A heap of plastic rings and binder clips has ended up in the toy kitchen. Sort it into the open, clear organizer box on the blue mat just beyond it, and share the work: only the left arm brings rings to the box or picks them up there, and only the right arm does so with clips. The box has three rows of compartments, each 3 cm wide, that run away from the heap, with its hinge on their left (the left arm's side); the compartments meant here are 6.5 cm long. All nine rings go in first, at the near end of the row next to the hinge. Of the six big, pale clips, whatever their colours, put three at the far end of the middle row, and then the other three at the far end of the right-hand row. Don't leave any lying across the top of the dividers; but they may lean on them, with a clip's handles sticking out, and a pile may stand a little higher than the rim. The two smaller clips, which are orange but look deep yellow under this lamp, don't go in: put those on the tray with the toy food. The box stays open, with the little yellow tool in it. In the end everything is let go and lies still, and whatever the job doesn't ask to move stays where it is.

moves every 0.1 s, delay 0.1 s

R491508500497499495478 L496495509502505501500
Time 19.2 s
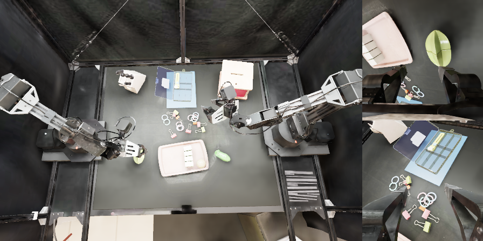C570 R521721348438551559577528557053 L450742302545588517412541524053

R482517501494498490478 L492490518503510502500
R468526502487496481486 L485482536508522505500
R471519501488496484500 L488486530506516504500
R466521500484496482500 L485483535507520505500
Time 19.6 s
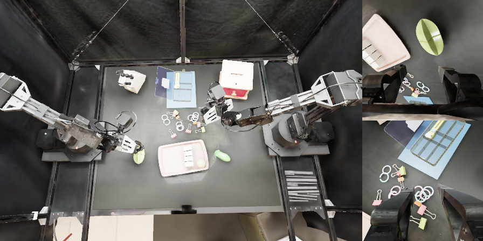C570 R516729349447566553579517559031 L447738309545588514417535543053

R472515499487497486500 L489490521505515504500
R466520499482496481500 L487485532507523504500
R472514498484496485500 L491490520505518503500
R463522499477494478500 L488484531507525504500
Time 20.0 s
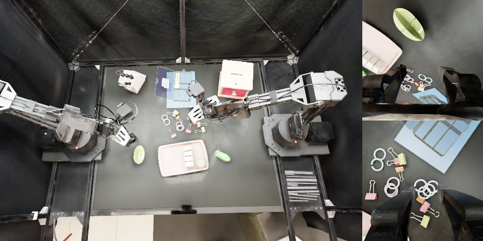C570 R507738349464585538578505562031 L442734318543589511430525567053

R456527497474492475500 L484481535510533506500
R466516497481495484500 L488483531507524503500
R467516498481496485500 L489478533506526501500
R467511497485495490500 L488475536507532501500
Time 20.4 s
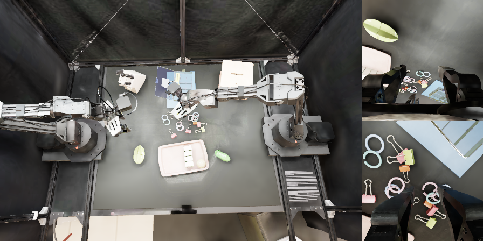C570 R497750350490599514573498568031 L436729329539592508459510591053

R469511497488496492500 L485470546508532501500
R478500499494499498500 L489474538505520500500
R485492499 L493479528502512499500
R489487499499499504500 L499486514500506498500
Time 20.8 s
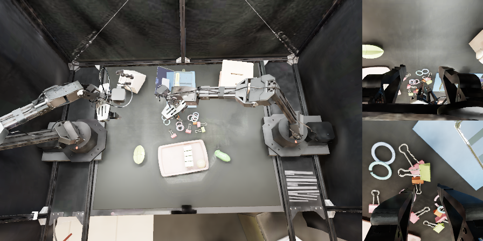C570 R491756349503600502570496571031 L429722342537593504495498600053

R491487499500499504500 L502492508
R491487499500500504500 L504494503
R491487499500500504500 L505495502
R493489499500500504500 L505495503
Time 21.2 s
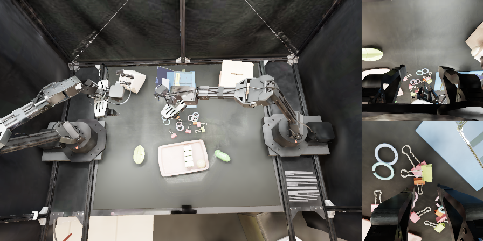C570 R490756349503600501570497572031 L428721344537593502499498600053

R495491499500500503500 L505495503
R496492499 L503496502
R498492500 L502497502
R498494500 L501498502
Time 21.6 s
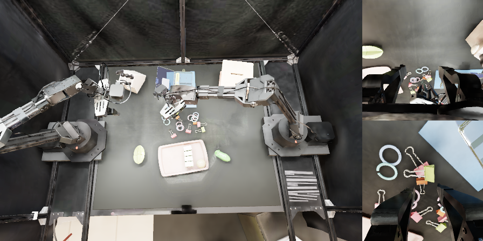C570 R489755349501600501570499571031 L429720345538592502498499600053

R499496500
hold
hold
hold
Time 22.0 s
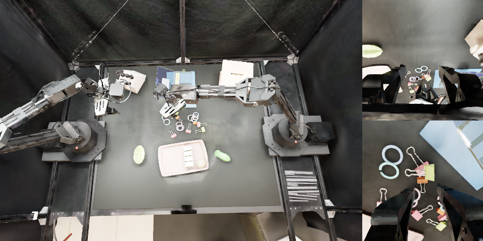C570 R489753349500600501570499571031 L429720345539592502498498600053

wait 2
R500510497
R500520495
R501524495
R505526495
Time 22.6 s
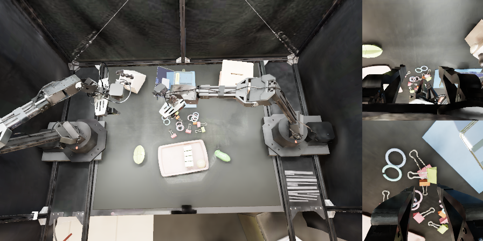C570 R487754349497600502570501571031 L429720345539592502498498600053

R506524495500499496500
R507519495500499496500
R507516496500500496500
R507515497500500496500
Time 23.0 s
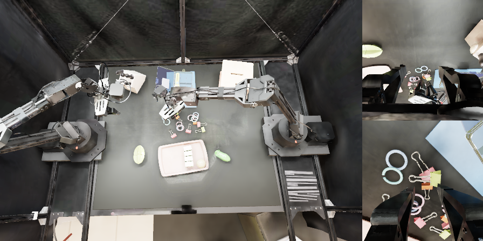C570 R487757348496600502569501572031 L429720345539592502498498600053

R507515497499500496500
R507515497499500496500
R506511497
R504507498
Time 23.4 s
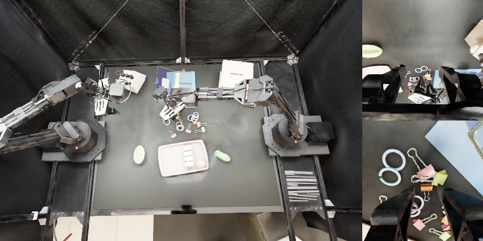C570 R488759348498600502569500572031 L429720345539592502498498600053

R503506498
R503505499
R503498499
R503491499
R501492498
R498492499
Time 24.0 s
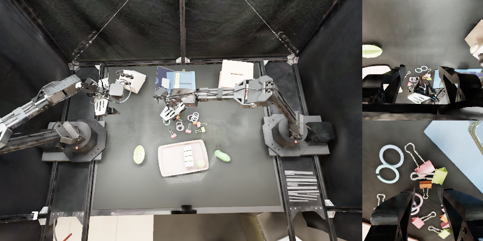C570 R489759347501600501569499572031 L429720345539592502498498600053

R495492500
R495493500
R494493501
R494492501
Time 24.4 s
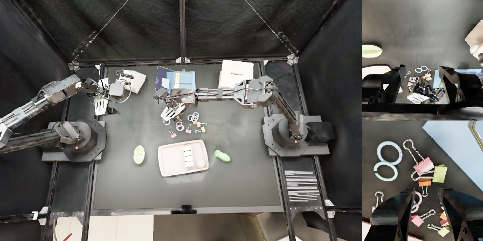C570 R490759347502600501569498572031 L429720345539592502498498600053

R494493501
R495493501
R496495501
R498496501
R498496501
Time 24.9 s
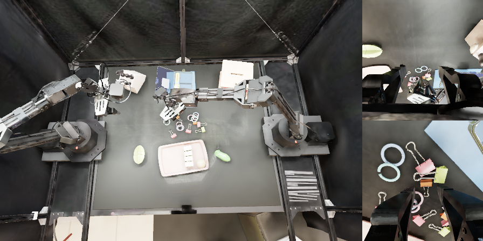C570 R489758347501600501569499572031 L429720345539592502498498600053

R499497500
R500498500
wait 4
R500502500
R500506500
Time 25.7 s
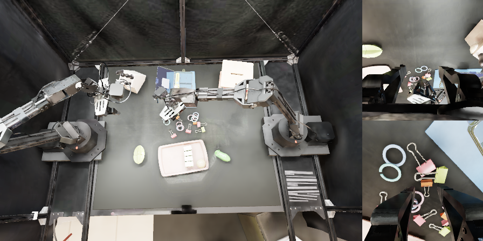C570 R488757347500600501569499572031 L429720345539592502498498600053

R501510500
R502513500
R504513499
R505512499
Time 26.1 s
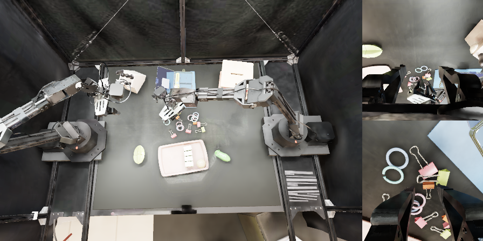C570 R487757347498600502569500572031 L429720345539592502498498600053

R505511499
R505511499
R505511499
R505511499
R505510499
R504507500
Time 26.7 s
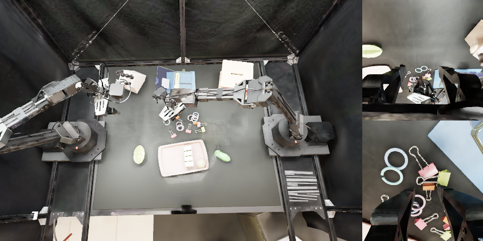C570 R487759347498600502569500572031 L429720345539592502498498600053

R503505500
R503505500
R503505500
R503498500
R503491500
R501487500
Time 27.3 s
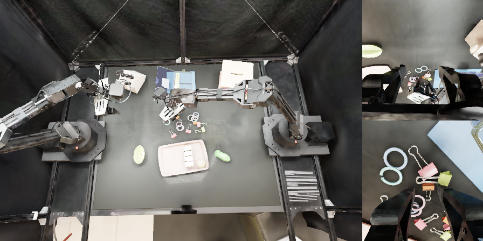C570 R488759347499600501569499572031 L429720345539592502498498600053

R497483500
R494484501
R492486501501500503500
R492488501501500504500
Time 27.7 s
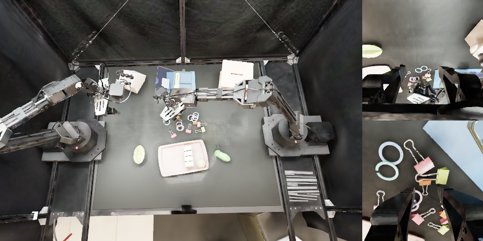C570 R489758347503600501569497572031 L429720345539592502498498600053

R492488500501500504500
R493488501501500503500
R494488501501500503500
R494489502
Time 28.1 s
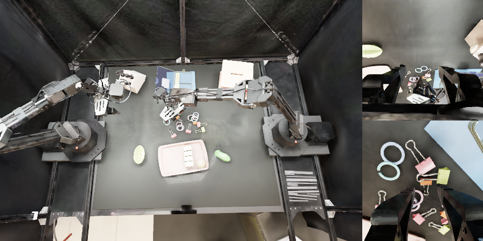C570 R489757347502600501569498572031 L429720345539592502498498600053

R496491501
R497494501
R498497501
hold
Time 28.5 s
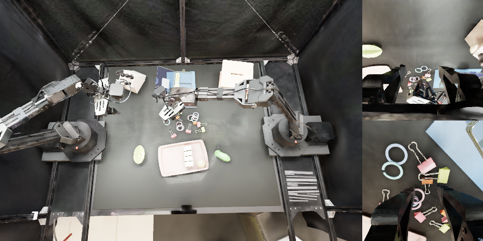C570 R488755347500600502570499572031 L429720345539592502498498600053

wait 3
R501486500499498501500
R501472500499497503500
R510450503497488512522 L510506498501501502495
R521439507495480519522 L520512498501503503495
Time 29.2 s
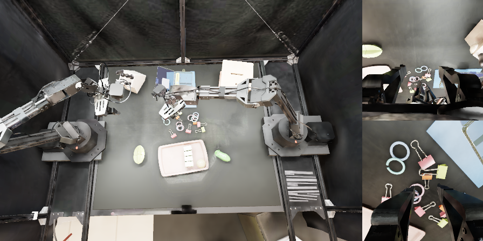C570 R488748347496600501566502575035 L429720345538592502497498600053

R539442515495474526514 L538521495503509507500
R553453523496473529500 L549528495505512510500
R563466525498473531500 L558532494506516512500
R567475523500474532500 L561534494506519514500
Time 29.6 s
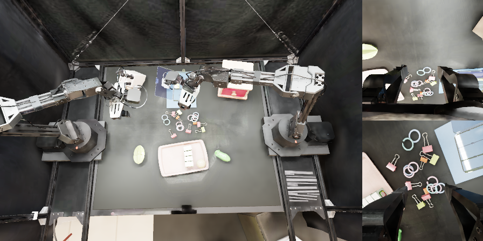C570 R500726351466593490530521593052 L442728344529596501507497600049

R570485522501477532500 L562534495505519515500
R571489522502480532500 L562534494504519515500
R571493522502483531500 L557530493503517513500
R571495520502485530500 L552526494502514510500
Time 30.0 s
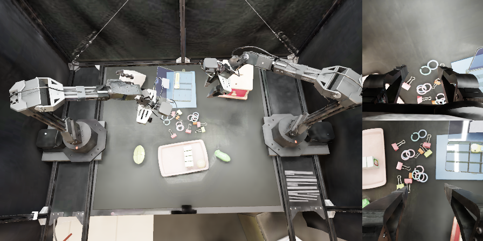C570 R525716361436574478486517598052 L464741343510599500529497596049

R566497518502488527500 L540518496502510506500
R561498517501491525500 L531512496501507504500
R547500512498494518500 L517503498501504501500
R536502508496496513500 L508497498501503500500
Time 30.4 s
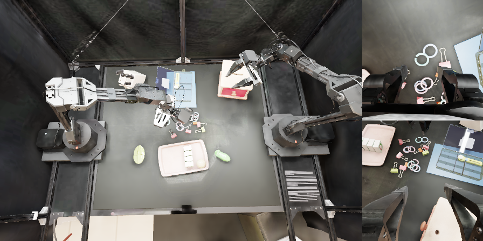C570 R545712368422555472466500594052 L477749342501600500538499593049

R518506502494498507500 L504494498501503499500
R507509500493500503500 L503493498
R501509498493500502500 L502493498
R500509498493501502500 L502493498
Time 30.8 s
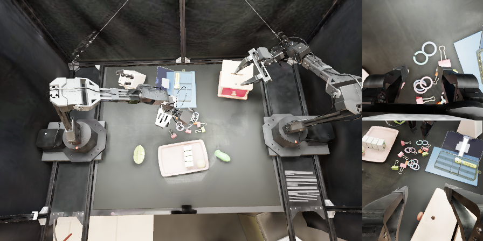C570 R554711371418548470463495593052 L478750342500600500539500592049

R500509498493501501500 L502493498
R500509498493501501500 L502493499
R500507499495501501500 L502494500
R500504499497500501500 L501496500
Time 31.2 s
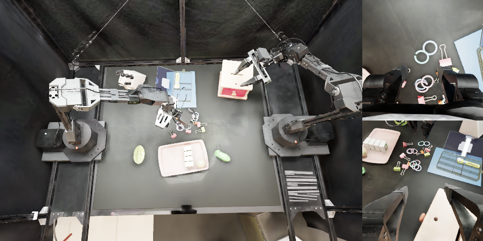C570 R554712370417546468463497593052 L478750342500600500541500591049

R500502500 L501498500
hold
hold
hold
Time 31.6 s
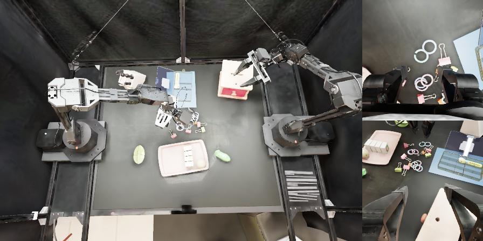C570 R554713370417545467463500593052 L479749342501600501541499591049

hold
L497506500500518500500
L494512500500536500500
L493520500500534500500
L493526499500524501500
L493526499500511502500
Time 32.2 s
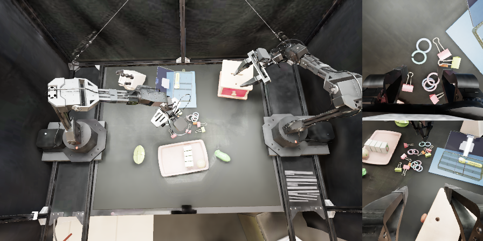C570 R554713370417545467463500593052 L479751342504600502571496571049

L492524499499504503500
L492518499499501503500
L492514499499500503500
L492511499499499503500
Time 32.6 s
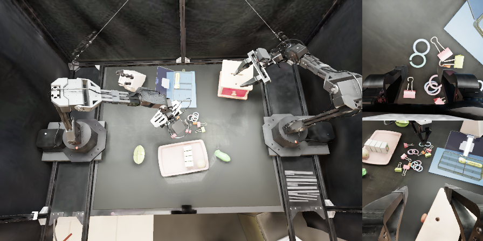C570 R554713370417545467463500593052 L479755342505600502576495565049

L492511499499499503500
L492510499499499504500
L492510499499499504500
L493507499499499503500
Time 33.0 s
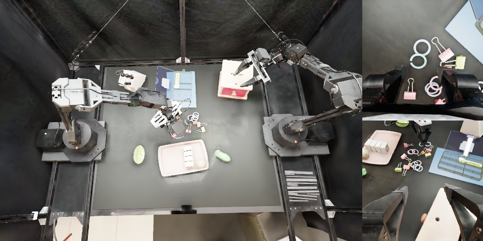C570 R554713370417545467463500593052 L479757342504600502576496565049

L496505499
L498503500
hold
hold
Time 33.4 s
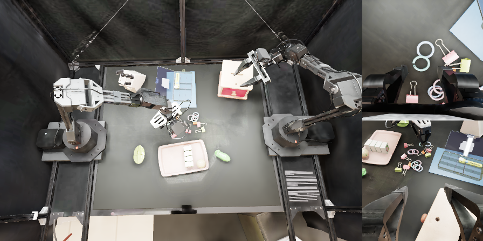C570 R554713370417545467463500593052 L478758341502600501576498565049

L499502501
L500504501
L500505501
L500506501
L500505501
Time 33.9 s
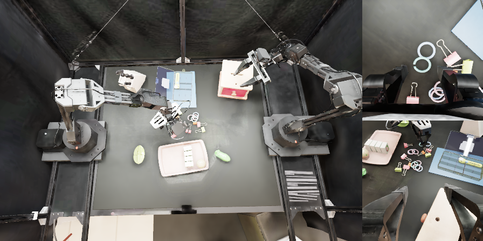C570 R554713370417545467463500593052 L477760341501600501576498565049

L500504501
L500502501
hold
hold
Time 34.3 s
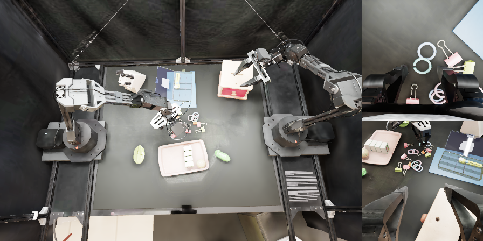C570 R554713370417545467463500593052 L477761341501600501576498565049

hold
L501502501
L500504501
L500504500
L500502500
L500502500
L500502500
L500502500
L500502500
L500502500
L500502500
L500502500500500500474
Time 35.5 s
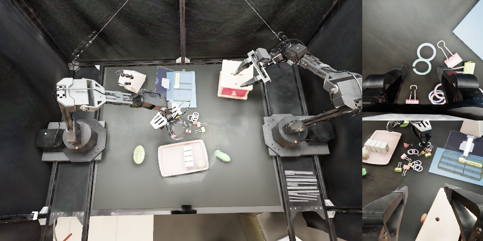C570 R554713370417545467463500593052 L477761342502600501576498565049

L500502500500500500474
L500502501500500500484
L500501501500500500495
L500501501500500500495
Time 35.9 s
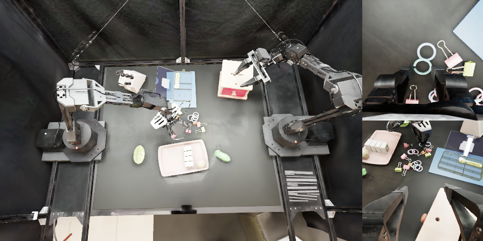C570 R554713370417545467463500593052 L477761341502600501575498566028

L501501500500500500495
L500501501500500500505
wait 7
L501488501500499499500
L501476500
L507464515498484487500
L516454530495469475500
L522464550491460468500
L524478560487458466500
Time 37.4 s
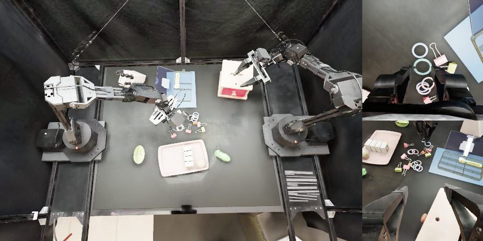C570 R554713370417545467463500593052 L479752347518598498558491581028

L524491560485463470500
L523494557485468474500
L518499542488478482500
L515500531490485488500
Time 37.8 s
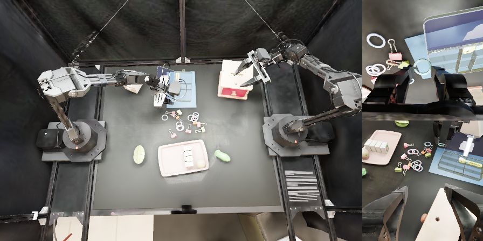C570 R554713370417545467463500593052 L485750368550586498516493598028

L512497516495493493500
L510495508498497496500
L507494503
L506493501
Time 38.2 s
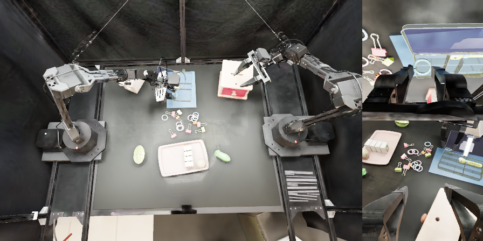C570 R554713370417545467463500593052 L486751374556583498505499600028

L506493501
L506493501
L504494501
L503496501
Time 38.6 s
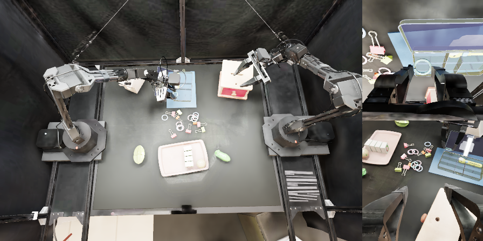C570 R554713370417545467463500593052 L487751374557582498505499600028

L502497500
L502497500
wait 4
L500505499
L499510498
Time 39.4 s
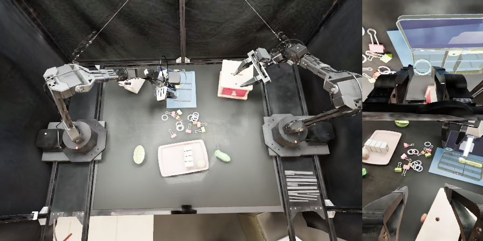C570 R554713370417545467463500593052 L488750375557582498506499600028

L499512498
L497516496
L496515495
L496512496
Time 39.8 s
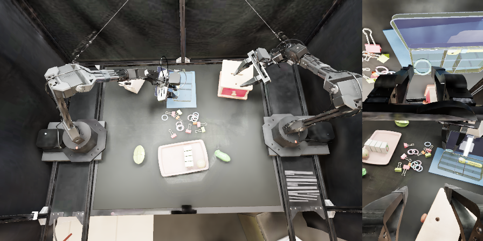C570 R554713370417545467463500593052 L489751375559581499506497600028

L496510495
L496510495
L496510495
L496510495
L497507496
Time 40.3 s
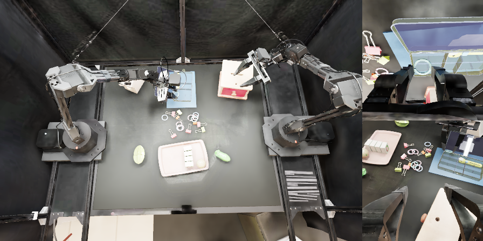C570 R554713370417545467463500593052 L488752375558581499505498600028

L498504497
L498502499
hold
hold
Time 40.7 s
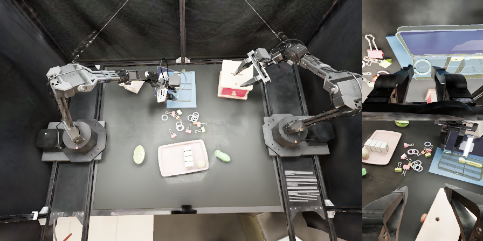C570 R554713370417545467463500593052 L488754374558582498506498600028

hold
L500500500500500500514
L500499501501500500508
hold
hold
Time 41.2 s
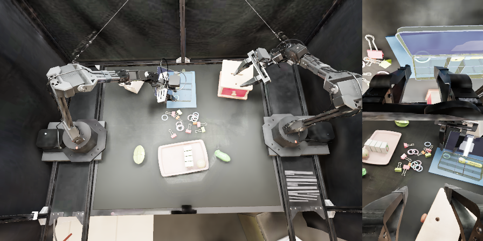C570 R554713370417545467463500593052 L488754374557582498506498600037

hold
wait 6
L501487500
L501475500
L496466489497495509507
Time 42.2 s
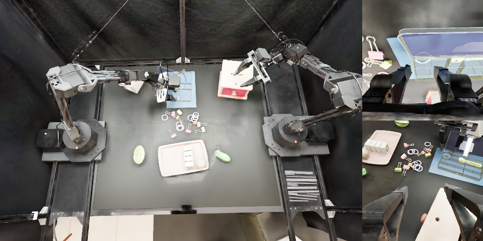C570 R554713370417545467463500593052 L487754374557582498505498600036

L496470489498493511507
L491467480498489521505
L482485468498484528500
L475501456499480534500
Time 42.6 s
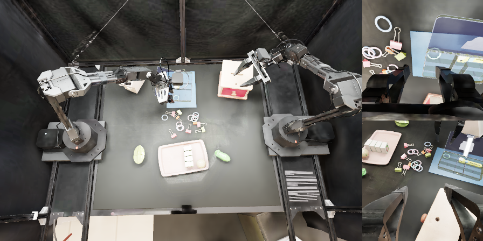C570 R554713370417545467463500593052 L484745367539592497489508599042

L476517457502485529500
L480525463503488523500
L486526477503492515500
L488523485502495510500
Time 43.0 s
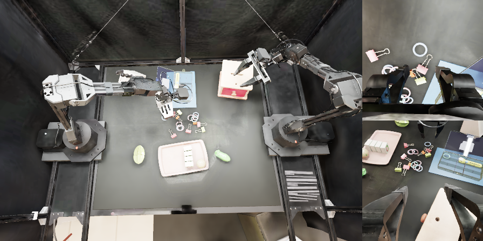C570 R554713370417545467463500593052 L477749351511599500468504595042

L492515493501498506500
L495508498
L498504500
L499503501
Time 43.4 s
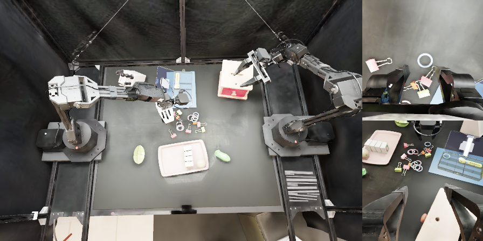C570 R554713370417545467463500593052 L475754347503600501464500593042

L499503501
L499502501
hold
hold
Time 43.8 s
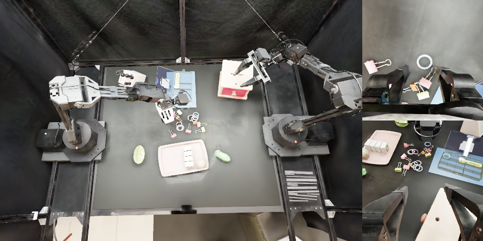C570 R554713370417545467463500593052 L474755347501600501464500593042

hold
L499508501
L499516502
L499518502
L498516501
L499509501
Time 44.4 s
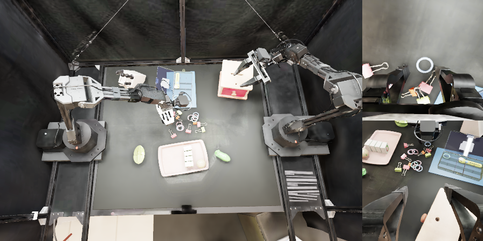C570 R554713370417545467463500593052 L474760347501600501464499593042

L499505501
L499501501
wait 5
L500501501
L500502501
L500502501500500499480
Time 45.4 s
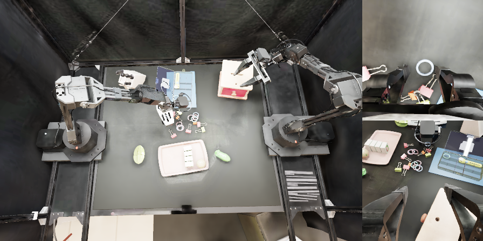C570 R554713370417545467463500593052 L474761347501600501464499593042

L500502501500500499480
L498502502500500500488
L498502502
L498502502
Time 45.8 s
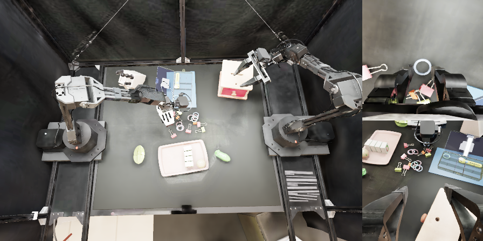C570 R554713370417545467463500593052 L475761347502600501464500593028

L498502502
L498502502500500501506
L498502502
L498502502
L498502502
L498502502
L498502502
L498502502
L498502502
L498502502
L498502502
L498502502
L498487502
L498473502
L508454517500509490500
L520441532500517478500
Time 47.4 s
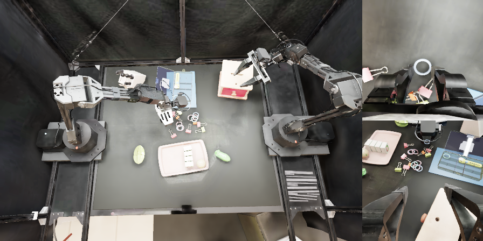C570 R554713370417545467463500593052 L473758347501600500466500594028

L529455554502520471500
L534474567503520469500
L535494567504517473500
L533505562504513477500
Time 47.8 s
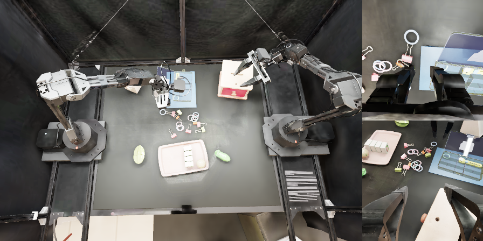C570 R554713370417545467463500593052 L480746366530595499495503600024

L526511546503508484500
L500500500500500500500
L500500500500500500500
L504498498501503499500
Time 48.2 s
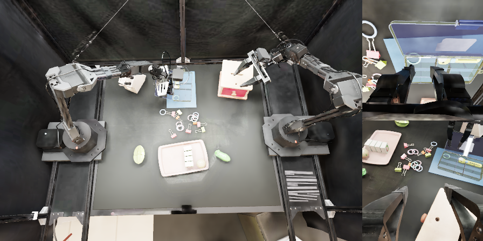C570 R554713370417545467463500593052 L484749378541591499502500600024

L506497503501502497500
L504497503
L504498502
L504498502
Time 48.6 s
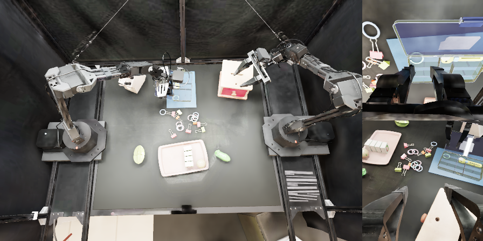C570 R554713370417545467463500593052 L484749377541591499505499600024

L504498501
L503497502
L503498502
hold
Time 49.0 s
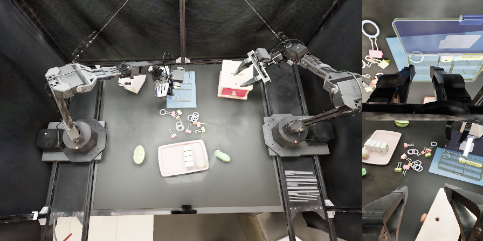C570 R554713370417545467463500593052 L485749378542591499505499600024

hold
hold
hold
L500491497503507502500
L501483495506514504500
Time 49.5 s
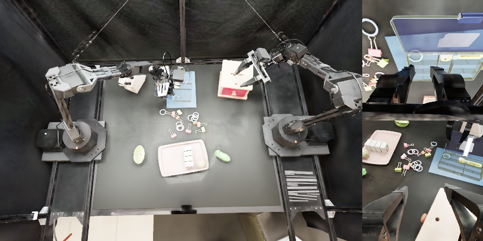C570 R554713370417545467463500593052 L485748378542591499505499600024

L503488483513531509524
L507494471518545512524
L510502459518554515515
L510510454516557517500
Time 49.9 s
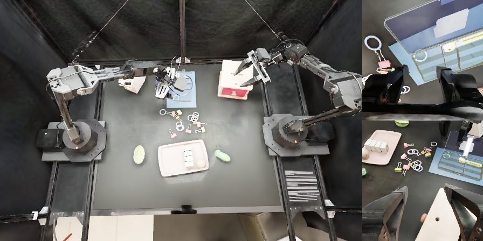C570 R554713370417545467463500593052 L486746373530595499544487589046

L509516451512556518500
L509518450509555518500
L508513456506543514500
L507508463503531510500
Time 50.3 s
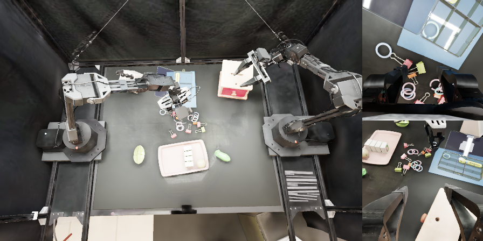C570 R554713370417545467463500593052 L491752356509600500592492539048

L503504479502516506500
L500501491501506503500
L499500498
L498500499
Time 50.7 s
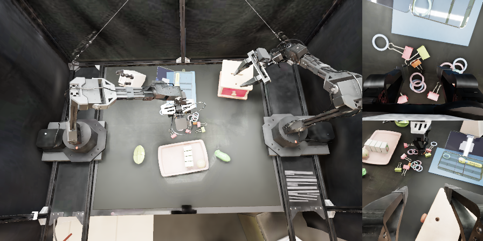C570 R554713370417545467463500593052 L493753349503600501598497520048

L498500499
L498500499
L498500499
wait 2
L499501489
L498502479
L498507471
L498512470
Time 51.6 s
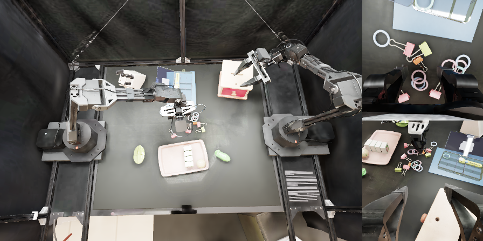C570 R554713370417545467463500593052 L492754347502600501598498520048

L499514481
L498516491
L497515497
L497513499
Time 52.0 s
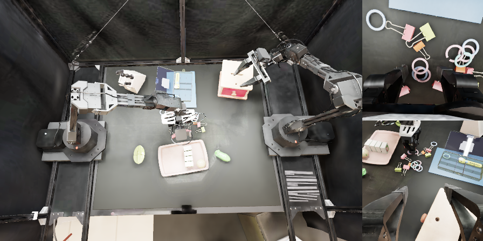C570 R554713370417545467463500593052 L493758339503600501598497518048

L497509500
L497506500
L497504500
L497504500
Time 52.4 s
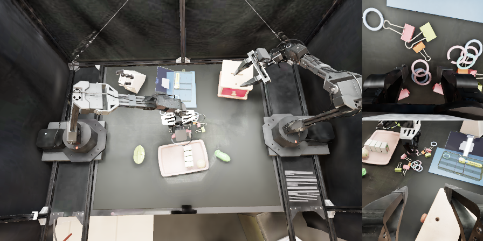C570 R554713370417545467463500593052 L493760339503600501598497518048

L497504500
L497504500
L498502500
L498502500
hold
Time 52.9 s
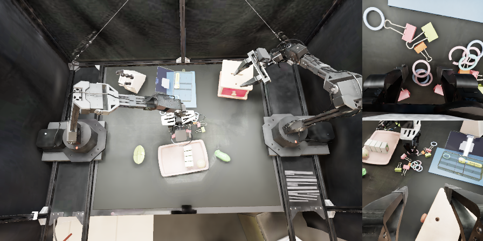C570 R554713370417545467463500593052 L492761339502600501598497519048

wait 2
L500501500
L500502500
L500502500500501501475
L500502500500501501475
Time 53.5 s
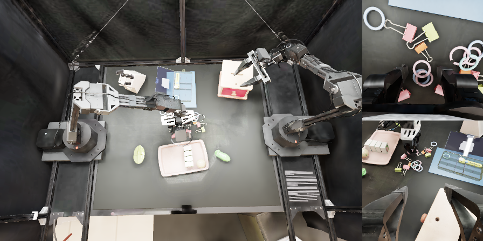C570 R554713370417545467463500593052 L492761339502600501598498519043

L500502500500500500484
L501501500
hold
hold
L501500500499500500506
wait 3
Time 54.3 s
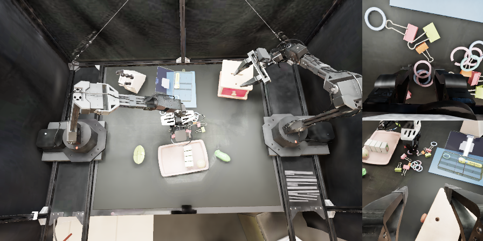C570 R554713370417545467463500593052 L492761339502600501598498519027

hold
L501489501500497499500
L501477501500494499500
L501468516499477495500
L503461531498460489500
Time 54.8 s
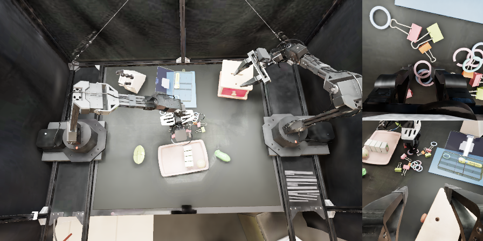C570 R554713370417545467463500593052 L491760339500600500597500525027

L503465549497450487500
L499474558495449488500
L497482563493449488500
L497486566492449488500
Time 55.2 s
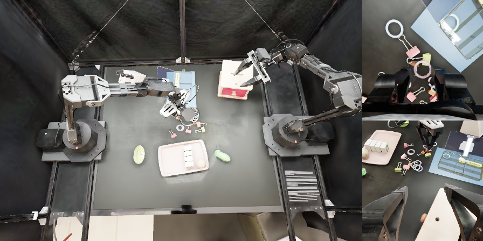C570 R554713370417545467463500593052 L490752355513599499566492575027

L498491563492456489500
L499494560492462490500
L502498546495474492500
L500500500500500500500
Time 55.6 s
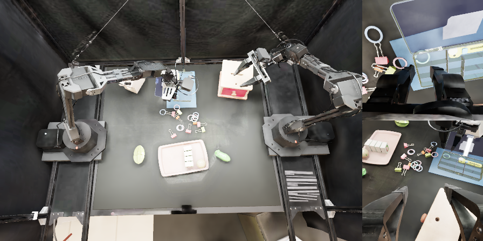C570 R554713370417545467463500593052 L487751376525597499518497598024

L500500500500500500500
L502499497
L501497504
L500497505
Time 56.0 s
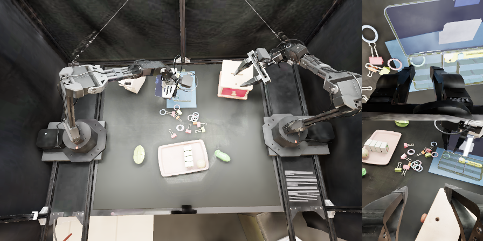C570 R554713370417545467463500593052 L487752377525597498516498599024

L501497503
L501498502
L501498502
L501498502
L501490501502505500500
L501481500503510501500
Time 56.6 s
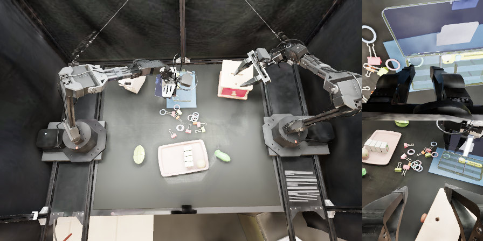C570 R554713370417545467463500593052 L487752378525597498515498599024

L502482495507527503525
L504484491510541505525
L505490486511550506515
L506495481510552507500
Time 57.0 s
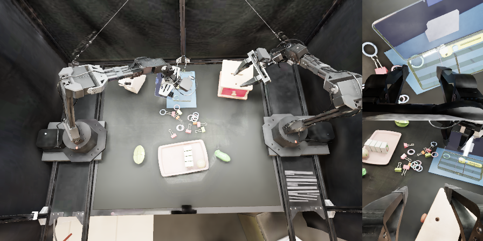C570 R554713370417545467463500593052 L486748377519598499548492587047

L505499480508552508500
L504503479507552510500
L504504478505547509500
L504504478503543509500
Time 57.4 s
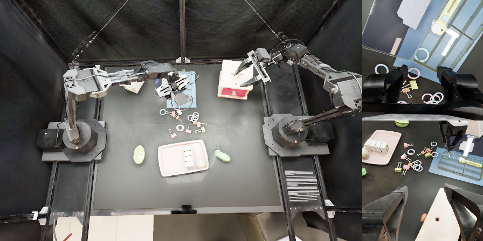C570 R554713370417545467463500593052 L488748371508600501591492540047

L503502485501527506500
L501501492501512503500
L500500497501503501500
L500501498
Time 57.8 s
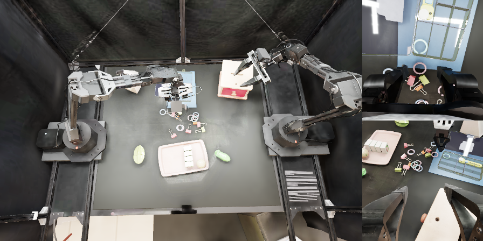C570 R554713370417545467463500593052 L489748367503600501599497513047

L499501498
L499501498
L500501497
L500501497
L500501498
hold
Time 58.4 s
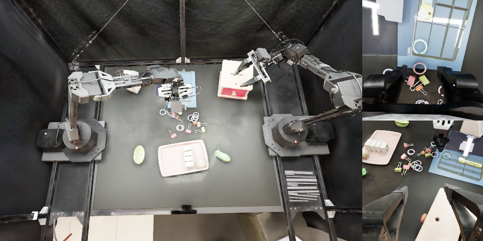C570 R554713370417545467463500593052 L489748366503600502599497512047

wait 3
L499508491
L499516482499501500500
L499525482
L499530488
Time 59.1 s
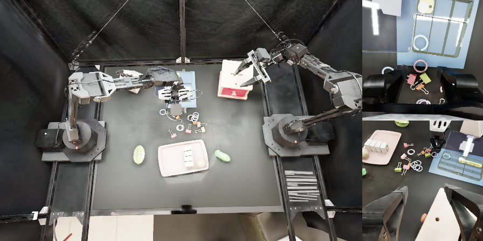C570 R554713370417545467463500593052 L489751363502600502600498510047

L498526495
L498519499
L498511499
L498505499
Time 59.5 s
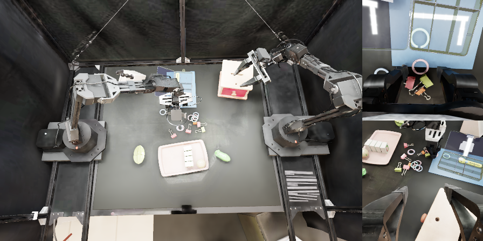C570 R554713370417545467463500593052 L490759361502600501600498509047

L498502499
L498502499
L498502499
L498502500
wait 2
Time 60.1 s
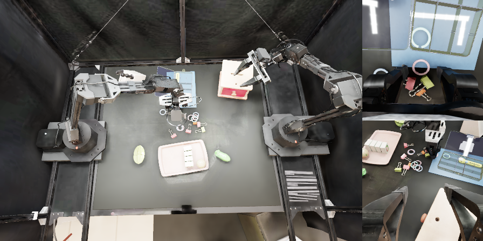C570 R554713370417545467463500593052 L489760361502600501600498510047

hold
L499502501
L500503500
L500502500500500500475
L500501500500500501475
L500501500500500501485
L501500500500500500495
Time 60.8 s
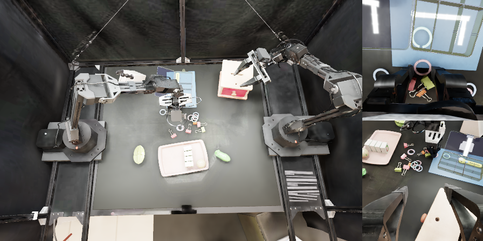C570 R554713370417545467463500593052 L489761361502600501599498510028

L501500501500500500495
L500500501500500500495
L500501500500500500505
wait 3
L500489500
L500477500500499500500
L501466506499481494500
L505457514499464486500
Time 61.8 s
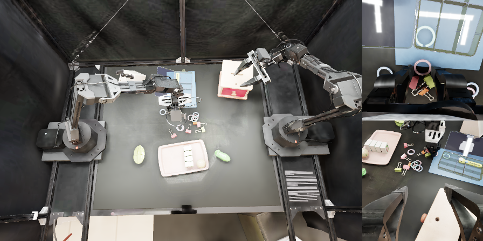C570 R554713370417545467463500593052 L488759360500600500599500514028

L505463521496454482500
L501474526493451482500
L501484528490451482500
L500488529489452482500
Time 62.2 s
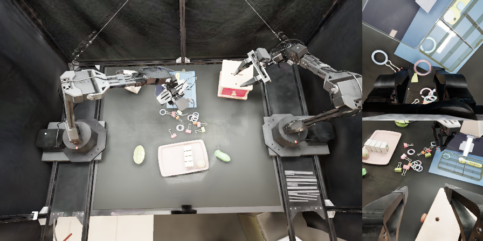C570 R554713370417545467463500593052 L489751367518598498576487564028

L501492532486453483500
L501495533484453483500
L500497531486462486500
L501499527488470488500
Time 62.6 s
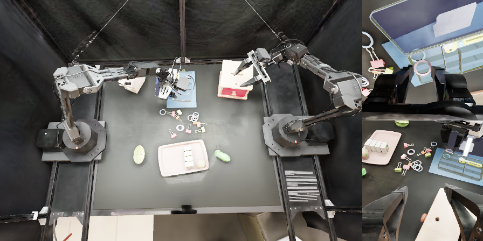C570 R554713370417545467463500593052 L488751377538593497527492596028

L501498516493483493500
L500500507497492497500
L500499502499497499500
hold
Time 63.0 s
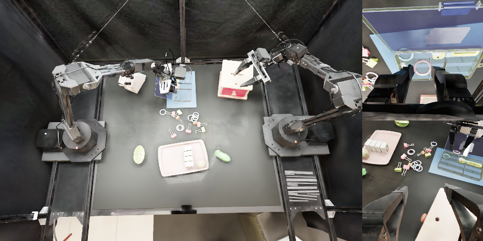C570 R554713370417545467463500593052 L488751383545589498507498600028

L500498500
L500498500
L500498500
L499498500
L500497501
L501497501
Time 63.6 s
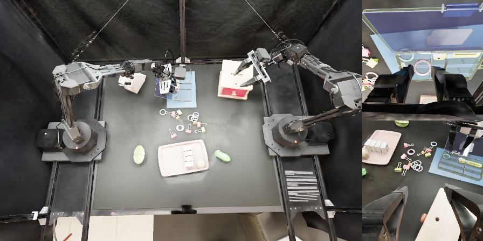C570 R554713370417545467463500593052 L488751382545589498506499600028

L501497501
L501497501
L501497501
L501497501
L501497501
L501497501
L501498500
L501498500
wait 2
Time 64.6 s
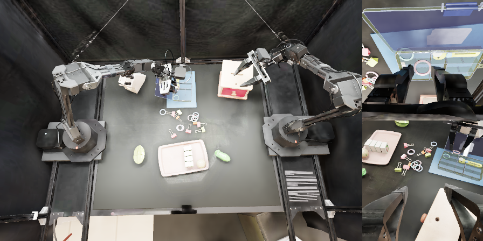C570 R554713370417545467463500593052 L488751382546589498506499600028

hold
L500504501
L499508500
L499511499
L498513498
L497513497
L496513497
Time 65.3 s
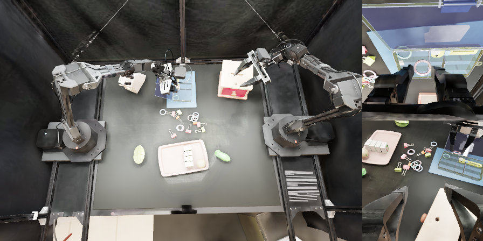C570 R554713370417545467463500593052 L489750383547588500505497600028

L496513497
L495513496
L495513496
L496512497
L497510497
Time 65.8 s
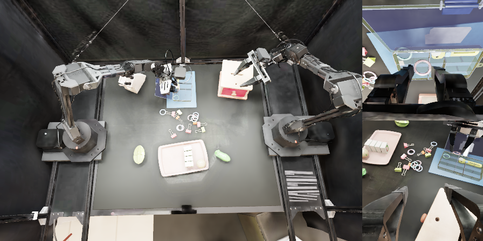C570 R554713370417545467463500593052 L489752383547588499506498600028

L498506498
L499503499
L499502499
hold
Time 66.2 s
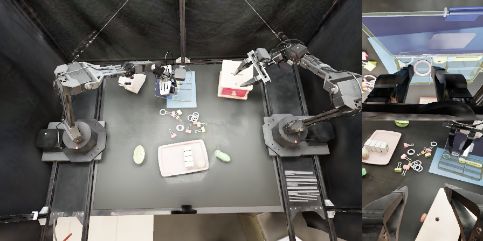C570 R554713370417545467463500593052 L488754382546589498506499600028

hold
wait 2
L500500500501500499514
L500500501501500499508
hold
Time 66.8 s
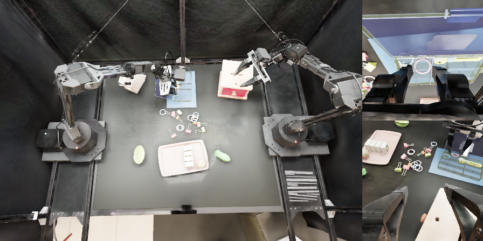C570 R554713370417545467463500593052 L488754382546589498506499600031

hold
hold
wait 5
L500486495500500504500
L501474490500499507500
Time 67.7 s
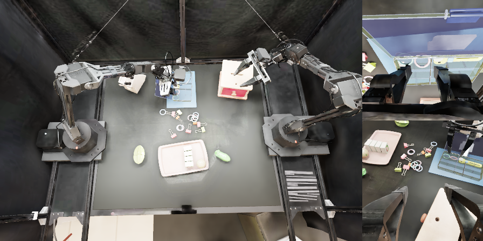C570 R554713370417545467463500593052 L488754382545589499506499600036

L506478462501499514507
L511488437502499519507
L514500419503500521505
L514506418504501520500
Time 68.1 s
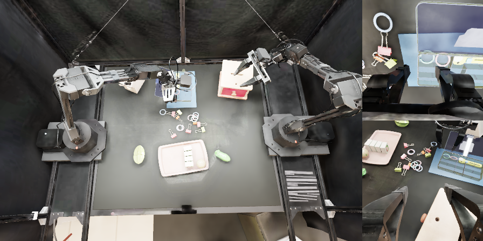C570 R554713370417545467463500593052 L488751368528596498500502600042

L511510425504501518500
L508513431503500517500
L507508447502500512500
L506505460502500508500
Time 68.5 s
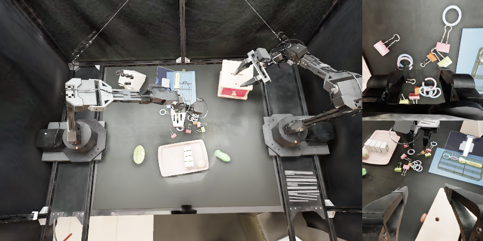C570 R554713370417545467463500593052 L492754341507600499498501600042

L505501480502500503500
L504500492
L503500499
L503500500
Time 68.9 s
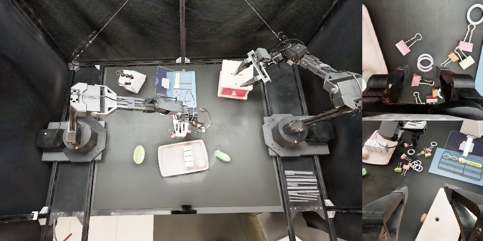C570 R554713370417545467463500593052 L493755333502600500498500600042

L503500500
L503500500
L503499500
L502500499
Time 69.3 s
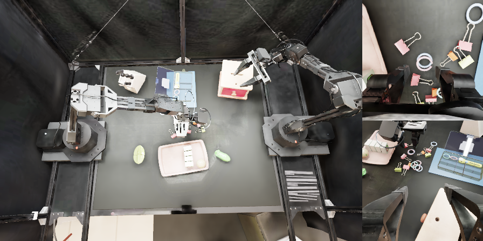C570 R554713370417545467463500593052 L494755334502600501498499600042

hold
hold
hold
hold
hold
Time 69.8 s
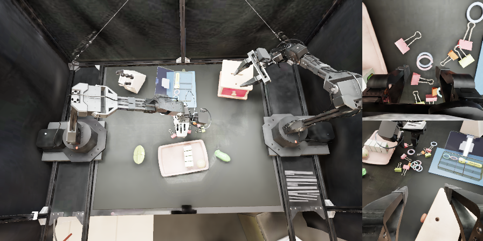C570 R554713370417545467463500593052 L494755334502600501498499600042

hold
L500508502
L499516504
L499517503
L497517503
L496512502
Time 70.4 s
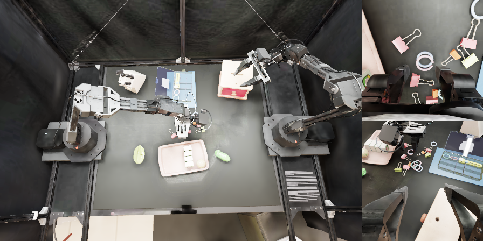C570 R554713370417545467463500593052 L495758334503600501498499600042

L495507502
L495504502
L495503502
L495504502
L495504502
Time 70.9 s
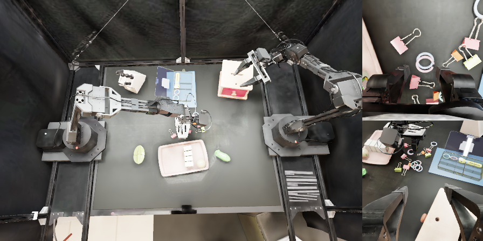C570 R554713370417545467463500593052 L495760334503600501498499600042

L496503502
L498501503
L498501502
hold
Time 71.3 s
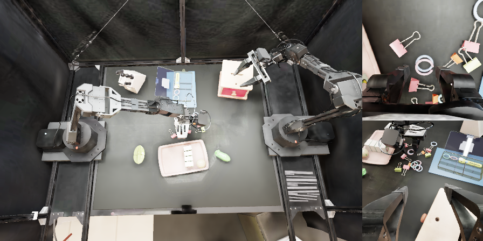C570 R554713370417545467463500593052 L494761334502600501498499600042

hold
hold
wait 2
L501499500500500500480
L501499500500500500480
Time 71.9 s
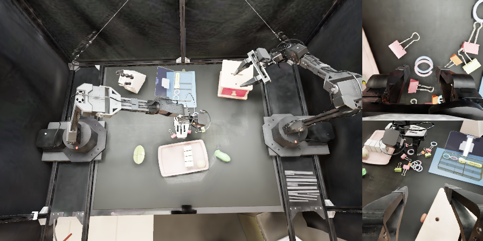C570 R554713370417545467463500593052 L494761334502600501498499600039

L500499500500500500488
L500499500500500500495
L500500500500500501495
L500500500500500501495
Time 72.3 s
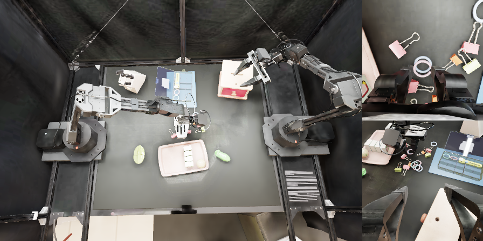C570 R554713370417545467463500593052 L494761334502600501498499600028

L501500500500500500505
L503500500
L503500500
hold
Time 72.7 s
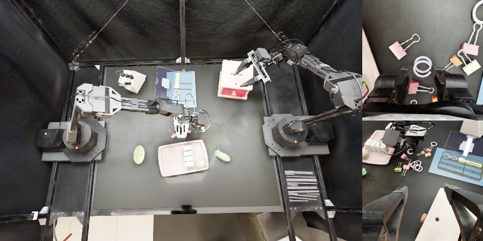C570 R554713370417545467463500593052 L494761334501600501498499600028

hold
hold
L500487501499500498500
L500474503499501496500
L498465527499502484500
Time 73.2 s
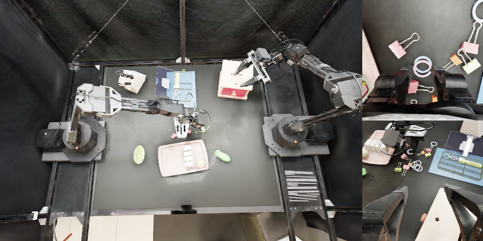C570 R554713370417545467463500593052 L494760334502600501499499600028

L495463549498503473500
L492473569498502469500
L490483576498500470500
L490492568499499475500
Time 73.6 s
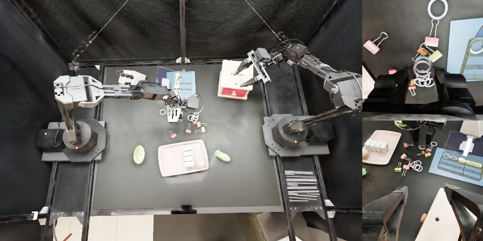C570 R554713370417545467463500593052 L493751348526597499506500600028

L491497559498498479500
L493499543498498485500
L494502530498498490500
L496504513497498496500
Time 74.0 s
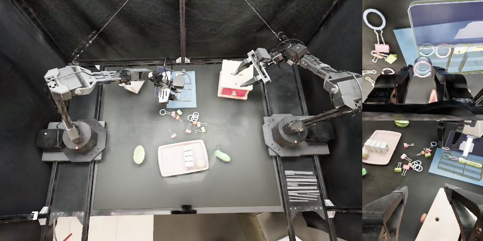C570 R554713370417545467463500593052 L489750372550587499508497600028

L498504501497498499500
L498504495
L499503495
L499504495
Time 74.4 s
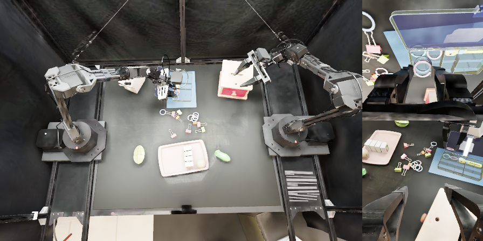C570 R554713370417545467463500593052 L488750376553585499506497600028

L498504496
L498503496
L499502497
L500501498
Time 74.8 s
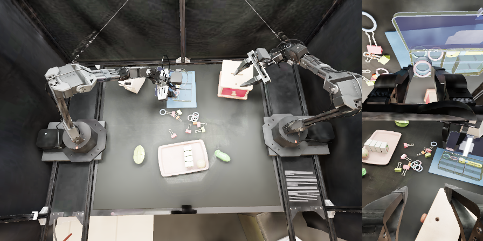C570 R554713370417545467463500593052 L488750376553585499505498600028

hold
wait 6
L501503499500500493500
L502506497499500485500
L502506500499498488500
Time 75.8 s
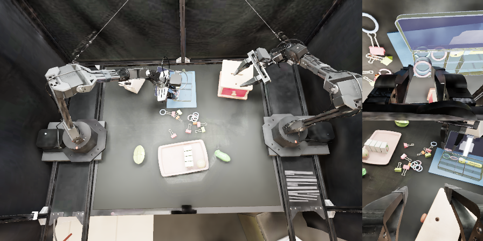C570 R554713370417545467463500593052 L488751373557582497509497600028

L499506506498495494500
L499504506498496498500
L498502504499497499500
L498500504
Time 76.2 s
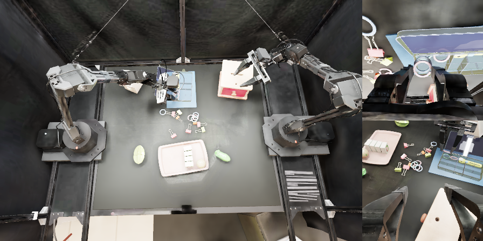C570 R554713370417545467463500593052 L489753373563577497508498600028

L498500504
L499499504
L499499504
L499499503
L499499503
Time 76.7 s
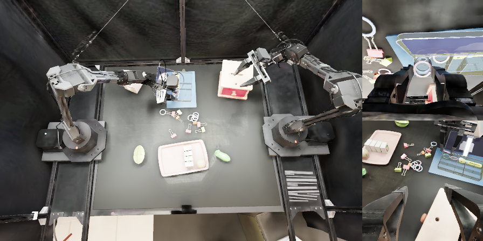C570 R554713370417545467463500593052 L489754373564577498507498600028

hold
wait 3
L500500500
hold
L499500500500501500514
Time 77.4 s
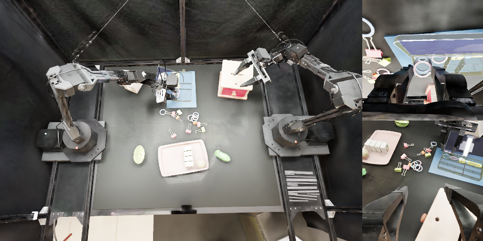C570 R554713370417545467463500593052 L488753374564577498506498600028

L499500499500501501508
hold
hold
hold
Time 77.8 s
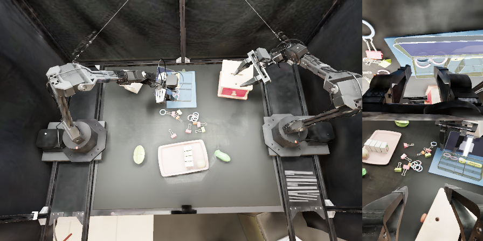C570 R554713370417545467463500593052 L488754374563578498506498600036

hold
hold
hold
hold
hold
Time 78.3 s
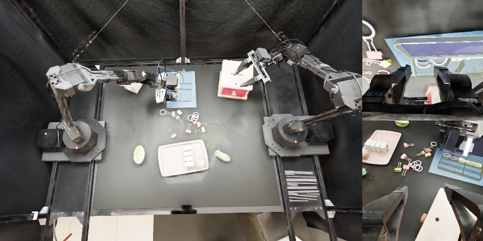C570 R554713370417545467463500593052 L488754374563578498506498600036

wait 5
L500487501
L500473501
L497462492500500508507
L492464492502499514507
L485458483504501525505
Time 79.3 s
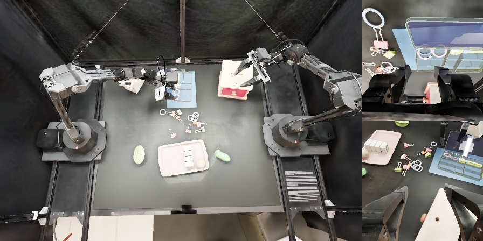C570 R554713370417545467463500593052 L486746373558581497503502600040

L488468488505502520500
L477489478506501527500
L466510468505498536500
L468528467504499533500
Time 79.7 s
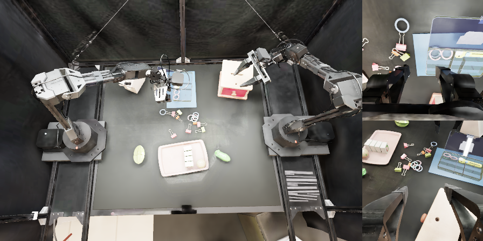C570 R554713370417545467463500593052 L482739367536593498500502600042

L476542472504502524500
L484542486503501514500
L486538491501500509500
L491525496500500505500
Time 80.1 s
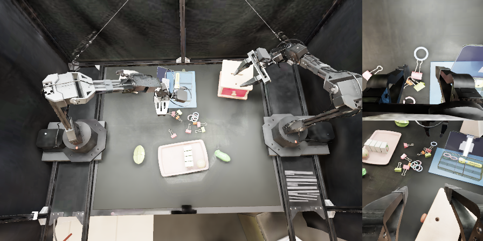C570 R554713370417545467463500593052 L473750356505600501498499600042

L494514497
L497508498
L497506498
L497506497
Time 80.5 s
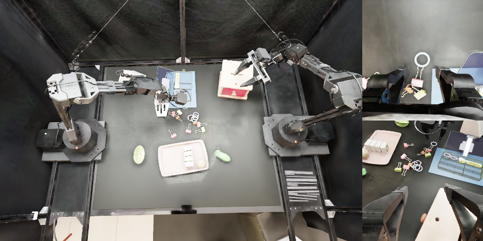C570 R554713370417545467463500593052 L472754356503600501497499600042

L497506498
L497505498
L498503499
hold
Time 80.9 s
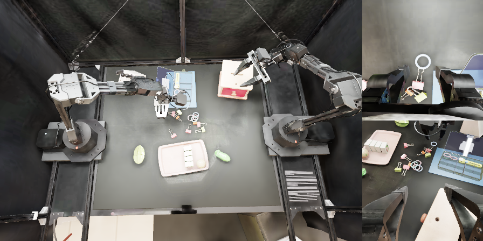C570 R554713370417545467463500593052 L472755355502600501498499600042

hold
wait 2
L500508500
L499516500
L499518501
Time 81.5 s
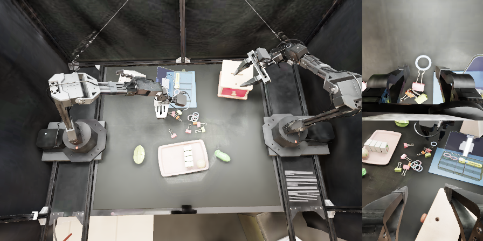C570 R554713370417545467463500593052 L472757355502600501498499600042

L499515501
L500508501
L499503501
hold
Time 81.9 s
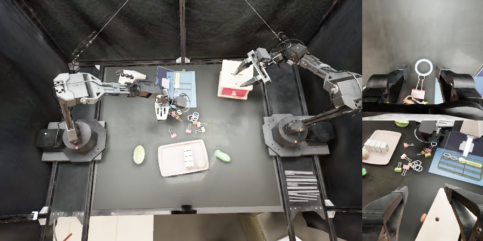C570 R554713370417545467463500593052 L472761355502600501498499600042

hold
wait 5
L499501501500500500480
L499501501500500500480
L499501502501500500488
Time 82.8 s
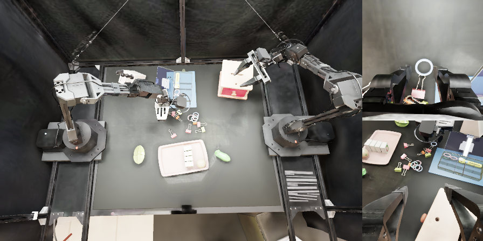C570 R554713370417545467463500593052 L472761355502600501498500600031

hold
hold
hold
L499500501500500500506
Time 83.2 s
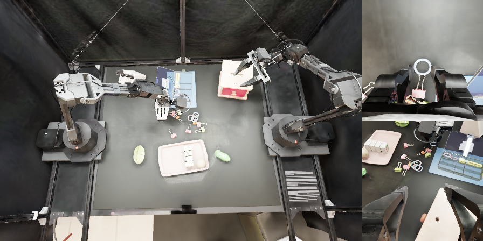C570 R554713370417545467463500593052 L472761355502600501499499600028

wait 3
L499485501
L499470501
L506446509500501494500
L516429518500502486500
L530445540500503478500
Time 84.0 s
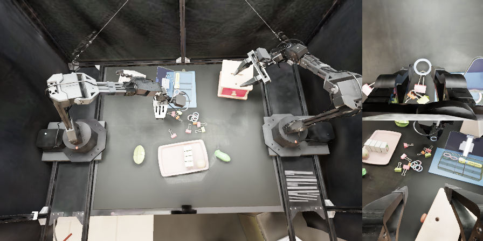C570 R554713370417545467463500593052 L471752355502600500501500600028

L540468557499503473500
L542496562499502475500
L539515558499500479500
L530519542500499485500
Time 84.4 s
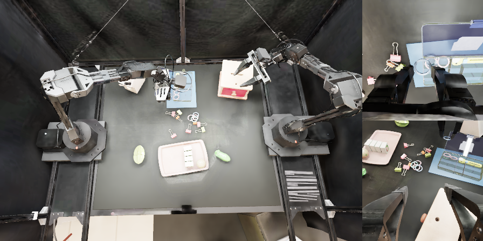C570 R554713370417545467463500593052 L482745372528596499507500600028

L523516530500499489500
L515506517500500493500
L510498510501499496500
L506493507
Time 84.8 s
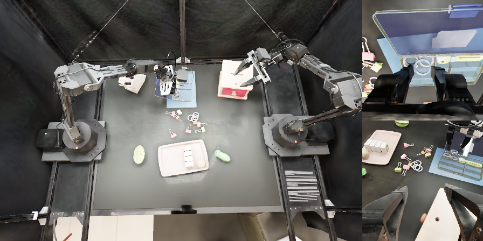C570 R554713370417545467463500593052 L487752381537593498507499600028

L506493506
L505493505
L505493505
L504494504
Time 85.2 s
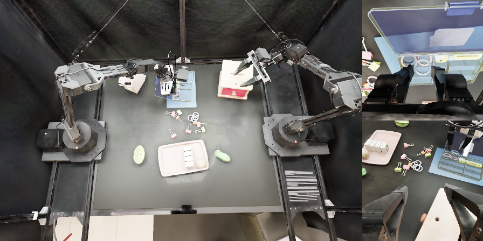C570 R554713370417545467463500593052 L488751381538592499507498600028

L502495503
L501498502
L500498501
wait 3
L499504502
L499509502
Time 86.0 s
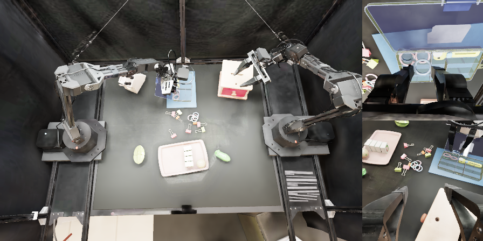C570 R554713370417545467463500593052 L488751382539592499506498600028

L498512502
L497515500
L497513498
L496511497
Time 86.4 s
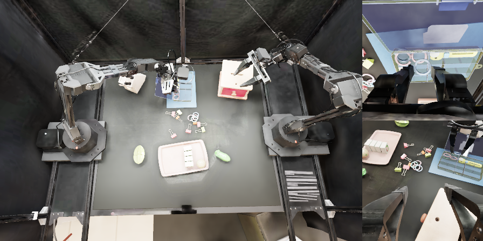C570 R554713370417545467463500593052 L489751384541591501505497600028

L496509496
L496508496
L496508496
L497507497
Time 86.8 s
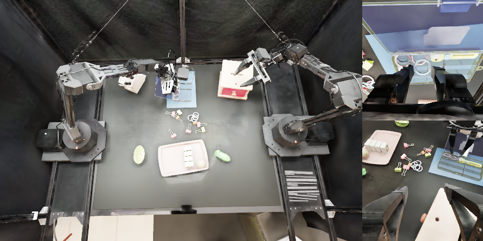C570 R554713370417545467463500593052 L489753383540592500505497600028

L498504498
L499502499
hold
hold
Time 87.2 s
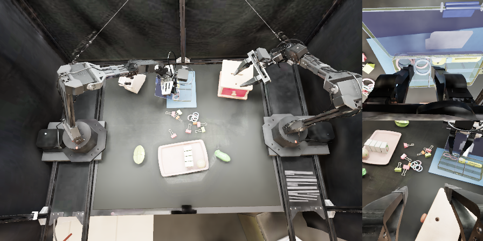C570 R554713370417545467463500593052 L488754383539592500506498600028

hold
L500500500500500500514
L500500500500500500508
hold
hold
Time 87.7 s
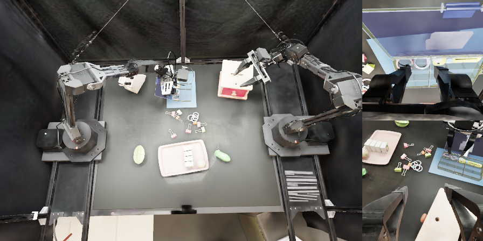C570 R554713370417545467463500593052 L488754383539592500506498600037

hold
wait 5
L500489499502505501500
L501478498504510502500
L507475491511528504485
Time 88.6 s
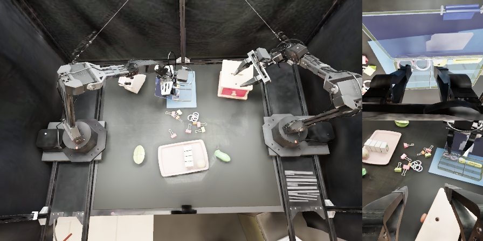C570 R554713370417545467463500593052 L487754382537593498509498600036

L515474486517543504485
L520482475519553506491
L523487469518555506500
L523495466516555507500
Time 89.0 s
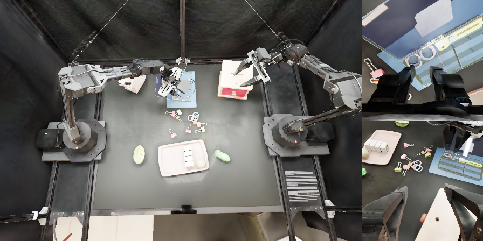C570 R554713370417545467463500593052 L490750376528596498558485580022

L522501465514555508500
L523504462512555509500
L525505460510555509500
L526506456508555509500
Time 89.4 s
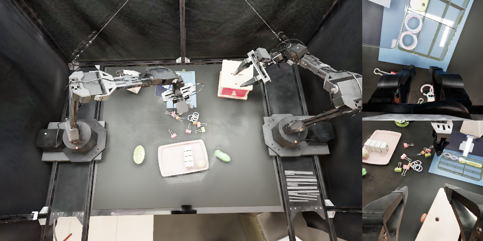C570 R554713370417545467463500593052 L497752364515599499597485520022

L526506454506554509500
L523504461504542507500
L519502468502531505500
L513499482501516502500
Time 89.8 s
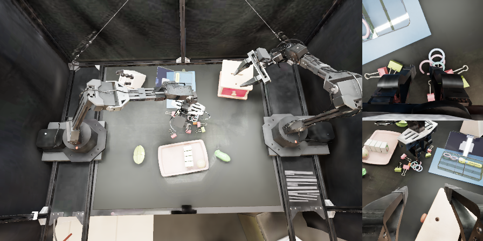C570 R554713370417545467463500593052 L505755349503600500592497460022

L507496494501506501500
L505494499
L504494500
L504495501
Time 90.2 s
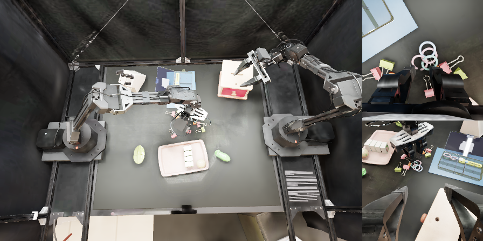C570 R554713370417545467463500593052 L507756346501600500588499452022

L503495500
L503496500
L502497500
L501497499
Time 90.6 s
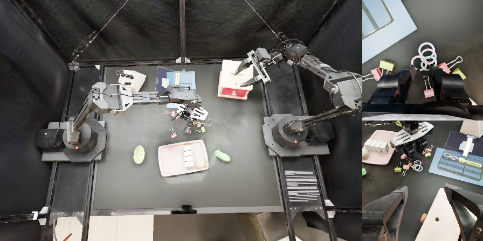C570 R554713370417545467463500593052 L507755346501600501588499452022

L500498499
L501498499
L501498499
L501498499
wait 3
L500504502
L501509504
L500512504
L499515503
L497512502
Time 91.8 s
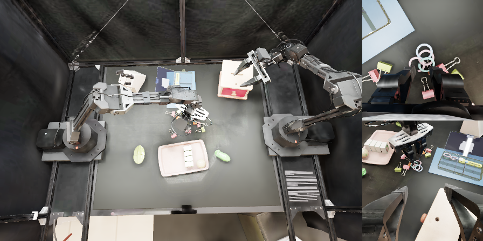C570 R554713370417545467463500593052 L509756346503600501587498451022

L496509502
L496508502
L496508502
L496507502
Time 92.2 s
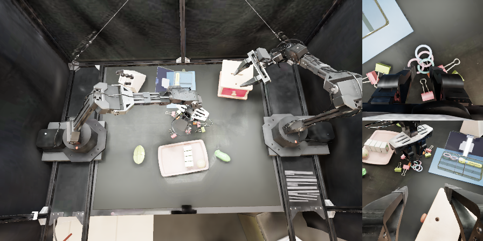C570 R554713370417545467463500593052 L509757346503600501587498451022

L496507502
L497504502
L498502501
L499502501
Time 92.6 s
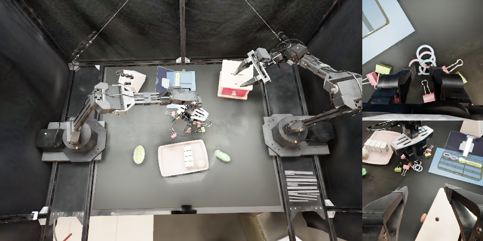C570 R554713370417545467463500593052 L508758346502600501587499451022

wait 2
L499500500500500500495
L500500499500500500495
L500499500500500500493
L500499500500500500493
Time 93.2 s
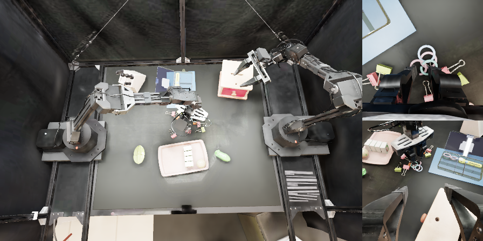C570 R554713370417545467463500593052 L508759347502600501587499451017

L500499500500500500493
L500499500500500500495
L500499500500500500495
L501499500500500499495
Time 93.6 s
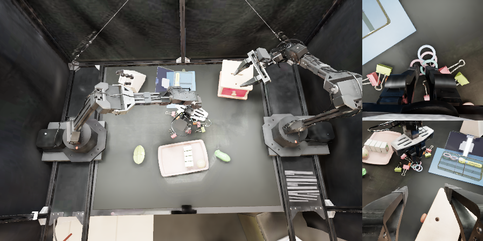C570 R554713370417545467463500593052 L508759347501600501587499451007

L501499500500500499495
hold
hold
hold
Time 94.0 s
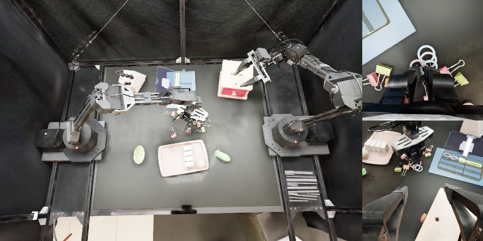C570 R554713370417545467463500593052 L508759347502600501587499451004

L500500499500500500506
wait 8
L500488501500494498500
L499477502500489497500
L496472509497471491500
L493474517495455486500
L490481526492446483500
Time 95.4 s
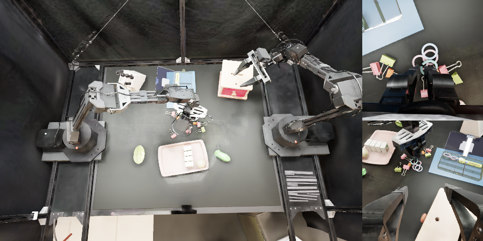C570 R554713370417545467463500593052 L506754347507600500596493473004

L488484531490445483500
L486488532487445483500
L485490533484445483500
L484493536481446484500
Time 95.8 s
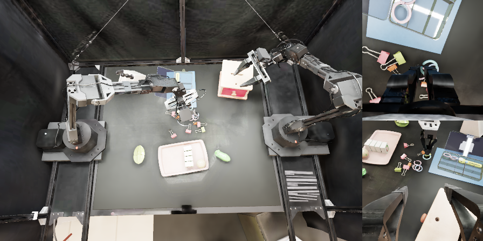C570 R554713370417545467463500593052 L501750357527596499588476541004

L483495538479447484500
L480499541476448485500
L479501544474448484500
L482503539477458487500
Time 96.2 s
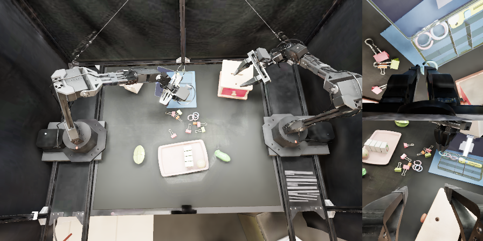C570 R554713370417545467463500593052 L493749370546589497541482589004

L486504533482468490500
L494502518490483494500
L498502507495493497500
L501502501
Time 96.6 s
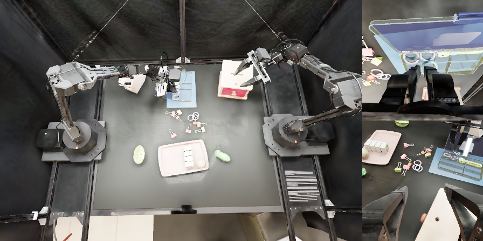C570 R554713370417545467463500593052 L487750380556582498507497600004

L501502501
L501502501
L500502501
L500503501
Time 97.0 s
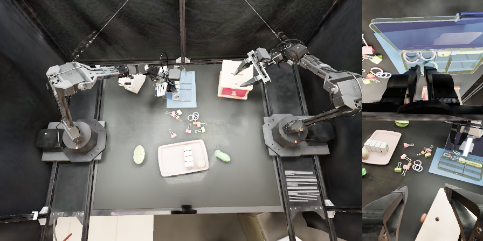C570 R554713370417545467463500593052 L488750380557582498506498600004

L500503501
L500503501
hold
hold
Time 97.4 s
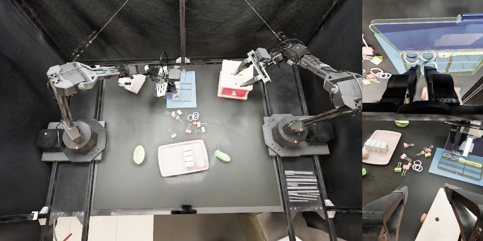C570 R554713370417545467463500593052 L488751380557582498506498600004

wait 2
L499504500
L497507500
L497509500
L497511500
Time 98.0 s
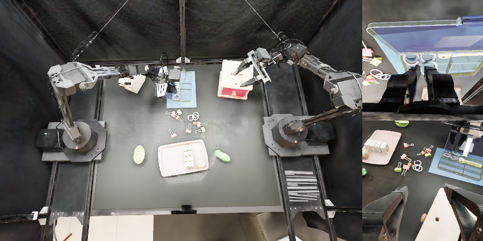C570 R554713370417545467463500593052 L488752380557582498507498600004

L498508499
L498504499
L498502499
L498502499
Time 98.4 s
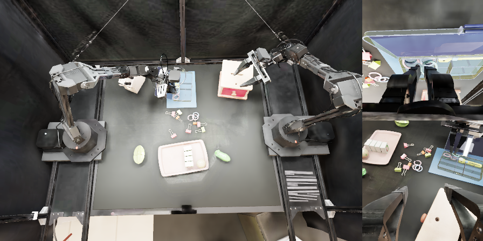C570 R554713370417545467463500593052 L487754380557582498506498600004

L498502499
L498502499
L498502499
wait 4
L500500500500500501514
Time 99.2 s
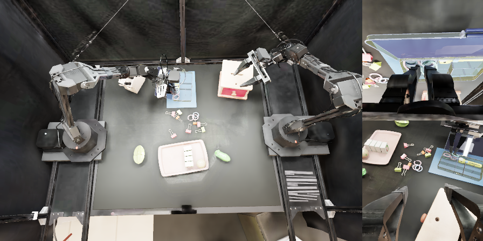C570 R554713370417545467463500593052 L487754380557582498506498600004

L500500500500500501508
hold
hold
hold
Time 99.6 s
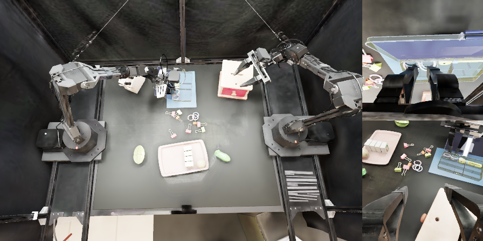C570 R554713370417545467463500593052 L487755380556583498506498600013

hold
L501499500
L502498500
L502498500
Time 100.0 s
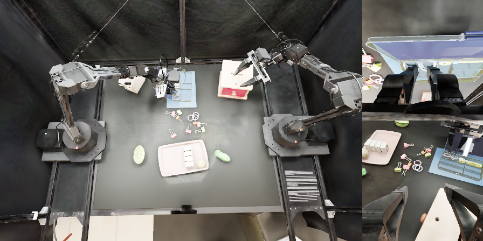C570 R554713370417545467463500593052 L487755380556583498506499600013

L502498500
hold
hold
L500487500499498501500
L500474499498496502500
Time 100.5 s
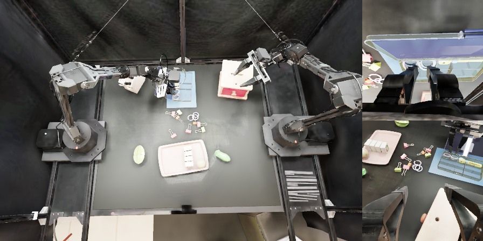C570 R554713370417545467463500593052 L487754380556583498505499600013

L508464494492482510531
L517460488486469517531
L525470480485462522519
L527479477487460523500
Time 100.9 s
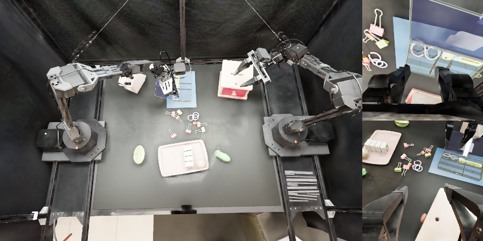C570 R554713370417545467463500593052 L488747379547588498480513597039

L529497475490459524500
L530506475492457524500
L531518475496460522500
L531527475499462520500
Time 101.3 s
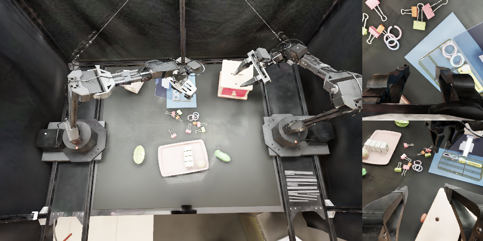C570 R554713370417545467463500593052 L500744368519598499422515561042

L524527480501474514500
L517523486502485509500
L509512495502494504500
L504503501
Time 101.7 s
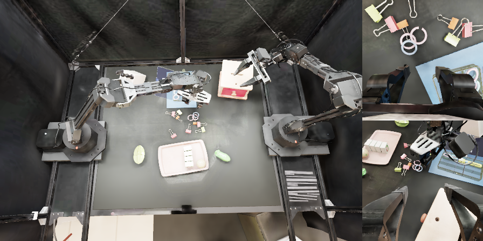C570 R554713370417545467463500593052 L509754361502600500406502534042

L502497503
L501496503
L501497503
L501497504
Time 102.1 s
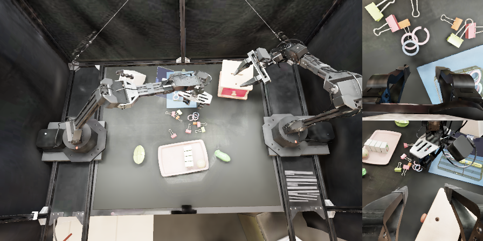C570 R554713370417545467463500593052 L509755361501600500405501533042

L501497502
L500498501
hold
hold
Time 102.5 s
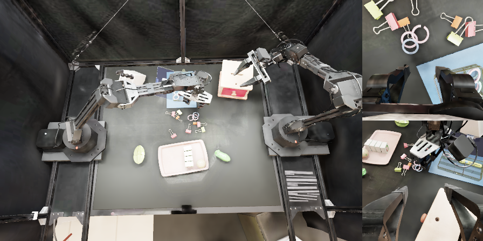C570 R554713370417545467463500593052 L509754361501600501405501533042

hold
L503499490
L505500480
L506506472
L507511468
L504515478
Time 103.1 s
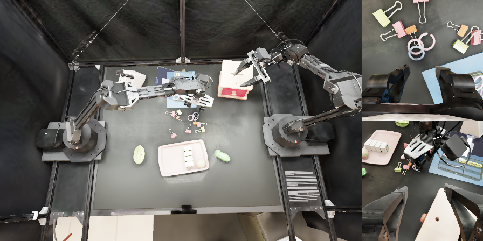C570 R554713370417545467463500593052 L511755357502600501405501531042

L500519489
L497521496
L496518499
L496513499
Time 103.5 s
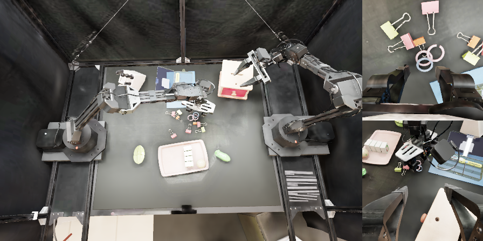C570 R554713370417545467463500593052 L513758352503600501406503533042

L496510499
L496509499
L496508499
L497505499
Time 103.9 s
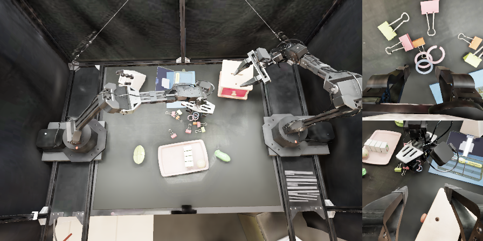C570 R554713370417545467463500593052 L513760351503600501406502533042

L498503499
hold
hold
hold
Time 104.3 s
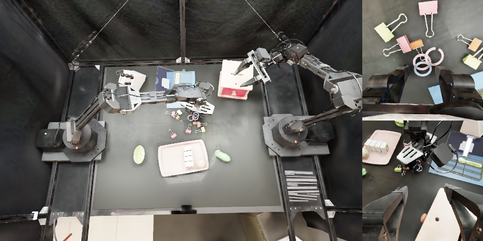C570 R554713370417545467463500593052 L512761351502600501406501533042

L500502500
L501502500
L500502500500500500481
L500501500500500500481
L500501500499500500488
L500501500499500500495
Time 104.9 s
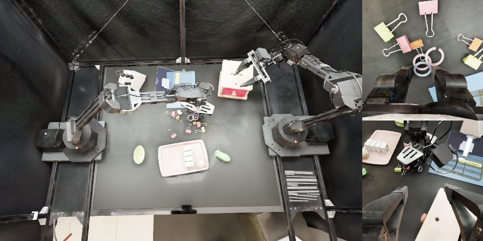C570 R554713370417545467463500593052 L512761351502600501406501533028

L500501500500500500495
L500501500500500500495
L500501500500500500505
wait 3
L500487500500502500500
L500474500500503499500
L494461510501521490500
L491450521502538479500
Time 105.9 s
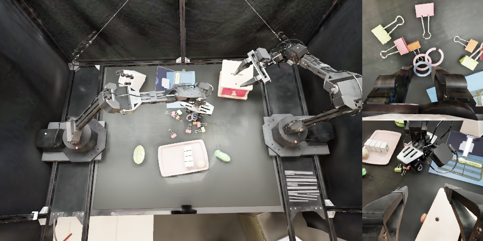C570 R554713370417545467463500593052 L510760351501600500407501538028

L484455535505545473500
L477468542507545472500
L472481547511544472500
L469488548514542472500
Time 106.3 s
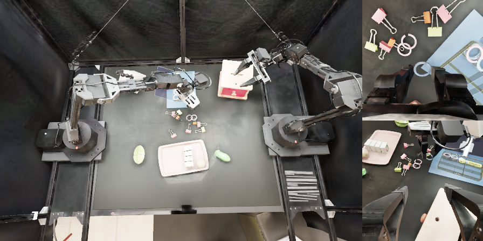C570 R554713370417545467463500593052 L504749362528596498448517583028

L469496548516537474500
L469501547517532475500
L476504537513521481500
L483505528508511487500
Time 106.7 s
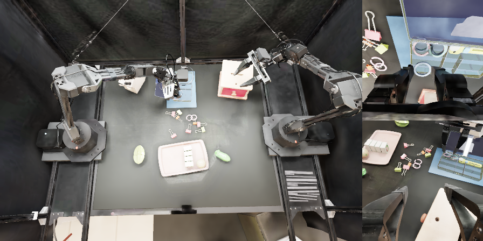C570 R554713370417545467463500593052 L491750378552585497500504600028

L493500513503504493500
L499498504500500496500
hold
L501498500
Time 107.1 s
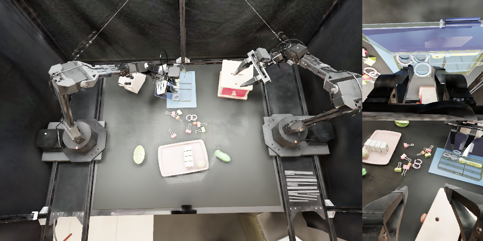C570 R554713370417545467463500593052 L488751383559581498506498600028

hold
hold
hold
hold
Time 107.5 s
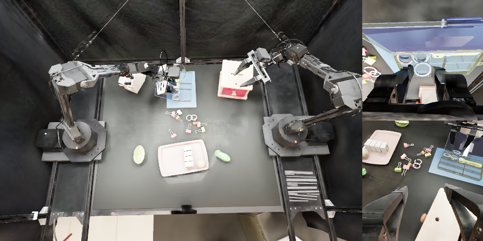C570 R554713370417545467463500593052 L488751383559581498506498600028

hold
hold
hold
L499503499
L499507498
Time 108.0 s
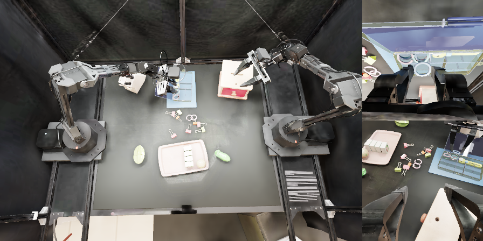C570 R554713370417545467463500593052 L488751383559581498506498600028

L499508499
L499509500
L499509499
L499508499
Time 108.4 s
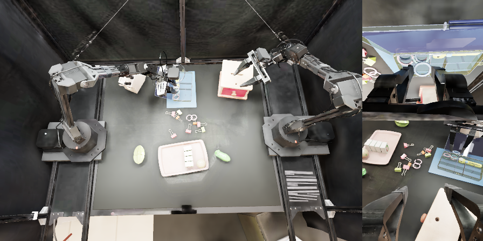C570 R554713370417545467463500593052 L488752383560580499506497600028

L499507499
L499507499
L499505499
L500503500
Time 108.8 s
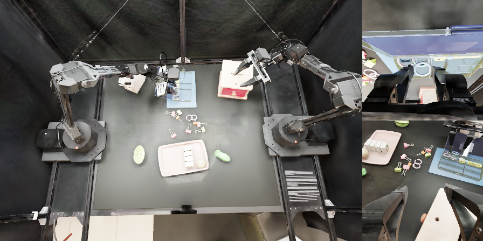C570 R554713370417545467463500593052 L488753382560580498506498600028

L500502499
hold
hold
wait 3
L500500500500500500514
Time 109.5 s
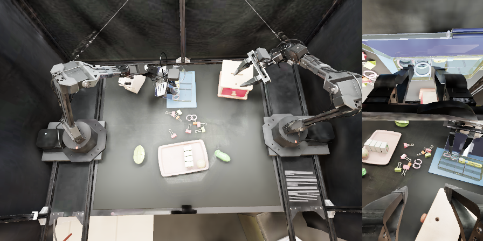C570 R554713370417545467463500593052 L488754382559580498506498600028

L500500500500500500508
hold
hold
hold
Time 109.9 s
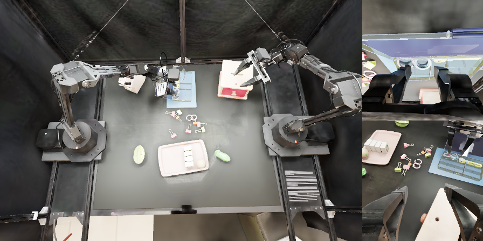C570 R554713370417545467463500593052 L488754382559580498506498600037

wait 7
L500488499501501502500
L501476498502502504500
L511474480505507514500
L515478478507508514500
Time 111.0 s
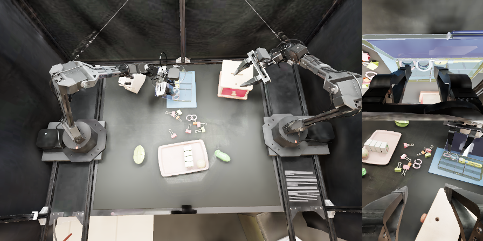C570 R554713370417545467463500593052 L486753382554584497505500600037

L523484460510514522500
L526493451511515526500
L529504442510516529500
L528512442508515525500
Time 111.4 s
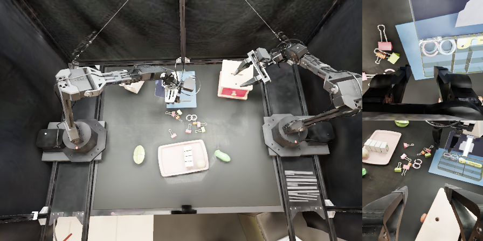C570 R554713370417545467463500593052 L494750367528596498518497598037

L524512450506512521500
L519509465504507513500
L516506476502505508500
L511500489501502503500
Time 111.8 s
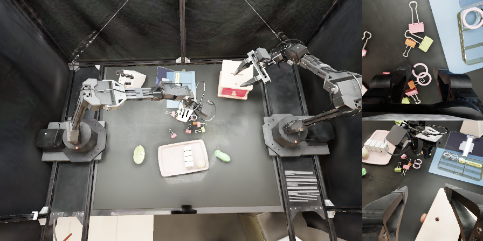C570 R554713370417545467463500593052 L501755350504600500531499595037

L507497496
L506494500
L505494501
L505494500
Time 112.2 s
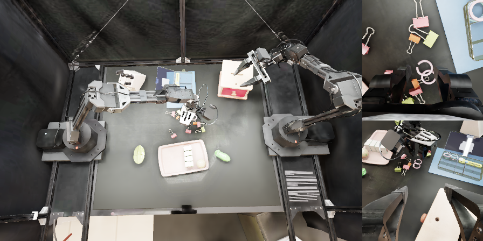C570 R554713370417545467463500593052 L502757347500600500533500595037

L505495500
L504496501
L503497500
L501498500
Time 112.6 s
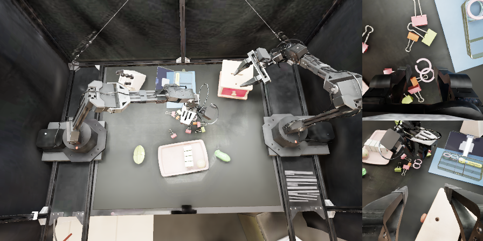C570 R554713370417545467463500593052 L503756348501600500532499595037

L501498499
L501498499
L501498499
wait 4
L500507502
L499515503
L498519502
L495522501
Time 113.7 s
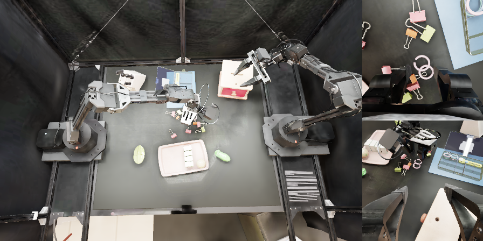C570 R554713370417545467463500593052 L505756348503600501532498595037

L494518501
L494513500
L493510501
L493509501
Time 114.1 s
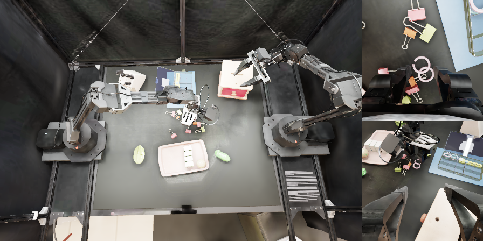C570 R554713370417545467463500593052 L505759348504600501533498595037

L493509500
L494509501
L495507501
L497504501
L498502502
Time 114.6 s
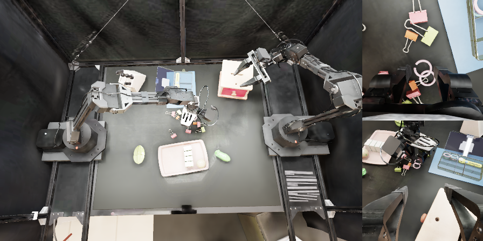C570 R554713370417545467463500593052 L504761348502600501533498595037

L498501501
hold
hold
hold
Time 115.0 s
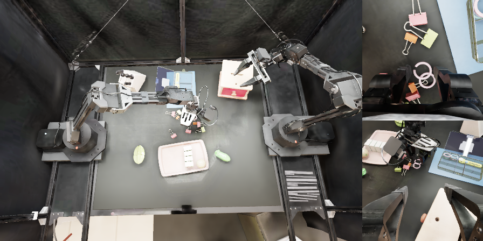C570 R554713370417545467463500593052 L504761348502600501532499595037

L500501500
L500502500
L500502500500500500486
L500502500500500500486
L501502500500500500492
L500502500
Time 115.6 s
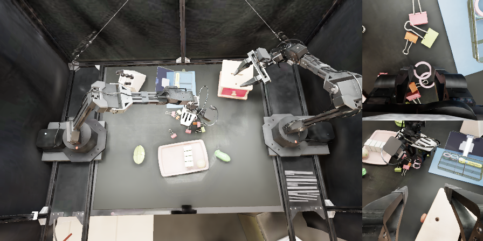C570 R554713370417545467463500593052 L504761348502600500532499595028

L500502500
L500502500
L500502500501500500506
L500502500
L500502500
L500502500
L500502500
L500502500
L500502500
L500502500
L500491500
L500480500500499499500
L491467515499493493500
L485453530498488486500
L478456548498484481500
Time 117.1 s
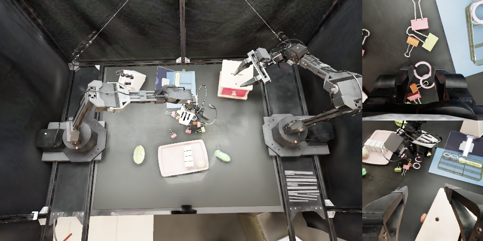C570 R554713370417545467463500593052 L502760348502600500532499595028

L472468557497483481500
L472485551497486484500
L476495544497489487500
L484501529498493491500
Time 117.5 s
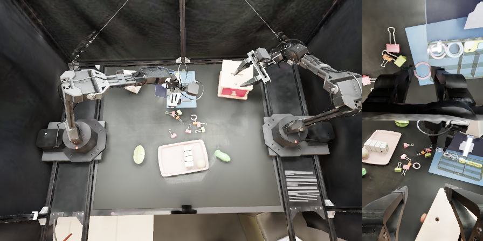C570 R554713370417545467463500593052 L490751368523597500512498599028

L490502519499495493500
L496498509499498495500
L501494503500499497500
L502492500
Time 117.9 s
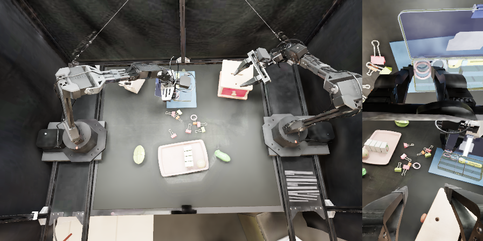C570 R554713370417545467463500593052 L486753375528596499507499600028

L503492499
L503492499
L503492499
L502493499
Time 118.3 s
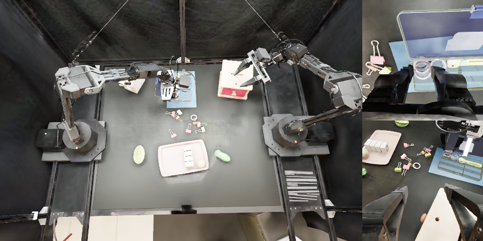C570 R554713370417545467463500593052 L486753375529596499507498600028

L502495499
L501497499
hold
hold
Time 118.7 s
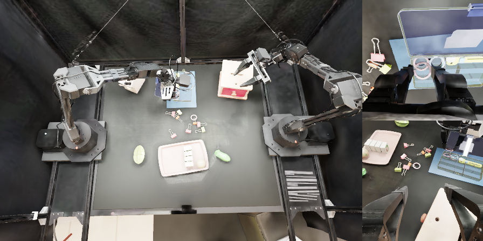C570 R554713370417545467463500593052 L486752375530595500506498600028

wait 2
L500504498
L499508496
L499510496
L498511498
L498510499
L498509499
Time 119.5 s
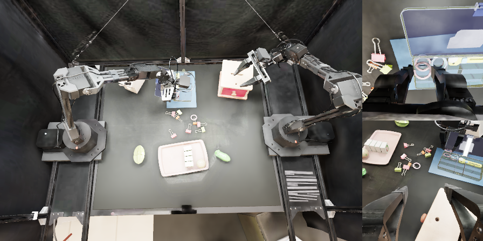C570 R554713370417545467463500593052 L486753375531595500506498600028

L498508499
L497508499
L497508499
L497508499
L498507499
L499505500
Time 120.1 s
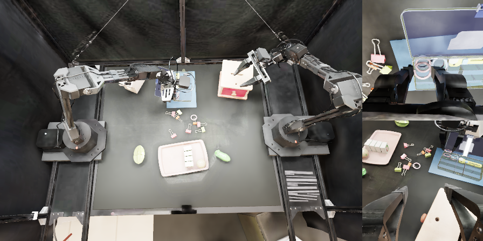C570 R554713370417545467463500593052 L486753374531595500506498600028

L499503500
hold
hold
hold
L500500500500500500514
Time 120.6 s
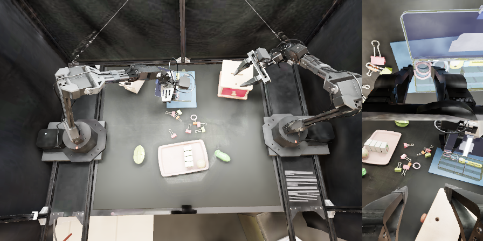C570 R554713370417545467463500593052 L486754374530595500506498600028

L500500500500500500508
hold
hold
hold
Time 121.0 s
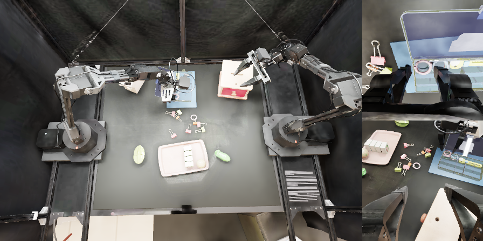C570 R554713370417545467463500593052 L486754374530595500506498600036

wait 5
L501500500500500508500
L502500500501500515500
L505499499502500518500
L507498499503501517500
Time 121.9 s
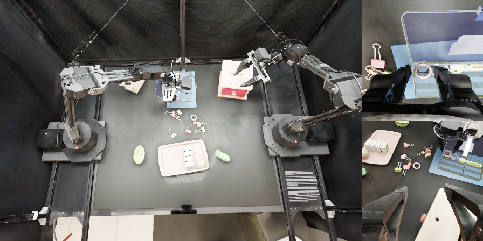C570 R554713370417545467463500593052 L485756374519598499505500600036

L505497501502501511500
L504496502502501504500
L503495503
L503495503
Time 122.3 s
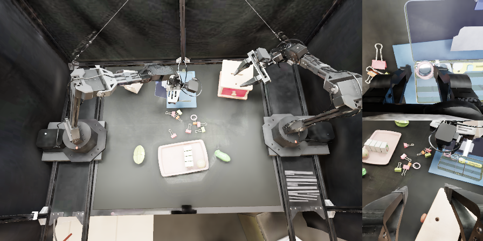C570 R554713370417545467463500593052 L486756374506600500507499600036

L504495502
L504495502
L504496501
L502497501
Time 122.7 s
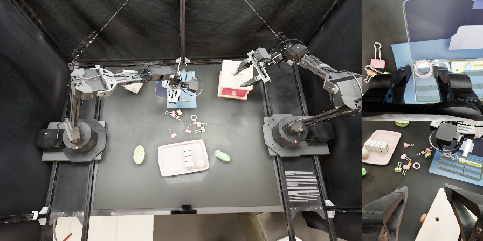C570 R554713370417545467463500593052 L486756374506600501507499600036

L501498500
L501498500
L501498499
L501499499
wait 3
L500499501500500500487
L500499501500500500487
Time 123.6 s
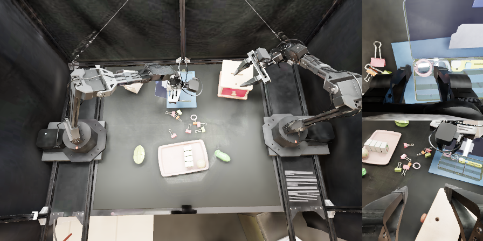C570 R554713370417545467463500593052 L487756374507600501507498600034

L500499500500500500492
hold
hold
hold
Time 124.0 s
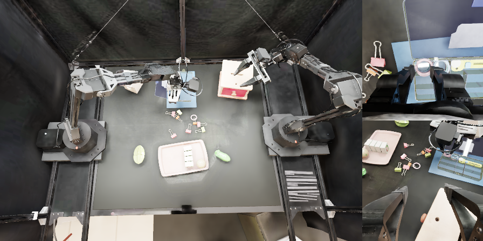C570 R554713370417545467463500593052 L487755374507600501507498600024

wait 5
L501500500
L502500500
L503500500
L504500500
L502501499
L501502498
L500504498
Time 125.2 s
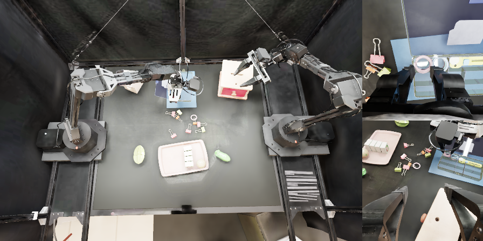C570 R554713370417545467463500593052 L488754374507600502507498600024

L500504498
L500504498
L500503499
L499503500
L499503500
L499503500
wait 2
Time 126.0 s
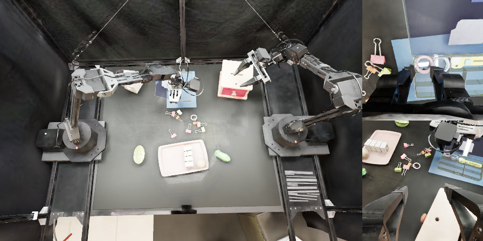C570 R554713370417545467463500593052 L488755374507600501507498600024

hold
hold
L499500500500500500512
L498500500500500500512
L498500501500500500508
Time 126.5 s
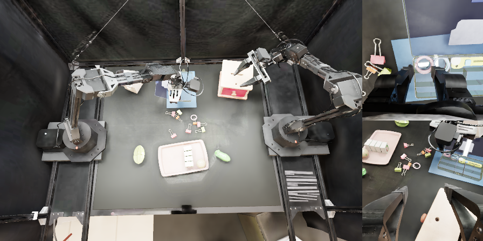C570 R554713370417545467463500593052 L488755374507600501507498600031

L497501501
L497502501
L497503500
L496503500
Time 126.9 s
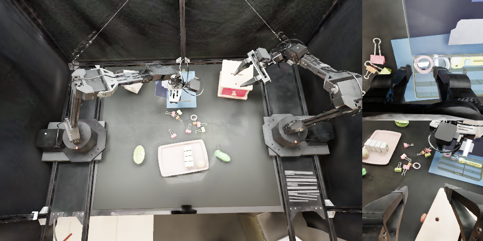C570 R554713370417545467463500593052 L488755374507600502507498600035

L496503500
L496503499
L496503499
L496503499
L497502500
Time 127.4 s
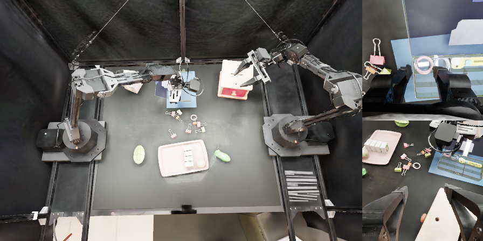C570 R554713370417545467463500593052 L488756374507600502507498600035

L498501500
hold
hold
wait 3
L500499501500499500488
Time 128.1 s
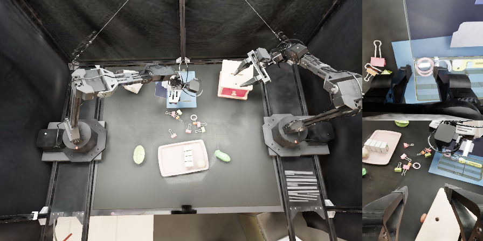C570 R554713370417545467463500593052 L487756374506600501507498600035

L500499501500500500488
L500499501500500500492
hold
hold
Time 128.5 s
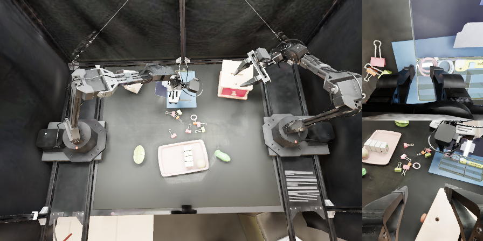C570 R554713370417545467463500593052 L487756374506600501507498600024

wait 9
L501500498
L500501496
L503502496
L505503495
L506503495
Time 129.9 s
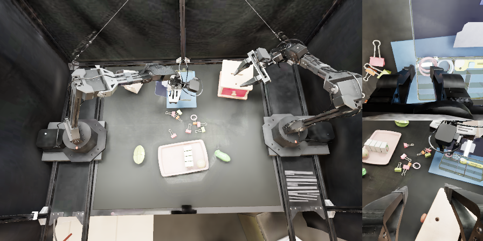C570 R554713370417545467463500593052 L488756374507600501507498600024

L506504495
L505505495
L504505495
L502505495
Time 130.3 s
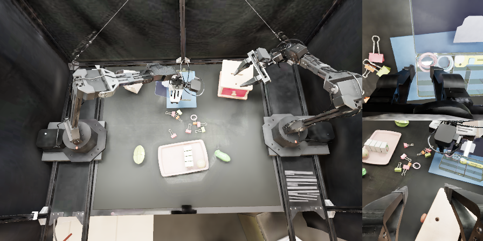C570 R554713370417545467463500593052 L489756374508600502507498600024

L501505495
L501505495
L501505495
L501504495
L500503496
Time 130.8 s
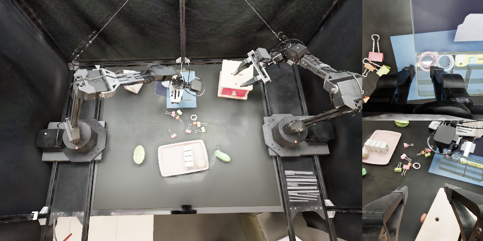C570 R554713370417545467463500593052 L490756374507600502506498600024

L500503496
L500503497
L500502497
L500502497
L500502498
L500502499
L499502498
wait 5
L499496500499500495500
L499490500499501490500
L496488502498500484500
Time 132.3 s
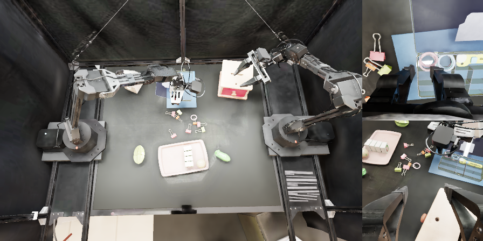C570 R554713370417545467463500593052 L490756372510600501507498600024

L492488505498499481500
L490488509499498479500
L489488511499497479500
L494488511500497485500
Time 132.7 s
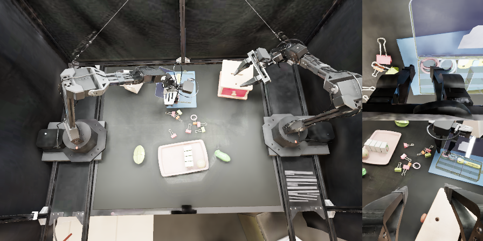C570 R554713370417545467463500593052 L488756370529596497510500599024

L497489510501496492500
L499490508501497496500
L499489508501498497500
L500489508502499498500
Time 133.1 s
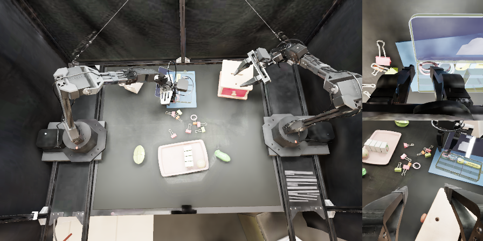C570 R554713370417545467463500593052 L487756371537593497508500600024

L499489509502499498500
L499492508
L499495506
L500497503
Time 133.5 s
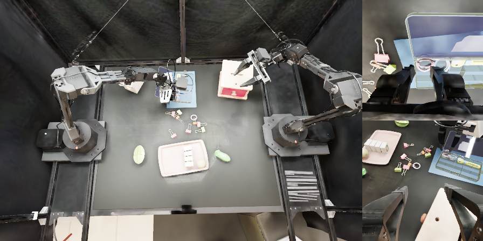C570 R554713370417545467463500593052 L487754372538592499507499600024

hold
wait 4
L501500496500502502500
L502500491500503504500
L504500489501503503500
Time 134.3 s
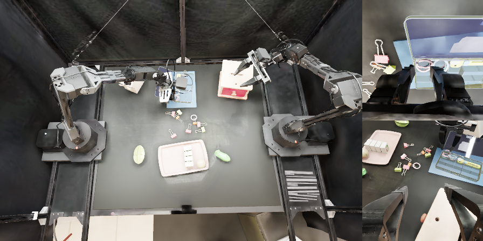C570 R554713370417545467463500593052 L486754373537593499508499600024

L505502488
L505506491
L503510494
L502514496
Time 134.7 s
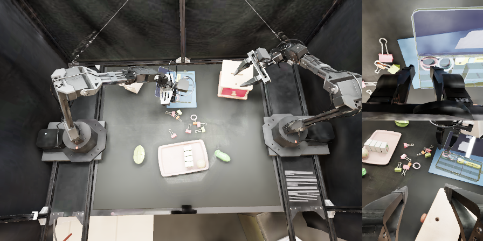C570 R554713370417545467463500593052 L487753370535594499510498599024

L501518495
L499518494
L498514493
L498511493
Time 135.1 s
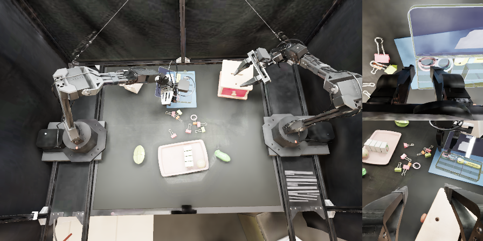C570 R554713370417545467463500593052 L488755371537593500509496600024

L498511493
L498511493
L498511493
L498508495
L499504497
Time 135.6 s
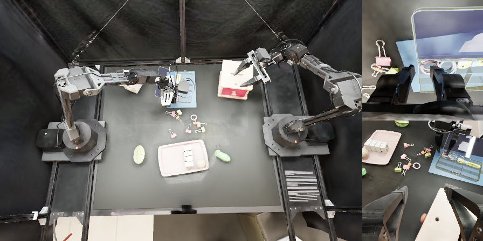C570 R554713370417545467463500593052 L488757370536593499510497600024

L499503499
hold
hold
hold
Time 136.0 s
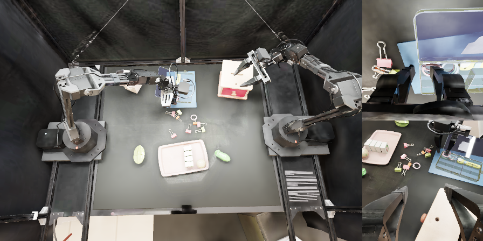C570 R554713370417545467463500593052 L487758370535594498510498599024

L502500499
L504501499
L505500499
L506498499
L506498499
L507496499
L506497499
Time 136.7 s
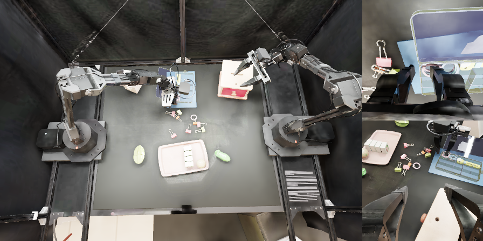C570 R554713370417545467463500593052 L488758369535594498510498599024

L504497500
L504497501
L504496501
L504496501
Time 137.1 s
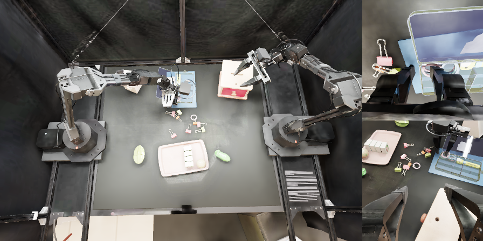C570 R554713370417545467463500593052 L489758369534594498510498599024

L503497502
L502498502
L501499502
hold
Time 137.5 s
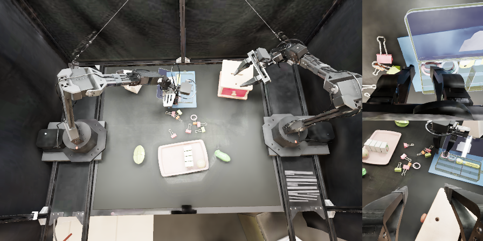C570 R554713370417545467463500593052 L490757369535594498510498599024

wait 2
L499499503
L499499506
L500499506
L499500508
L499500507
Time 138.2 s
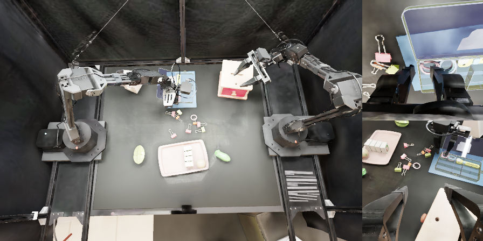C570 R554713370417545467463500593052 L490757370535594498510498599024

L499500507
L499500506
L498500505
L498500503
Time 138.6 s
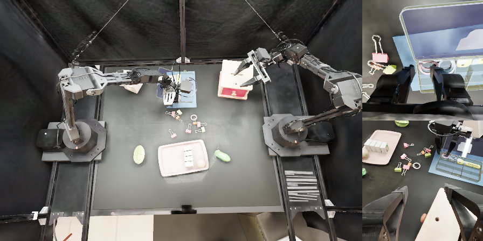C570 R554713370417545467463500593052 L490757371535594498510498599024

L497499501
L497496501
L496493501
L495489501
L494485502
L495484502
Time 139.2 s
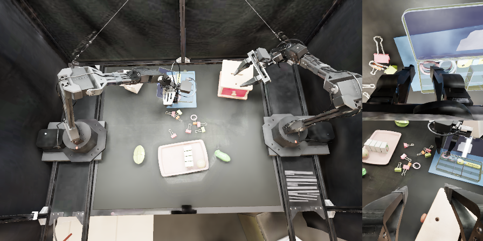C570 R554713370417545467463500593052 L489756370534594498511498599024

L495485502
L496489502
L497492502
L497494502
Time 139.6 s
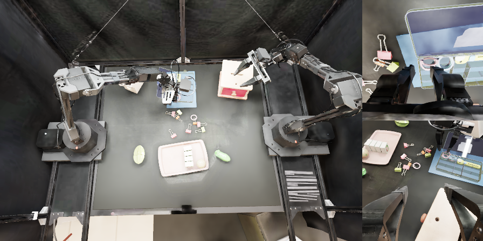C570 R554713370417545467463500593052 L489753370534594498511498599024

L497494503
L497494503
L497497501
L498499500
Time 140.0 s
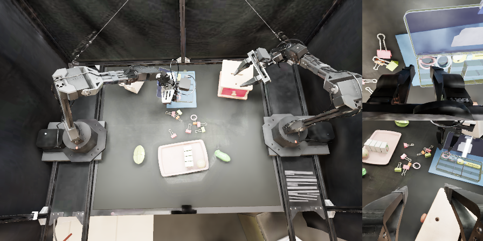C570 R554713370417545467463500593052 L488752371535594498510498599024

hold
hold
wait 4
L501491499501503501500
L502481498502507502500
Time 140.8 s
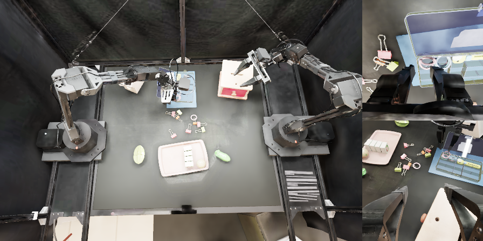C570 R554713370417545467463500593052 L488752371534594498510498599024

L513480492508523507520
L524482486512536511520
L533495475513545515512
L536506470511548517500
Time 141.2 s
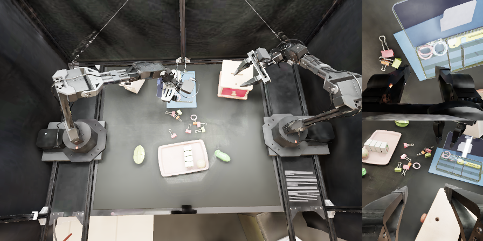C570 R554713370417545467463500593052 L491745369525597499538491592042

L536517471508543516500
L535523473505538515500
L527524480503526511500
L519522484502517507500
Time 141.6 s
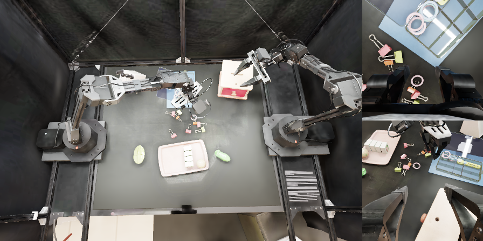C570 R554713370417545467463500593052 L503750360506600500579495561042

L511514492501509503500
L507508496500504502500
L504504498
L502504497
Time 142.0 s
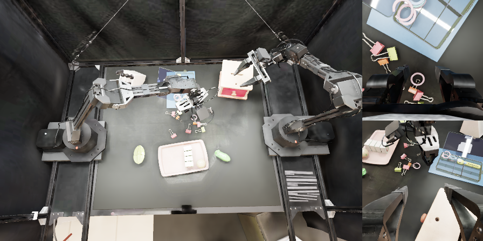C570 R554713370417545467463500593052 L507753358502600501585498553042

L502504497
L502504497
L502502498
L501501498
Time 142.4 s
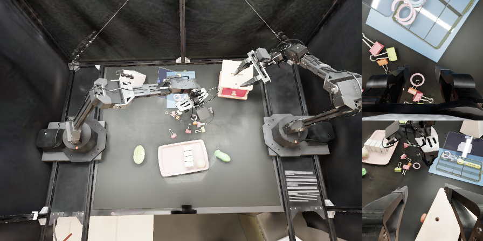C570 R554713370417545467463500593052 L507754358501600501585498553042

L501500497
L501501498
hold
hold
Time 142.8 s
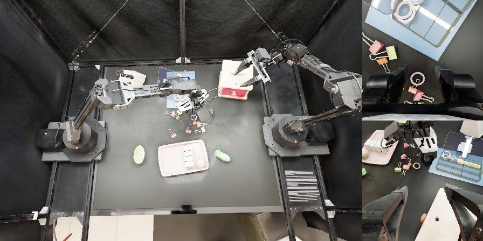C570 R554713370417545467463500593052 L507754357501600501586499552042

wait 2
L502500491
L504501481
L506506474
L506512472
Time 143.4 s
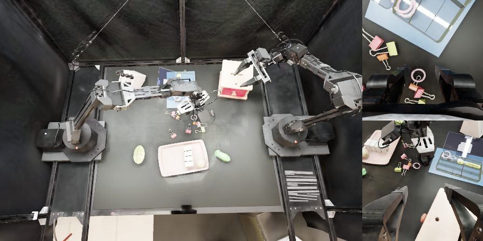C570 R554713370417545467463500593052 L509754354502600501586498551042

L503517482
L499519492
L496517499
L495514501
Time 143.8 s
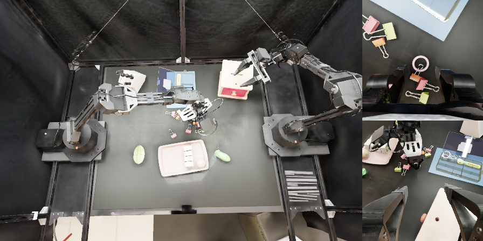C570 R554713370417545467463500593052 L511758347502600501586497550042

L496509501
L496506501
L495505501
L496504502
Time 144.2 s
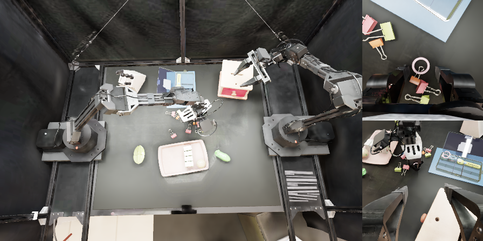C570 R554713370417545467463500593052 L511760347502600501586498550042

L496503502
L497502502
L497502502
L498501501
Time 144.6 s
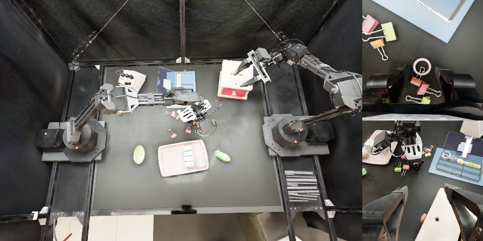C570 R554713370417545467463500593052 L510761347502600501586498551042

hold
hold
L499500501500500500480
L499500501500500500480
L500500501501500499488
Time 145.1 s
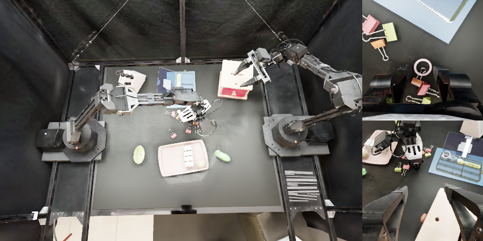C570 R554713370417545467463500593052 L510761347501600500586499551031

hold
hold
hold
L500500501500500500506
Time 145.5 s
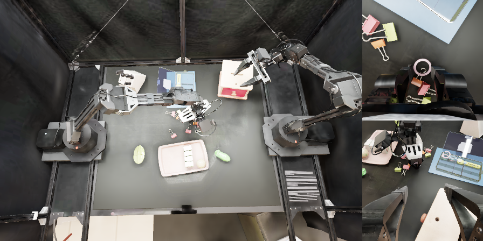C570 R554713370417545467463500593052 L510761347502600501586498552027

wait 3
L500487502500498499500
L499473503500495498500
L491462520498477491500
L484454537497460484500
L476464556494450481500
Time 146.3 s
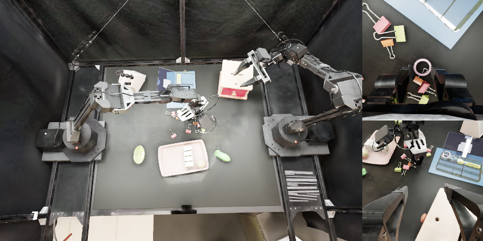C570 R554713370417545467463500593052 L507756350505600499575496566027

L471475565492449480500
L470487563491456483500
L472493556491463485500
L480496541493475489500
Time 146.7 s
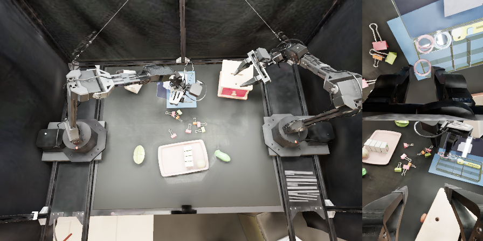C570 R554713370417545467463500593052 L495751372526596499525494597027

L487497529495484492500
L496496513498493495500
L501493505500498497500
L504491500
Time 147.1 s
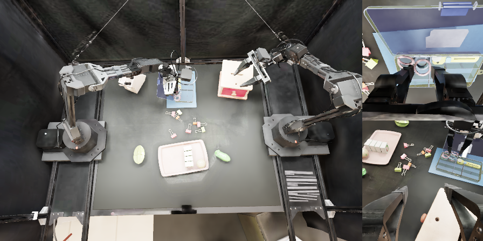C570 R554713370417545467463500593052 L489752382533594499504500600027

L504491500
L504492499
L504491500
L503492499
L503494499
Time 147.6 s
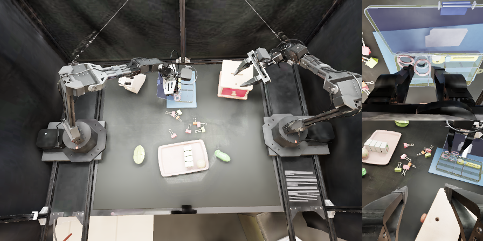C570 R554713370417545467463500593052 L489751382534594499504499600027

L503497499
L502499500
hold
hold
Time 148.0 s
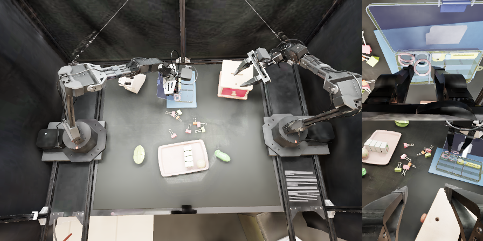C570 R554713370417545467463500593052 L490750381534594500505499600027

hold
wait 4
L501506498500499496500
L502510497500499492500
L499513497499499494500
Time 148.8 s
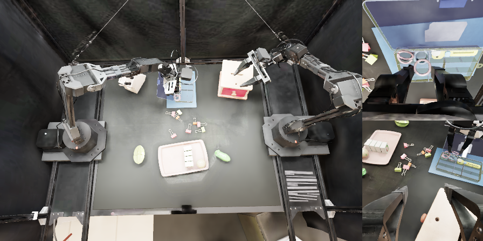C570 R554713370417545467463500593052 L491751381538593500505498600027

L497511498499499497500
L495508500
L494507501
L494507501
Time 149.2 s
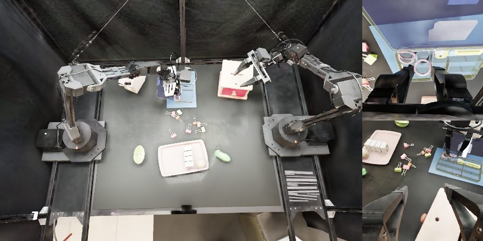C570 R554713370417545467463500593052 L492752380542591500506497600027

L494507501
L495505501
L497503501
L499503499
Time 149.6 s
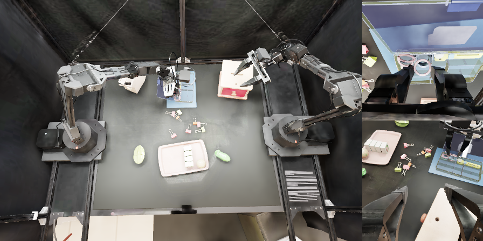C570 R554713370417545467463500593052 L491753381542591500505498600027

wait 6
L500502500
L499503500
L499503500500500500514
L500501500500500500508
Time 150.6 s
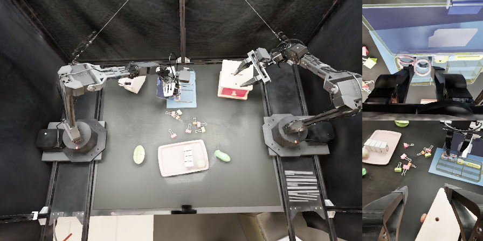C570 R554713370417545467463500593052 L491754381542591500505498600029

hold
hold
hold
hold
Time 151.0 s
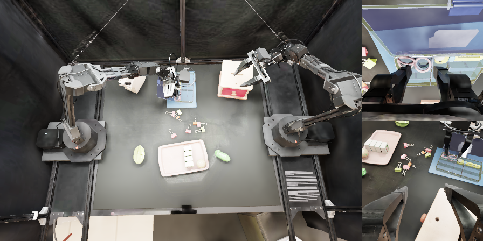C570 R554713370417545467463500593052 L491754381542591500505498600036

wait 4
L500486500
L499473499
L489451494
L480433491501498498500
L462437481
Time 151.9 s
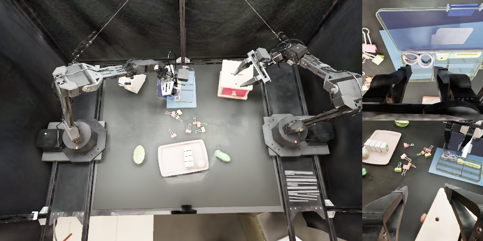C570 R554713370417545467463500593052 L489749379540592498505500600036

L448450474501498500500
L440463470
L437472467501498501500
L435479467500497501500
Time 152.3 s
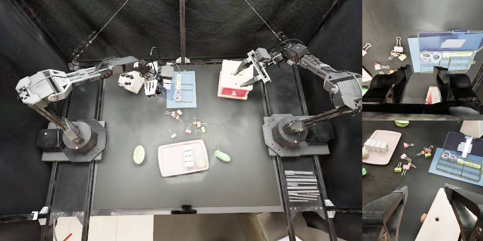C570 R554713370417545467463500593052 L471729369540592500503498600036

L433484466500497501500
L432489466
L433492465500498501500
L437495467
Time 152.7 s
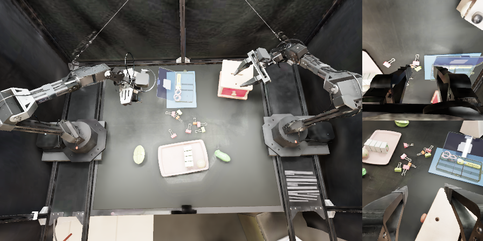C570 R554713370417545467463500593052 L448723357540592502500497600036

L442497470499499502500
L455499477
L466501482
L481503489
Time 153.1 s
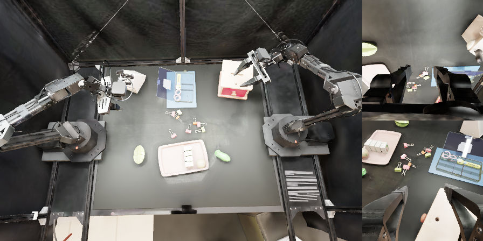C570 R554713370417545467463500593052 L430720347540592504498497600036

L492504495
L497505497
L499505498
L499505499
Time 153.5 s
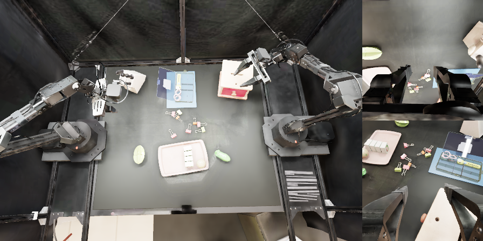C570 R554713370417545467463500593052 L427720345540592504498497600036

L499505499
L499505499
L500503500
hold
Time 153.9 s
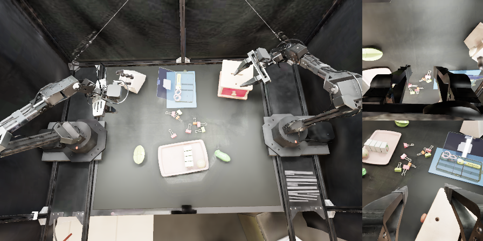C570 R554713370417545467463500593052 L427720345539592503499498600036

hold
hold
hold
R491508491503499497484
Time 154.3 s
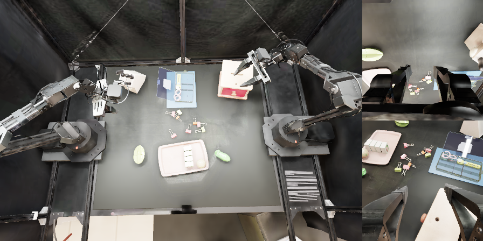C570 R554713370417545467463500593052 L427721345538592502499498600035

R482516485507498495484
R465526470516492489490
R455535461523488484500
R448540455529482479500
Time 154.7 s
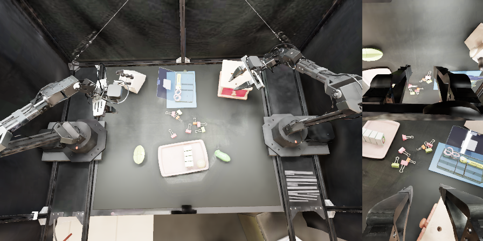C570 R547719365423556470459491591037 L427721345538592502499498600035

R448542455532479476500
R448542457533474474500
R446540461532470473500
R445538463529468473500
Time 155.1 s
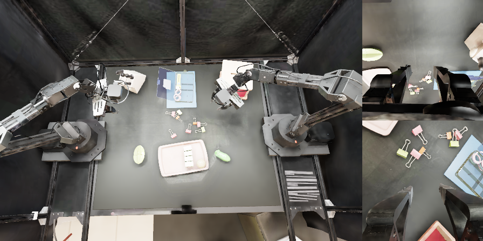C570 R530735348452585478432480570037 L427721345538592502499498600035

R445537463526468473500
R448535465520471476500
R450532467516475479500
R459522475510483486500
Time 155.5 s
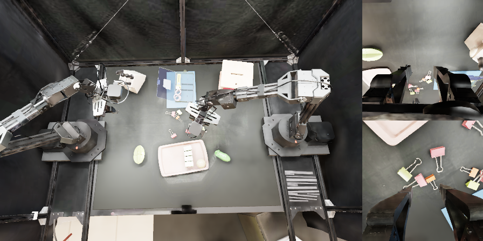C570 R513750334489599492407492537037 L427721345538592502499498600035

R468515480507489492500
R480504490504494498500
R488497496502497501500
R492493500501498502500
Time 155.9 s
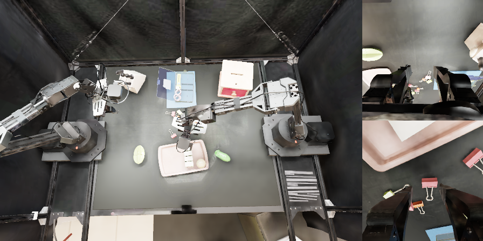C570 R505757328502600499403502525037 L427721345538592502499498600035

R493493501501499503500
R494493500501499503500
R494493501501499503500
R495493500
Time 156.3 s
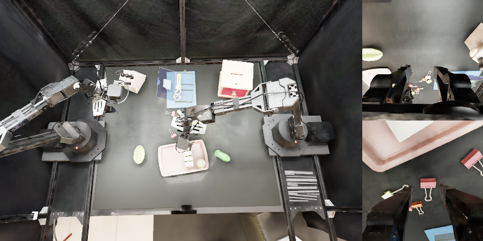C570 R504757328502600499403502525037 L427721345538592502499498600035

R496494500
R496494499
R497495499
R498496498
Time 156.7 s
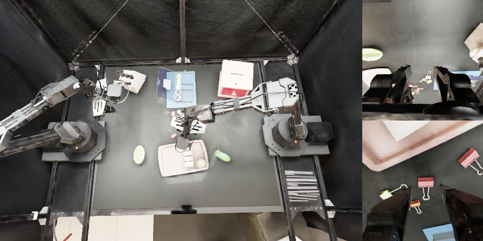C570 R503756328500600500403500525037 L427721345538592502499498600035

R500498499
hold
hold
hold
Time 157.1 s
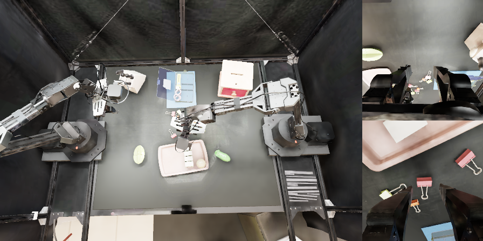C570 R503755328499600500403499524037 L427721345538592502499498600035

hold
R501508501
R502515501
R503518501
R505521500
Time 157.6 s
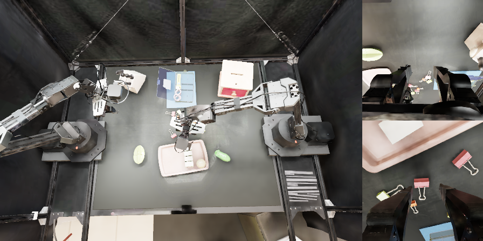C570 R502756328497600500403497524037 L427721345538592502499498600035

R506519500500500496500
R507515500500500496500
R506512501500501497500
R506510501500500497500
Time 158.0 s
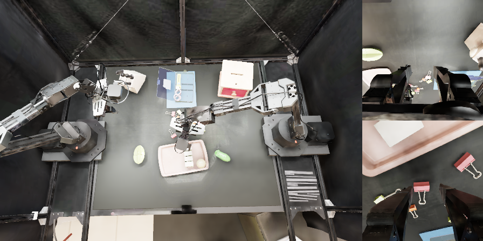C570 R502758328497600500403497524037 L427721345538592502499498600035

R506510501500500497500
R506510501500500497500
R505508501
R504505501
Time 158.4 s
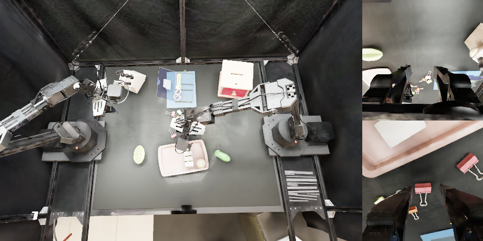C570 R502759328498600500403498524037 L427721345538592502499498600035

R502503501
hold
hold
hold
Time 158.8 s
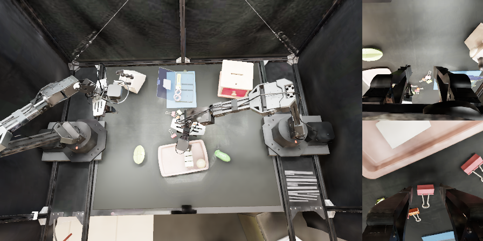C570 R503760328500600500403500524037 L427721345538592502499498600035

hold
R500499500500500500481
R500500500500500500481
R500499500500500500489
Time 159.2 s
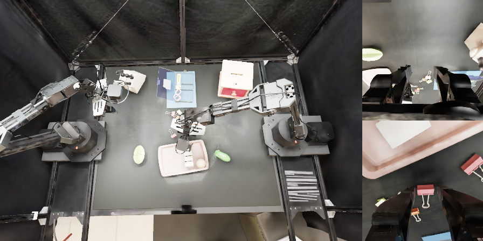C570 R503760328500600500403500524030 L427721345538592502499498600035

R500500500500500500495
R500500500500500500495
R500500500500500500495
R500500500500500500505
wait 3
R500487501
R500473501
R498464525500497501500
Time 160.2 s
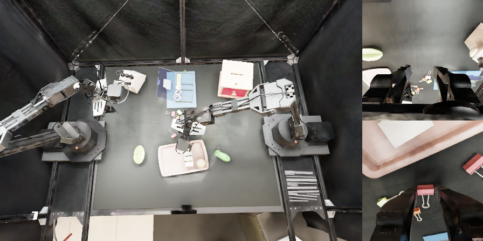C570 R504760328501600500403501524024 L427721345538592502499498600035

R493458548500494503500
R492467569500494503500
R493475576500495503500
R493483576500496503500
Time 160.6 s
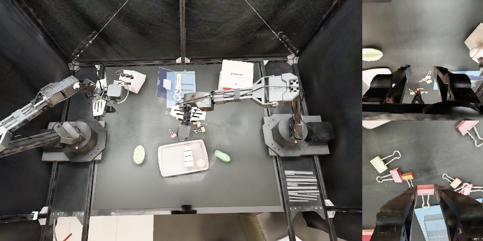C570 R504751340502600500401502517024 L427721345538592502499498600035

R494491574500495502500
R494497574500495501500
R495500574500496501500
R495502569500497501500
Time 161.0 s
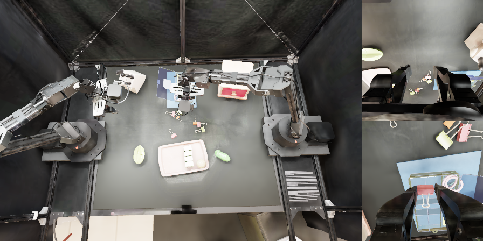C570 R502749370501600500400501509024 L427721345538592502499498600035

R496503563500498501500
R495503548
R494501535501498502500
R494498519
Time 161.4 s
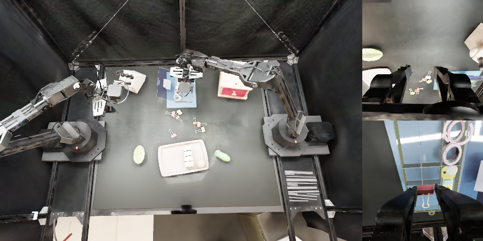C570 R501751391502600499400502506024 L427721345538592502499498600035

R495496508
R496494502
R496494501
R497495501
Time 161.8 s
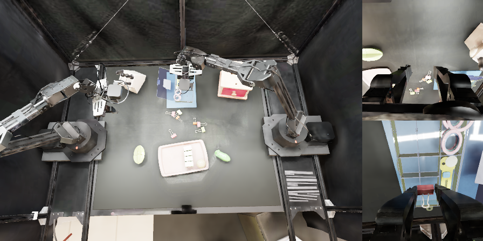C570 R501752394501600500400501505024 L427721345538592502499498600035

R497496500
R499498499
R499498499
hold
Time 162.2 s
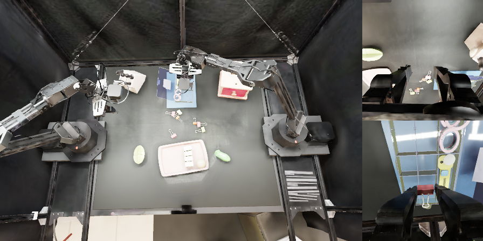C570 R500751395500600500400500505024 L427721345538592502499498600035

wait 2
R498505499
R496510499
R497512498
R498513498
R499510498
R500508498
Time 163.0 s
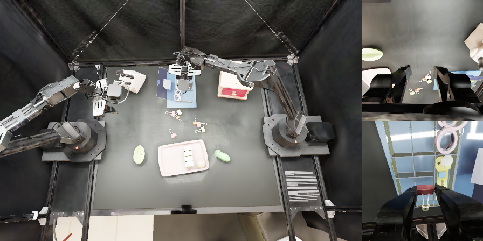C570 R499753395499600501400499505024 L427721345538592502499498600035

R501507498
R502507497
R501505498
R501503498
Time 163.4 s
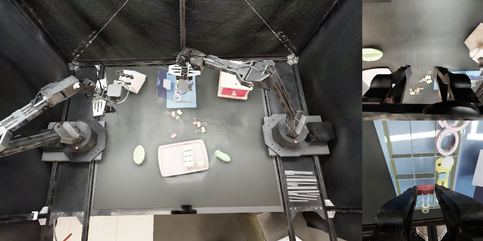C570 R499754395499600501400499505024 L427721345538592502499498600035

R501503499
hold
hold
hold
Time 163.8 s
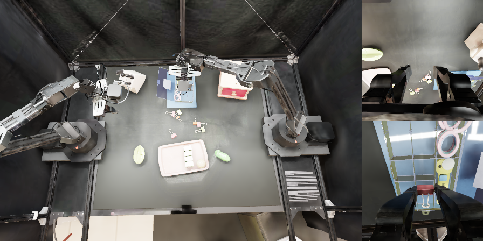C570 R499755394500600500400500505024 L427721345538592502499498600035

R500500500500500500514
R500500500499501500508
hold
hold
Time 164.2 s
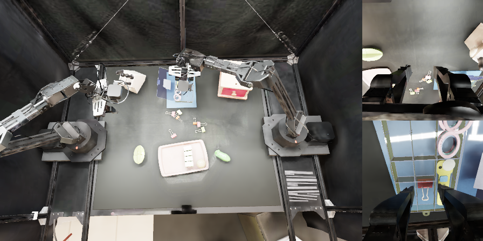C570 R499755394500600500400500505032 L427721345538592502499498600035

R499497502
R500498502
R499498502
R499498502
R499498502
R499498501
hold
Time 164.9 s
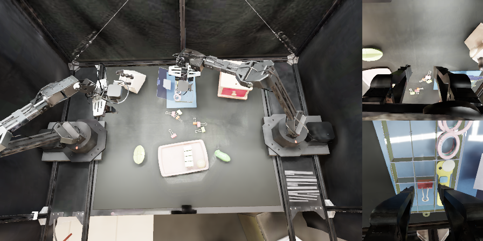C570 R499755394500600499400500505032 L427721345538592502499498600035

hold
R500485499500503500500
R499471497500506500500
R495466473501523500505
R488462448502537501505
R483478426501539501500
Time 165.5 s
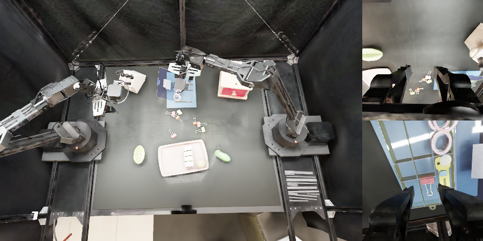C570 R500750393501600499402502520033 L427721345538592502499498600035

R483495416500536500500
R487512425500530500500
R491521436501525501500
R494522455501516501500
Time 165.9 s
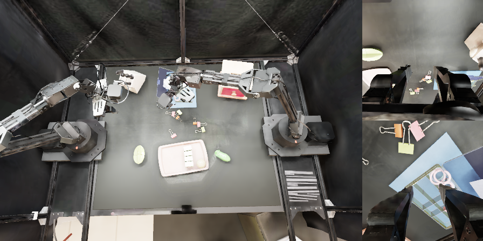C570 R494749364501600500426501567036 L427721345538592502499498600035

R497519469501509501500
R499511484500503500500
R501505493
R502503497
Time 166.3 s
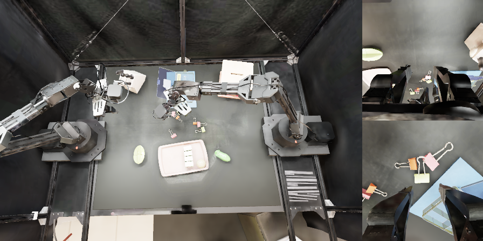C570 R492754355499600500435499576036 L427721345538592502499498600035

R503504497
R502504497
R502503497
R502503497
R502503498
R501502498
R500501498
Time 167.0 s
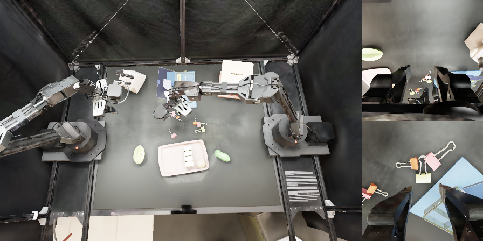C570 R492754354500600500435500576036 L427721345538592502499498600035

R500501498
hold
hold
hold
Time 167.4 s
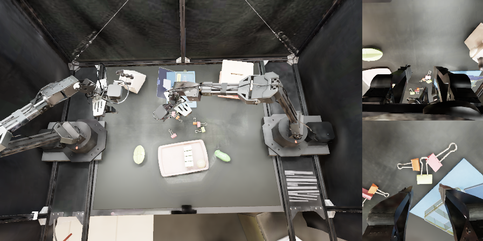C570 R492754354500600500434500575036 L427721345538592502499498600035

hold
R500508499500501500500
R499516496500502500500
R499518497
R499516497
R499508499
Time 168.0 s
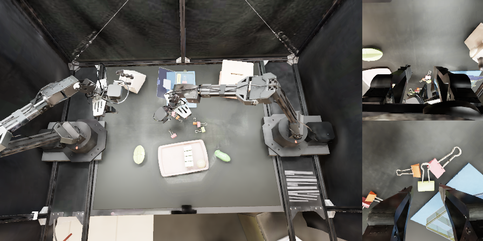C570 R492759353500600500436500577036 L427721345538592502499498600035

R500504500
hold
hold
hold
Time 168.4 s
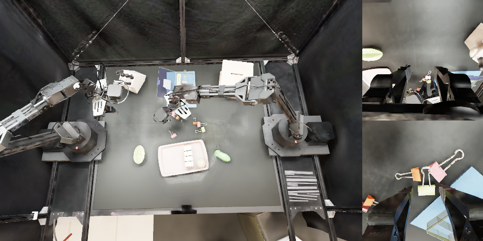C570 R492761353500600500436500576036 L427721345538592502499498600035

R500500500501500500482
R500500500501500500482
R500499500500499500488
R500499500500500500495
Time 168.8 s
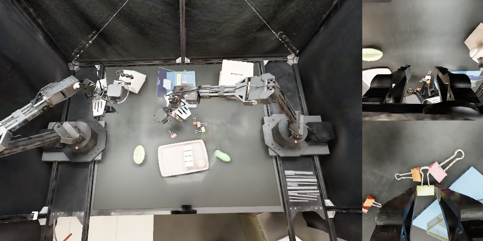C570 R492761353500600500436500577024 L427721345538592502499498600035

R500499501500500501495
R500499500500500501495
R500500501500499500505
hold
hold
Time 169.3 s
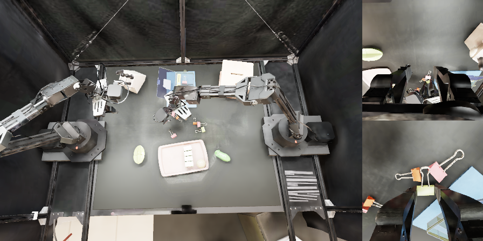C570 R492761353500600500436500577024 L427721345538592502499498600035

hold
R500486501
R500472501
R501459522500485501500
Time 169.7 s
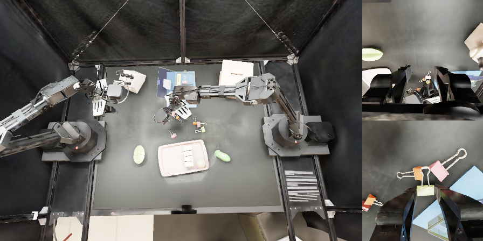C570 R493760353502600500435501576024 L427721345538592502499498600035

R500448543500471504500
R505459566500467504500
R510474580501470503500
R511486584501472503500
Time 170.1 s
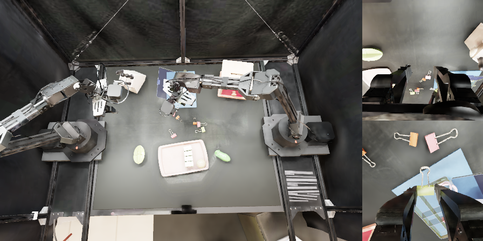C570 R495749366502600499412502548024 L427721345538592502499498600035

R511497582501473502500
R511505574500477501500
R509507568500481501500
R507506552501487501500
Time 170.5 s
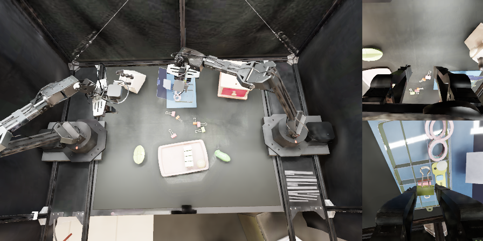C570 R498749393501600499401501516024 L427721345538592502499498600035

R505505539501492501500
R501501522501496501500
R500498511
R499496506
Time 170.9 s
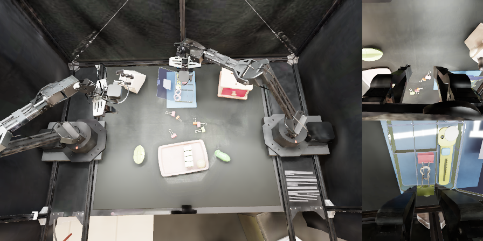C570 R500752404501600499400501505024 L427721345538592502499498600035

R500496504
R500496504
R500496504
R500496504
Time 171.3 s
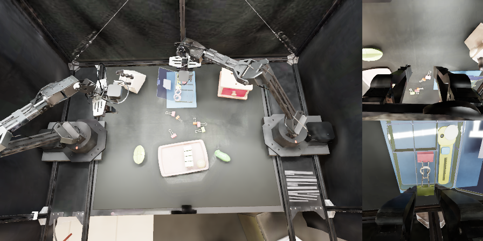C570 R500752405501600499400501505024 L427721345538592502499498600035

R500497503
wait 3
R500504502
R499509503
R500513502
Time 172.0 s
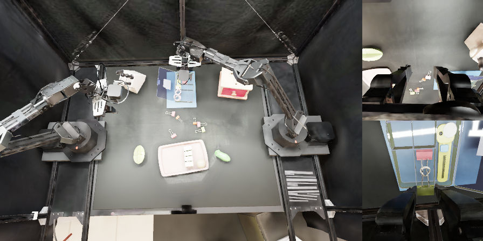C570 R500751405500600500400500505024 L427721345538592502499498600035

R500512501
R500509499
R502508498
R502506497
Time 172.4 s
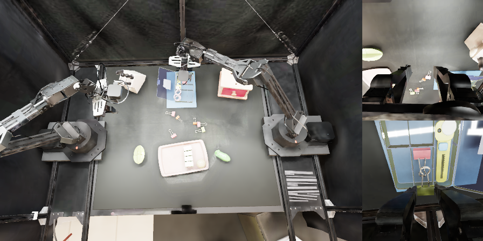C570 R499753406499600501400499505024 L427721345538592502499498600035

R502506497
R502506497
R502506497
R502505498
R502503499
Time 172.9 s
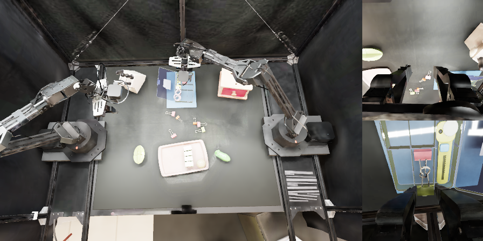C570 R499754406500600500400500505024 L427721345538592502499498600035

hold
hold
hold
hold
R500500500500500500514
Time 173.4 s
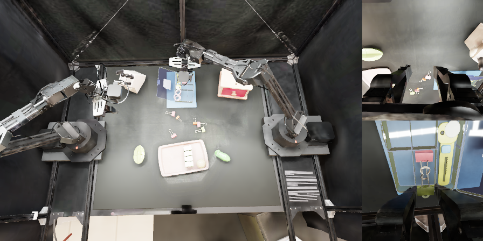C570 R499755406500600500400500505024 L427721345538592502499498600035

R500500500500500500508
hold
hold
hold
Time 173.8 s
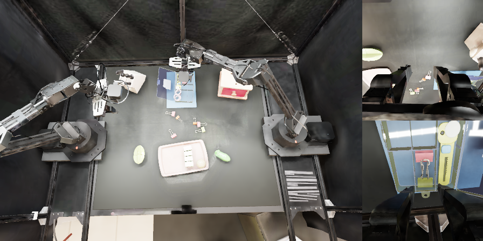C570 R499755406500600500400500505032 L427721345538592502499498600035

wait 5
R499487497500498500500
R499474494500496500500
R493472469500488501504
R485471446501481502500
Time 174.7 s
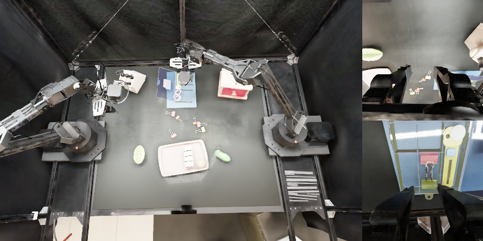C570 R501754404503600498400503502032 L427721345538592502499498600035

R479480426501478503500
R477489417501479502500
R480495419501481502500
R483497422501482502500
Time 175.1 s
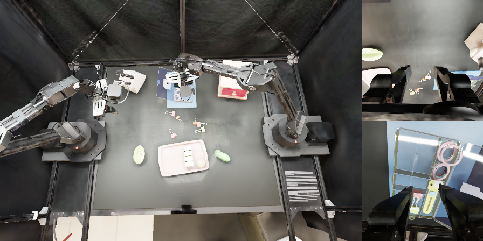C570 R496750381502600499402502479035 L427721345538592502499498600035

R484498425501484502500
R484499424501485502500
R483501423501485502500
R484502423501486502500
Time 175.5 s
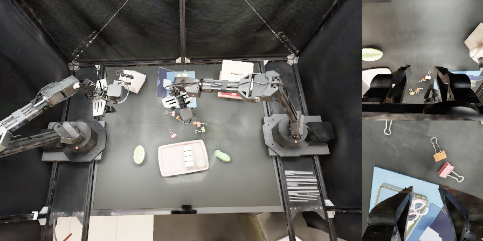C570 R492753355502600499409502460035 L427721345538592502499498600035

R485502428500488502500
R486502433500490501500
R489503448500493500500
R490504459500495500500
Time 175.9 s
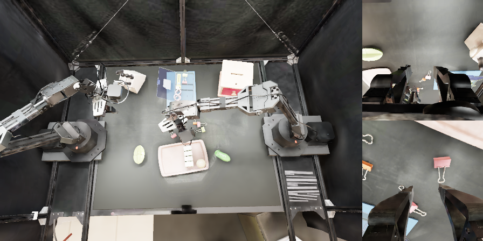C570 R488754331501600500415501447035 L427721345538592502499498600035

R492501477
R495499490
R495497496
R496498498
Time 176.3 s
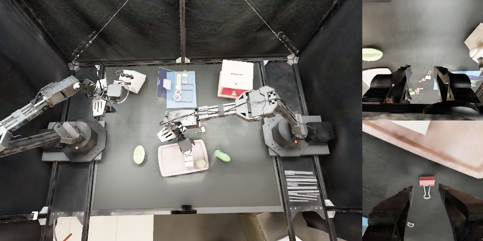C570 R487755323502600500417502444035 L427721345538592502499498600035

R496498498
R496498498
R497499498
R498499498
R499500498
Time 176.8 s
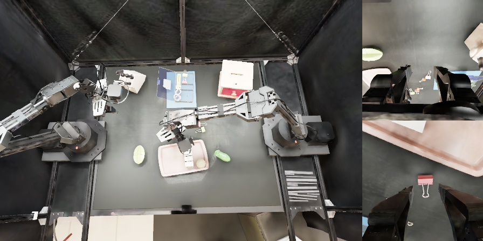C570 R486755323501600500417501444035 L427721345538592502499498600035

R499499498
hold
hold
hold
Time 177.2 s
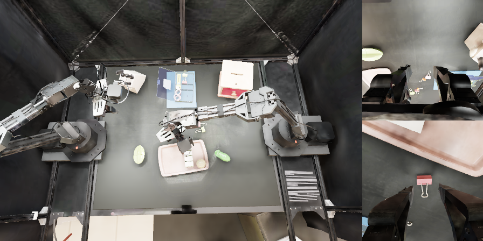C570 R486755323501600500417501444035 L427721345538592502499498600035

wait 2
R501508500
R502516500
R503520500
R505519500
R505513500
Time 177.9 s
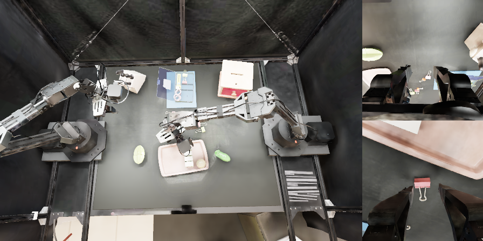C570 R485757323499600500417499444035 L427721345538592502499498600035

R504508501
R504506501
R505505500
R504504500
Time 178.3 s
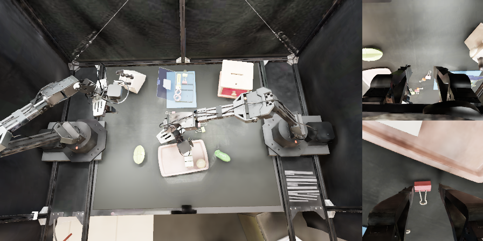C570 R485759323500600500417500444035 L427721345538592502499498600035

R504504500
R504504501
R503503500
hold
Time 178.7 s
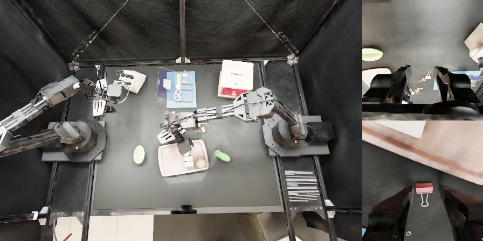C570 R486760323500600500417500444035 L427721345538592502499498600035

hold
hold
hold
R500500500500500501483
R500500500500500501483
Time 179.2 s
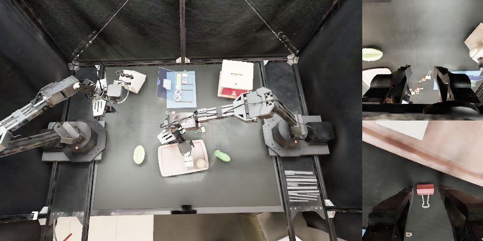C570 R487761323501600500417501444032 L427721345538592502499498600035

R500499500500500500489
R499498500500500500494
R499498500500500500495
R499498500500500500495
R499498500500500500505
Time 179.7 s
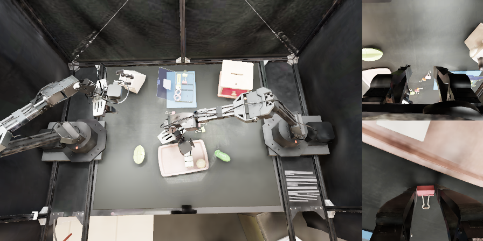C570 R487761323501600500417501444024 L427721345538592502499498600035

R498498500
R498499500
R498499500
R498498500
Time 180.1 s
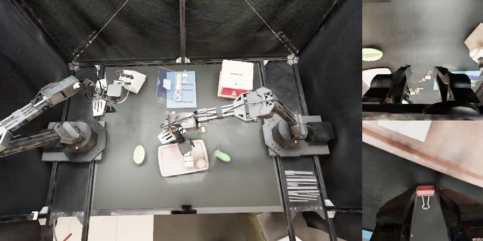C570 R487761323501600500417501444024 L427721345538592502499498600035

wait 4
R500487500
R500476500
R503466521500509501500
R506458542500518502500
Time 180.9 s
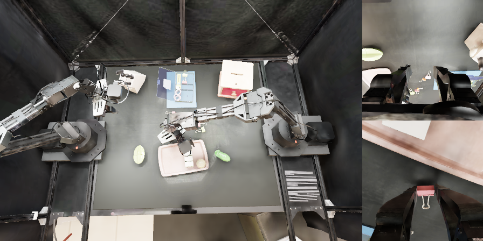C570 R487758323503600500417502445024 L427721345538592502499498600035

R509465563500522503500
R512475576500522502500
R514485578500521501500
R515490574500519501500
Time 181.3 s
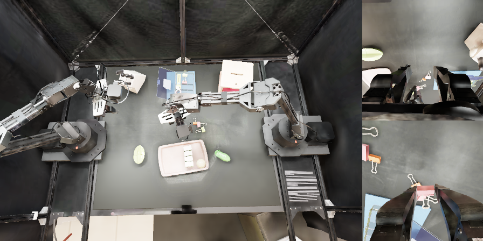C570 R489749339501600500407501463024 L427721345538592502499498600035

R514493574500518502500
R513495573500517502500
R513498574501516501500
R515505574500515500500
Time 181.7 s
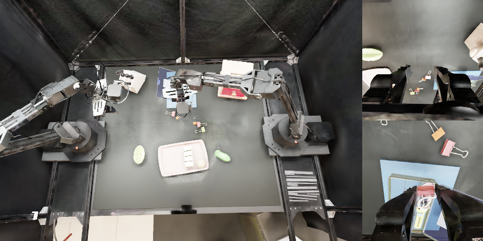C570 R494747367500600500401500486024 L427721345538592502499498600035

R515509568500513500500
R514510562500511500500
R511509548500508500500
R507506535500505500500
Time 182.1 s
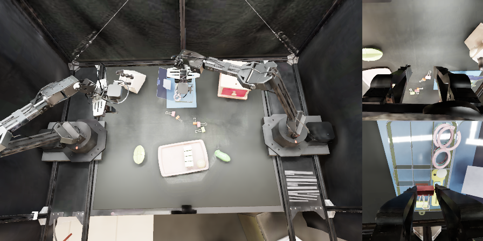C570 R498750390500600500400500502024 L427721345538592502499498600035

R504503520
R502501510
R501500504
R501500502
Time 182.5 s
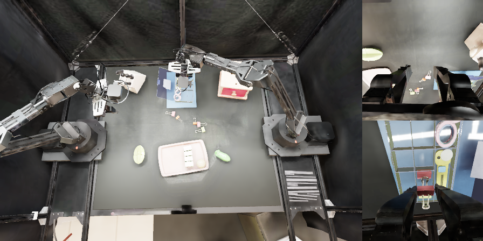C570 R499751397500600500400500505024 L427721345538592502499498600035

R501501502
R501501502
R501500503
R501500502
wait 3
R501505501
R501510501
R502511501
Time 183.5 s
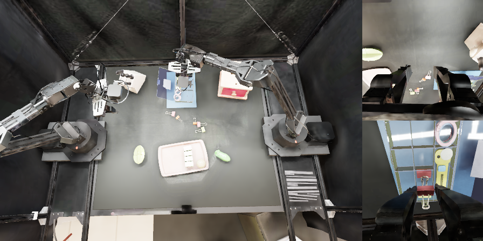C570 R499751397500600500400500505024 L427721345538592502499498600035

R503512499
R503509498
R503507497
R503505497
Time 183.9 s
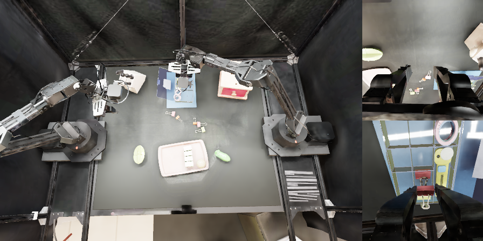C570 R499754398499600501400499505024 L427721345538592502499498600035

R502504498
R502503498
R503504498
R502502498
R501501498
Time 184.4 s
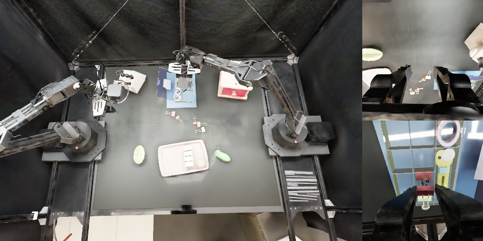C570 R499755398500600500400500505024 L427721345538592502499498600035

hold
hold
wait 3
R500500500500500500514
R500500500500501500508
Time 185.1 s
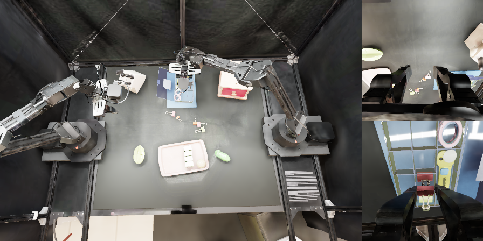C570 R499755397500600500400500505025 L427721345538592502499498600035

hold
hold
hold
hold
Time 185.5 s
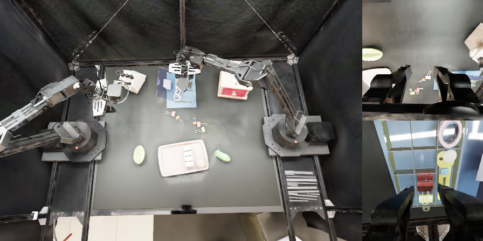C570 R499755397500600500400500505032 L427721345538592502499498600035

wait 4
R500488500500503500500
R500476499500506500500
R494469489500524501504
R487464480502540502500
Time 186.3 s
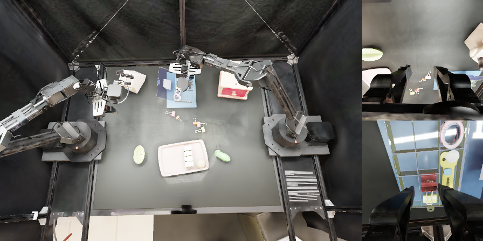C570 R501754396503600498401503514033 L427721345538592502499498600035

R479468466503548503500
R475474456503549503500
R474481450503549503500
R477489447502550502500
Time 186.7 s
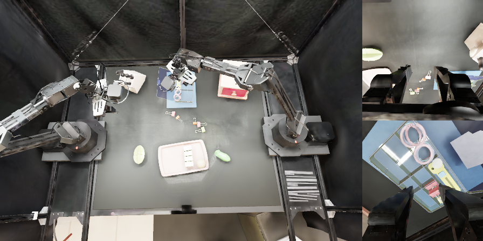C570 R496748385502600499429502570035 L427721345538592502499498600035

R477497445502550502500
R476501442502550503500
R477508445502543503500
R478512447501537503500
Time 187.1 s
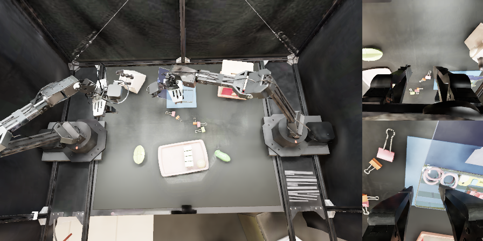C570 R490749369502600500481501598035 L427721345538592502499498600035

R482514460501525502500
R487516470500516501500
R493511484500507501500
R496504493
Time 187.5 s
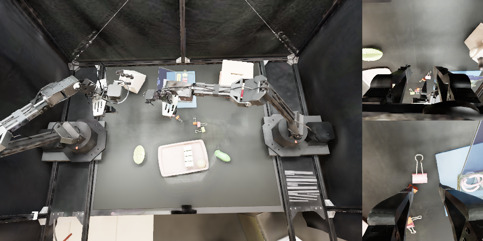C570 R485754353500600500519499598035 L427721345538592502499498600035

R497501497
R497499498
R497499498
R497499498
R497499498
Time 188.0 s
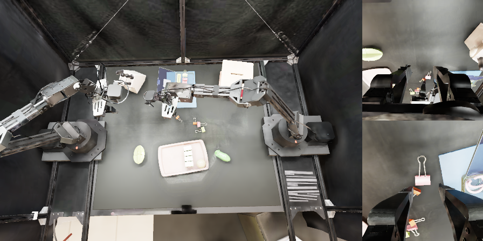C570 R484755353500600501521500598035 L427721345538592502499498600035

R498499498
R498499498
hold
hold
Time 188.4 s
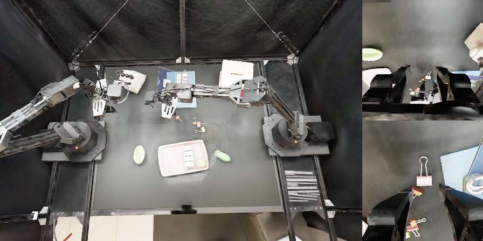C570 R484755352499600501520500598035 L427721345538592502499498600035

hold
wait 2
R499506500
R499513500
R500516500
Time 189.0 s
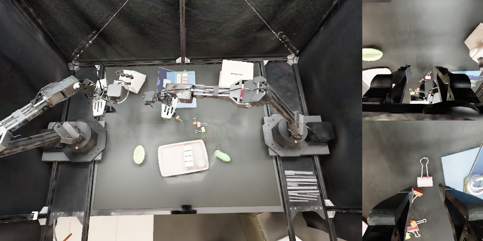C570 R483756352499600501520500598035 L427721345538592502499498600035

R502516500
R504511499
R504507500
R504505500
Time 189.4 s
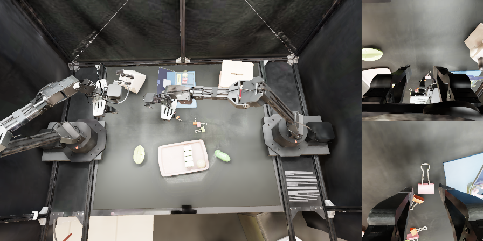C570 R483759352498600501520500598035 L427721345538592502499498600035

R504505500
R504505500
R503504500
R502503500
R502502500
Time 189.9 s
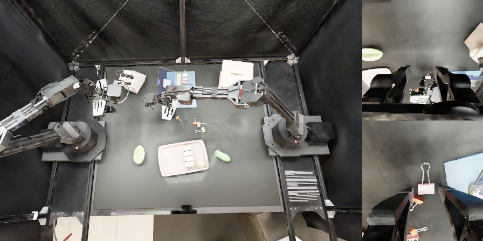C570 R483760352498600501520500598035 L427721345538592502499498600035

hold
hold
hold
hold
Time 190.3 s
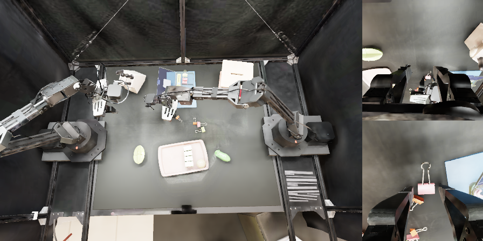C570 R484760352499600501520500598035 L427721345538592502499498600035

hold
R500499500500500500483
R500499501500500500483
R500499500500500500489
R500499501500500500495
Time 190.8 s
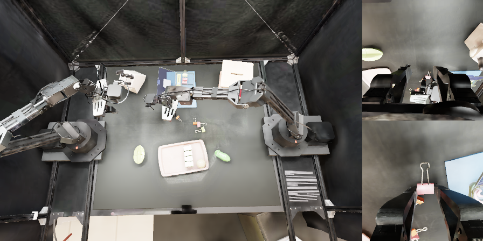C570 R484760352499600501520500598023 L427721345538592502499498600035

R500499500500500500495
R500499501500500500495
R500499500500500500505
R500500501
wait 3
R499485501500499500500
R499471501500497500500
R504456514500477501500
R508445528500457503500
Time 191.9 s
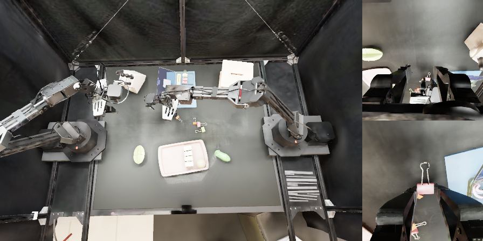C570 R485758352502600500514500599023 L427721345538592502499498600035

R514448544500447504500
R519456556501446504500
R524468563501446503500
R528477566500446502500
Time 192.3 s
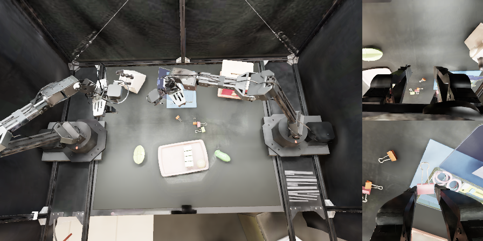C570 R491744366501600500449501586023 L427721345538592502499498600035

R531491567500447501500
R532501569500449501500
R528512563500458502500
R526522557500466501500
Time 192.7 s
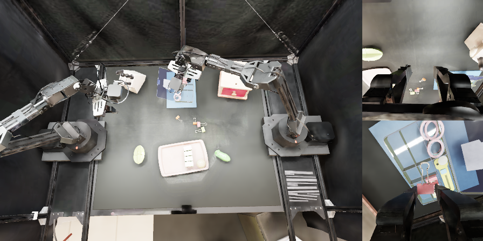C570 R500742387501600500409501540023 L427721345538592502499498600035

R519528540499477500500
R513528526499485500500
R504517512499492500500
R500509503499497500500
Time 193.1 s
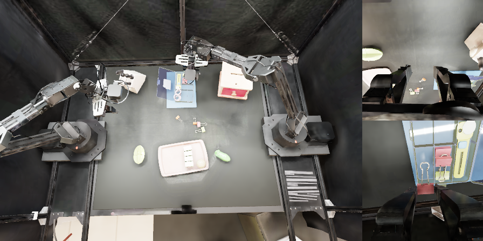C570 R508750405500600500400500507023 L427721345538592502499498600035

R499504499
R499502499
hold
hold
hold
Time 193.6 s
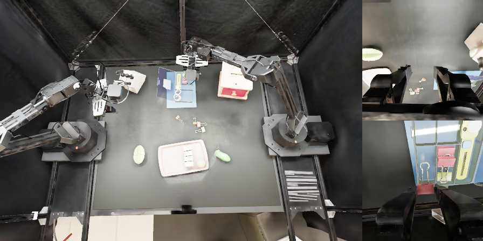C570 R508751406501600500400501506023 L427721345538592502499498600035

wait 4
R499504499
R499508499
R499509499
R500509499
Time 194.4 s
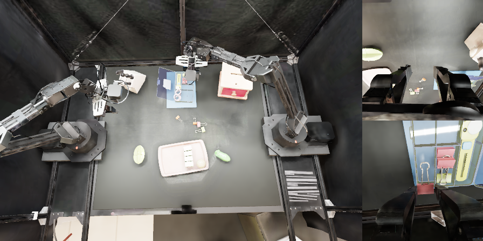C570 R507753406500600500400500506023 L427721345538592502499498600035

R501508498
R502506497
R502504497
R502504497
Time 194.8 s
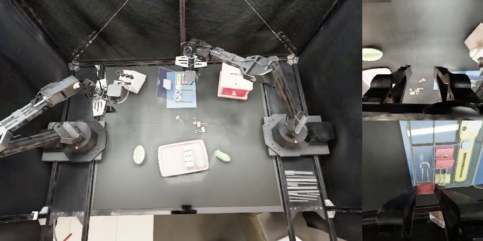C570 R507754406500600500400500506023 L427721345538592502499498600035

R502504497
R502504497
R502503497
R501502498
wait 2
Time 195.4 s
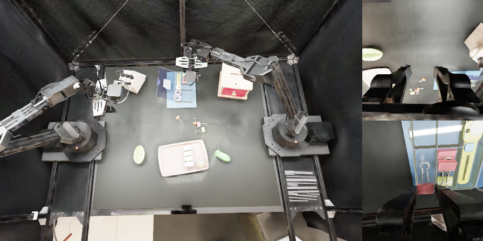C570 R507755406500600499400500506023 L427721345538592502499498600035

hold
R499500499500500500514
R499500499501500500508
hold
hold
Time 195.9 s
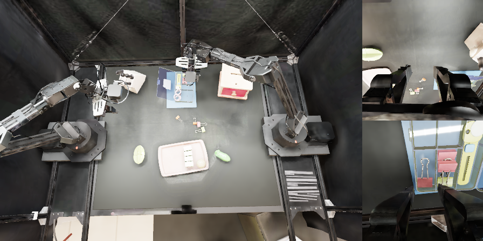C570 R507755406500600499400501505033 L427721345538592502499498600035

R500498501
R501498501
R501498501
R500498501
R500497502
R500497501
R500497501
R500498501
R500498501
R500498501
R500498501
R500498501
R500498501
R500498501
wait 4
R499487498500504500500
R500475496500508500500
R500474474500527501500
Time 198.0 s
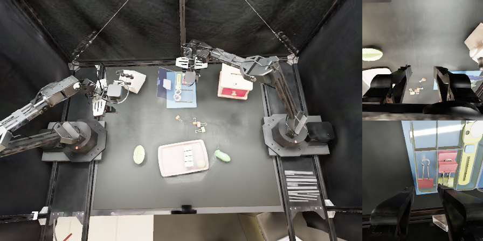C570 R508753405501600499400501509032 L427721345538592502499498600035

R500480452501543501500
R501494430500547500500
R501503420499545500500
R504510419499542500500
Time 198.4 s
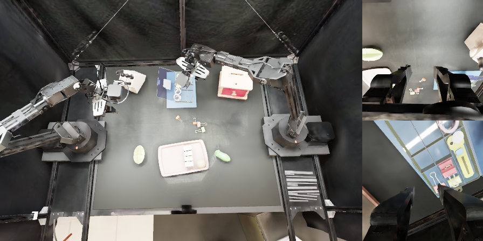C570 R509746389500600500419500559032 L427721345538592502499498600035

R506513421500540500500
R507515422500537499500
R507517422500535499500
R507518428499529499500
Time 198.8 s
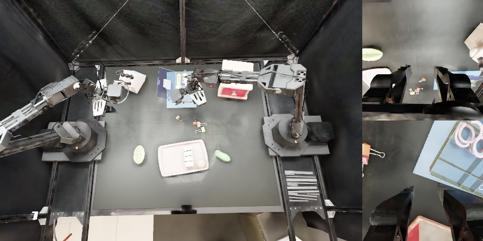C570 R511749362499600501461499592032 L427721345538592502499498600035

R507518433500525499500
R506516448500517499500
R505514460500511500500
R504511479500505499500
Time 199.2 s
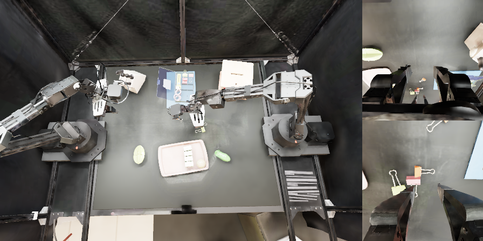C570 R513753341499600501491499600032 L427721345538592502499498600035

R503508491
R502507497
R502507497
R502506497
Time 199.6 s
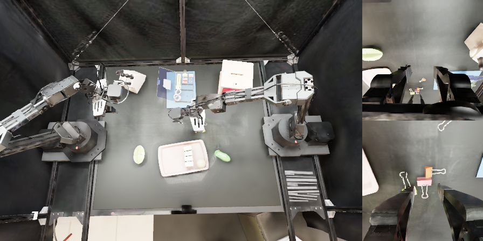C570 R514754338498600501494499600032 L427721345538592502499498600035

R502507497
R502506498
R502506498
R502505499
R501504499
R501502500
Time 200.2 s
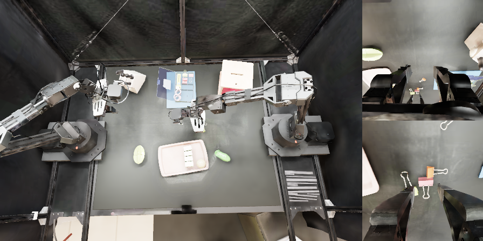C570 R514755337499600501494499600032 L427721345538592502499498600035

hold
hold
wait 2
R502507501500500500505
R503514501500500500505
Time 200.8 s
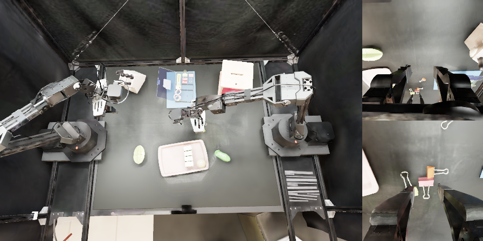C570 R514755337499600501494499600032 L427721345538592502499498600035

R503516502
R501514502
R501509501
R501504502
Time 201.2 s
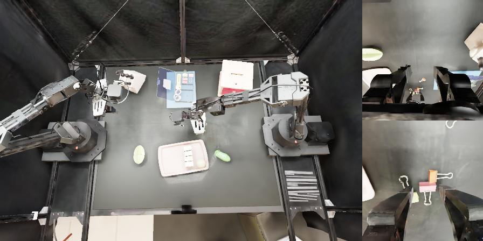C570 R515760337500600501494499600036 L427721345538592502499498600035

R501501502
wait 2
R500500502
R500500502
R500500502
R500500501500500500482
R500500501500500500482
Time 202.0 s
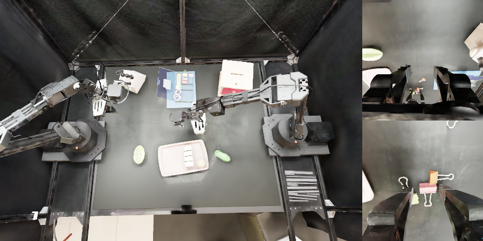C570 R515761337499600501493499600033 L427721345538592502499498600035

R500500501500500500489
R500500501500500500495
R500500501500500500495
R500500501500500500495
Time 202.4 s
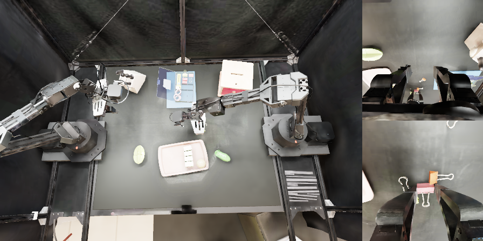C570 R515761337499600501493499600023 L427721345538592502499498600035

R500500501500500500505
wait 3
R500487501500499500500
R500475501500497500500
R496462517500478501500
R490452531500460503500
R487455550500452503500
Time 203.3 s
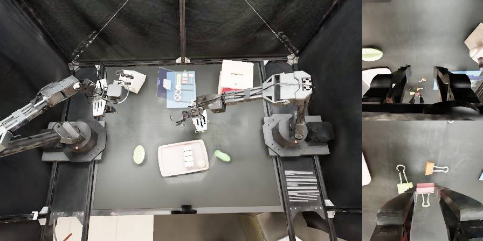C570 R516755340502600500475500597023 L427721345538592502499498600035

R487461560500452503500
R486471566500453503500
R487481568500455502500
R487494568499458501500
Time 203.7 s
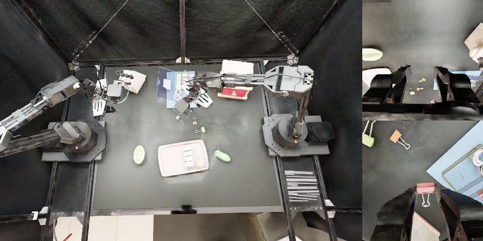C570 R513744362500600500422500563023 L427721345538592502499498600035

R487500568499460501500
R487509560500467501500
R489515553500473501500
R490516537500482501500
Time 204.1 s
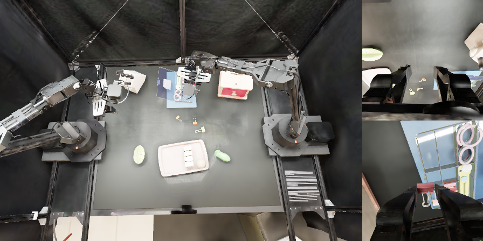C570 R510746386501600500402501520023 L427721345538592502499498600035

R491513526500488502500
R492505512500494502500
R492499504
R492494498
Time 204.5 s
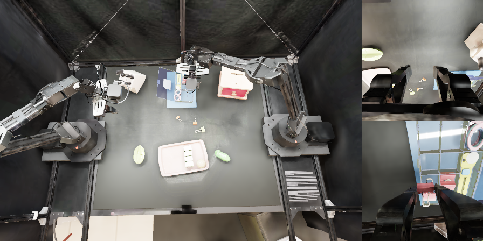C570 R509752395502600500400502506023 L427721345538592502499498600035

R493494497
R494494497
R494494497
R495495497
R496496498
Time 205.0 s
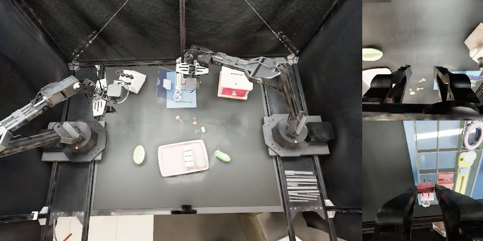C570 R508752395501600499400501506023 L427721345538592502499498600035

R497497497
R498497499
R499498500
R499498500
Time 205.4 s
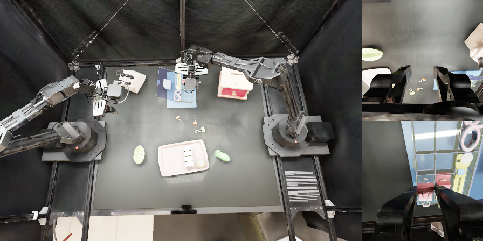C570 R507751395500600499400500506023 L427721345538592502499498600035

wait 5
R500504500
R499510499
R500512499
R502515498
R504515497
R504513496499500497500
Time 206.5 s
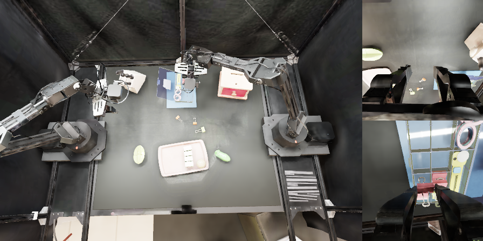C570 R506751395498600501400498505023 L427721345538592502499498600035

R504512495499500497500
R505512496499500497500
R505511496498500497500
R506512497498500497500
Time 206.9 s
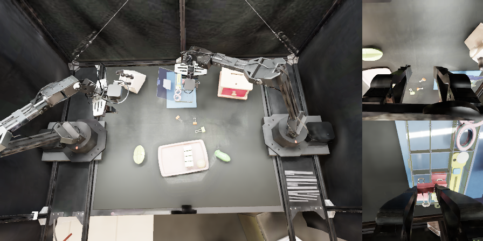C570 R506752395498600501400498505023 L427721345538592502499498600035

R504509498
R503505499
R502503499
hold
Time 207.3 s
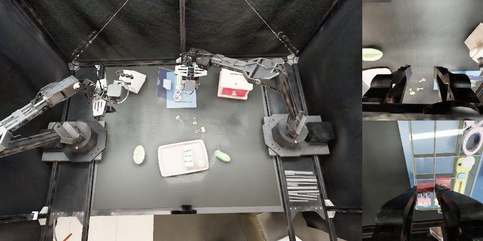C570 R507754394500600500400500505023 L427721345538592502499498600035

hold
hold
R500500501500500500514
R500500501500500500508
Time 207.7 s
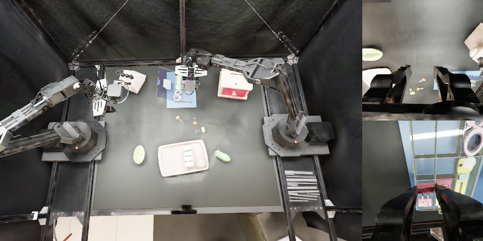C570 R507755394500600500400500505025 L427721345538592502499498600035

hold
hold
hold
hold
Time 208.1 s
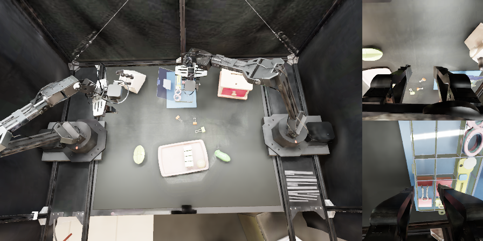C570 R507755394501600500400501505032 L427721345538592502499498600035

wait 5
R500488498500504500500
R500477496500508500500
R503475475501525501504
R505475453502539502500
R506485432502542502500
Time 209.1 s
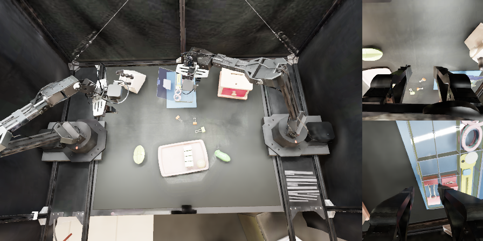C570 R509752392502600499402503521033 L427721345538592502499498600035

R509494424501539502500
R511500424501535502500
R513503426501534501500
R513505428501532501500
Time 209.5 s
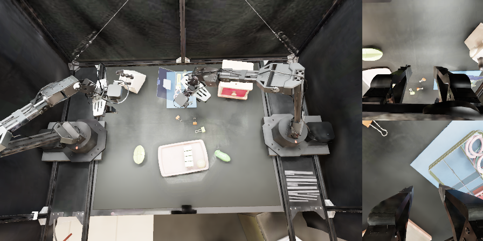C570 R513751365501600500431501572035 L427721345538592502499498600035

R514507427500530501500
R513508433500524501500
R512507439500521501500
R510506453500515501500
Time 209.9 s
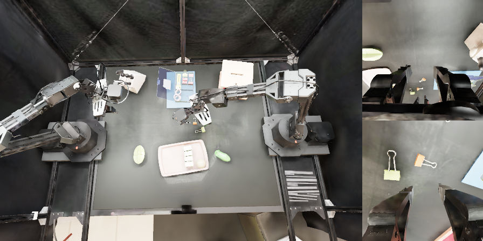C570 R518754342501600500462500593035 L427721345538592502499498600035

R508504464500510501500
R504501480500504501500
R502499491
R501499496
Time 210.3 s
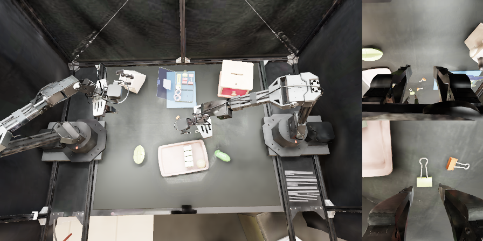C570 R520756331500600500473500596035 L427721345538592502499498600035

R500498497
R500498497
R500498497
R501499498
R501499498
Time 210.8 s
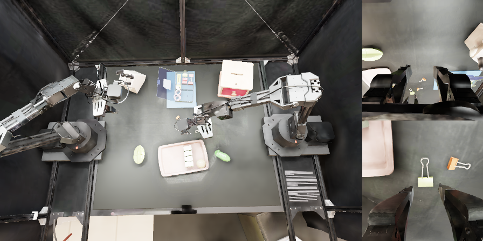C570 R520755331500600501473499596035 L427721345538592502499498600035

hold
hold
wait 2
R501507501
R501515502
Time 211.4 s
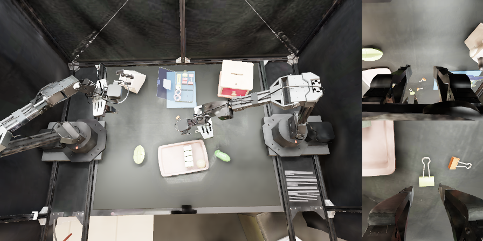C570 R520755330499600500473499596035 L427721345538592502499498600035

R501517502
R503519502
R502513503
R503509503
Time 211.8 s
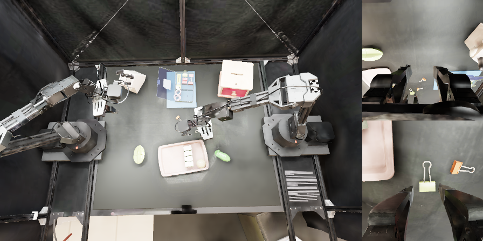C570 R520759330498600500473499596035 L427721345538592502499498600035

R503507503
R502506503
R502506503
R502506503
R501504503
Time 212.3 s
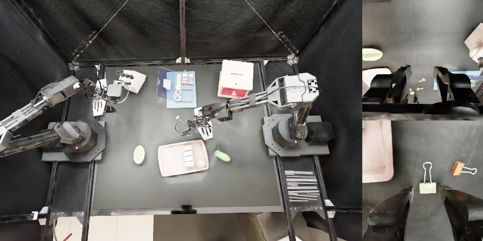C570 R520760330499600500473499596035 L427721345538592502499498600035

R501503502
R500501502
hold
R500500501500500500483
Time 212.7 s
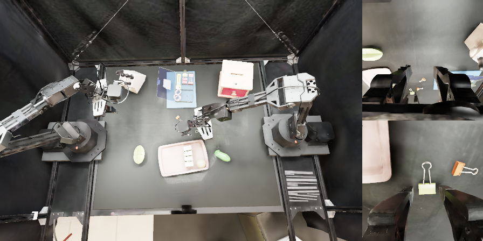C570 R521761330499600500473500596035 L427721345538592502499498600035

R500500500500500500483
R500500500500500501489
R500500500500500500495
R501500500500500500495
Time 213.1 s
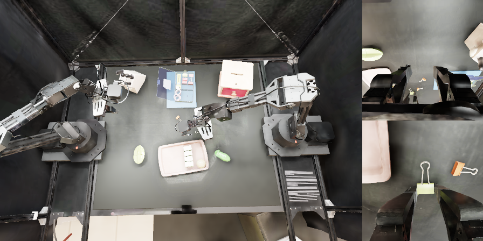C570 R521761331499600500473499596024 L427721345538592502499498600035

R501500500500500500495
R501500500500500500505
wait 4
R500487500500499500500
R500475501500497500500
R496461520500482501500
R488452539500468502500
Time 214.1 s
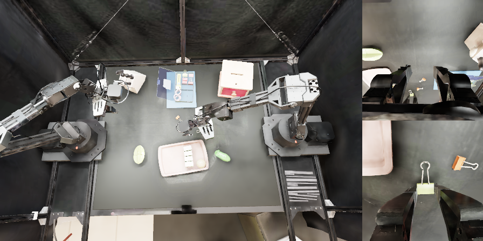C570 R522758331502600500468500595024 L427721345538592502499498600035

R483454557500464503500
R483460565500465503500
R484469568500467503500
R484476569500468502500
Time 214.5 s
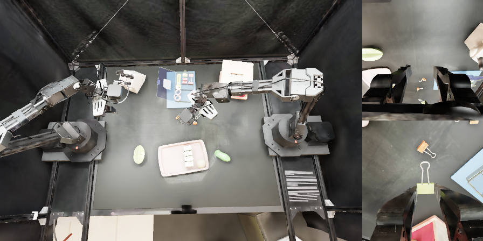C570 R518745350501600500429501570023 L427721345538592502499498600035

R484486570500470501500
R483491570500471501500
R484500570500473501500
R484506570500474501500
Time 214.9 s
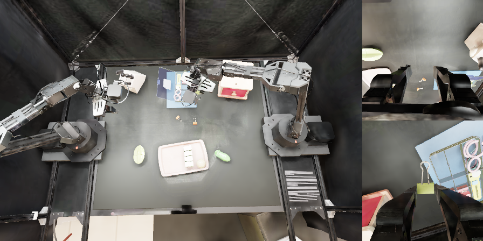C570 R513741375501600500407501536023 L427721345538592502499498600035

R486513563500479501500
R487516556500483501500
R489515541500488502500
R491513529500492502500
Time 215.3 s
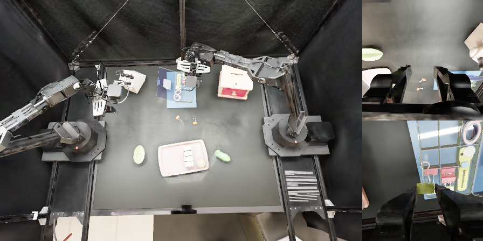C570 R510748396502600499401502511023 L427721345538592502499498600035

R492504515501496502500
R493497506
R493493501
R494492501
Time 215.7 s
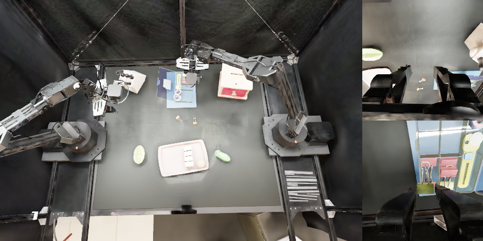C570 R509752402502600499400502506023 L427721345538592502499498600035

R495492501
R495493500
R496494499
R496495499
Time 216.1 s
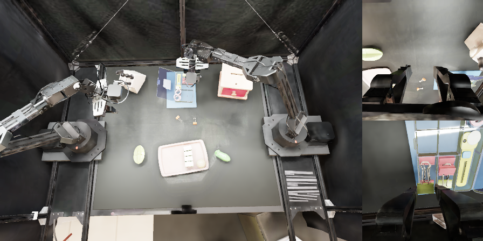C570 R508751402501600500400501506023 L427721345538592502499498600035

R497496498
R498497499
R499498499
hold
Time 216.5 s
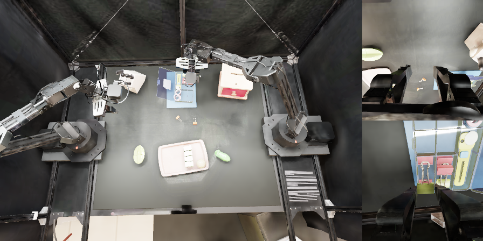C570 R508751402500600500400500505023 L427721345538592502499498600035

hold
R499504499
R499510499
R500512500
R502515499
R503514498
R504512497
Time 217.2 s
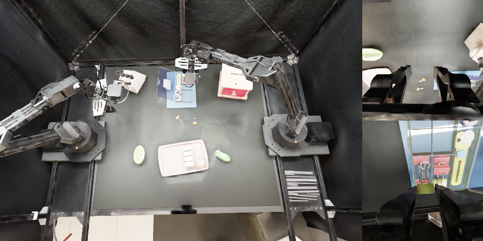C570 R506751402498600501400498505023 L427721345538592502499498600035

R504511497
R504510497
R504510497
R504510497
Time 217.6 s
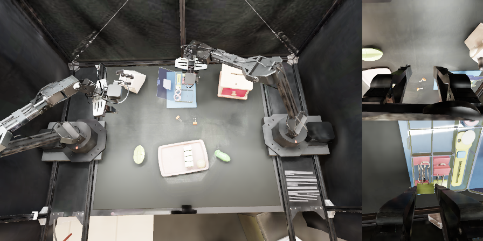C570 R506752402498600501400498505023 L427721345538592502499498600035

R503508498
R502505499
R501502500
hold
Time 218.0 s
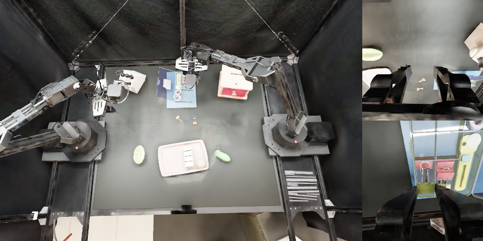C570 R507754402500600500400500505023 L427721345538592502499498600035

hold
hold
R500500500500501500514
R500500500500501500508
hold
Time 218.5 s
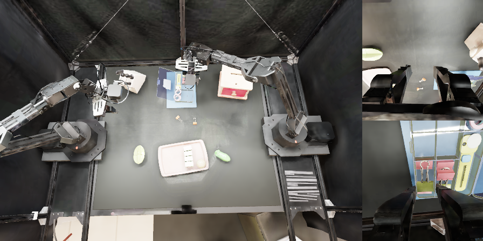C570 R507754402500600500400500505030 L427721345538592502499498600035

hold
hold
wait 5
R500488499
R500477497
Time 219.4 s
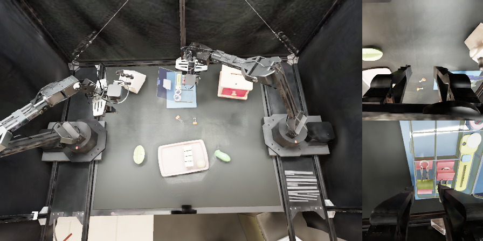C570 R507754402500600500400500506032 L427721345538592502499498600035

R500475473500498500500
R498473452501497502500
R497481433502496502500
R498491427501496502500
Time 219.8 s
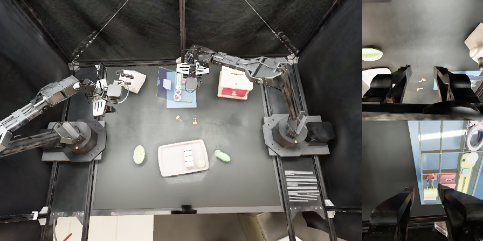C570 R509750391502600499400502505032 L427721345538592502499498600035

R501498428501496502500
R503501430501497502500
R503504431501497502500
R503506431501497501500
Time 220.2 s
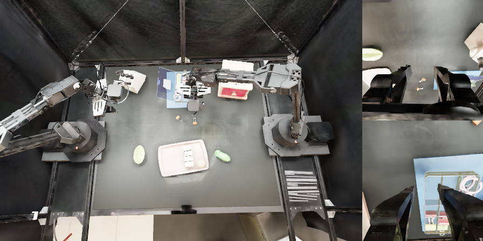C570 R510751366501600499400501502032 L427721345538592502499498600035

R502506437
R502506442
R502504457
R501502468
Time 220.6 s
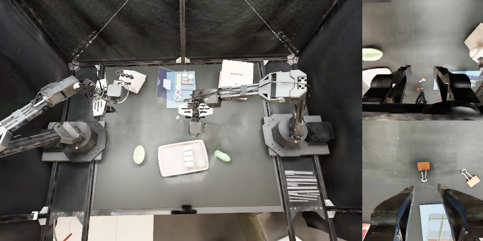C570 R511755343501600500400501500032 L427721345538592502499498600035

R501500485
R500498495
R500496501
R500496501
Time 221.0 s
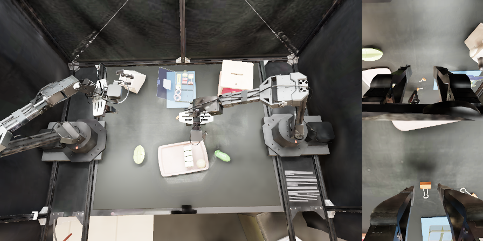C570 R512756337501600500400501499032 L427721345538592502499498600035

R500496501
R499496501
R499497501
hold
hold
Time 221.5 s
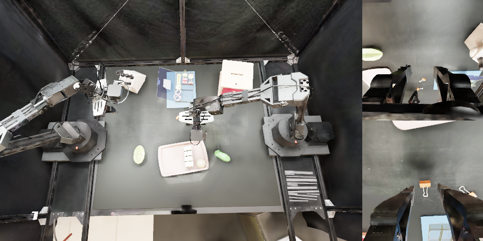C570 R512755337500600500400500499032 L427721345538592502499498600035

hold
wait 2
R500507501500499501500
R500515502500498501500
R501518502
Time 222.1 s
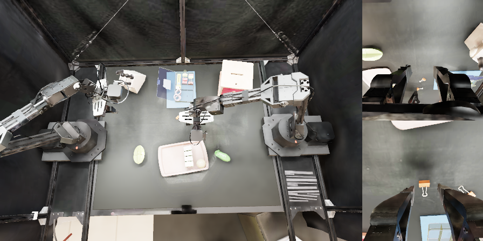C570 R511756337499600500400499499032 L427721345538592502499498600035

R502519501
R504515501
R504511501
R503508501
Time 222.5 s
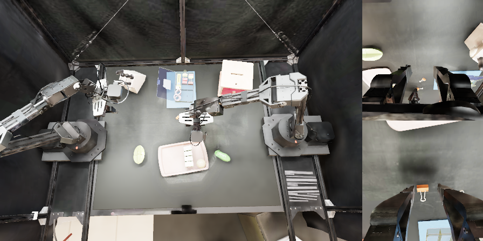C570 R511758337497600500400497498032 L427721345538592502499498600035

R504508501
R504508501
R503506501
R502503501
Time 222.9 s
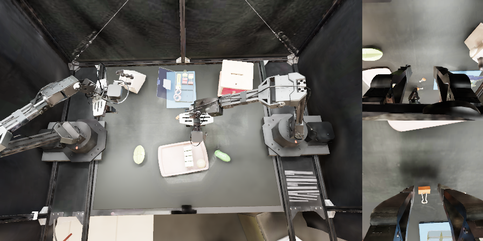C570 R511760337499600500400499497032 L427721345538592502499498600035

R501502500
hold
hold
hold
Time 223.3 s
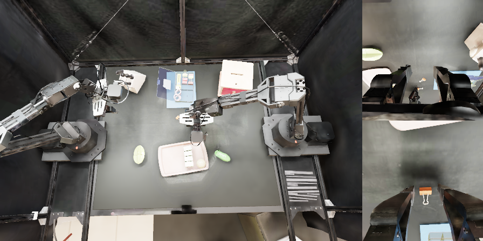C570 R512761338499600500400499497032 L427721345538592502499498600035

hold
R500500500500500500480
R500500500500500500480
R500500500500500500488
R500500500500500500495
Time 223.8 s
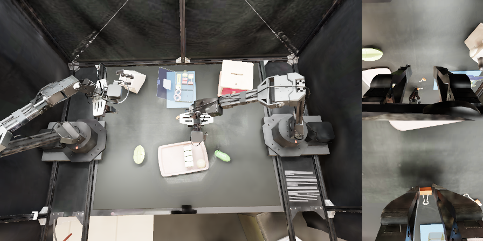C570 R512761338499600500400499497017 L427721345538592502499498600035

R500500500500500500495
R500500500500500500495
R500500500500500500505
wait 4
R499486499
R499472499
R485456483
R468445468
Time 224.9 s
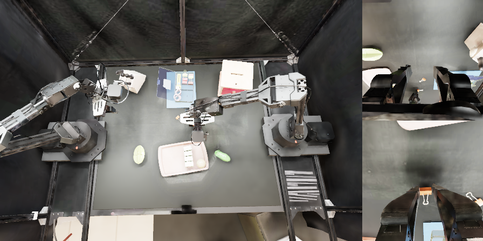C570 R513757337502600500400502498017 L427721345538592502499498600035

R458448450
R454454441
R453468438
R453476437
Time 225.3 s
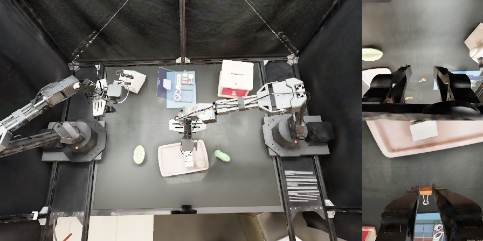C570 R500742322501600501400501498017 L427721345538592502499498600035

R452489437
R452501436
R462523448
R472539461
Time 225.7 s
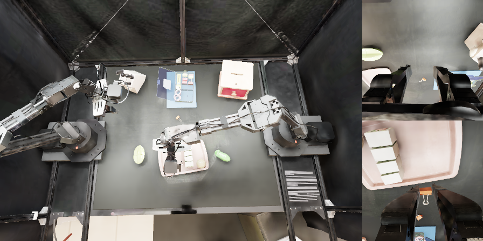C570 R485742301501600501400501498017 L427721345538592502499498600035

R483539478
R489529489499501503500
R493516495498501503500
R496509496
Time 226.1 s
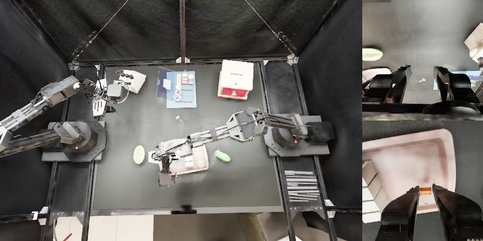C570 R480757295501600501400501497017 L427721345538592502499498600035

R498503497
R498499498
R498497497
R498496497
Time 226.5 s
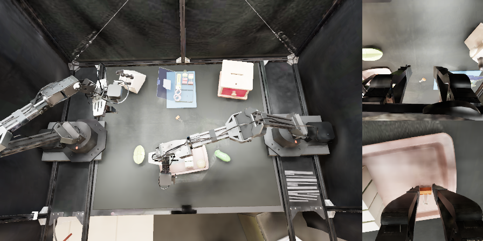C570 R480759294501600500400501498017 L427721345538592502499498600035

R498495498
R498494498
R498495498
R498495499
R499495498
R499495498
R499495499
R499496500
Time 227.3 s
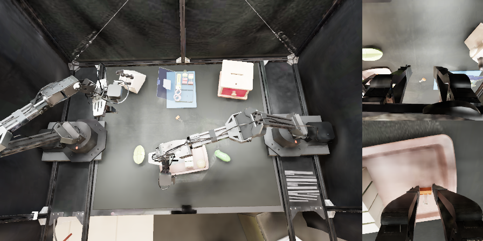C570 R480760294501600500400501498017 L427721345538592502499498600035

R499496500
R499496500
R499497500
hold
R500499500501500500514
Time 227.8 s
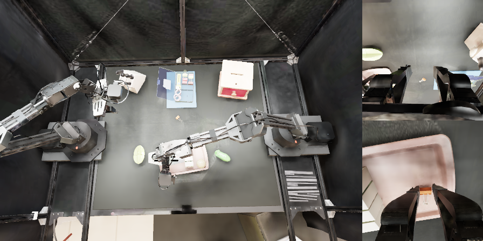C570 R480759294500600499400500498017 L427721345538592502499498600035

R500500500501500500508
hold
hold
hold
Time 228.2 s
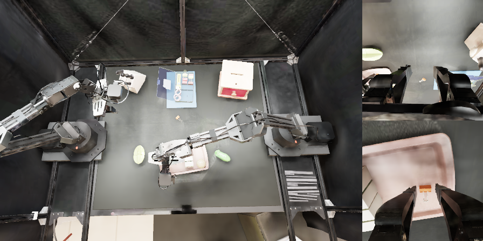C570 R480759294500600500400500498025 L427721345538592502499498600035

hold
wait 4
R500486501500499500500
R500471501
R505465524500485500505
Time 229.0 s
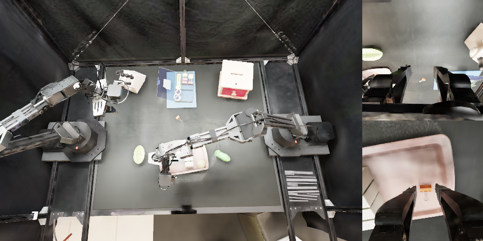C570 R480757294500600500400500498025 L427721345538592502499498600035

R509465546499471501505
R514484568500467500500
R517503583500471499500
R519517584500474498500
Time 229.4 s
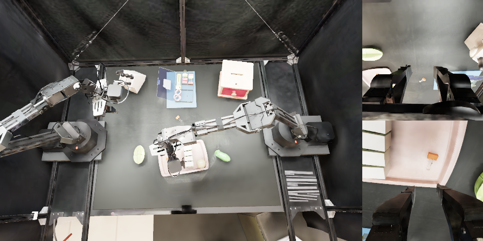C570 R482746304499600500405499468029 L427721345538592502499498600035

R520521580500475498500
R520521573500478498500
R519519566500481499500
R516516551500487499500
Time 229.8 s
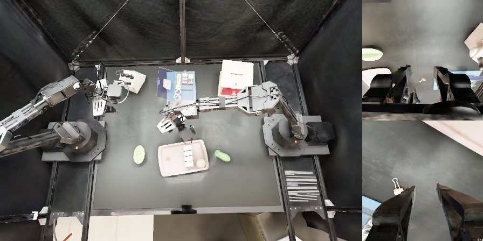C570 R486751335499600500423499436029 L427721345538592502499498600035

R514512539500492498500
R510508521500496498500
R508507509500498498500
R507506503
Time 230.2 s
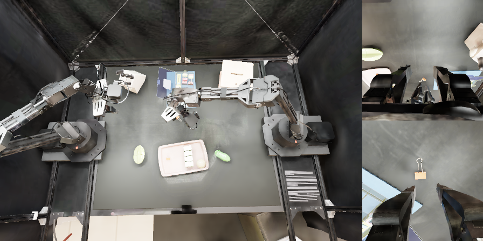C570 R488753347499600500430499429029 L427721345538592502499498600035

R506506501
R506506501
R506506501
R505505501
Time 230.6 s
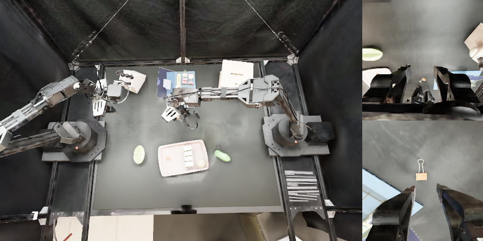C570 R489754347499600500430500428029 L427721345538592502499498600035

R503503502
R502502502
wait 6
R501509501
R501516502
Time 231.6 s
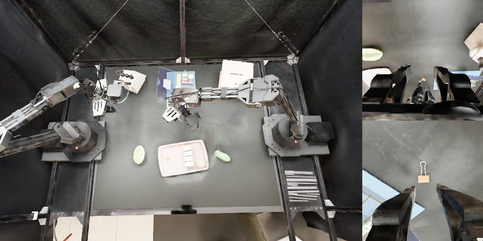C570 R490755348500600500430500428029 L427721345538592502499498600035

R501518502
R501520500
R501515500
R501510499
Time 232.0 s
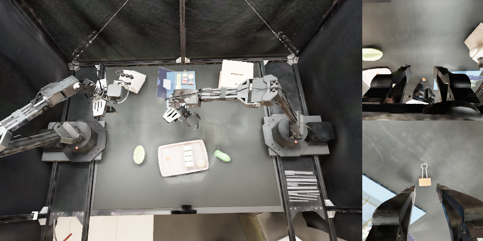C570 R490758348499600500430500428029 L427721345538592502499498600035

R501507499
R502507499
R501506499
R501506499
R501505499
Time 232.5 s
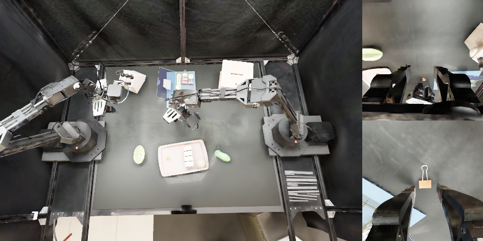C570 R490760348500600500430500428029 L427721345538592502499498600035

R501503500
hold
hold
R500501500500500499482
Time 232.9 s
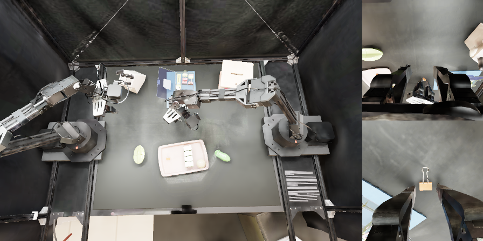C570 R490760348500600500430500428029 L427721345538592502499498600035

R500500500500500500482
R499499500500500500489
R499499500500500500495
R499499501500500500495
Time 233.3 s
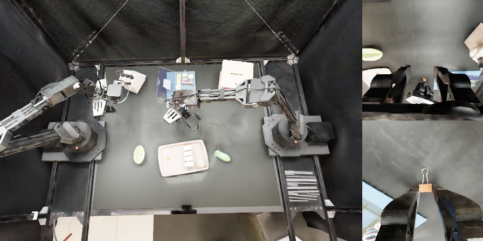C570 R490761348501600500431501428017 L427721345538592502499498600035

R498499501500500501495
R499499500500500500505
R498499500
hold
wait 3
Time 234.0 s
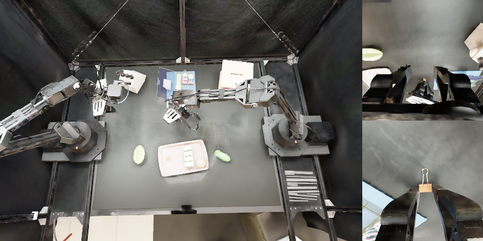C570 R490761348501600500431501428017 L427721345538592502499498600035

R500484499
R499468497500499501500
R496455474500496501500
R492446452500493502500
R488449429500491502500
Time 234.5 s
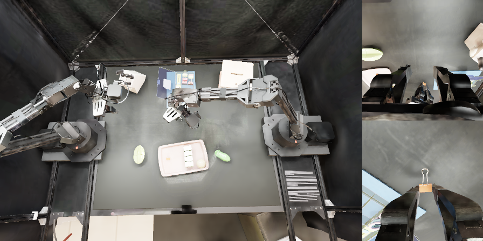C570 R491753345503600500431502427017 L427721345538592502499498600035

R488455419500490502500
R489464416500490502500
R490470417500491502500
R490484418499491502500
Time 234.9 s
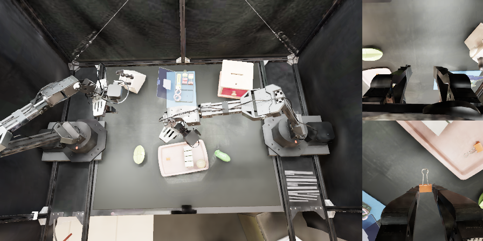C570 R487741319502600501440502420017 L427721345538592502499498600035

R490499418499491501500
R493526431500492500500
R495544444500492500500
R497547468500495500500
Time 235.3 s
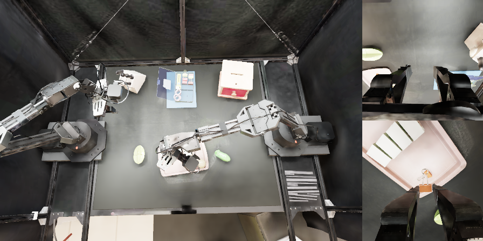C570 R485741296501600501447501415017 L427721345538592502499498600035

R498541486
R500528495
R502522498
R503512500
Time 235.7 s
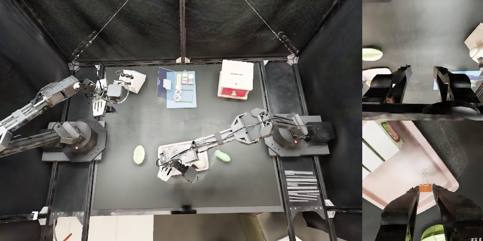C570 R483756287500600500451500413017 L427721345538592502499498600035

R504507500
R504504500
R503503500
R503502500
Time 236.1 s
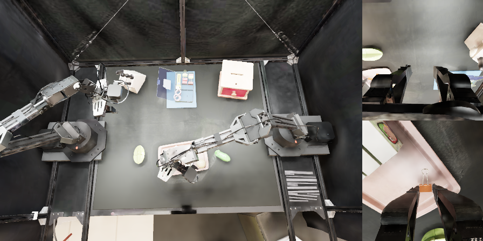C570 R483757287500600500451500413017 L427721345538592502499498600035

R502502501
R502501500
hold
hold
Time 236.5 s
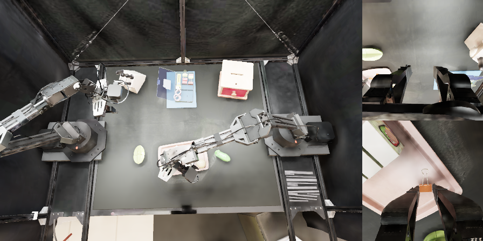C570 R484758288501600501451501413017 L427721345538592502499498600035

hold
R500499500500500501514
R500499500500500501508
hold
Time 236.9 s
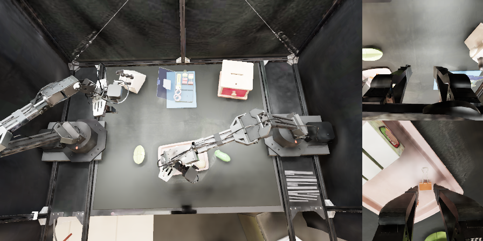C570 R484759288501600501451501413023 L427721345538592502499498600035

R499497500
R499497500
R499497500
R499497500
R499496500
R499497500
R499498500
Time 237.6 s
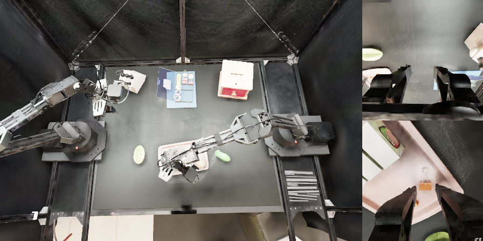C570 R484759288501600501451501413025 L427721345538592502499498600035

hold
hold
R500486500
R500473500
R499456516499500500525
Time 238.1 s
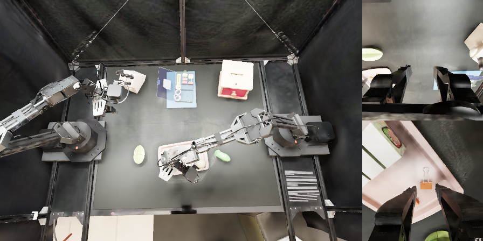C570 R485757288501600501451501413025 L427721345538592502499498600035

R497445531499500501525
R497453553499500501515
R496464569
R497479570
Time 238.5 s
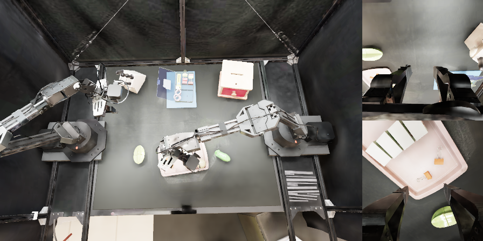C570 R484741299501600500452501412049 L427721345538592502499498600035

R500488565
R502496548
R502497533
R502499516
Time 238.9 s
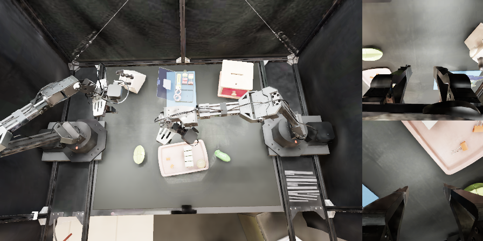C570 R483736321500600500451500413049 L427721345538592502499498600035

R501501506
hold
R500502500
R500502500
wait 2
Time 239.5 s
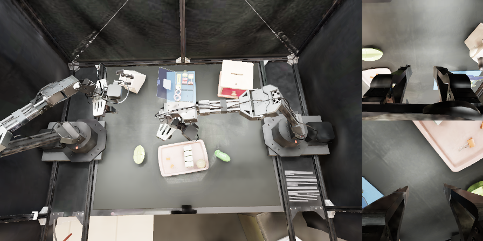C570 R484735323501600500451500413049 L427721345538592502499498600035

hold
hold
hold
hold
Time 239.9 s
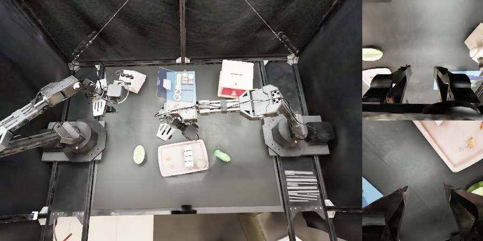C570 R484735323501600500451500413049 L427721345538592502499498600035

hold
hold
hold
hold
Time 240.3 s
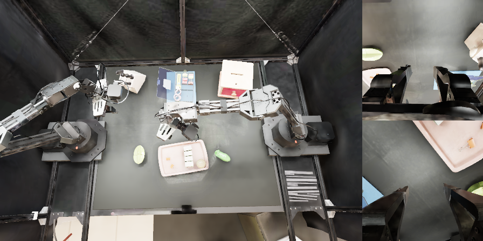C570 R484735323501600500451500413049 L427721345538592502499498600035

hold
hold
hold
hold
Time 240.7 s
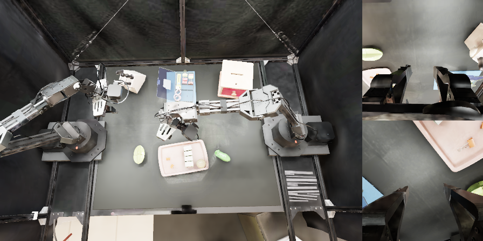C570 R483735323501600500451500413049 L427721345538592502499498600035

done
